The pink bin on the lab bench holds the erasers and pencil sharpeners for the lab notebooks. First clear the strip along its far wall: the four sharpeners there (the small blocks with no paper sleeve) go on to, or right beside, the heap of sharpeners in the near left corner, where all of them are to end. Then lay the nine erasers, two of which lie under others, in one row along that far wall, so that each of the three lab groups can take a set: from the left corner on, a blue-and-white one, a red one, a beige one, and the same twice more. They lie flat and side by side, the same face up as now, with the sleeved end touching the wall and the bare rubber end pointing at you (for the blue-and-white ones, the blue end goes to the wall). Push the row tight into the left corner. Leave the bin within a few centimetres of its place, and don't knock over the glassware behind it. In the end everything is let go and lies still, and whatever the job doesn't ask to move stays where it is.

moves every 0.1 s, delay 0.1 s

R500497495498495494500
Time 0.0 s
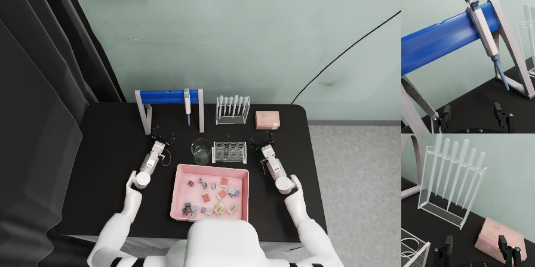C564 R560787388470509595588465531071e604761249 L449782392531505595589533469071e407762254

R500493490497489488500
R502486484497487486500
R502483479496487486500
R500480472496487486500
R500478469497488486500
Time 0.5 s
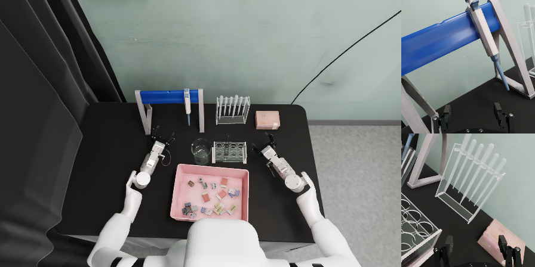C564 R559781378454525585570451552071e615752247 L449782392531505595589533469071e407762254

R497479467497488486500
R496481467497488486500
R498487479498492491500
R496488479498492491500
R493488472496490489500
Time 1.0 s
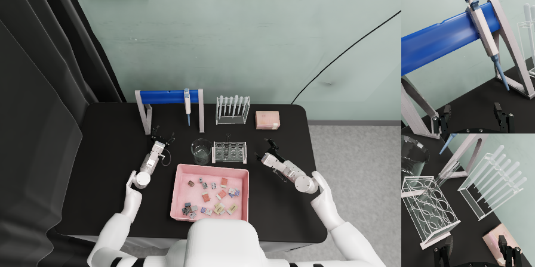C564 R557774364446540574549443566071e626737243 L449782392531505595589533469071e407762254

R494488479498492492500
R492490480498492491500
R488490473497490488500
R490490480499492491500
R488493480498492491500
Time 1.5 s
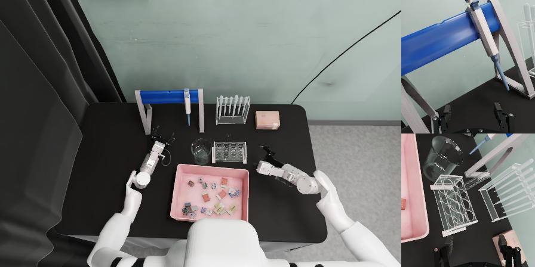C564 R551769353443553563528440575071e630728243 L449782392531505595589533469071e407762254

R484496474496489489500
R486493480498492492500
R485495483499492492500
R479499477497489489500
R481497483498492493500
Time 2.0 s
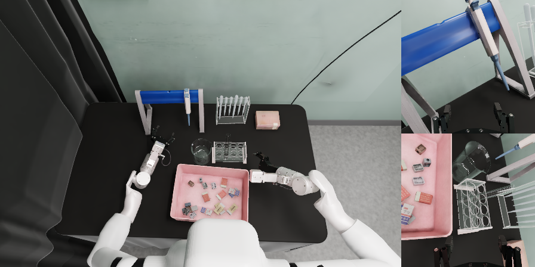C564 R544769341445568549504443582071e630727247 L449782392531505595589533469071e407762254

R479496485499492493500
R475501480497490489500
R477498485498492493500
R476499488498491493500
R473505484497489489500
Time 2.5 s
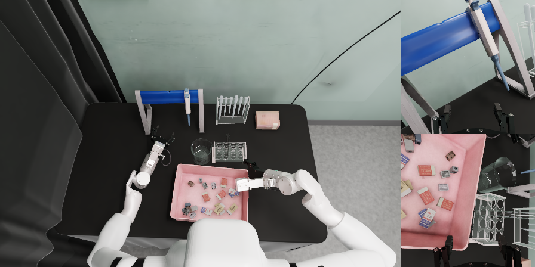C564 R534769334450578538484448584071e626732257 L449782392531505595589533469071e407762254

R476501488498492493500
R475501490498492492500
R472506488497489489500e478493543
R474503490498491493500e485487534
R479504494499492492500
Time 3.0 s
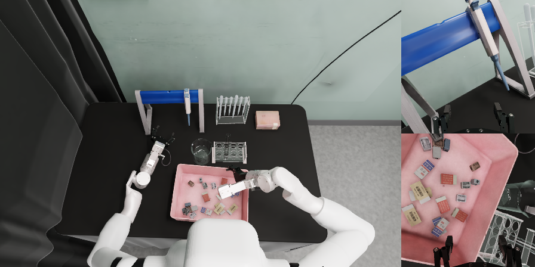C564 R521772328458587526463457582071e617734274 L449782392531505595589533469071e407762254

R476507493498491490500
R475505492498491492500
R480504495498491491500e478477532
R484505497497491490500e479469532
R488502501499492491500
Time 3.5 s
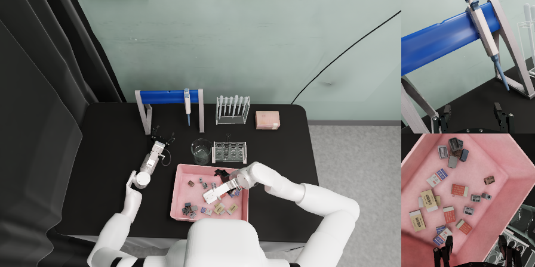C564 R511775325469594516445469577071e607726289 L449782392531505595589533469071e407762254

R491502499498492491500
R492503498497492490500e479466522
R494501501498492490500e479465520
R497500503500495494500
R497501501499493492500
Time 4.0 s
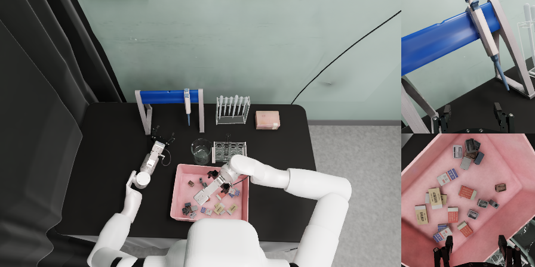C564 R507776325481598508432481571071e596712300 L449782392531505595589533469071e407762254

R496502498497489488500e471463516
R496500502499492492500
R498499505500493491500
R498501501497490488500e466463508
R498500501498492491500
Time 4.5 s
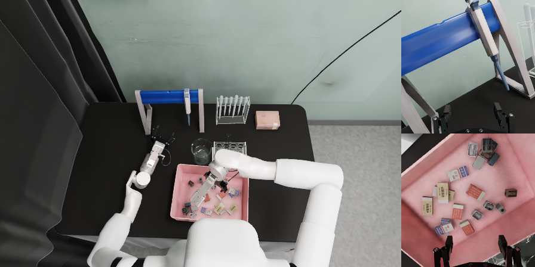C564 R505777323497600499419498558071e587701305 L449782392531505595589533469071e407762254

R501499505501498497500
hold
hold
hold
R500508503500495500460
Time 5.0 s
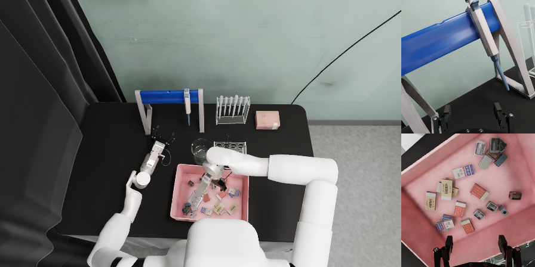C564 R506777324500600500418500557071e581696307 L449782392531505595589533469071e407762254

R500517506500490500460
R501527512500487499472e490497502
R501531515500484499491e486495502
R503522514501489499500
R502523510501489499500
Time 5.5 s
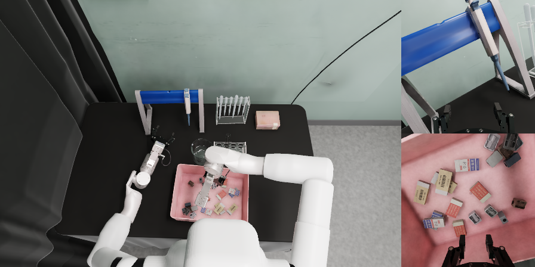C564 R506788329500600500407500538032e578696308 L449782392531505595589533469071e407762254

R500526507500486500500e486499502
R500523504499488499500e486495502
R502517505500487499500
R501516504501485500500
R501514501500489499500
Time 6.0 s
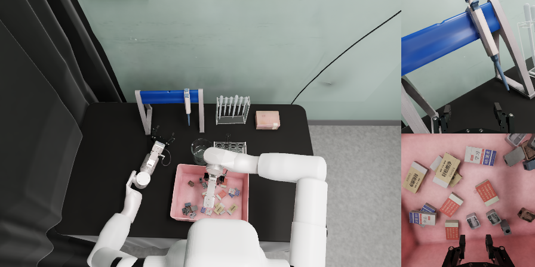C564 R506798332500600501401499513032e574696308 L449782392531505595589533469071e407762254

R500511500500489499500e491499501
R499510501500487500500e492498501
R501509502500488500500
R500505501500494500500
R500505499500491499500
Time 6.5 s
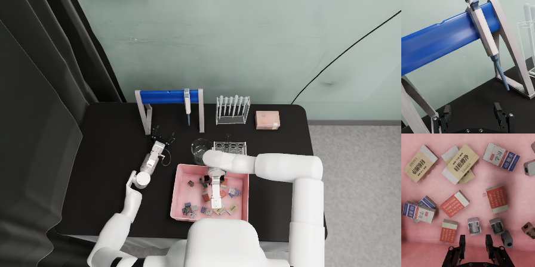C564 R506802333500600500400500496032e571697309 L449782392531505595589533469071e407762254

R500507500500485499500
R500506500500488500500
R500505500500491500500
R500505500500489500500
R500504499500493500500e502508501
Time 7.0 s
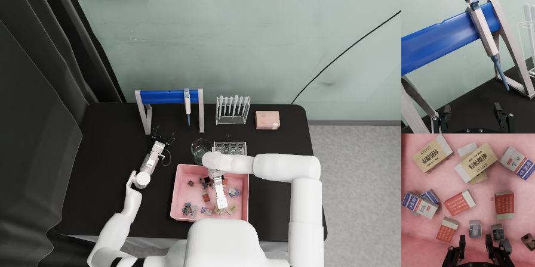C564 R506805333500600500403500474032e570698309 L449782392531505595589533469071e407762254

R500502499e502508500
hold
hold
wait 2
R500505500500502500500
R500511500500503500500
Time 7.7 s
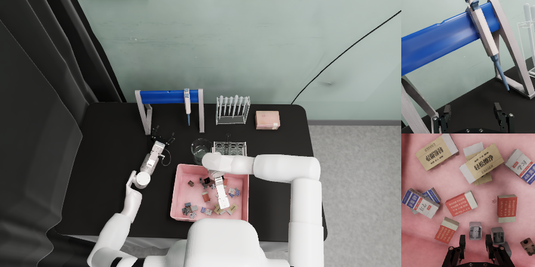C564 R506806333500600500404500473032e571700309 L449782392531505595589533469071e407762254

R500515500
R500515499
R500510499
R500506499e502511500
R499504499e503510500
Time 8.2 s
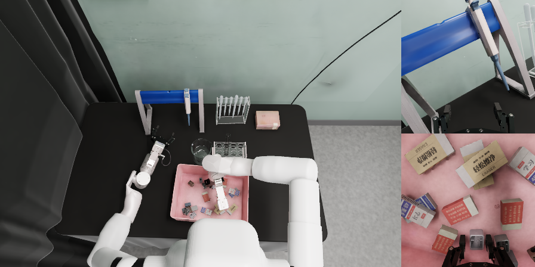C564 R507811333500600501403501475032e570703309 L449782392531505595589533469071e407762254

R498502499499501500468
R499500500500500500468
R499500500500500500480
R499500499500500500481
R499500500500500500481
R499491500
R499482500
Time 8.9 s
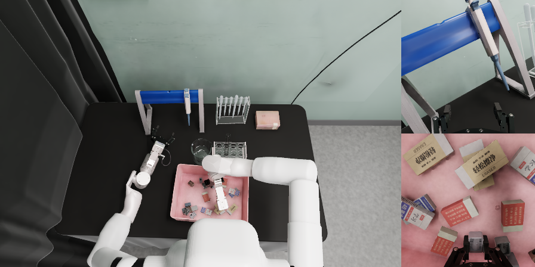C564 R507811332501600500403501475019e571705309 L449782392531505595589533469071e407762254

R499485501
R501494502
hold
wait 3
R498495495500501500490
R495490490
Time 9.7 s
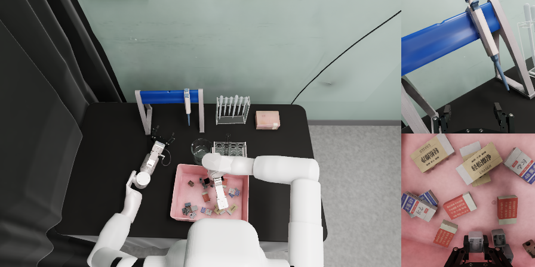C564 R506807332501600500403501475019e571702309 L449782392531505595589533469071e407762254

R488488481500502501490
R483490473500504500490
R488495481
R486497480
R484497475501502500490
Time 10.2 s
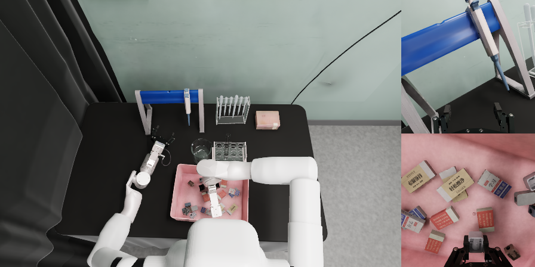C564 R501803323501600500402501481019e569700309 L449782392531505595589533469071e407762254

R481496468
R482498468500501501490
R481499468
R481500468499501500490e480498499
R482501469499502500490e478499499
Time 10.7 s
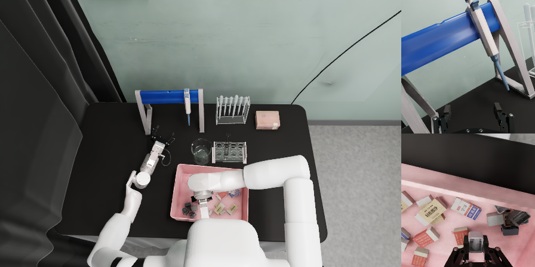C564 R491801308500600500401500484019e563701310 L449782392531505595589533469071e407762254

R483502472501502500490
R489502481
R492503484499501500490
R492505486
R494510489
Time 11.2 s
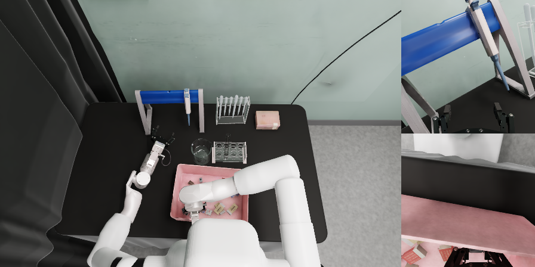C564 R485803299500600500401500488019e556702310 L449782392531505595589533469071e407762254

R497513495
R500513500
R500510500
R500506500
R499504499
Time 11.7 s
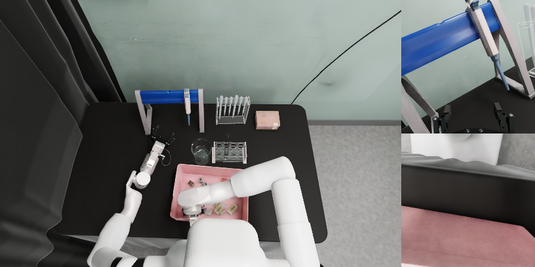C564 R484807298500600500401500488019e554704309 L449782392531505595589533469071e407762254

R499503499500500500514
R499502499500500500508
R500501500501500500506
hold
Re501505500
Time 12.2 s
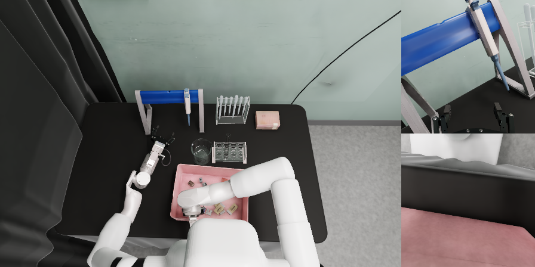C564 R484808298500600500401500488027e554705309 L449782392531505595589533469071e407762254

Re501505500
R499492499
R500483501
R500486502
R500494502
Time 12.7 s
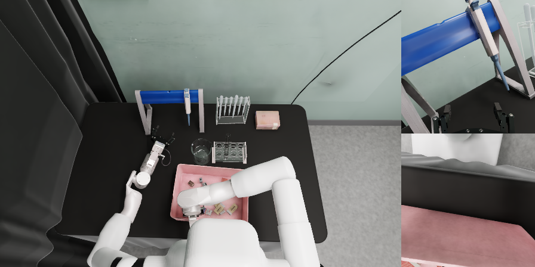C564 R484804297500600500401500488027e555704309 L449782392531505595589533469071e407762254

hold
hold
R502498508500499500500
R503496516500498500500
R506495529500497500500
R508496535501495500500
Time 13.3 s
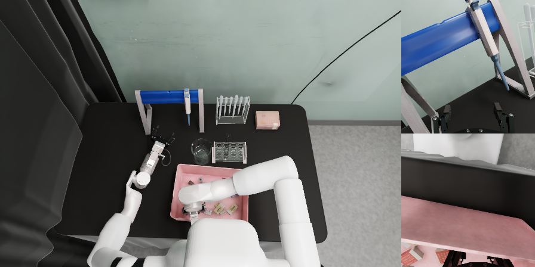C564 R485803301500600500401500485027e557703310 L449782392531505595589533469071e407762254

R506498525
R508500524500498500500
R510500530500497500500
R512500538501498500500
R510501533501497500500
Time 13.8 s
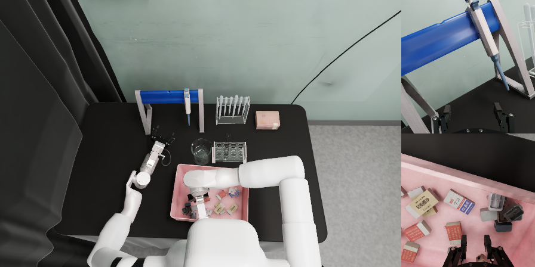C564 R490802317500600500403500477027e561701310 L449782392531505595589533469071e407762254

R510503529501497499500
R508503521500497499500
R506503517500497500500
R506503516500497500500
R505503512500497500500
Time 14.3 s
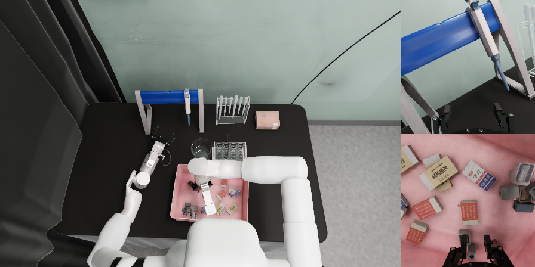C564 R494802327500600500404500471027e562701310 L449782392531505595589533469071e407762254

R504503510500497500500
R504504508500497500500
R504504508501497500500
R504504507500496499500
R504504507500495499500
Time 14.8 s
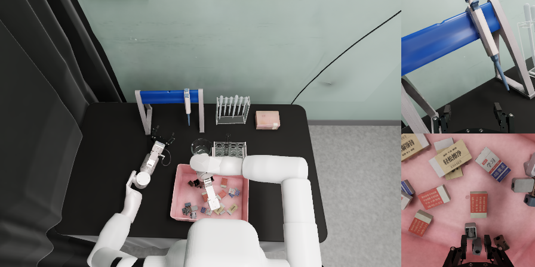C564 R495803331500600500406500465027e563702310 L449782392531505595589533469071e407762254

R502504505e503509500
R501504501500498500500e503511500
R500504500499498501500
R500503501
hold
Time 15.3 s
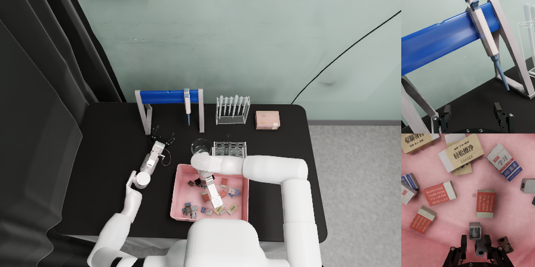C564 R496805332500600500408500461027e563705310 L449782392531505595589533469071e407762254

hold
hold
R500506501
R500512501
R500515499
R500516498
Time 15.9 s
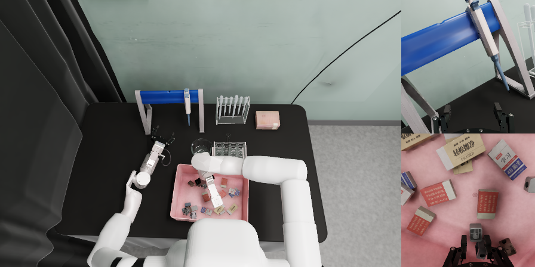C564 R496808333499600500408499461027e563706310 L449782392531505595589533469071e407762254

R500511499e500515499
R501506499e502513499
R500502499500500500473
R501501500500499500473
R500501500500499500482
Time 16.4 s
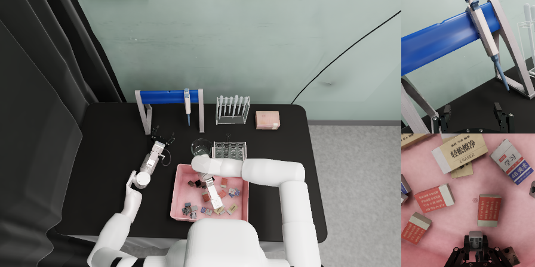C564 R496811333500600500408500460018e563711309 L449782392531505595589533469071e407762254

R500501500500500500482
R500500500500500500482
R500494500
R500487500
R500479501
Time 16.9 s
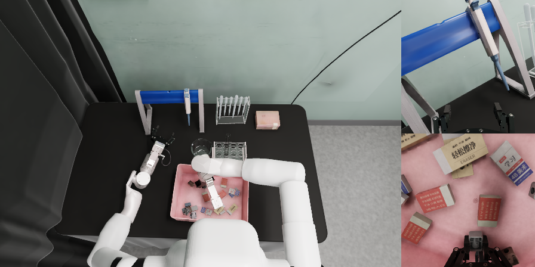C564 R496809332500600500408500460018e564710310 L449782392531505595589533469071e407762254

R500475501
R500484501
R500494502
hold
hold
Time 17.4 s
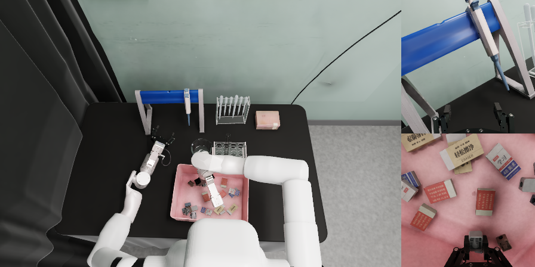C564 R496803332500600500409500460018e564706310 L449782392531505595589533469071e407762254

R497497497500503499490
R493495493500505499490
R483495485500506500490
R478496480500508500490
R474499475500508500490
R473503473500507500490e477498498
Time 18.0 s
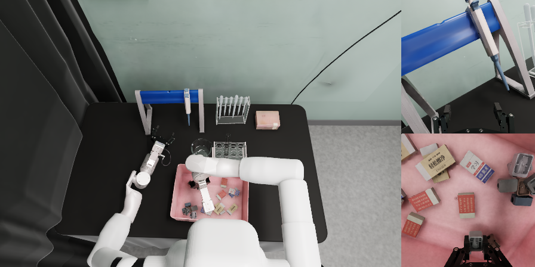C564 R488802326501600500404501473018e560706310 L449782392531505595589533469071e407762254

R480503479500504501490e482496498
R483505485501505500490
R482508485500508499490
R484511485499507500490
R488511491500505500490
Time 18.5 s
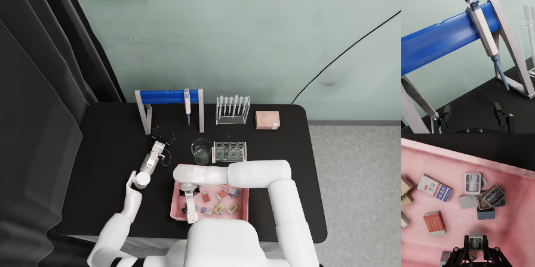C564 R478805318500600500401500485018e551707309 L449782392531505595589533469071e407762254

R494513496
R498515497
R501510500
R500507499
R499507499
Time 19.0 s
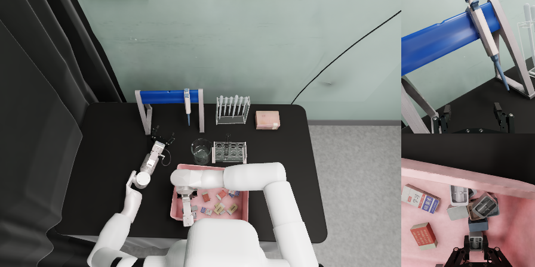C564 R477810317500600500401500488018e549711308 L449782392531505595589533469071e407762254

R500506499
R500504499
R500502499500500500514
R500501499500500500508
R500501500500500500506
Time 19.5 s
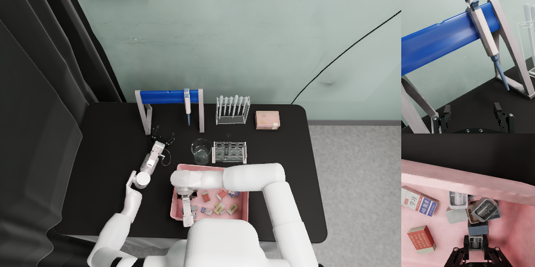C564 R477811317500600500401500488026e548711308 L449782392531505595589533469071e407762254

hold
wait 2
R500492500
R500483500
R499486501
R499494502
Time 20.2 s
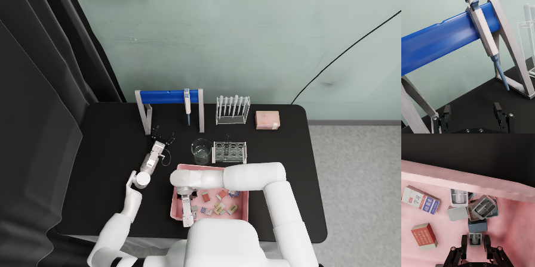C564 R476807317500600500401500488026e549710308 L449782392531505595589533469071e407762254

hold
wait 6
R504493503
R507486507
R513484518
R517486526
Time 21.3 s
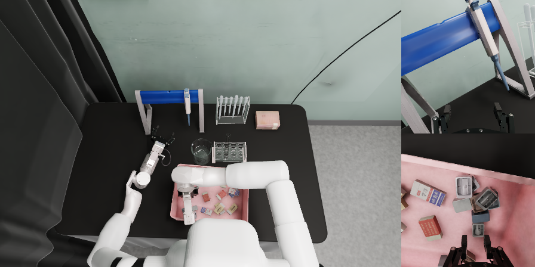C564 R479803319500600500401500488026e552707309 L449782392531505595589533469071e407762254

R514492520
R512496520
R513498520e506491501
R512498521e505491501
R511500517
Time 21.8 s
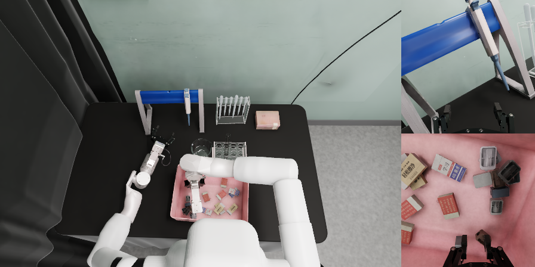C564 R486800330500600500401500488026e557704310 L449782392531505595589533469071e407762254

R509501514
R508501512
R506502510
R505502509
R504502508
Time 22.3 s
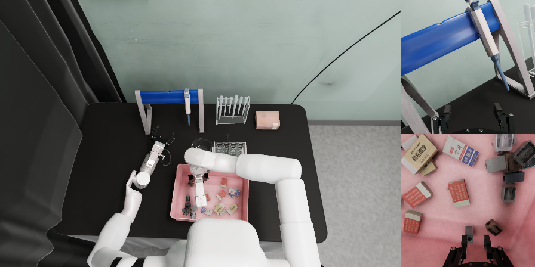C564 R489800335500600500401500488026e558703310 L449782392531505595589533469071e407762254

R504503507
R504504507
R503503505
R502503504
R502503504
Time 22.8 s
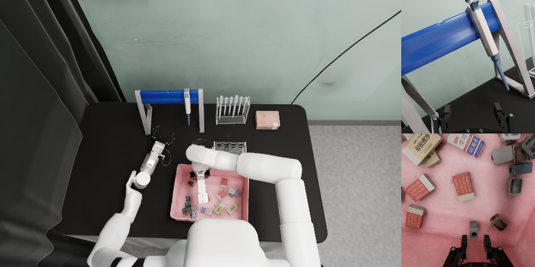C564 R491801337500600500401500488026e558704310 L449782392531505595589533469071e407762254

R501503503
R500503501
R500502499
R500502498
hold
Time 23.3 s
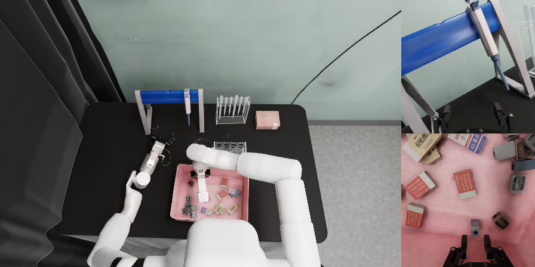C564 R491801338500600500401500488026e558704310 L449782392531505595589533469071e407762254

hold
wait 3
R500506500
R500512500
R500516500
R500517499
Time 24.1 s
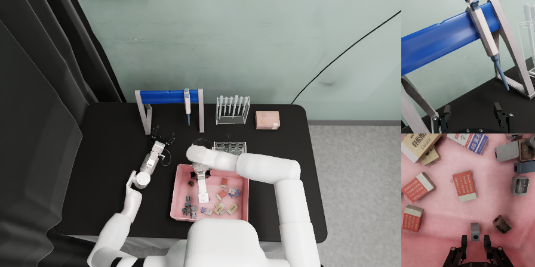C564 R491805338500600501401500488026e557706310 L449782392531505595589533469071e407762254

R500517499
R501515500
R501509500
R501504500
R500502500
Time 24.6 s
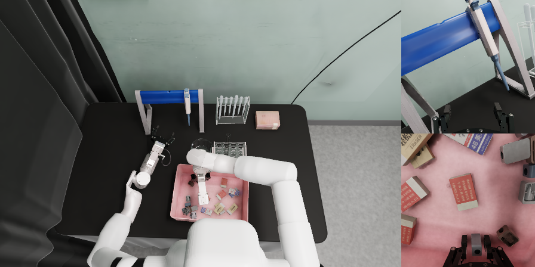C564 R491811338500600500401500488026e556710309 L449782392531505595589533469071e407762254

R500502500500500500474e502507500
R500501500500500500474e502506500
R499500500499500500485
R500499501500500500488
R500499501500500500488
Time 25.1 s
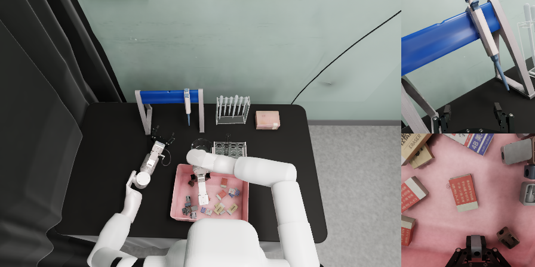C564 R491812338500600500401500488012e556711309 L449782392531505595589533469071e407762254

R500499500500500500488
R501491501
R501482501
R499485501
R499494501
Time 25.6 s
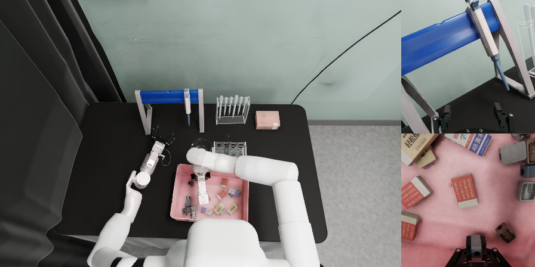C564 R491807338500600500401500488012e557709309 L449782392531505595589533469071e407762254

hold
hold
R500498494
R499495488
R497494479
R495495473
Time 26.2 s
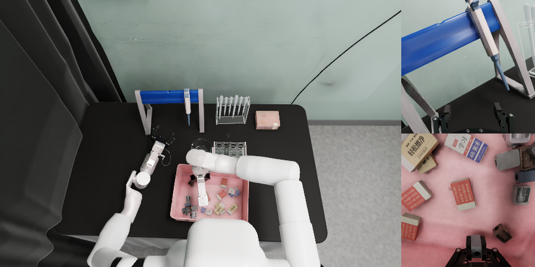C564 R491806334500600501401501488012e558708310 L449782392531505595589533469071e407762254

R493496467
R493497465
R495498474
R495500478
R494502476
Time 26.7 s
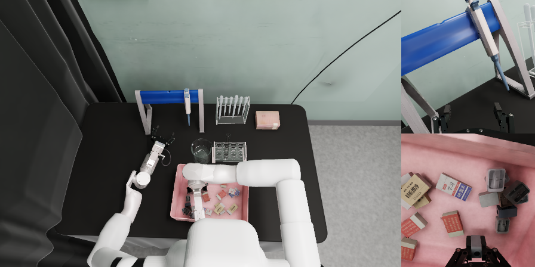C564 R488805321500600500401500488012e559706310 L449782392531505595589533469071e407762254

R494504477
R495506481e493498499
R498510491e494500499
R500514497
R500513500
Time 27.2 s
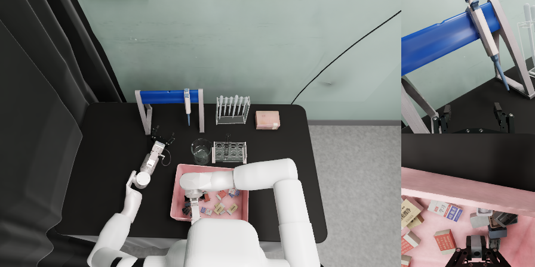C564 R485808313500600501401500488012e557707310 L449782392531505595589533469071e407762254

R500510498
R500506499
R500504499
R499503500500500500514
R499502499500500500507
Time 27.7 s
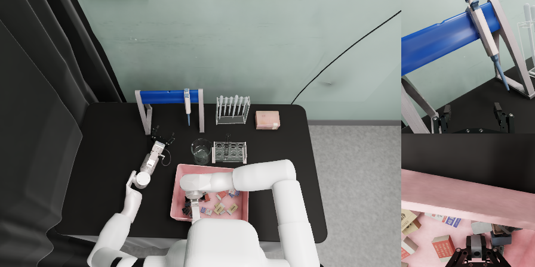C564 R485811313500600500401500488013e556708309 L449782392531505595589533469071e407762254

R500501499500499500505
hold
hold
hold
R499490500
R499480500
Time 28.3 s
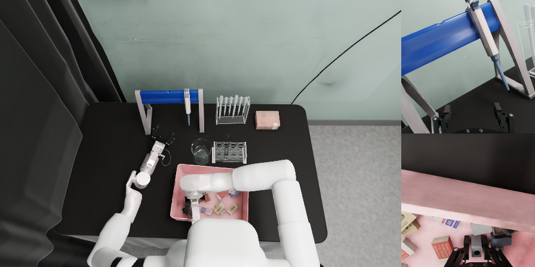C564 R485810313501600500401501487019e556708309 L449782392531505595589533469071e407762254

R499484501
R500494502
hold
hold
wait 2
R499495506500501500519
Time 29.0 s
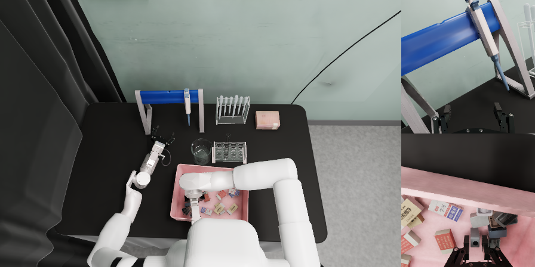C564 R485807313500600500401500487019e556706310 L449782392531505595589533469071e407762254

R497492511500501500519
R493492522500508500513
R490494529500515500500
R489497529501517501500
R491500524500515501500
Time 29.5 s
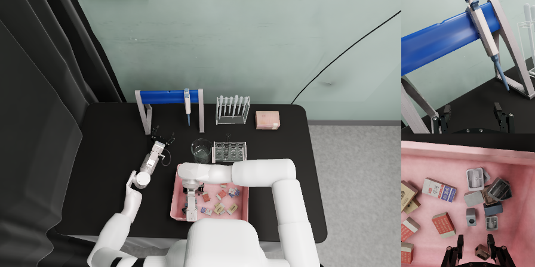C564 R483804322500600500400500501037e555706309 L449782392531505595589533469071e407762254

R494501516500511500500
R494501513500512500500
R494501510500513500500
R496501509500511500500e492499499
R496501506500511500500e493498499
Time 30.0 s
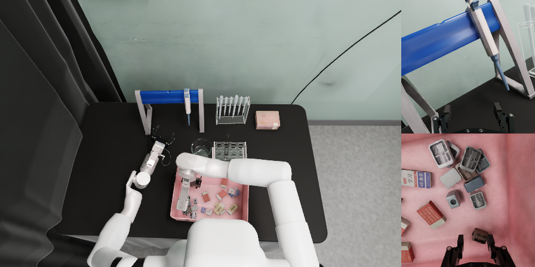C564 R480804330500600500403500526037e552708309 L449782392531505595589533469071e407762254

R498501508501512500500
R498502507500511500500
R497503505500513500500
R496502505500517500500
R497502503499515500500
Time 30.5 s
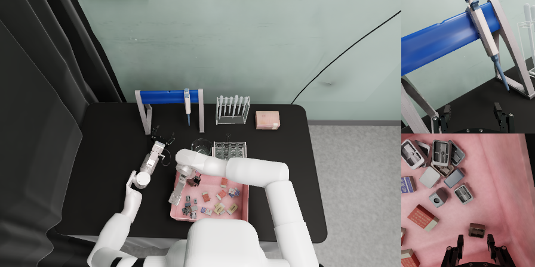C564 R480804334500600501411500546037e550709309 L449782392531505595589533469071e407762254

R498503502499512500500
R498502500500506500500
R498501498
R498500498
hold
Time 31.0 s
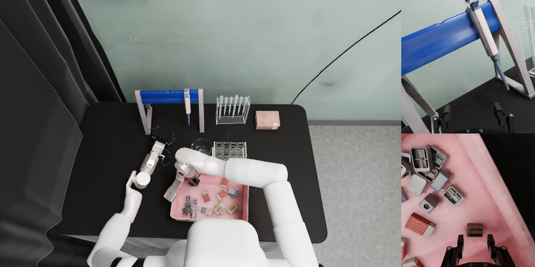C564 R480805335501600500418501558037e549711308 L449782392531505595589533469071e407762254

hold
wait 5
R501507501500503500500
R501513501500506500500
R502516500500504500500
R502515500
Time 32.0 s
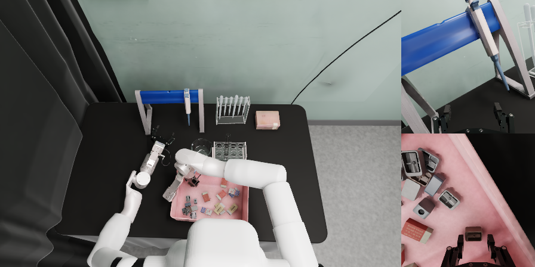C564 R479809335500600500421500562037e549712308 L449782392531505595589533469071e407762254

R502510500
R502505500
R501503501
R502502501500500500462
R502502501500500500462
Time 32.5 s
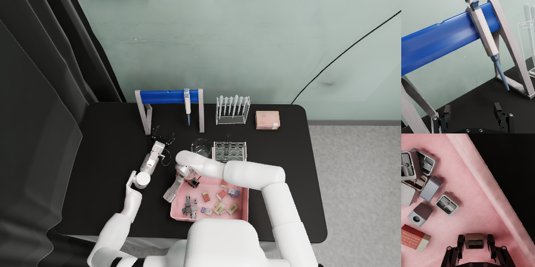C564 R479811335500600500421500562026e548714308 L449782392531505595589533469071e407762254

R502501501500500499474
R502501501500500499475
R502501500500500500475
R502492500
R502483500
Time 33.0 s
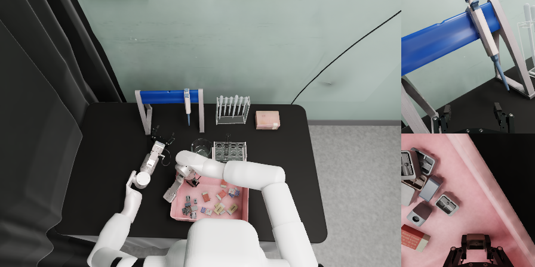C564 R480811335500600500421500561026e548714308 L449782392531505595589533469071e407762254

R499485501
R498493501
R499498500
hold
hold
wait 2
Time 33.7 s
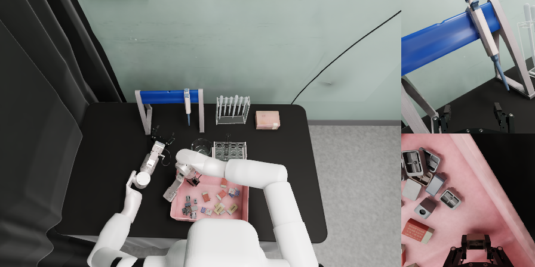C564 R480807335500600500421500561026e550711308 L449782392531505595589533469071e407762254

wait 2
R500492496
R500485492
R498482481
R498484472
R498489476
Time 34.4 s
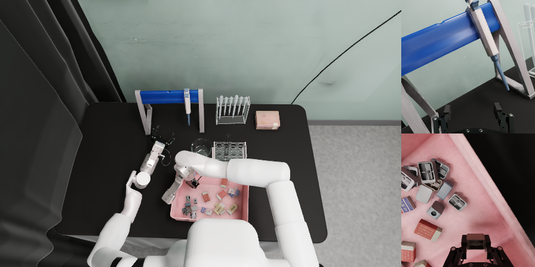C564 R479802329500600500422500562026e551708309 L449782392531505595589533469071e407762254

R498493475
R498495469e499490500
R497496462e498490500
R500498478
R499500476
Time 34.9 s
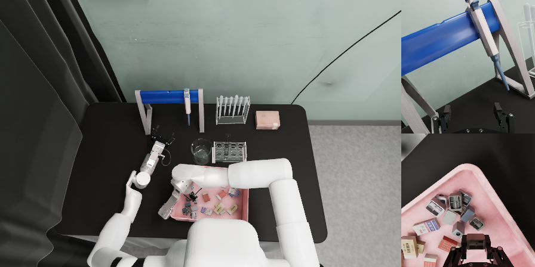C564 R478798314500600500421500562026e553705309 L449782392531505595589533469071e407762254

R498501471
R497501474
R497503479
R497505481
R497510485
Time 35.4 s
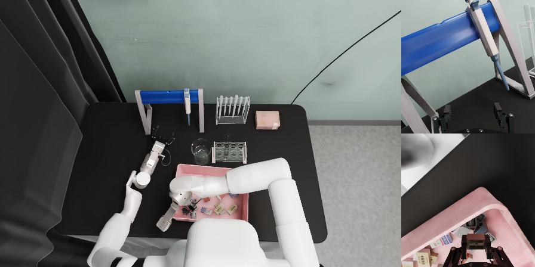C564 R477799304500600501422500562026e552705309 L449782392531505595589533469071e407762254

R498514494
R500514499
R500511500
R500507500
R500504500
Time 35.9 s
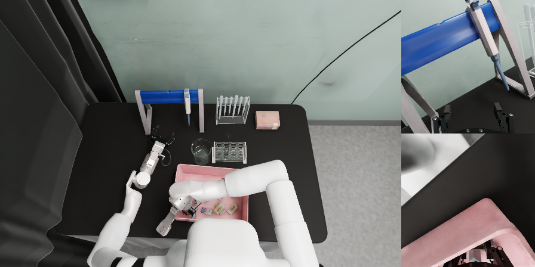C564 R476804302500600500421500562026e550708309 L449782392531505595589533469071e407762254

R500502500500500500514
R499502500500500500508
R499502500500500500506
hold
hold
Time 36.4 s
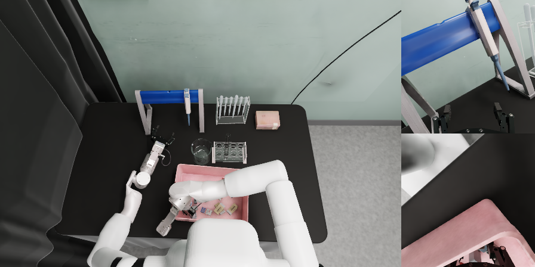C564 R476805302500600500421500562033e550708309 L449782392531505595589533469071e407762254

hold
R500492500
R500483500
R500486500
R500494501
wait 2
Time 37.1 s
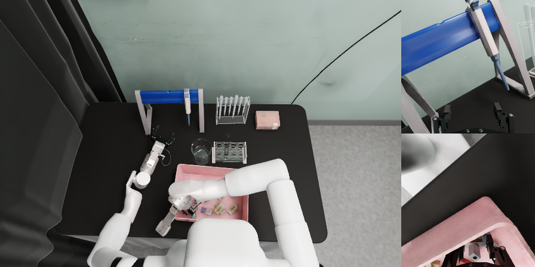C564 R476801302500600500421500562033e550705309 L449782392531505595589533469071e407762254

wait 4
R500500500500479500500
R500500500500459500500
R502500502501452499500
R502500503502453499500
R506498503502465499500
R510497502501476499500
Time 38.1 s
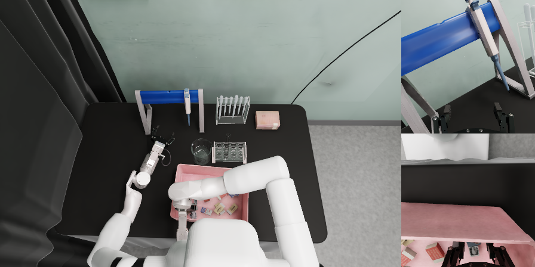C564 R477800301500600500400500491033e550700309 L449782392531505595589533469071e407762254

R517497503500480500500e516496503
R524499504500481500500e522497504
R529501503500481500500
R530503502500482500500
R523504502500489499500
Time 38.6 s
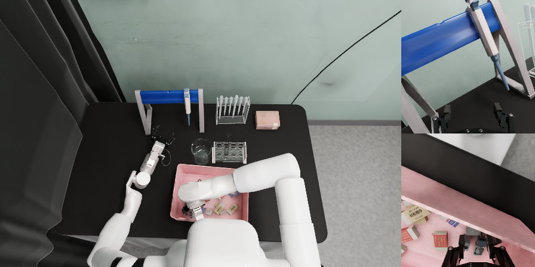C564 R488799302499600501410500457033e558697309 L449782392531505595589533469071e407762254

R518505502500489499500
R516506501500485500500e515507501
R514506501500488500500e515509502
R510507498499488500500
R507506499499486500500
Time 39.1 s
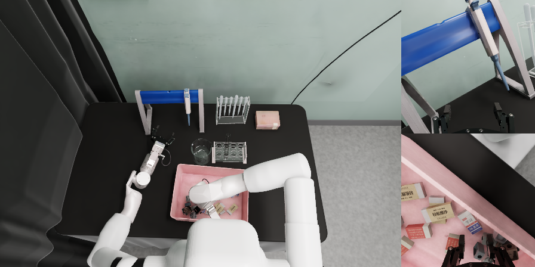C564 R495801303500600501422500438033e565698310 L449782392531505595589533469071e407762254

R507506499499488500500
R506507499499487500500e508513501
R506508499499484499500e508517501
R502505498499489500500
R500504498499488501500
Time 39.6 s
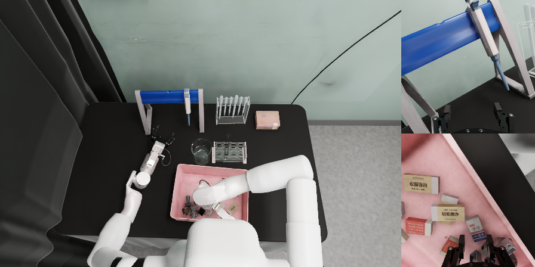C564 R498804303500600500439500421033e567702310 L449782392531505595589533469071e407762254

R500505499500483500500
R501505498500481500500
R499504498499480500500e502512500
R499502498499489500500e502509500
R499501498
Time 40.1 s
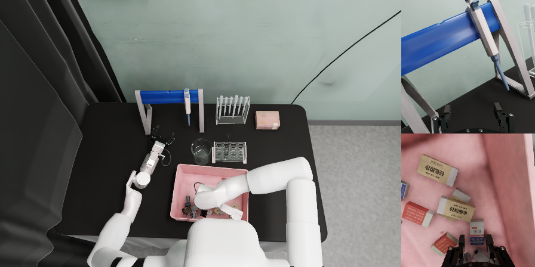C564 R498806303500600500465500406033e568705310 L449782392531505595589533469071e407762254

hold
hold
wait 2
R499507500
R498512500
R498514499
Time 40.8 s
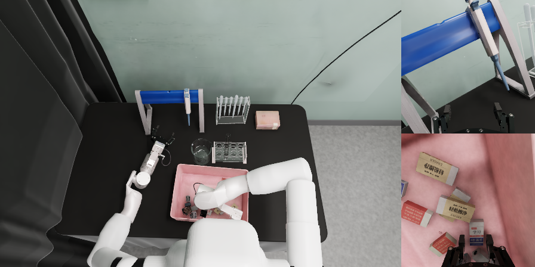C564 R498807303499600501464500407033e568706310 L449782392531505595589533469071e407762254

R499513498
R500509499
R501506499e495497500
R500503499500499499466e495495500
R501501501500499499466
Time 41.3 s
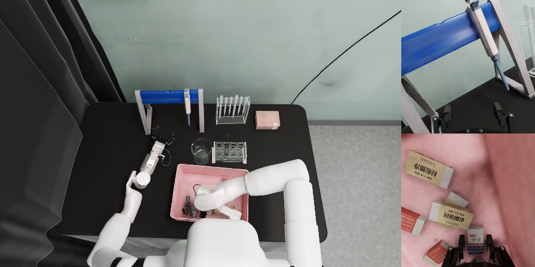C564 R497812303500600500464500407022e567709310 L449782392531505595589533469071e407762254

R500500500500500500478
R500500500500500500479
R500500500500500500480
R501500500500500500480
R500494500
R500487500
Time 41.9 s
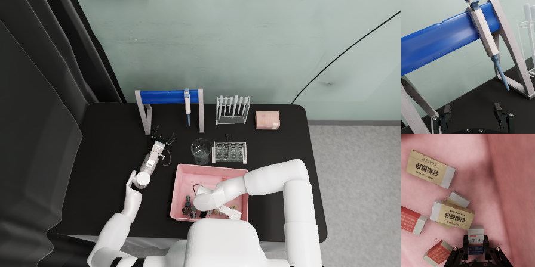C564 R497811303500600500464500407021e566707310 L449782392531505595589533469071e407762254

R500484501
R500485502
R500491502
R499496502e498493500
Re497495500
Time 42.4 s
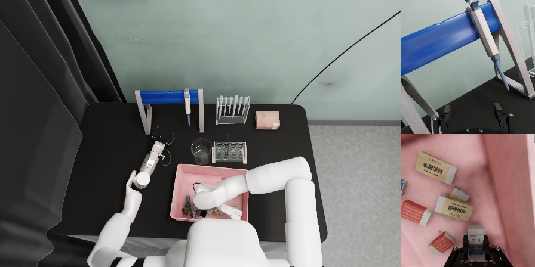C564 R497806303500600500464500407021e567704310 L449782392531505595589533469071e407762254

hold
hold
hold
R499497502500508500490
R498493505500516500490
R494492514501519500490
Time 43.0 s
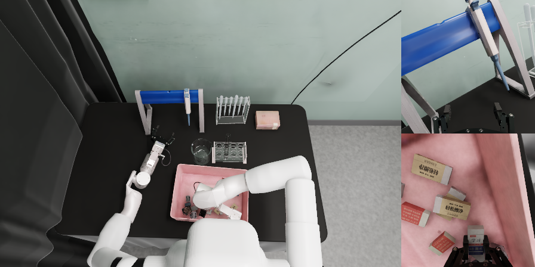C564 R497804303499600499454499411021e566702310 L449782392531505595589533469071e407762254

R490492518501519500490
R486494523501519500490e496506500
R484495526501520501490e495511500
R481498525500520502490
R482499526500519501490
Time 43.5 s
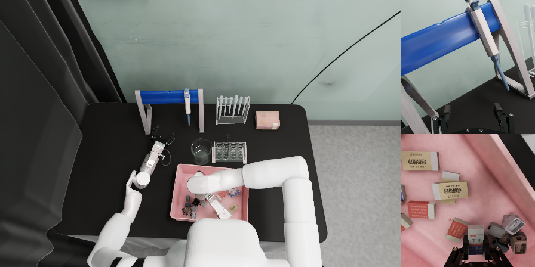C564 R491802314499600500426499433021e563703310 L449782392531505595589533469071e407762254

R482500526500520501490
R482501527500520501490
R483503527500520500490
R484504527500520500490
R484505526500520501490e485515497
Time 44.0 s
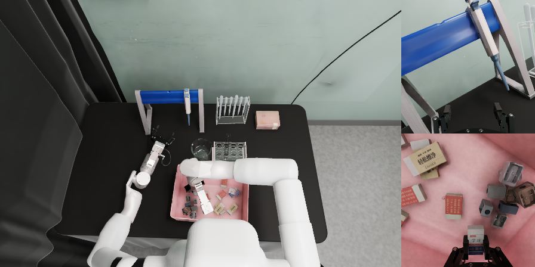C564 R483803328498600500407498464021e555706309 L449782392531505595589533469071e407762254

R485506526500520501490
R488507522499520501490
R490507519500519501490
R494507515500520501490
R496506510499520501490
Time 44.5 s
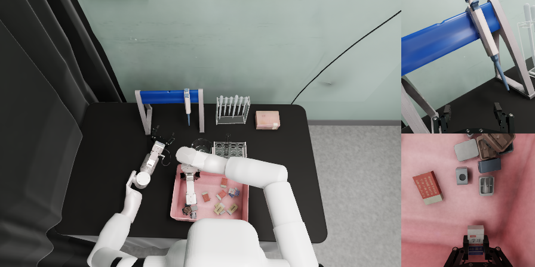C564 R479806338497600501400497495021e549712308 L449782392531505595589533469071e407762254

R498509505499511500490
R499512501
R498511498
R499508499
R498504500
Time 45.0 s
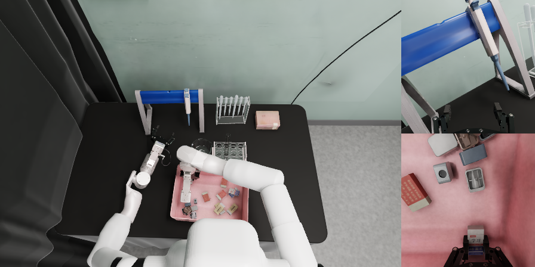C564 R478811340497600500400497509021e548718307 L449782392531505595589533469071e407762254

R499501503
R499500501500501501514
R499500500500500501507
R500500501500500500506
hold
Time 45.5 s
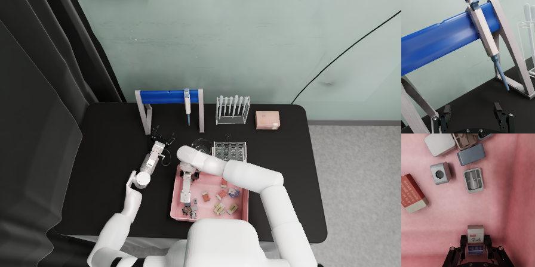C564 R478811341497600501400497509028e548720306 L449782392531505595589533469071e407762254

hold
hold
R500492501
R501484501
R501487502e502486503
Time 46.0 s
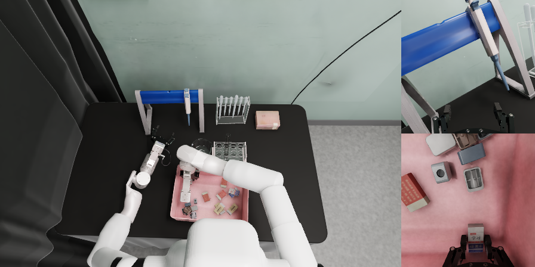C564 R478809340497600500400497508028e548719307 L449782392531505595589533469071e407762254

R501495503e500490502
R503500504
hold
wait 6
R507496499500501500509
R515493498500501500509
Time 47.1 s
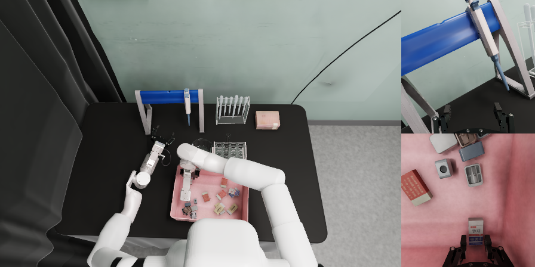C564 R479807341497600501400497509031e551716308 L449782392531505595589533469071e407762254

R528493499500502499506
R535494498
R527496499500502500500e524484505
R527497499e523482503
R534498499501501499500
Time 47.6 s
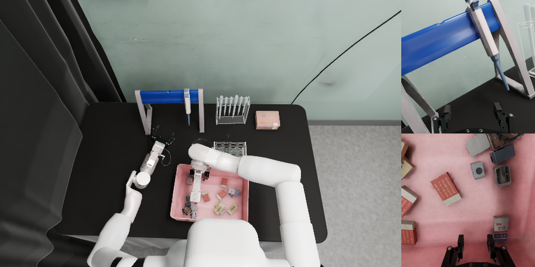C564 R490805339497600500401497512036e561712309 L449782392531505595589533469071e407762254

R541499498500502499500
R526499499
R524500499500502499500e516486499
R525500498e516483499
R526500500501502498500
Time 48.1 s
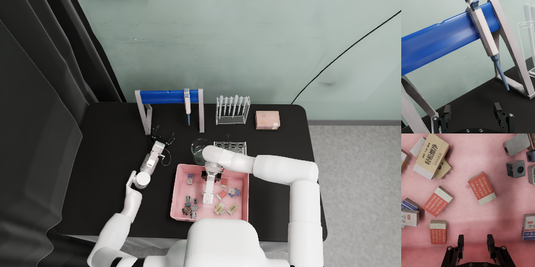C564 R506805337498600500401498514036e574706309 L449782392531505595589533469071e407762254

R521500499
R517501498500502500500
R514501500
R511501500500502499500e504489499
R510501500e501488499
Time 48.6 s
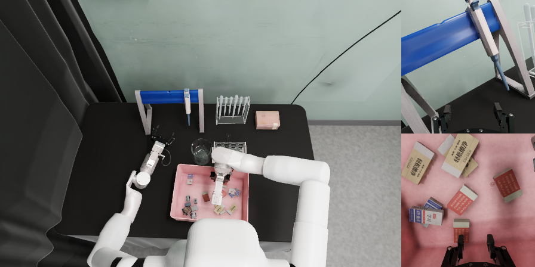C564 R513805336498600500401498517036e579703308 L449782392531505595589533469071e407762254

R510500501500501499500
R506500499
R506501499500502500500
R507501499500502500500
R506501500e501493499
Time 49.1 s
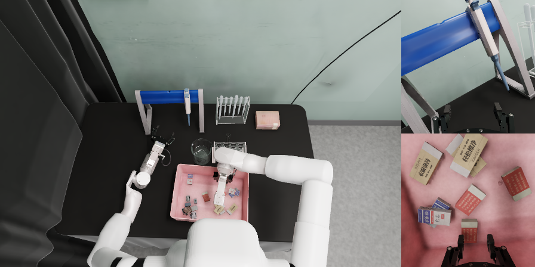C564 R516805336499600500402499519036e580700307 L449782392531505595589533469071e407762254

R505501500500502499500e498493500
R505502500
R503502499
hold
hold
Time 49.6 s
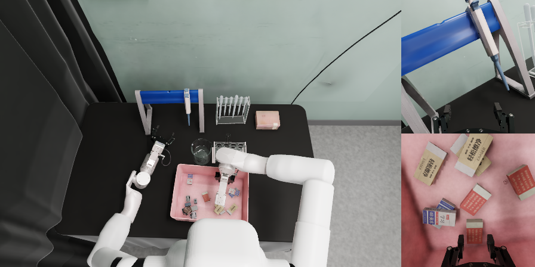C564 R518806336500600500402500521036e580699307 L449782392531505595589533469071e407762254

hold
R501505500
R501511500
R501514500
R499513499
R499508499
R499504499
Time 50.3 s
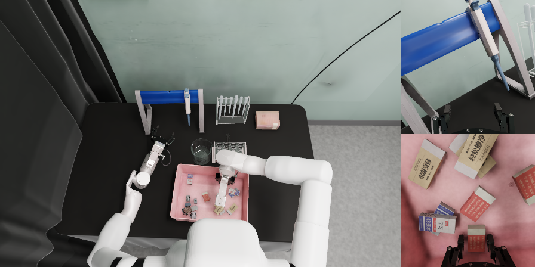C564 R519811336500600500402500521036e580701308 L449782392531505595589533469071e407762254

R499503500
R499502500500500500463
R499501500500500500463
R499500500500500500475
R499500500500500500476
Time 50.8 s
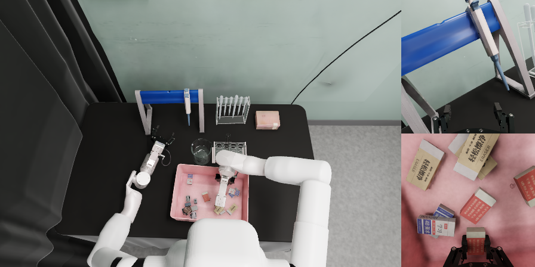C564 R519811336500600500402500521024e580702308 L449782392531505595589533469071e407762254

R499500500500500500476
R500491500
R500482500
R499485502
R499493502
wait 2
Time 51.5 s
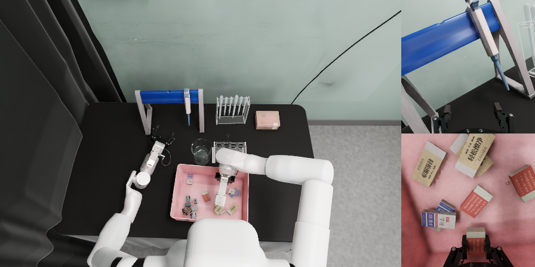C564 R518807336500600500402500521024e580700308 L449782392531505595589533469071e407762254

R494496497500499501490
R487494494
R474494495500497501490
R464495497500495501490
R475498499500497501490
R476500500500497501490
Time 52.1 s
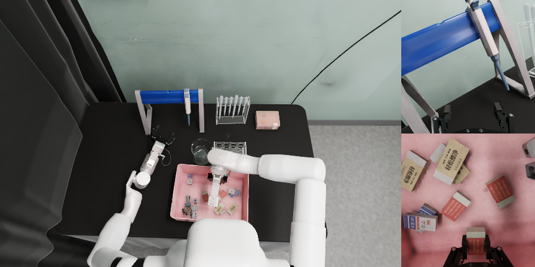C564 R508805335499600500401499517024e572700309 L449782392531505595589533469071e407762254

R469500502
R463500501500497501490
R464501504501496501490
R465503506500496501490
R471504507500496501490
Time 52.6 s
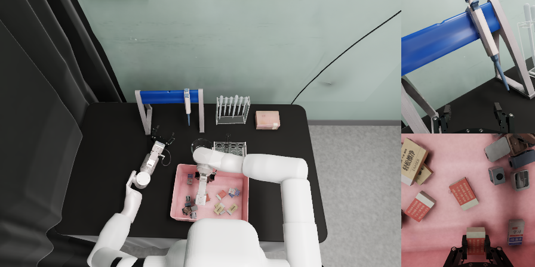C564 R494806337498600500401498512024e562703310 L449782392531505595589533469071e407762254

R480506509500497501490
R491509506
R496513502
R499512499e500515499
R499509499e501514499
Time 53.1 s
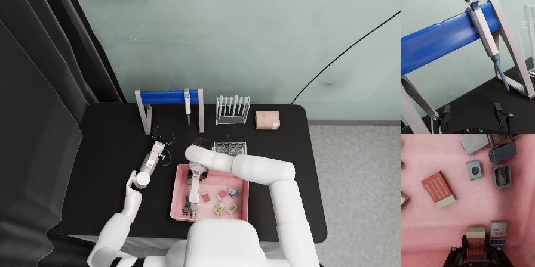C564 R487810340497600501400497508024e553708309 L449782392531505595589533469071e407762254

R492505499
R488502502
R485500500
R486500499
R487500499
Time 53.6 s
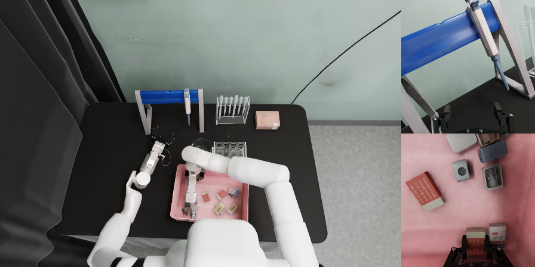C564 R483812341497600501400497509024e550713308 L449782392531505595589533469071e407762254

R488499500
R491500501
R493500500
R496500500499500501514
R498500499500500501507
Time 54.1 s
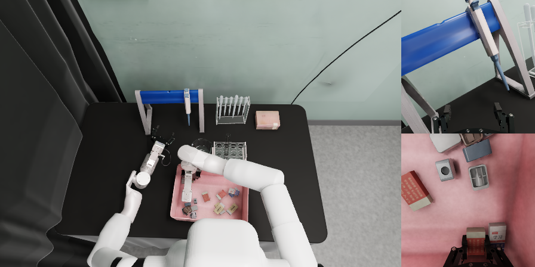C564 R479811341497600500400497509025e548718307 L449782392531505595589533469071e407762254

R499500500500500500505
hold
hold
hold
R500492500
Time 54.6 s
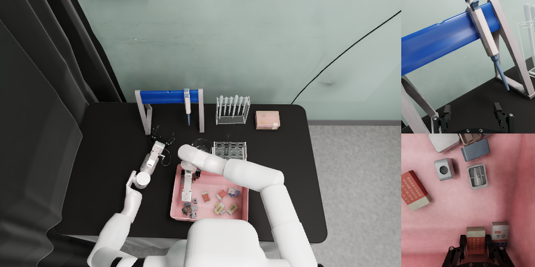C564 R479811341497600500400497509031e548718307 L449782392531505595589533469071e407762254

R500484501
R500487503
R501495503
R502499501
R502500501
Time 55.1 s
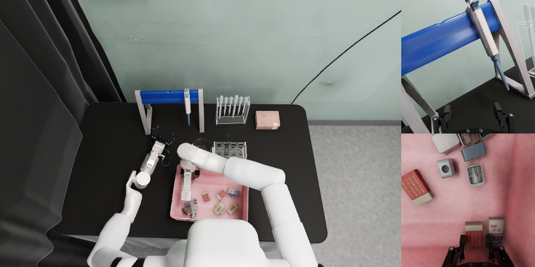C564 R479808341497600500400497508031e548716307 L449782392531505595589533469071e407762254

R502500502
R501499502
R501499501
hold
hold
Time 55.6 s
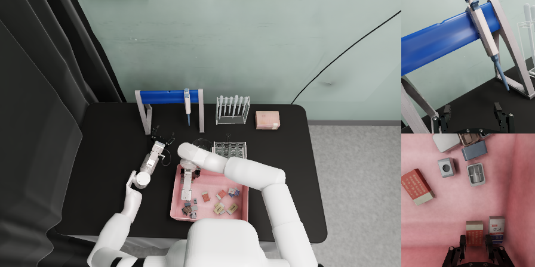C564 R479807342497600500400497508031e549716308 L449782392531505595589533469071e407762254

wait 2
R503496494501492500505
R507492488501484500505
R515491481501480499500
R522491476501481499500
R517495483500488499500
R518497484500490500500e517483503
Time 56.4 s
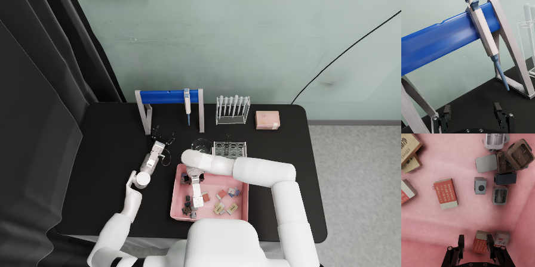C564 R485803333497600500402497481035e559710309 L449782392531505595589533469071e407762254

R523498479501488500500e521481503
R529497476501486499500
R528498475500486499500
R528499474500486499500
R528500475500487499500
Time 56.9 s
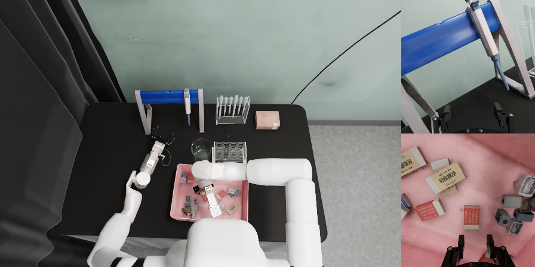C564 R495802322497600501408498461035e568704310 L449782392531505595589533469071e407762254

R526500476500485499500
R523501479500484499500e516489498
R517501484500488499500e511491498
R515501488500487499500
R512502489500485500500
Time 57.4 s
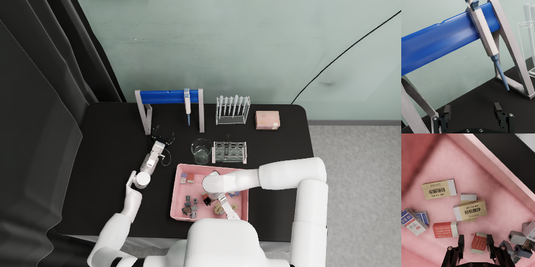C564 R505802312499600501421499439035e577700308 L449782392531505595589533469071e407762254

R510502491500488500500
R509502492499488499500
R508502494500487499500
R507502494500488499500
R506502493499486499500
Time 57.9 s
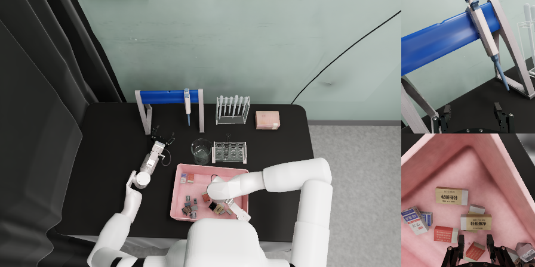C564 R510802308499600501437500422035e580700308 L449782392531505595589533469071e407762254

R506503494499483499500
R504502495500488500500
R502502495500488500500
R502502496499483500500
R501502496499477500500e498498500
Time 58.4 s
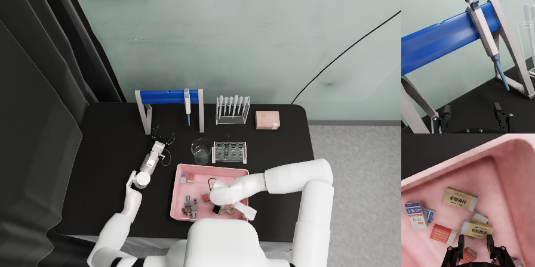C564 R512803306500600501463501407035e581701307 L449782392531505595589533469071e407762254

R500501497499473500500e497496501
R502501498500471499500
R501501498500472499500
R501501496499472499500e481467501
R502500498499471499500e472453499
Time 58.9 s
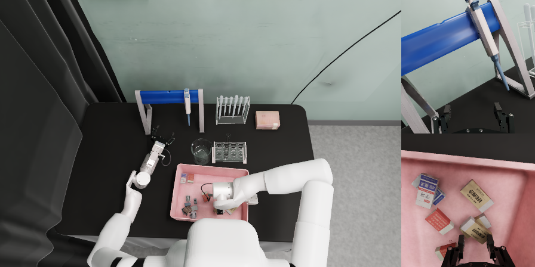C564 R511804305498600499513500401035e579697307 L449782392531505595589533469071e407762254

R505499503501470498500
R505500503502470498500
R505501501501463498500
R505501500501456498500
R505500501501474498500e491488496
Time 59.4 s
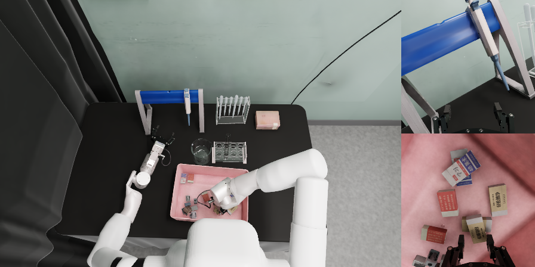C564 R511803305498600500571501429035e569682306 L449782392531505595589533469071e407762254

R505500500500493498500e500500500
R502501499
hold
hold
hold
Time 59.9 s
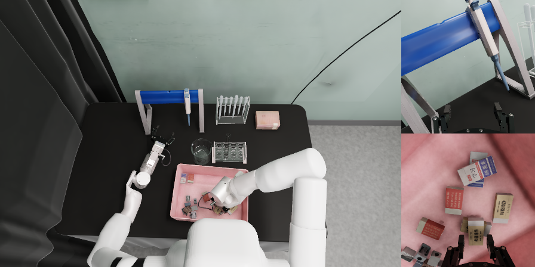C564 R512803306500600500575500434035e567680306 L449782392531505595589533469071e407762254

R500506499
R500512498
R501514498
R501512499
R501508500
R501505500
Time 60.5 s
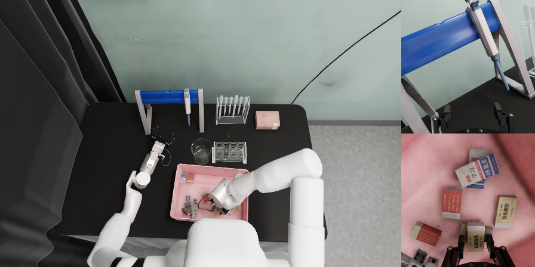C564 R512808305500600499575500434035e566683307 L449782392531505595589533469071e407762254

R501503500500501500465
R501502500501500500465
R501501500500500500477
R501501500500500500477
R501500500500500499477
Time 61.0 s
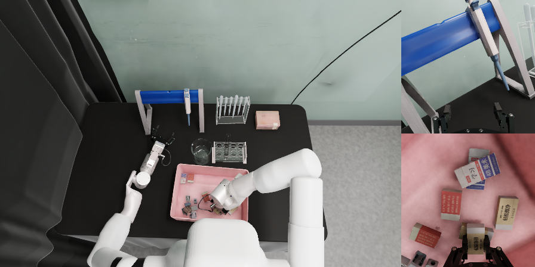C564 R512809305499600500575500433023e566683307 L449782392531505595589533469071e407762254

R501491500
R501482500
R498486501
R498494501
hold
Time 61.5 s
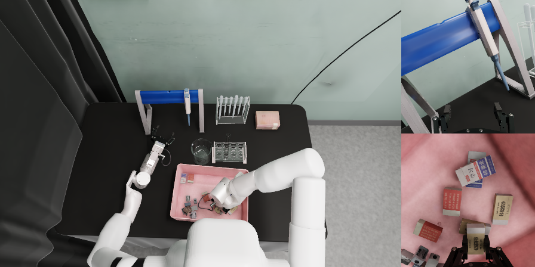C564 R512805305501600500575500433023e567682306 L449782392531505595589533469071e407762254

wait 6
R500500500500519500490
R500500500500538500490
R498501499500537501490
R498501499500531502490
R498501499500528501490
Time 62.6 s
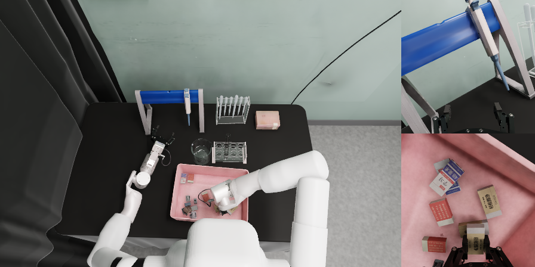C564 R512804306501600501533501406023e574690307 L449782392531505595589533469071e407762254

R498501498499528501490
R497502498499528501490e514527500
R498502498499528501490e507515499
R499501502501527500490
R499501502501527501490
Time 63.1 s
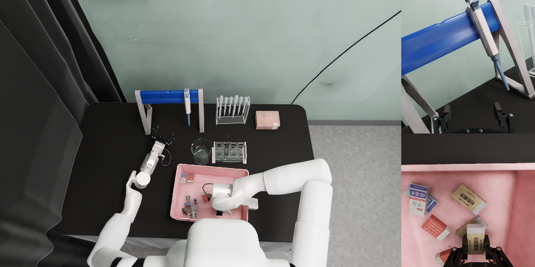C564 R512804305500600500487500401023e581701307 L449782392531505595589533469071e407762254

R500501502500527500490e493483501
R502501502500527499490e492481501
R502500505502530499490
R502501503501535499490
R498499507501529499490
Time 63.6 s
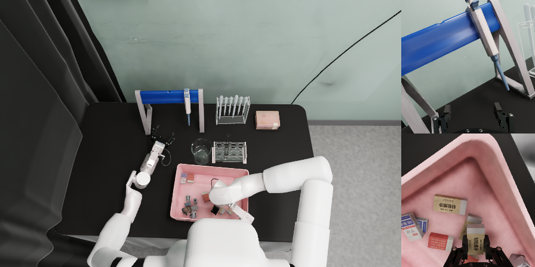C564 R511804305499600499432499427023e579697308 L449782392531505595589533469071e407762254

R494497513501521499490
R485496521501519500490
R478497527501519500490
R475499530501517500490
R475501530500515500490
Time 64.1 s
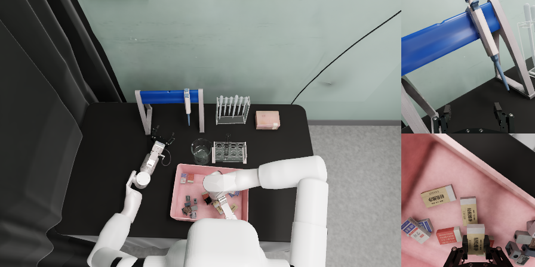C564 R504803315500600500410500456023e573698309 L449782392531505595589533469071e407762254

R479501526500513500490
R479502526501513499490
R477503528500514499490
R478503526500513500490
R481505526501515500490
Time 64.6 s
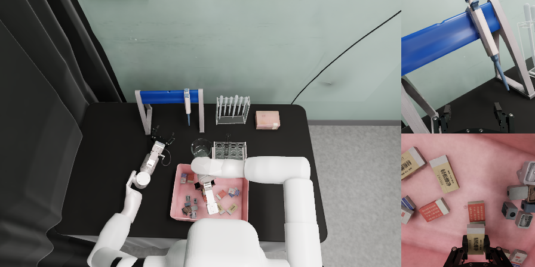C564 R494803329500600500402500479023e563703310 L449782392531505595589533469071e407762254

R481507526501518500490
R485509522500520500490
R491510516500520500490
R496512508500511500490
R498514501
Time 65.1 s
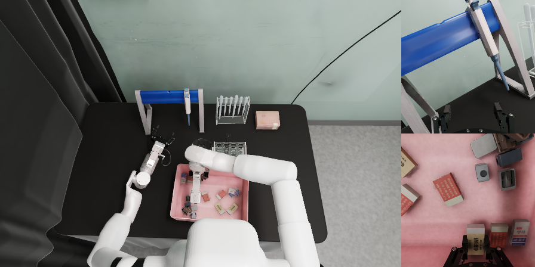C564 R489807339500600501400500509023e555708309 L449782392531505595589533469071e407762254

R498513499
R499510499
R495506500
R491503500
R492502501
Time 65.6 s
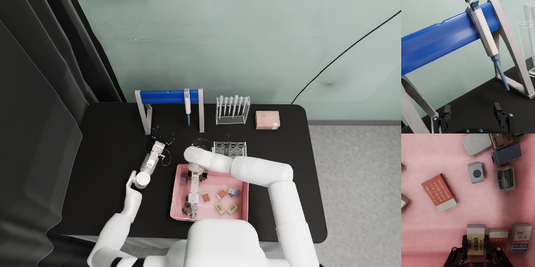C564 R486811340499600501400499509023e553711309 L449782392531505595589533469071e407762254

R495501501
R498501501500500499514
R499501500500500499508
R500500500500500500506
hold
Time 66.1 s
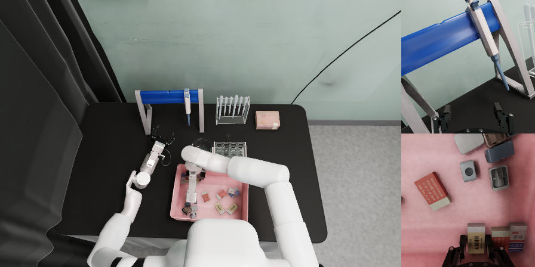C564 R485811340500600500400500509031e550712308 L449782392531505595589533469071e407762254

hold
hold
R500492501
R500484502
R501488502
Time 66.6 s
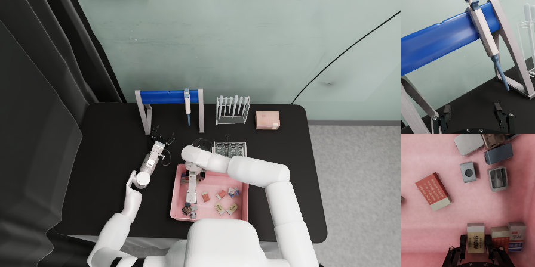C564 R485808340500600500400500509030e551711309 L449782392531505595589533469071e407762254

R501495502
hold
hold
R504497499500508499505
R506493499500516499505
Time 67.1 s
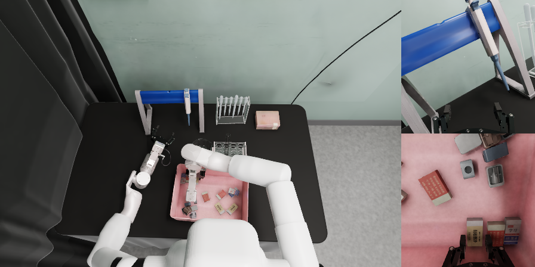C564 R486807340500600500401500514031e553709309 L449782392531505595589533469071e407762254

R512492497500519500500
R517492495500519500500
R523494493500519500500
R525494492500519500500
R527495492500518500500
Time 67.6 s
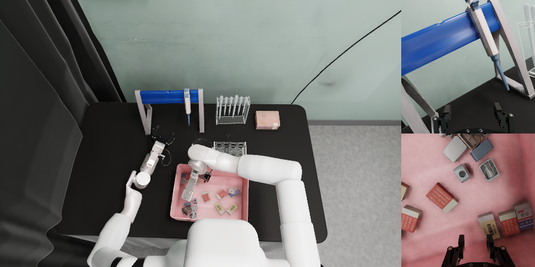C564 R494804337501600500412500547035e562707310 L449782392531505595589533469071e407762254

R527496492500518501500e526486500
R527497491499519501500e525486499
R531498493500519499500
R529499492500519499500
R528499491500519499500
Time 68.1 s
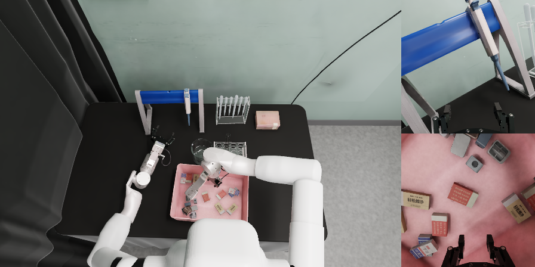C564 R507802333500600500433500574035e576703308 L449782392531505595589533469071e407762254

R527499492500519500500
R527499492500518501500
R527501491500519500500
R524501490499517500500e524502492
R516501493499511500500
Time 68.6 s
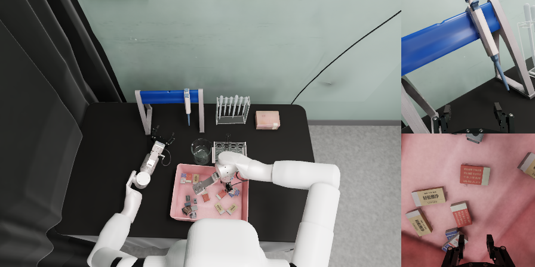C564 R520802328500600500462500592035e589704305 L449782392531505595589533469071e407762254

R514501496500512500500
R514502495500514500500
R511502495500511500500
R508501496500512500500
R507501496500514501500
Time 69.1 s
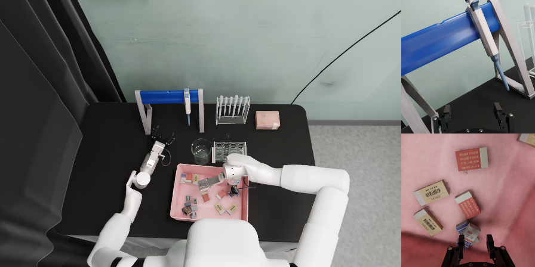C564 R526802326501600501480500598035e595707302 L449782392531505595589533469071e407762254

R506502497499512501500
R505502496499514500500e506507496
R505501497500517500500e504502498
R506501498500518500500
R506502499500519500500
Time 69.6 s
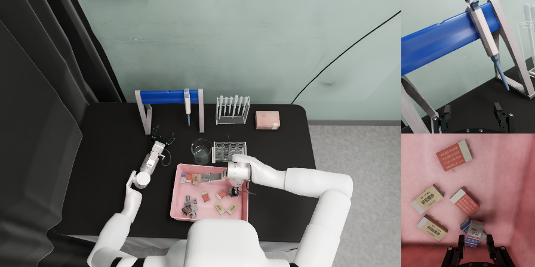C564 R528803324499600499511501599035e598709300 L449782392531505595589533469071e407762254

R507502502501519498500
R506502502501519498500e496489502
R503501502501510499500
R502501502
hold
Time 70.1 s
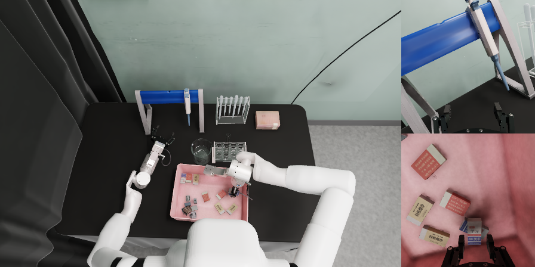C564 R529803325500600500534500594035e597704301 L449782392531505595589533469071e407762254

hold
hold
R501507499
R502513498
R502514497e492493504
R501512498e489488505
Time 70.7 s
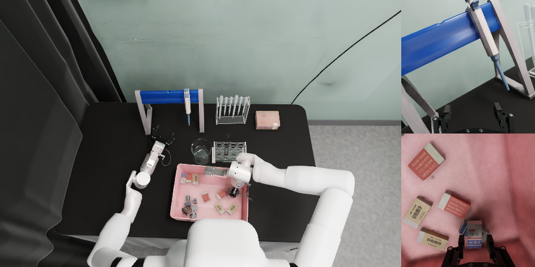C564 R529806324499600500534500594035e597704301 L449782392531505595589533469071e407762254

R502506502
R502504501
R501502500500500499465e494491502
R501501500500500500465e494491502
R501500502500500499477
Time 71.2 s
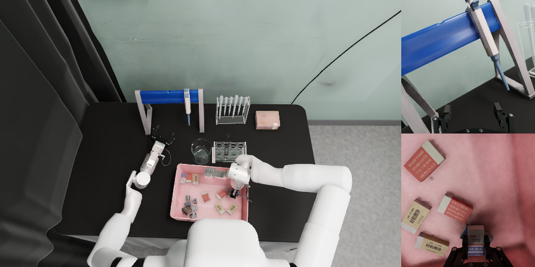C564 R530809324500600500534500594021e594701303 L449782392531505595589533469071e407762254

R501500500500500500479
R501500499500500500480
R500500499500500500480
R500491501
R500482500
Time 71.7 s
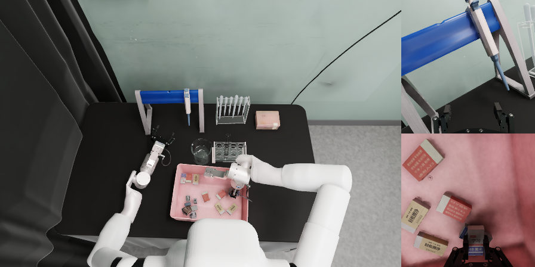C564 R530809324500600500534500594021e593699303 L449782392531505595589533469071e407762254

R499485501
R499494501e497488500
Re496491501
hold
hold
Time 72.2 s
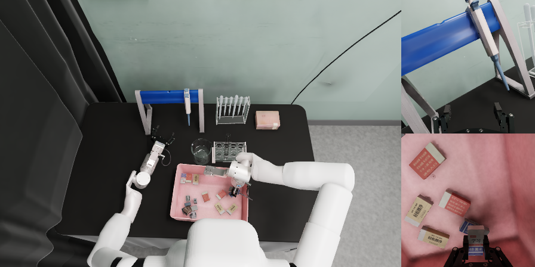C564 R530804324500600500534500594021e593695303 L449782392531505595589533469071e407762254

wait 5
R500500500500489500490
R500500500500478500490
R501500500500474500490
R502500501500474499490
R503499501500472499490
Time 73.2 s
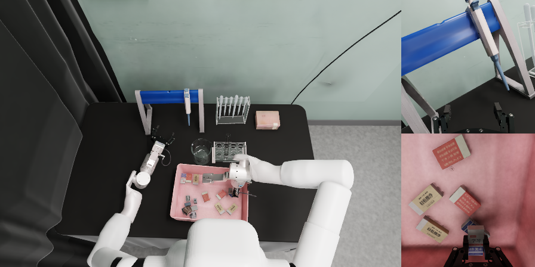C564 R529805324499600499499501600021e589689303 L449782392531505595589533469071e407762254

R502499502501470499490
R503499502501463499490e495492499
R502500501500456499490e499498500
R494498501499467500490
R489496505499478500490
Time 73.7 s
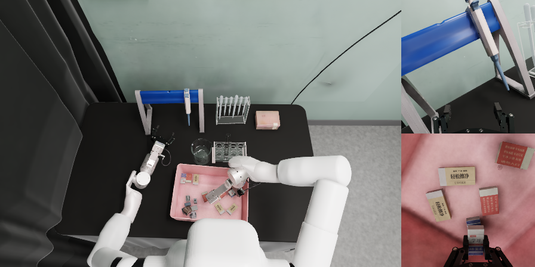C564 R529804324500600500443500582021e584684304 L449782392531505595589533469071e407762254

R478495511499480500490e488508505
R472497513500481500490e485515508
R463499512499483502490
R462500512499484501490
R469500512500488501490
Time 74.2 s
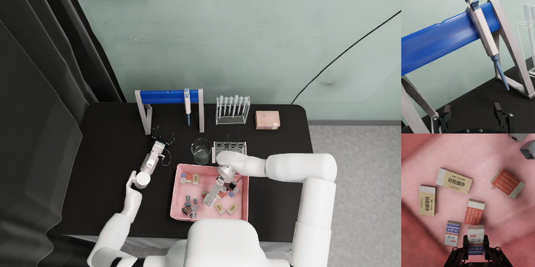C564 R516803330501600497416502554021e575688307 L449782392531505595589533469071e407762254

R469502511500488501490e482521506
R467503513499486501490e480525505
R467503509498488502490
R470504510499486501490
R470506511500483501490
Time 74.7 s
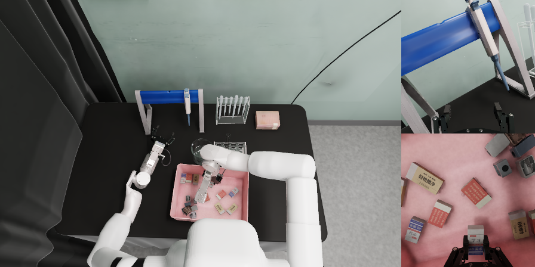C564 R502804336500600496405502532021e563696309 L449782392531505595589533469071e407762254

R475509509499481502490e480522500
R483510506499481502490e487523500
R491513502499490501490
R495514499
R498512500
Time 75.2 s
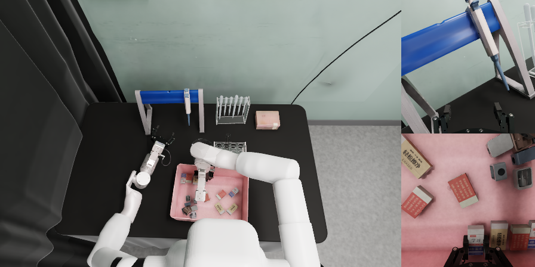C564 R494809338500600495400500509021e556704310 L449782392531505595589533469071e407762254

R499509501e502514500
R494505501e500514499
R489502500
R491500502
R494500502
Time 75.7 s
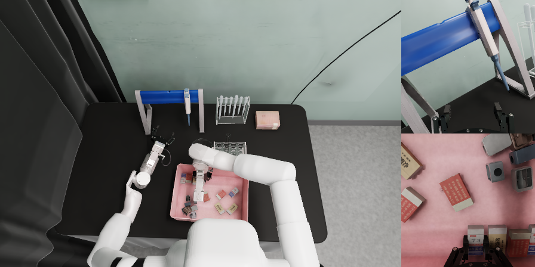C564 R492812339500600495400501509021e554708309 L449782392531505595589533469071e407762254

R497500502500500501514
R498500500500500501507
R498500500500500501505
hold
hold
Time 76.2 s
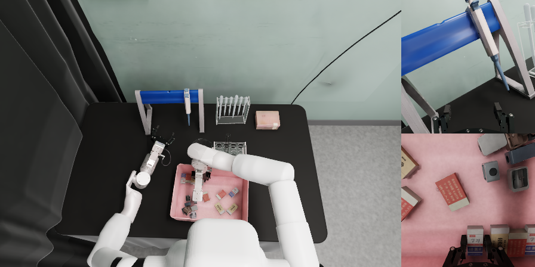C564 R491812339500600495400500509028e554708309 L449782392531505595589533469071e407762254

hold
R500492502
R501484502
R501487502
R501495501
hold
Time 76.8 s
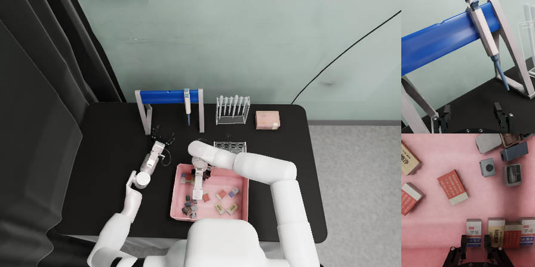C564 R491808340499600495400499509027e555706309 L449782392531505595589533469071e407762254

hold
R502496494501509499510
R502493488502517499510
R504491478503518500507
R508492472503518501500
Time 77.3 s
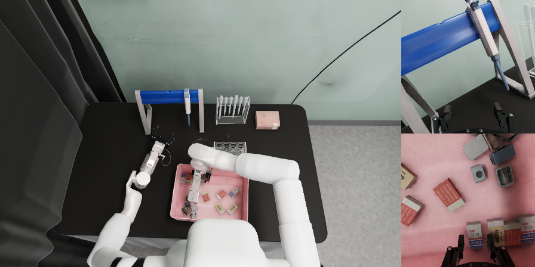C564 R492806336499600499404500529036e559704310 L449782392531505595589533469071e407762254

R509494471503517501500
R509497475502515501500
R506498482501510501500
R505499486502512501500
R504500488503515501500
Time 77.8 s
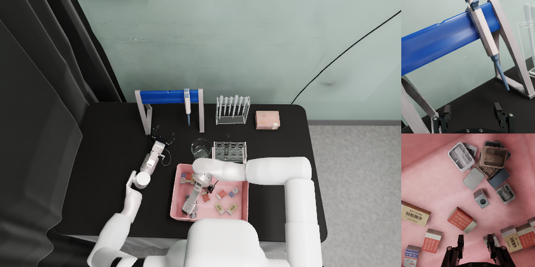C564 R495804326498600503414497551037e566702310 L449782392531505595589533469071e407762254

R503501489501511501500
R503501490501511502500
R503501492502513502500
R502502491501511501500
R501502492501514502500e509516499
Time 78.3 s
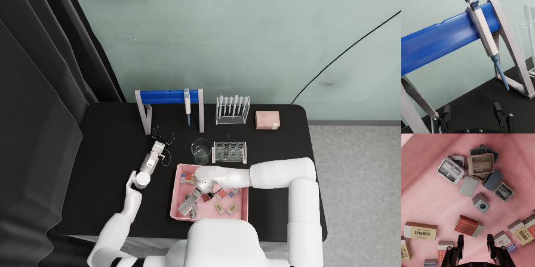C564 R497804322497600508428492569037e570704309 L449782392531505595589533469071e407762254

R502503493502518503500e512521498
R502504493502519503500
R501504493501518503500
R499502495500526504500
R499502497498534505500
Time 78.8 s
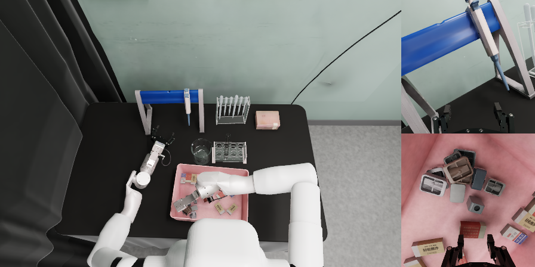C564 R498805320497599514462486591037e574712308 L449782392531505595589533469071e407762254

R498502496497532506500
R503500503500534503500e493477504
R506500505500538502500e495486502
R507500504499542502500e500499500
R509500503498545502500
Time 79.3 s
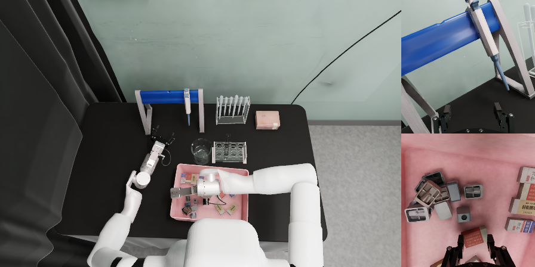C564 R495806319492599512502488599037e574713308 L449782392531505595589533469071e407762254

R509500502498546502500
R510501500497547502500e498488502
R511501500496546501500e497485502
R512500504498543500500e500492501
R508500503499537502500
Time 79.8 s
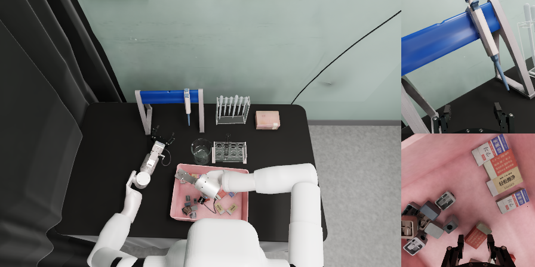C564 R497806319495599513565493576037e576716307 L449782392531505595589533469071e407762254

R503501499498539505500
R501501499497545506500
R499502496497528504500
R497504491496508503500
R498501497
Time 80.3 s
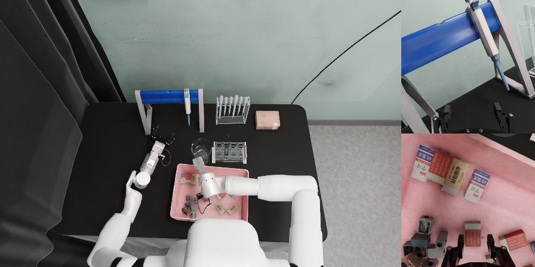C564 R497806320496599513594500534037e579728304 L449782392531505595589533469071e407762254

hold
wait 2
R500505499
R500511499
R501514499
R501514499e496498502
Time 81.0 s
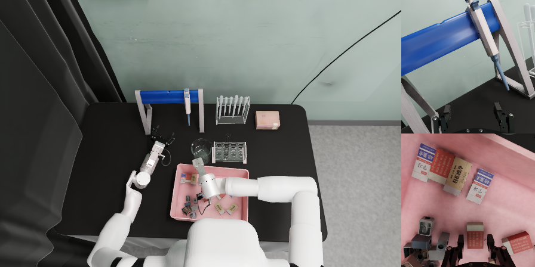C564 R497809319495599513594501533037e579729303 L449782392531505595589533469071e407762254

R500509498e495495503
R501504500
R500502500500500499463
R499501500500500499463
R499500499500500500476
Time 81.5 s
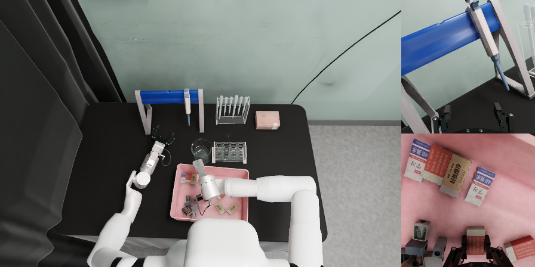C564 R497811319495599513594500534025e578728304 L449782392531505595589533469071e407762254

R500500500500500500476
R501500500500500500476
R501492500
R500483500
R499485501
R499493502
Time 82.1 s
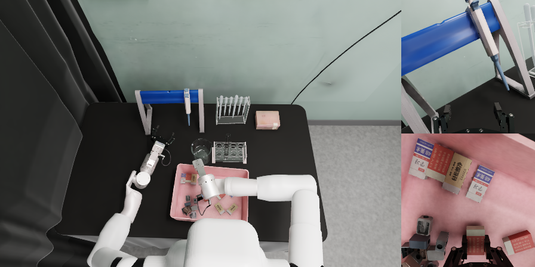C564 R497807319495599513594500534024e578726304 L449782392531505595589533469071e407762254

hold
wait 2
R500500500501479497490
R500500500502458494490
R500500501503458494490
R501500501502465495490
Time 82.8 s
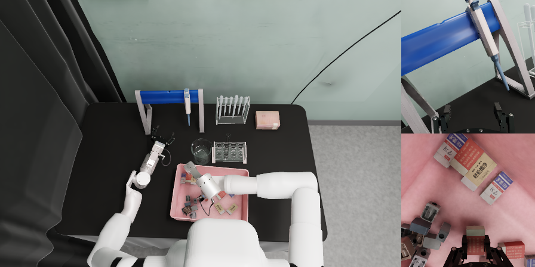C564 R497807319495599513570494571024e577722306 L449782392531505595589533469071e407762254

R501501500502469496490e493481505
R500501500502471496490e493481505
R502499501502471495490
R501500499501471495490
R499501498501471496490e491479504
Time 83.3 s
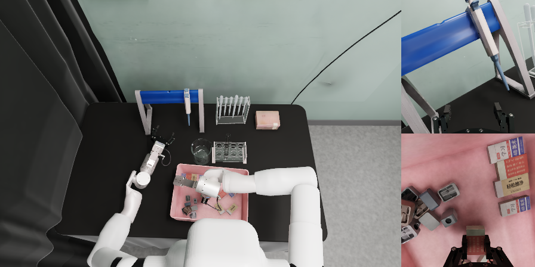C564 R497807319495599513523488597024e574714308 L449782392531505595589533469071e407762254

R500501498501470496490e484460506
R502500500502469495490
R505499502503469494490
R505499502503465493490
R504500502504461493490
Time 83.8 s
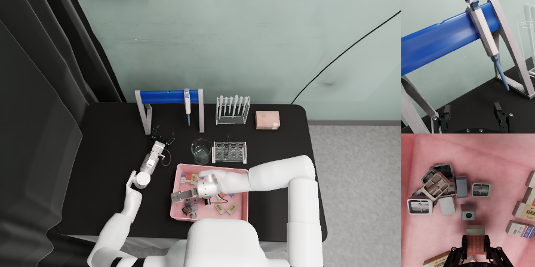C564 R496807318494599512466487593024e566697309 L449782392531505595589533469071e407762254

R505500503504453492490
R505500502504447491490
R507497510500461493490e497492498
R507494516495477495490e513508504
R504495526492485498490
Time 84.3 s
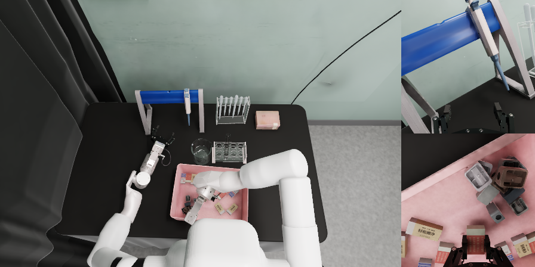C564 R498806321497600508412493546024e557686307 L449782392531505595589533469071e407762254

R504497533492484498490
R507501538493485498490e507526506
R506504536493484498490e506535507
R502507526491485500490
R500507521491485501490
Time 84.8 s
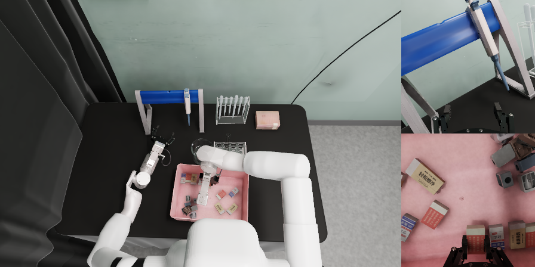C564 R501805335499600493402500520024e561695309 L449782392531505595589533469071e407762254

R499511511495491500490e495527501
R500515505e501524501
R497513497
R498509499
R494505501
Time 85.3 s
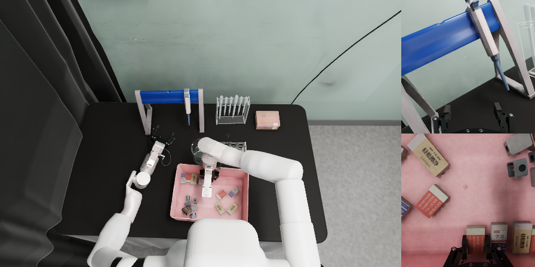C564 R501810339499599487400500510024e558705310 L449782392531505595589533469071e407762254

R489503500
R491501501
R494500501e499509499
R497500501500500500514e502508500
R498501499499500501507
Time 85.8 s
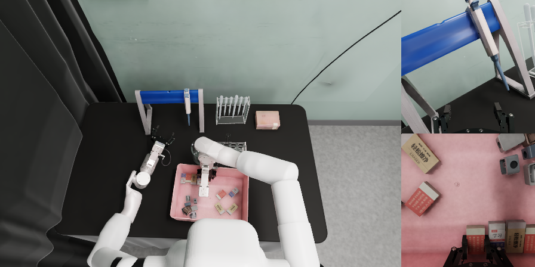C564 R497811340499599487400500509025e556707309 L449782392531505595589533469071e407762254

R501501500500500500506
hold
hold
hold
R500492501
R501484502
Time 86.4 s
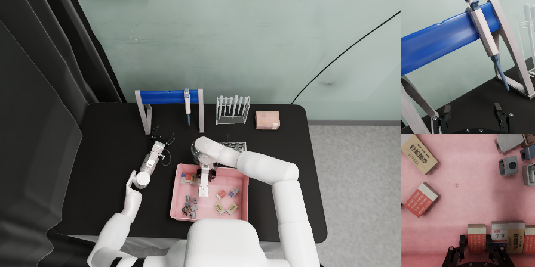C564 R497810340499599487400500509031e556708309 L449782392531505595589533469071e407762254

R500487502
R500495502
hold
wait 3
R502498492501497500505
R504495485502494501505
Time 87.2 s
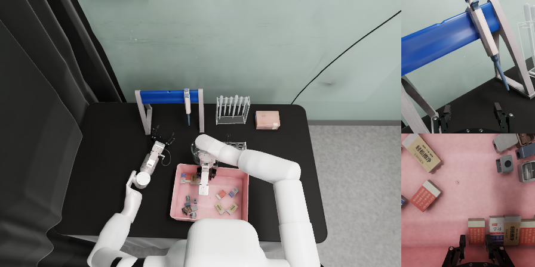C564 R497807339499599488400500508032e559705310 L449782392531505595589533469071e407762254

R510494475502490501500
R515494470502488501500
R511497479501492500500
R512498480501494500500
R516499474502492501500
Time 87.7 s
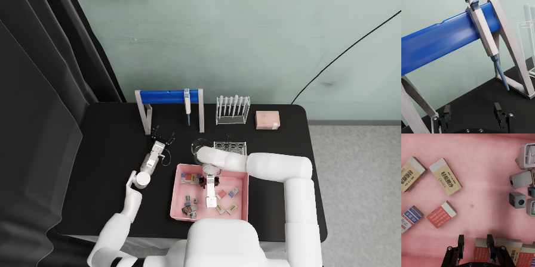C564 R501805328499600490400499493036e566699310 L449782392531505595589533469071e407762254

R518499468501491501500e525495498
R518500470501491500500e522498498
R514500474502490501500
R510500481501492501500
R510501485501492500500
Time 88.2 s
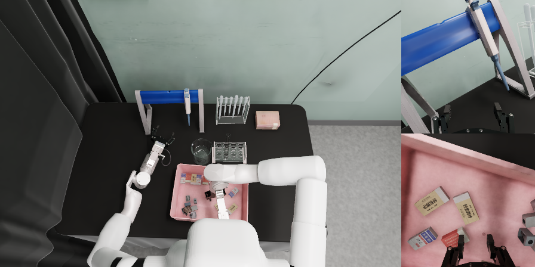C564 R508804314499600493403498476036e575697308 L449782392531505595589533469071e407762254

R509501487502491500500
R507501488501492500500
R506501491501492500500
R506502493501492500500
R505502493501492500500
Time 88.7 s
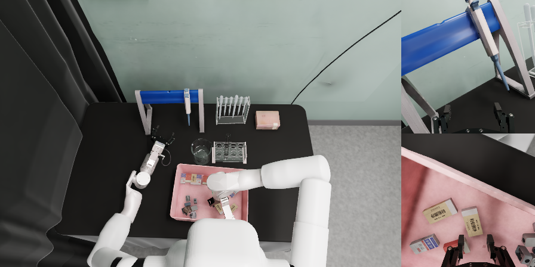C564 R510805309500600496407498463036e577695308 L449782392531505595589533469071e407762254

R505502494502490500500
R505502493502489500500
R504502495501493500500
R503502497501494500500
R503503498502493500500
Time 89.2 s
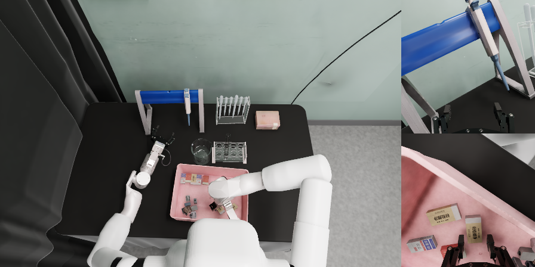C564 R512806307500600499414499448036e578694308 L449782392531505595589533469071e407762254

R503502497501496500500
R502501498
hold
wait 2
R501507500
R500512500
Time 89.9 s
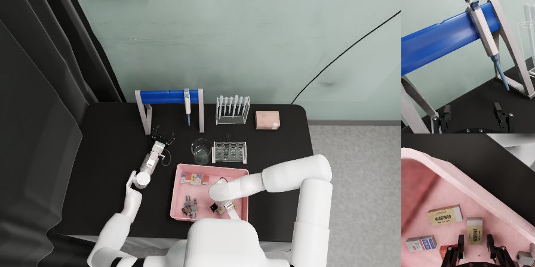C564 R512806306500600500416500445036e577695308 L449782392531505595589533469071e407762254

R500514500
R499513499
R500509499
R500505498
R500503499500499500464
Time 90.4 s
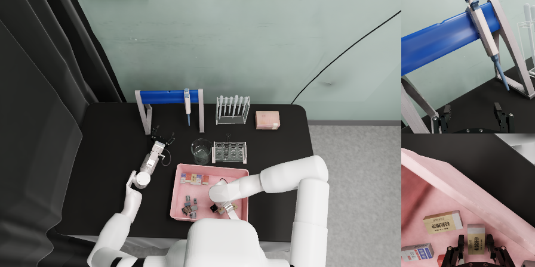C564 R513811306500600500416500445036e577698308 L449782392531505595589533469071e407762254

R499502499500499500464
R499501499500500500476
R499501499500500500477
R500501499500500500477
R500501499500500500477
R500491499
R500482499
R499485502
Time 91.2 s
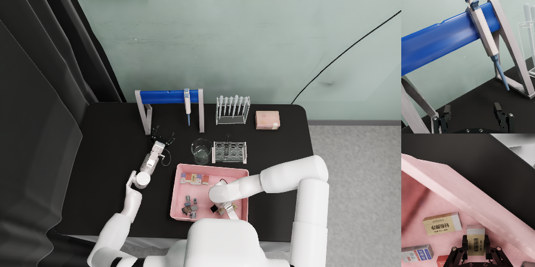C564 R513809305500600499416500445023e577697308 L449782392531505595589533469071e407762254

R499494503e504501499
R500498501e503504500
hold
hold
hold
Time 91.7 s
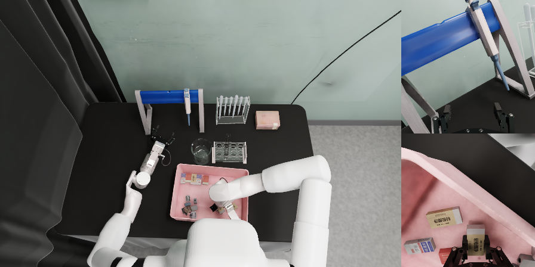C564 R512807306500600500416500445023e578696308 L449782392531505595589533469071e407762254

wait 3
R498497507500508500490
R496495514500515500490
R493495527501518500490
R491496534501519500490
R489499537500517500490
R489500537500514500490
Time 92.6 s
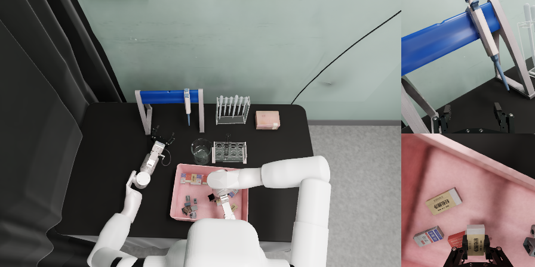C564 R510805319500600500404500472023e576697308 L449782392531505595589533469071e407762254

R490501533501512500490
R491502531501514500490
R491503532500517500490
R493505527500519500490
R495506520500519500490
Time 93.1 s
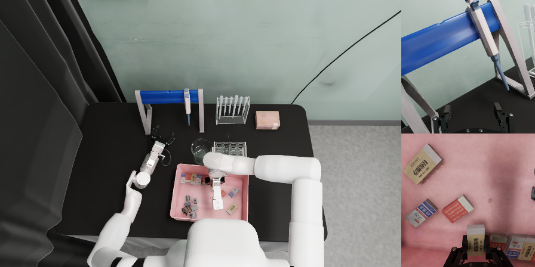C564 R507806335500600500400500500023e571701309 L449782392531505595589533469071e407762254

R498510509500510500490
R498513503
R498512499
R498510499
R496506500
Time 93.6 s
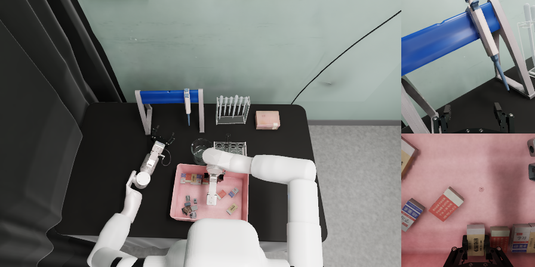C564 R506811337500600500400500509023e569705310 L449782392531505595589533469071e407762254

R493503500
R493502502
R495501502
R497501501500500500514
R498500500500500500507
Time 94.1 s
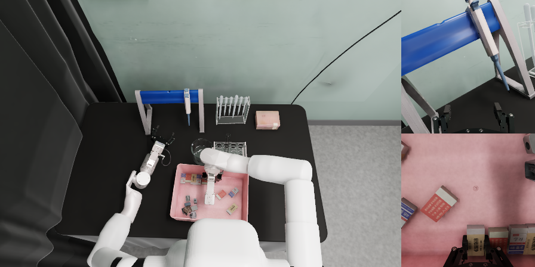C564 R504811338501600500400500509024e567706310 L449782392531505595589533469071e407762254

R499500499500500500506
R499500499
hold
hold
R499492501
R500484502
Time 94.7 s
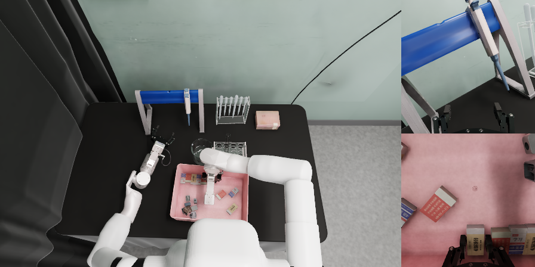C564 R504811338501600500400501509030e567705310 L449782392531505595589533469071e407762254

R500488502
R500495502
hold
hold
hold
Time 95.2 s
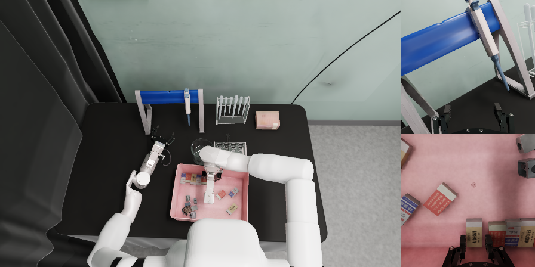C564 R504808339501600500400500509030e568703310 L449782392531505595589533469071e407762254

R503496499500492500500
R505492498500484500500
R512492495500481500500
R517493492500481500500
R524495488500481500500
R527495486500480500500
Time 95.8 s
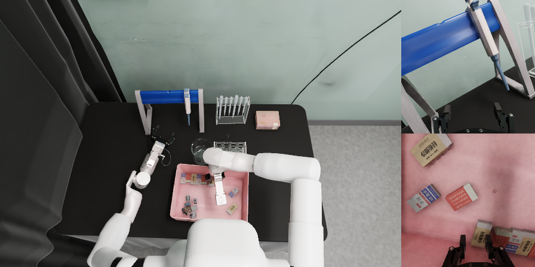C564 R509804335500600500403500476030e573699309 L449782392531505595589533469071e407762254

R529497485500480500500
R526499486500483500500
R518500490499489499500
R514501492499488499500
R513501493500486500500e516505496
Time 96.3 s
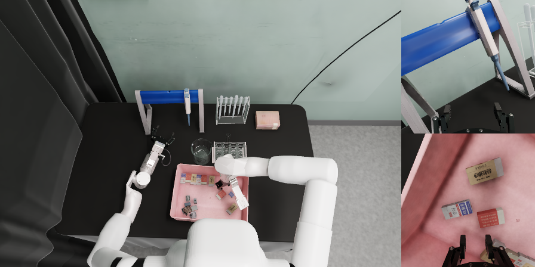C564 R519803329500600500414500449030e583696306 L449782392531505595589533469071e407762254

R512501493500489500500e515506496
R507502492499488501500
R506502493499486501500
R506502495499489500500
R505501496499487500500
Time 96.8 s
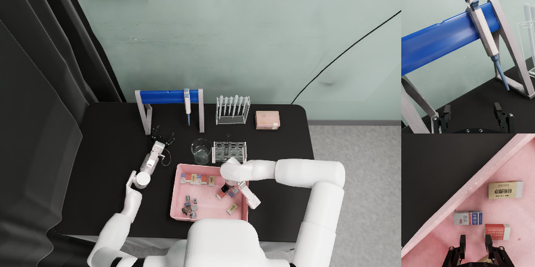C564 R524803327500600500427501432030e588697305 L449782392531505595589533469071e407762254

R505502495500482500500
R505502495499481500500e503497499
R503503494499481501500e499492500
R504502498500480500500
R503503496499480499500
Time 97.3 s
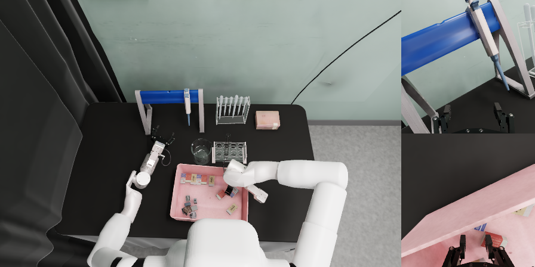C564 R526804325499600501453500412030e589696304 L449782392531505595589533469071e407762254

R501502497499477499500
R500501497500473500500e484475502
R501500498500472500500e480468501
R505499501501471498500
R504500500500467498500
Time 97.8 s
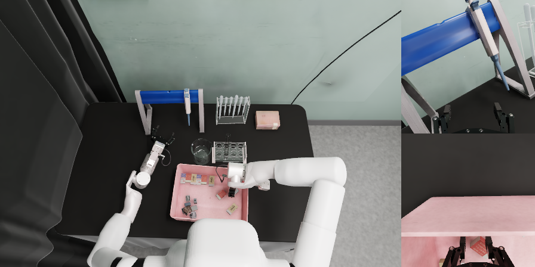C564 R525804325499600500502500400030e584688305 L449782392531505595589533469071e407762254

R503501499500464498500
R504500500500457499500e490487498
R504500499500450499500e489487498
R504501498500470499500
R505501499500492498500
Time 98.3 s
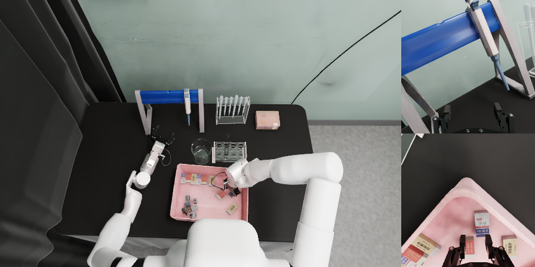C564 R525804325499600500566501425030e578681304 L449782392531505595589533469071e407762254

R503501500
hold
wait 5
R503501499
R506502499
R508506499
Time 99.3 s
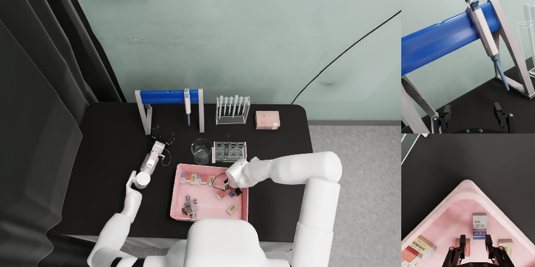C564 R527805324500600500567500426030e577680304 L449782392531505595589533469071e407762254

R508509500
R505510498
R502510499
R500511500
R500512499
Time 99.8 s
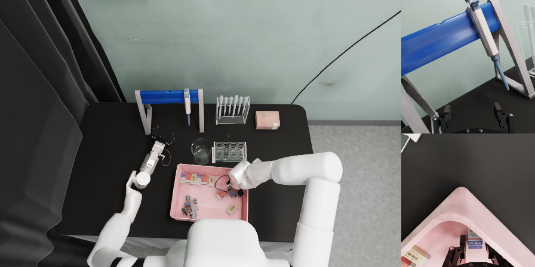C564 R529809324500600500567500425030e578682305 L449782392531505595589533469071e407762254

R500509499
R500505499
R499502500500500500469
R500501500500500500469
R500501500500500500479
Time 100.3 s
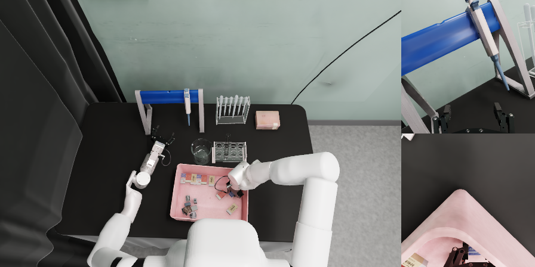C564 R529812324500600500567500426021e577684305 L449782392531505595589533469071e407762254

R500501500500500500479
R500500500500500500480
R500491500
R500482500
R496484501
R493491501
R494497500
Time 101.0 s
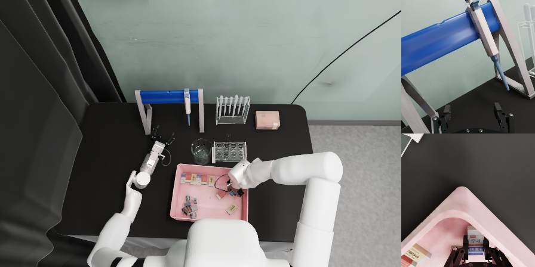C564 R529807324500600500567500426021e578681304 L449782392531505595589533469071e407762254

R496498500
R498499500
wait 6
R500499500500522500490
R500499500500545500490
R500501500500546501490
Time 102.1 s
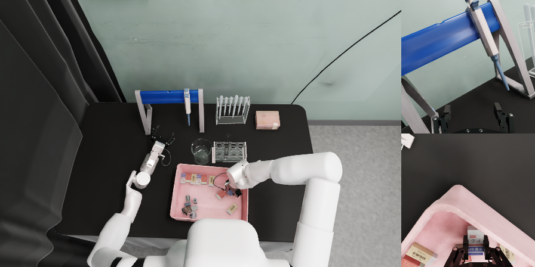C564 R528806324501600500539500408021e580685305 L449782392531505595589533469071e407762254

R499501500500539501490e528534500
R499501500500533501490e524533499
R498501498499530502490
R499501500500529501490
R499501500500530501490
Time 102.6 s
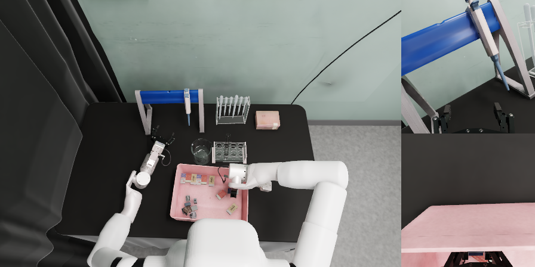C564 R528806324501600500479501402021e590697304 L449782392531505595589533469071e407762254

R499502499500529501490e505510498
R500502500500529501490e496490501
R504500505501529498490
R504500504501529498490
R501498505501525499490
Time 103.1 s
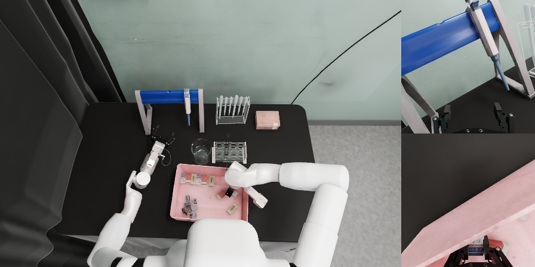C564 R527806324499600499431499428021e591700304 L449782392531505595589533469071e407762254

R499496506501520499490
R494496510501519499490
R490497512501519499490
R486499515501519499490
R483499517501520500490
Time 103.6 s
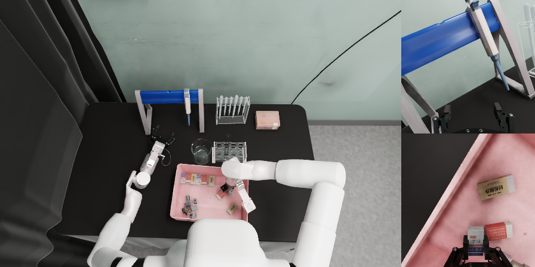C564 R523805328500600500410500457021e587699305 L449782392531505595589533469071e407762254

R481500517501520500490
R481502516500519500490
R483504514500519500490
R486505512500520499490
R492506508500520499490
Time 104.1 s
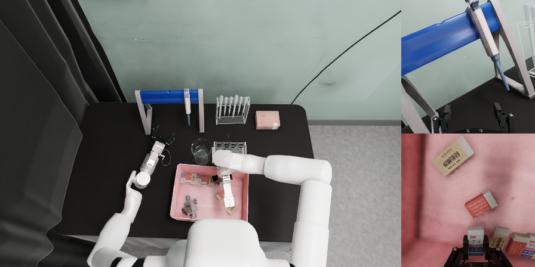C564 R515805335500600500401500489021e579701308 L449782392531505595589533469071e407762254

R495507505500519500490
R499511502500511500490
R500514501500503500490
R500512500e493501501
R501509500e493499501
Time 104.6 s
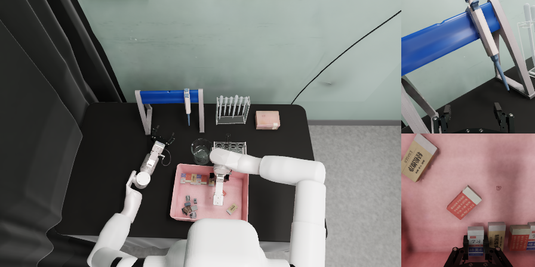C564 R512810337499600500400499509021e576705309 L449782392531505595589533469071e407762254

R497504502
R493502503
R493502502
R496501502
R499501502500500499514
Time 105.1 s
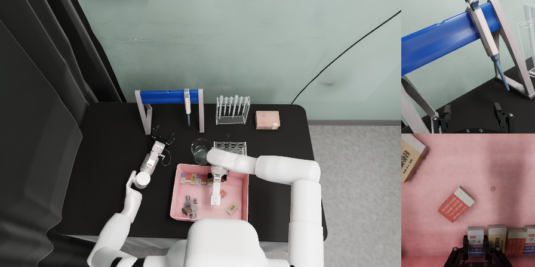C564 R509811338500600500400500509021e573705309 L449782392531505595589533469071e407762254

R501500501500500499508
R501500500500500500506
hold
hold
hold
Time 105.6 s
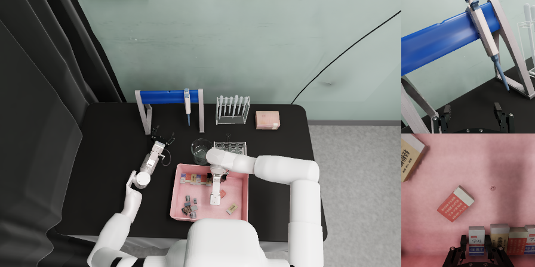C564 R509812338500600500400500509028e572705309 L449782392531505595589533469071e407762254

R501492501
R501484502
R501487503
R501495502
hold
hold
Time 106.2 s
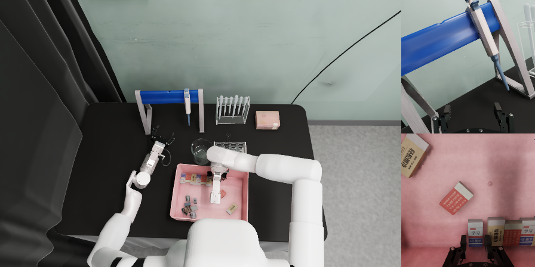C564 R509808338499600500400499509028e574703309 L449782392531505595589533469071e407762254

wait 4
R501497494500508499509
R502493487500515499509
R504492479500516500506
R507493477500514501500
R506495481500510501500
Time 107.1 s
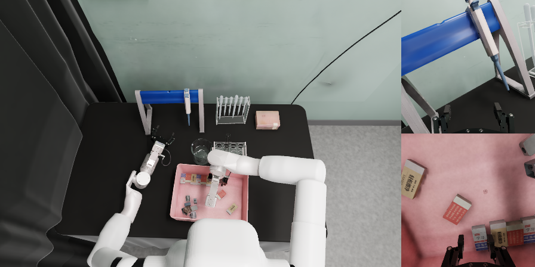C564 R511805331501600500405501531036e577701308 L449782392531505595589533469071e407762254

R505497486500511500500e505490498
R504499487500513500500e503490499
R505500491501510499500
R504501492500510500500
R503501493500511500500
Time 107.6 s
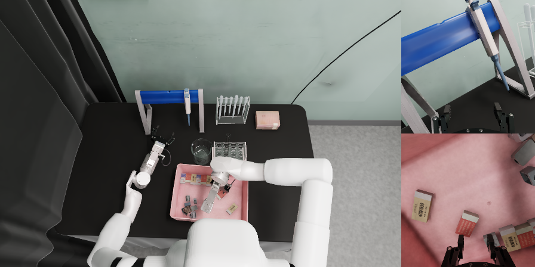C564 R513804325501600500413501549036e580699307 L449782392531505595589533469071e407762254

R502501493500511500500
R501502493500513501500
R502503494500516501500
R502503495500517500500e504504499
R500503496500517500500e502505500
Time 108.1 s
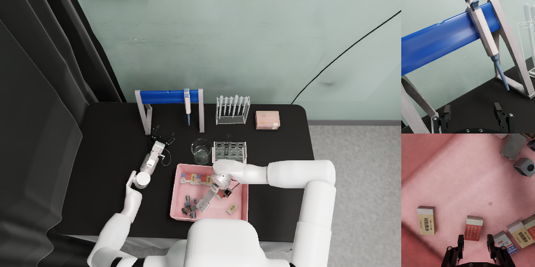C564 R515805322501600500429501570036e583701307 L449782392531505595589533469071e407762254

R499502498500510500500
R499502499
hold
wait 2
R499506500
R500511500
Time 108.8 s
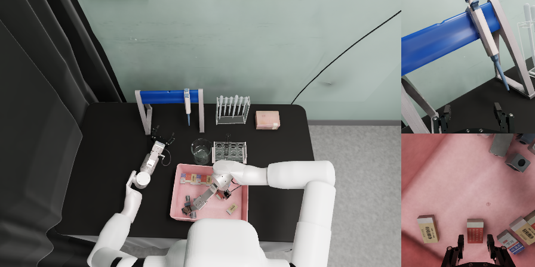C564 R515806322501600500436501576036e583703307 L449782392531505595589533469071e407762254

R500514499
R500514499
R500509499
R501505499
R500503499
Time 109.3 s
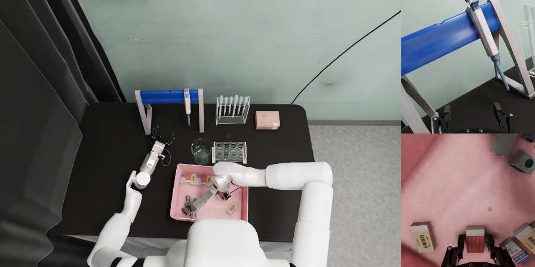C564 R515811322500600500436501577036e582705307 L449782392531505595589533469071e407762254

R500502499500499500463
R500502500500499500463
R500501500500499500476
R500501500501500500476
R500501500501500500476
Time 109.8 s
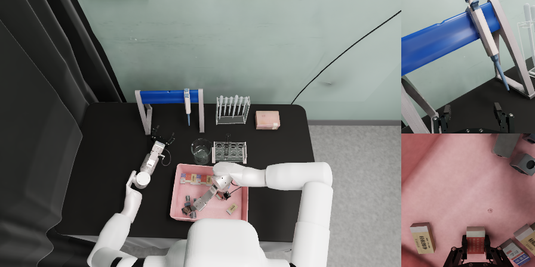C564 R515811322500600500435500576024e583705307 L449782392531505595589533469071e407762254

R500492500
R500483500
R500486501
R499493501
R500498500
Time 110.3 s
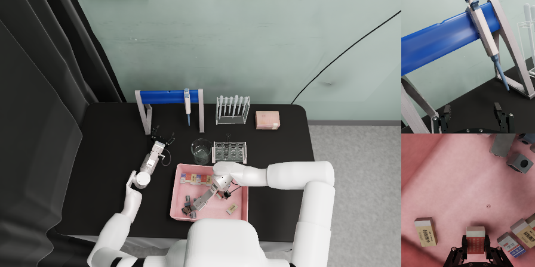C564 R515808322500600501435500576024e583702307 L449782392531505595589533469071e407762254

hold
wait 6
R500500499500480500490
R500500499500461500490
R504498508500465499490
R506495517500477499490
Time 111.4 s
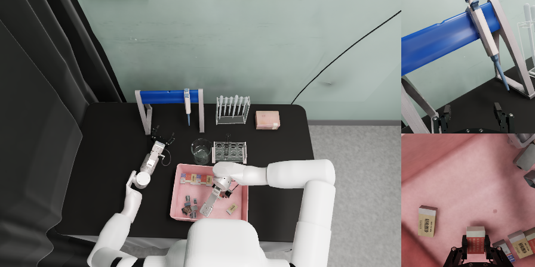C564 R515807322499600499411500545024e582699307 L449782392531505595589533469071e407762254

R507496529501482499490
R507500535501482499490
R506502525501489499490
R503504519501489500490
R502506517500483500490
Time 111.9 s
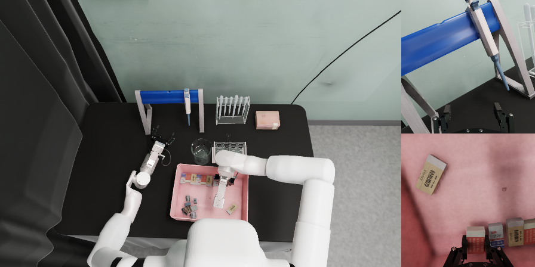C564 R518806334500600500402500521024e580697307 L449782392531505595589533469071e407762254

R502511512500489499490
R501515504
R499513499
R499510499
R495506500
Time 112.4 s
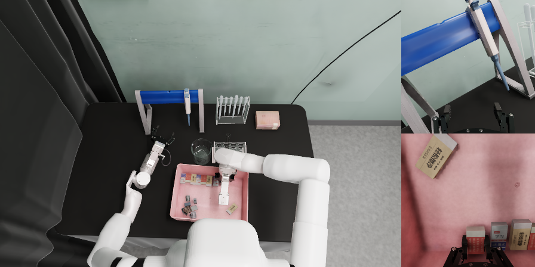C564 R518810338500600500400500509024e577700308 L449782392531505595589533469071e407762254

R493504500
R494502501
R495501501
R497500501500500500514
R498500500500500501507
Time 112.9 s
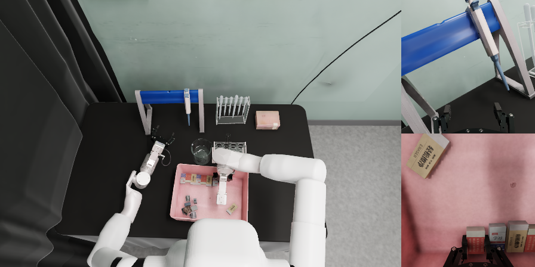C564 R516811338501600500400501509025e575701309 L449782392531505595589533469071e407762254

R499501500500500500506
hold
hold
hold
R500492500
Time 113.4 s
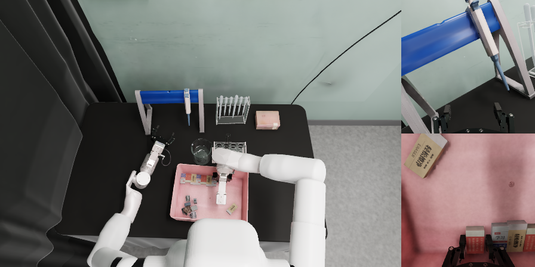C564 R516811338500600500400500509032e575700309 L449782392531505595589533469071e407762254

R500484501
R500487503
R501495503
hold
hold
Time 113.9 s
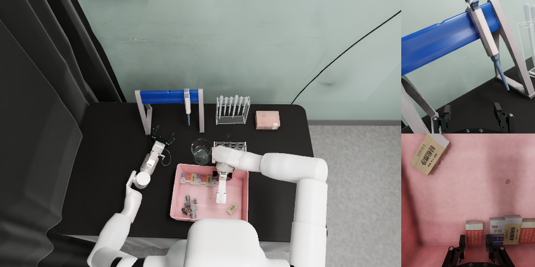C564 R516807339500600500400500509032e577698308 L449782392531505595589533469071e407762254

R502497493500503500504
R503494486500507500500
R506493476500510501500
R509493470500512501500
R512495465500511500500
R512497465500510500500
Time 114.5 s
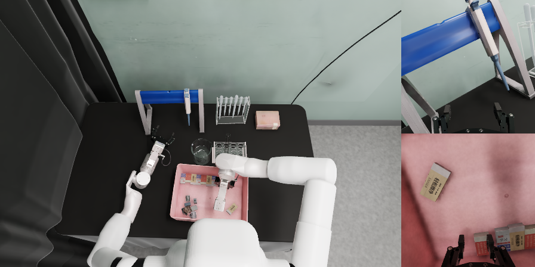C564 R518805328500600500403500525035e582696307 L449782392531505595589533469071e407762254

R512498469499508500500
R512500472499509500500
R510500476500510500500
R508501481500508500500
R507501485500508500500
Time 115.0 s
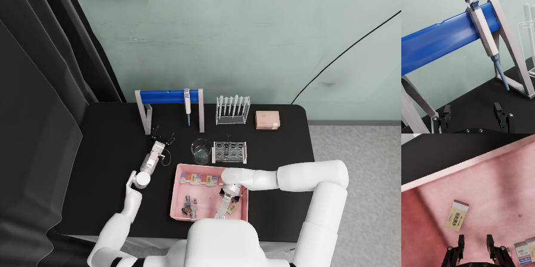C564 R523804314500600500409500542035e590695304 L449782392531505595589533469071e407762254

R507502486500510500500
R505502488499508500500
R504502491499508500500
R503501493500509500500
R502501492500508501500
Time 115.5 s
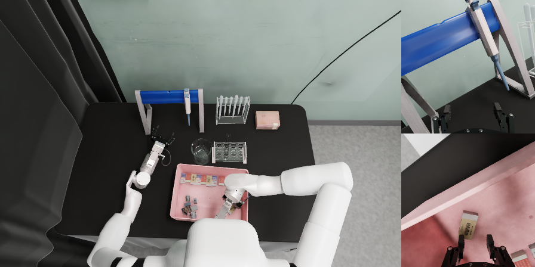C564 R526805309501600500418501557035e593697303 L449782392531505595589533469071e407762254

R502502493500510501500
R503502493500513500500
R502502494500511500500
R501503496500508501500
R501502498500504501500
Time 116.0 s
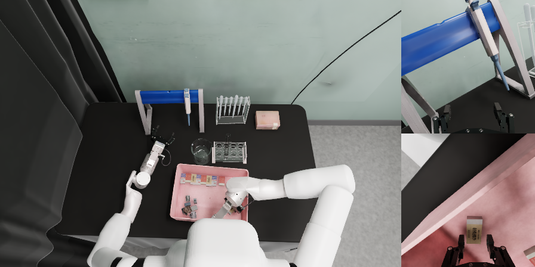C564 R527806306500600501429500570035e596699302 L449782392531505595589533469071e407762254

hold
hold
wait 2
R500506500
R500512501
R501514501
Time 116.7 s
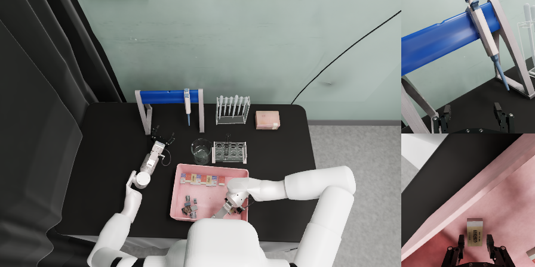C564 R527808306499600501430499571035e596701301 L449782392531505595589533469071e407762254

R501513499
R500509499
R500506499
R500503500500500499465
R501502500500500499465
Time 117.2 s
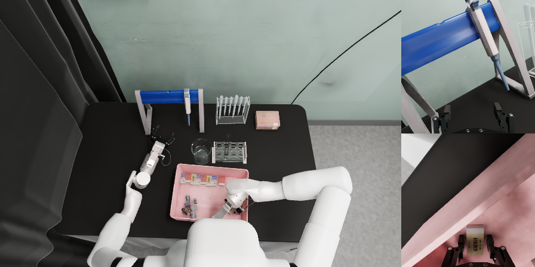C564 R527811306500600500430499572024e595703302 L449782392531505595589533469071e407762254

R501501500500500499477
R501501499499500500477
R501501499499500500477
R501492500
R501482500
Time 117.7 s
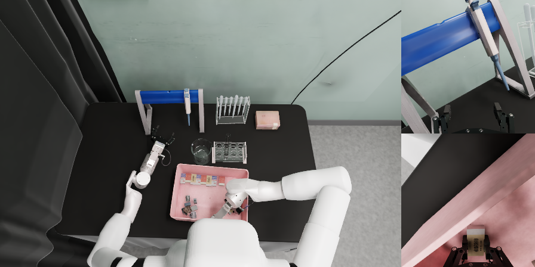C564 R527811305500600499430501572023e595703302 L449782392531505595589533469071e407762254

R499485502
R499494502
hold
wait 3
R498496507500491500490
R496494513500483500490
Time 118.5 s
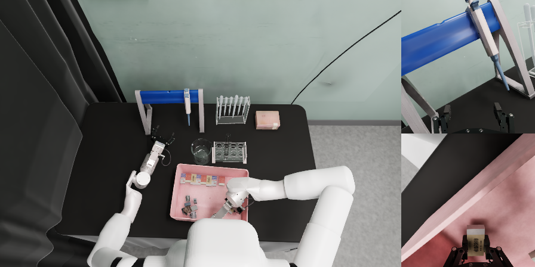C564 R527807306500600499428500570023e596700302 L449782392531505595589533469071e407762254

R496495526501481500490
R497497533501481499490
R498498538501484499490
R497500538501485500490
R498501533501488500490
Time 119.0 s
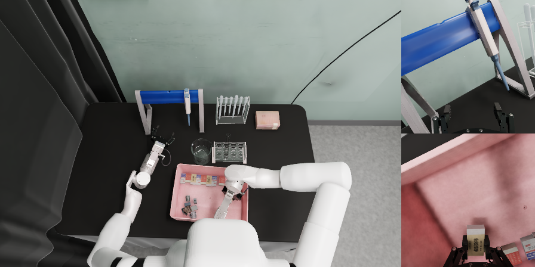C564 R525805321499600500409499541023e590696304 L449782392531505595589533469071e407762254

R499502531501486499490
R499503532500483499490
R499505527500482499490
R499506520501481500490
R500510509500489500490
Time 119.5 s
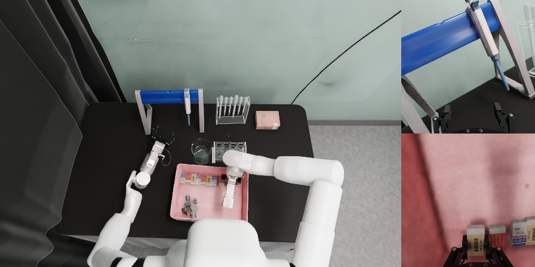C564 R525806335500600500401500511023e585696306 L449782392531505595589533469071e407762254

R501514503
R499513499
R498510499
R494505500e497509501
R491503500e495509502
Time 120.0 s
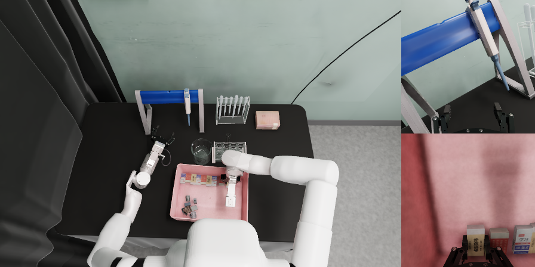C564 R525811336500600500400500509023e583699307 L449782392531505595589533469071e407762254

R490501501
R493500503
R497500502500500500514
R498500500500500500507
R498500500500500500506
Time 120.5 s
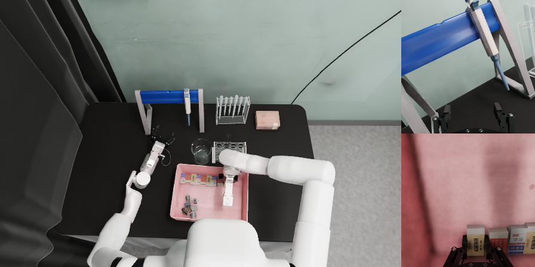C564 R522811337500600500400500509031e581701307 L449782392531505595589533469071e407762254

hold
hold
hold
R500492500
R500484501
R500487503
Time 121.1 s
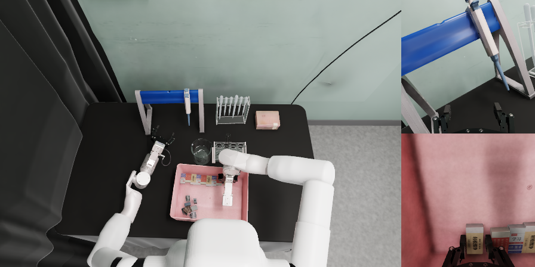C564 R522808337500600499400500509030e581700307 L449782392531505595589533469071e407762254

R501495502
hold
hold
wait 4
R493498499500500503469
R485496498501500507469
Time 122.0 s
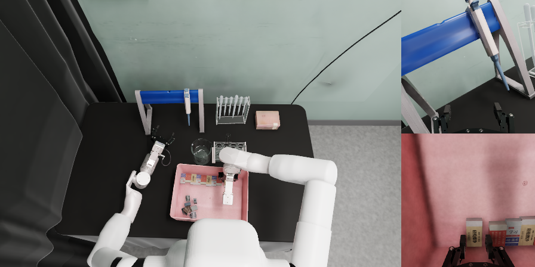C564 R521807337499600500400499509019e582699307 L449782392531505595589533469071e407762254

R473495497501500509481
R467496495500500509500
R462498493500499508500
R461499494500499507500
R464499494500500506500
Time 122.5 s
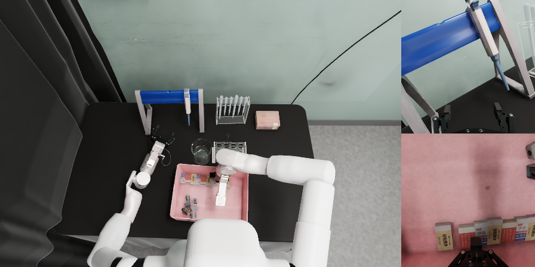C564 R506805336485599502402485509000e580701307 L449782392531505595589533469071e407762254

R465499494500500505500
R463500494500500506500
R464500494500500506500e487514502
R465501494500500506500e487516501
R463501493500500506500
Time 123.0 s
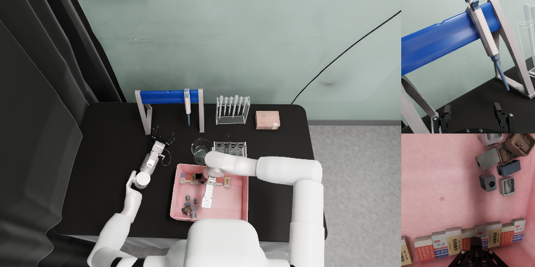C564 R489805334476597503403475509000e573705309 L449782392531505595589533469071e407762254

R465501493500500506500
R466502494500499507500
R465503495500500508500
R471504495500500508500
R477504495500500508500e500520498
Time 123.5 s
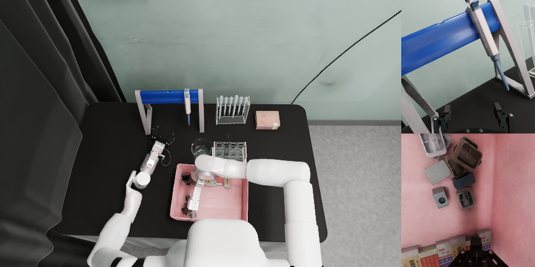C564 R474806333465594503407465509000e567711309 L449782392531505595589533469071e407762254

R489509497500500505500e502520497
R496514498
R499514500
R500514500
R499508501
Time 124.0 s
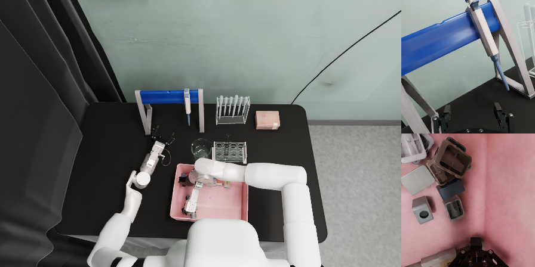C564 R470811332459591504409459508000e567717308 L449782392531505595589533469071e407762254

R499505503
R499503503e500508498
R500502503e502509498
R500501503
R500500503
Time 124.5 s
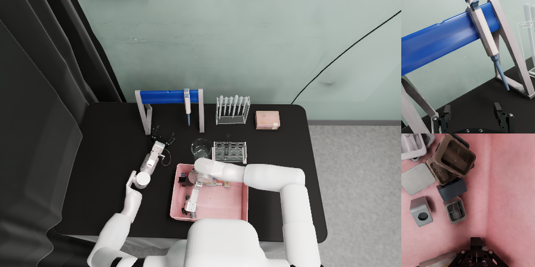C564 R470812333460591503409459508000e566719308 L449782392531505595589533469071e407762254

R500489501
R500478500
R499482501
R499493501
hold
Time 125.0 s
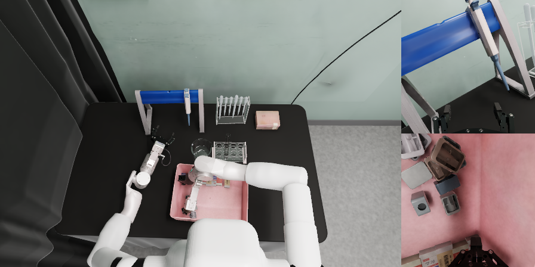C564 R470807333460591504409459508000e568717308 L449782392531505595589533469071e407762254

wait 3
R508498501500500497500
R517496501500500493500
R527495503500500492500
R534497504500500492500
R526499504500500495500
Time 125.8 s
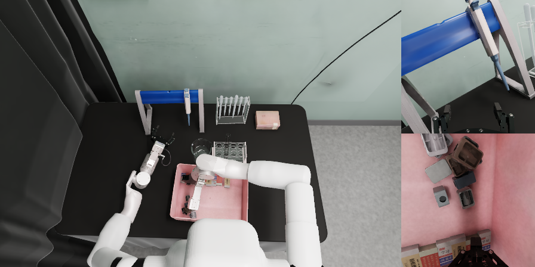C564 R480805334469595503405469509000e571714308 L449782392531505595589533469071e407762254

R526500502500500496500e516499498
R533501501500500495500e520498497
R537500503500500495500
R522499502500500497500
R524501503500500496500
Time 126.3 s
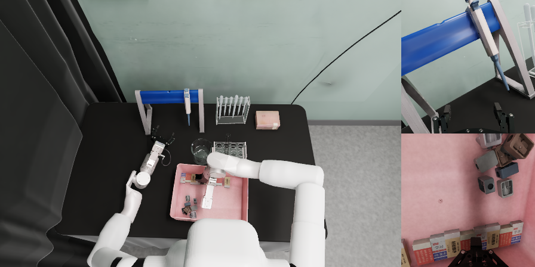C564 R494805334476597503403476509000e580711307 L449782392531505595589533469071e407762254

R531502502499500495500
R539502504500500494500
R524501502500500497500
R524502502500500497500
R531503502500500495500
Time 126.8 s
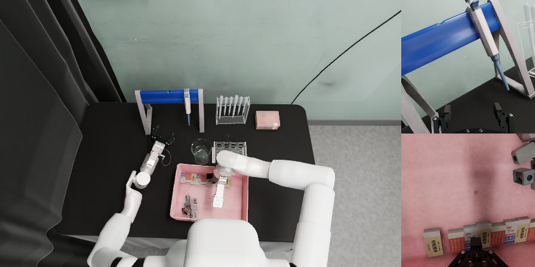C564 R507806335483598502402482509000e586709305 L449782392531505595589533469071e407762254

R539503504500500494500
R523502502500500496500
R524503503500500495500
R531505502499499493500
R525504502500500495500
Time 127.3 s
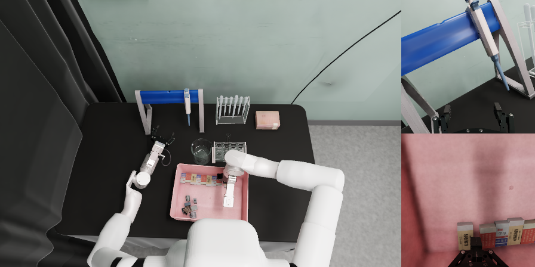C564 R522807335492600501401492509000e591707304 L449782392531505595589533469071e407762254

R516506502500500495500
R515508501500500493500
R511510501500500495500
R503509500
R499510499e492498503
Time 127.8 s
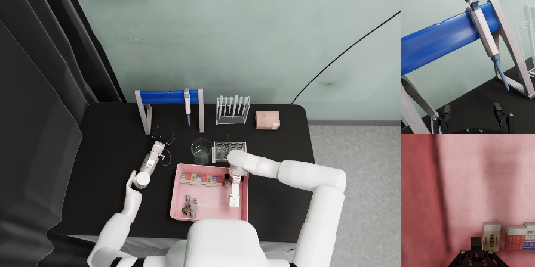C564 R529810336500600501400500510000e591707304 L449782392531505595589533469071e407762254

R498511499e491497504
R496506501
R492503501
R490501501
R490501501
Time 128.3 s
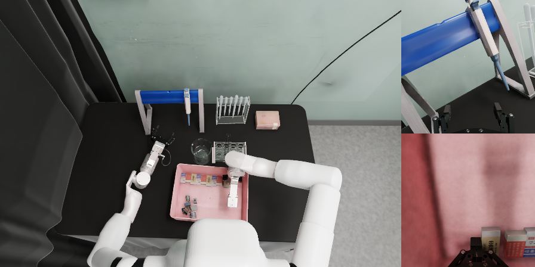C564 R526813336500600501400500509000e588707305 L449782392531505595589533469071e407762254

R493500501
R495500501
R497501500
R498501500
R500494499
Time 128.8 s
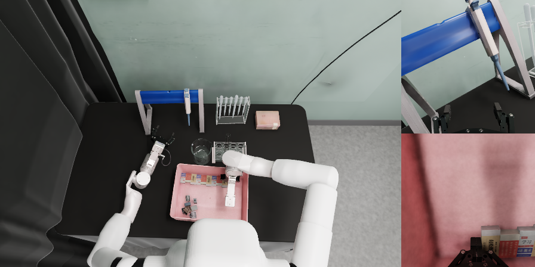C564 R525813337500600501400500509000e587706306 L449782392531505595589533469071e407762254

R501486500
R501478499e502481499
R500473498e503477499
R501483500
R501495501
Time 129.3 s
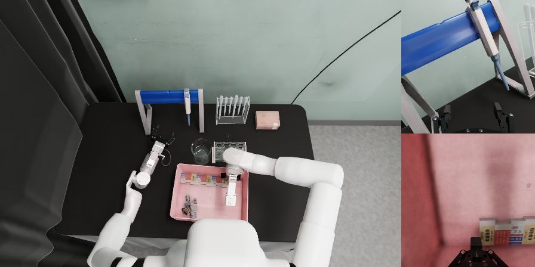C564 R525805336500600500400500509000e588701305 L449782392531505595589533469071e407762254

hold
hold
R501489498
R501478496
R499465494500500500540
R498459491500500500540e504469494
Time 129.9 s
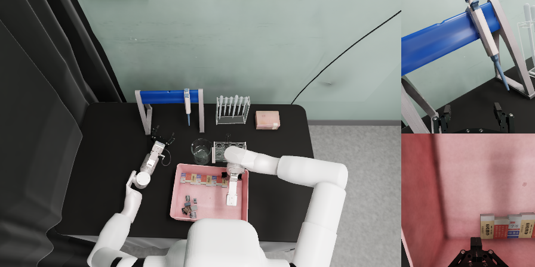C564 R525797334500600499400500509008e590695304 L449782392531505595589533469071e407762254

R497458489501500500532e504465492
R500460489502499500512
R501470489
R499476492e499475492
R499488496e495481495
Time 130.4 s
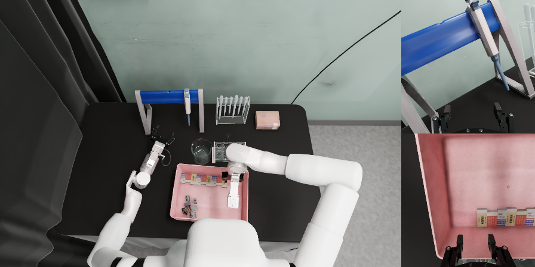C564 R524781328500600500400500509039e592684300 L449782392531505595589533469071e407762254

R501495501
hold
hold
hold
hold
R493506500500499500478
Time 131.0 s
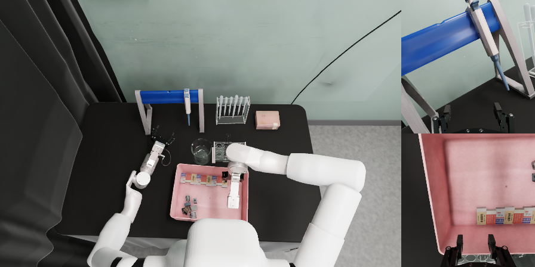C564 R524778328500600501400500509039e590680300 L449782392531505595589533469071e407762254

R486511500500497500478
R476513501500496499485
R468513501499495500500e463500511
R474508501500496500500e470495506
R478509503501497499500
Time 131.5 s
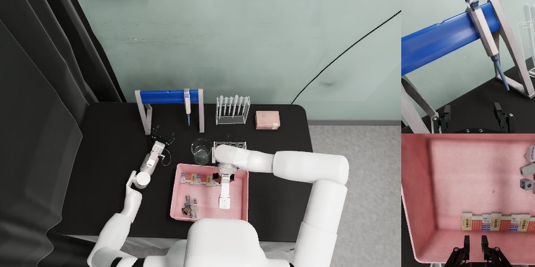C564 R514783328500600500400500503018e581682304 L449782392531505595589533469071e407762254

R472512503500498500500
R465515501500497500500
R476509500
R479513500500497500500
R476520502500497501500
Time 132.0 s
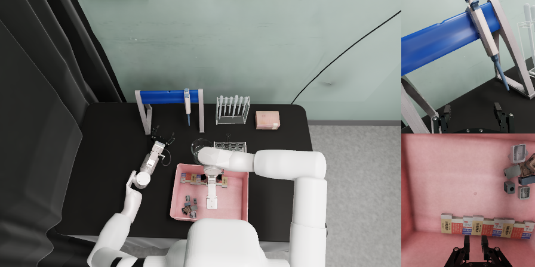C564 R501789330501600501400501498018e567686307 L449782392531505595589533469071e407762254

R470525500499496501500
R483516500
R488520500500497499500
R488529501501496499500
R491523498500497500500e494527503
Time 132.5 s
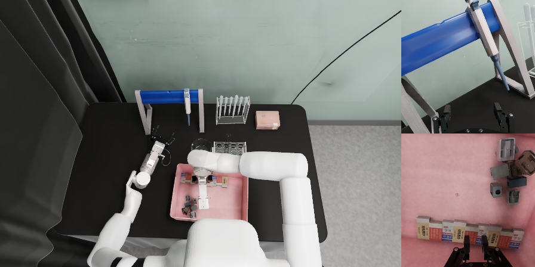C564 R491800331500600501400500492018e559694309 L449782392531505595589533469071e407762254

R497518499499498500500e502525503
R497517500499498501500
R498518499
R499517498
R500515500e502520500
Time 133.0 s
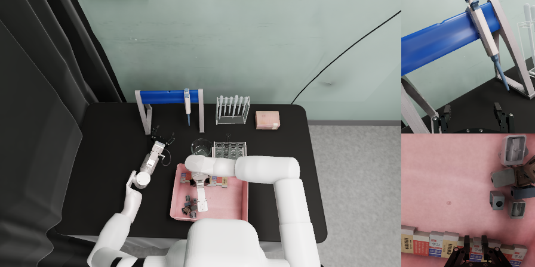C564 R490809330500600500401500488018e556703310 L449782392531505595589533469071e407762254

R500514501e504521500
R499508501
R501503504
R501500506
R500500505
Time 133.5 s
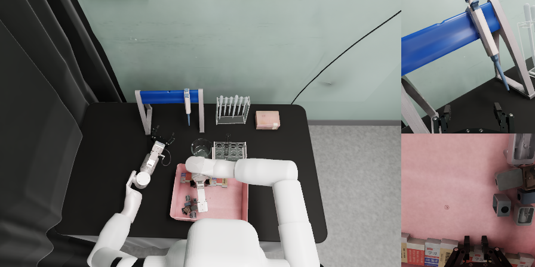C564 R491812331500600500401500488018e557708310 L449782392531505595589533469071e407762254

R500500503e503507500
Re503506500
R500489501
R500478500
R499482501
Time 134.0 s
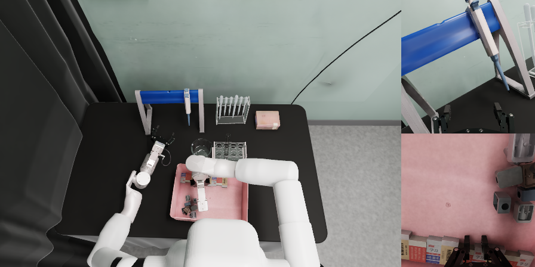C564 R491810331500600500401500488018e558708310 L449782392531505595589533469071e407762254

R500493502
hold
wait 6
R500487500
R500475499
R498462500500500500522
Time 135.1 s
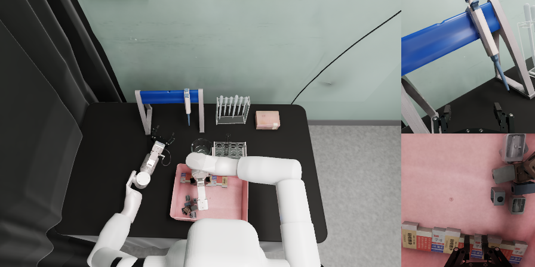C564 R491802331500600500401500488018e560703310 L449782392531505595589533469071e407762254

R499456500500500500522
R498455501501500501515
R499457500e503465496
R499466499e499466495
R501474502
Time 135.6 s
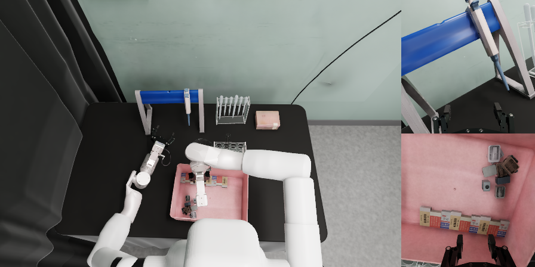C564 R490781331500600500401500489039e562692309 L449782392531505595589533469071e407762254

R501488500
R500496500
hold
hold
hold
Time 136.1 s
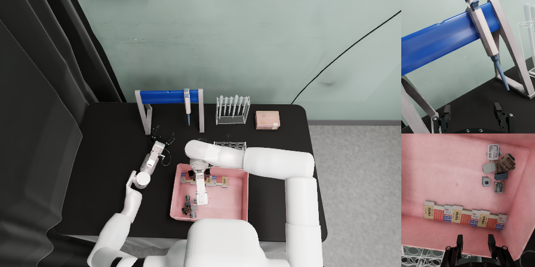C564 R490779331500600500401500489039e562687308 L449782392531505595589533469071e407762254

hold
hold
hold
hold
hold
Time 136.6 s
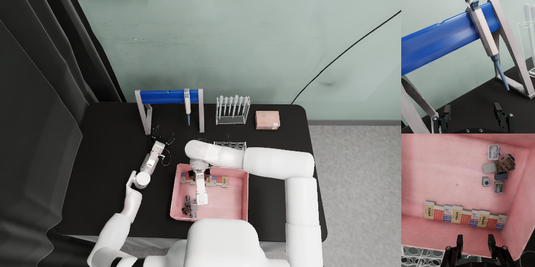C564 R490779331500600500401500489039e562687308 L449782392531505595589533469071e407762254

hold
hold
hold
hold
hold
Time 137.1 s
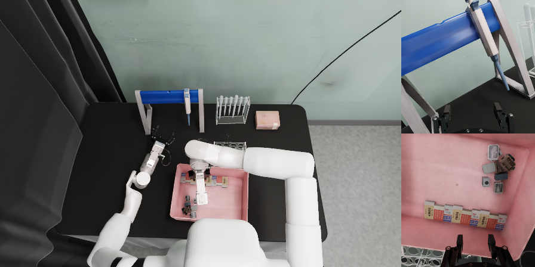C564 R490779331500600500401500489039e562687308 L449782392531505595589533469071e407762254

done
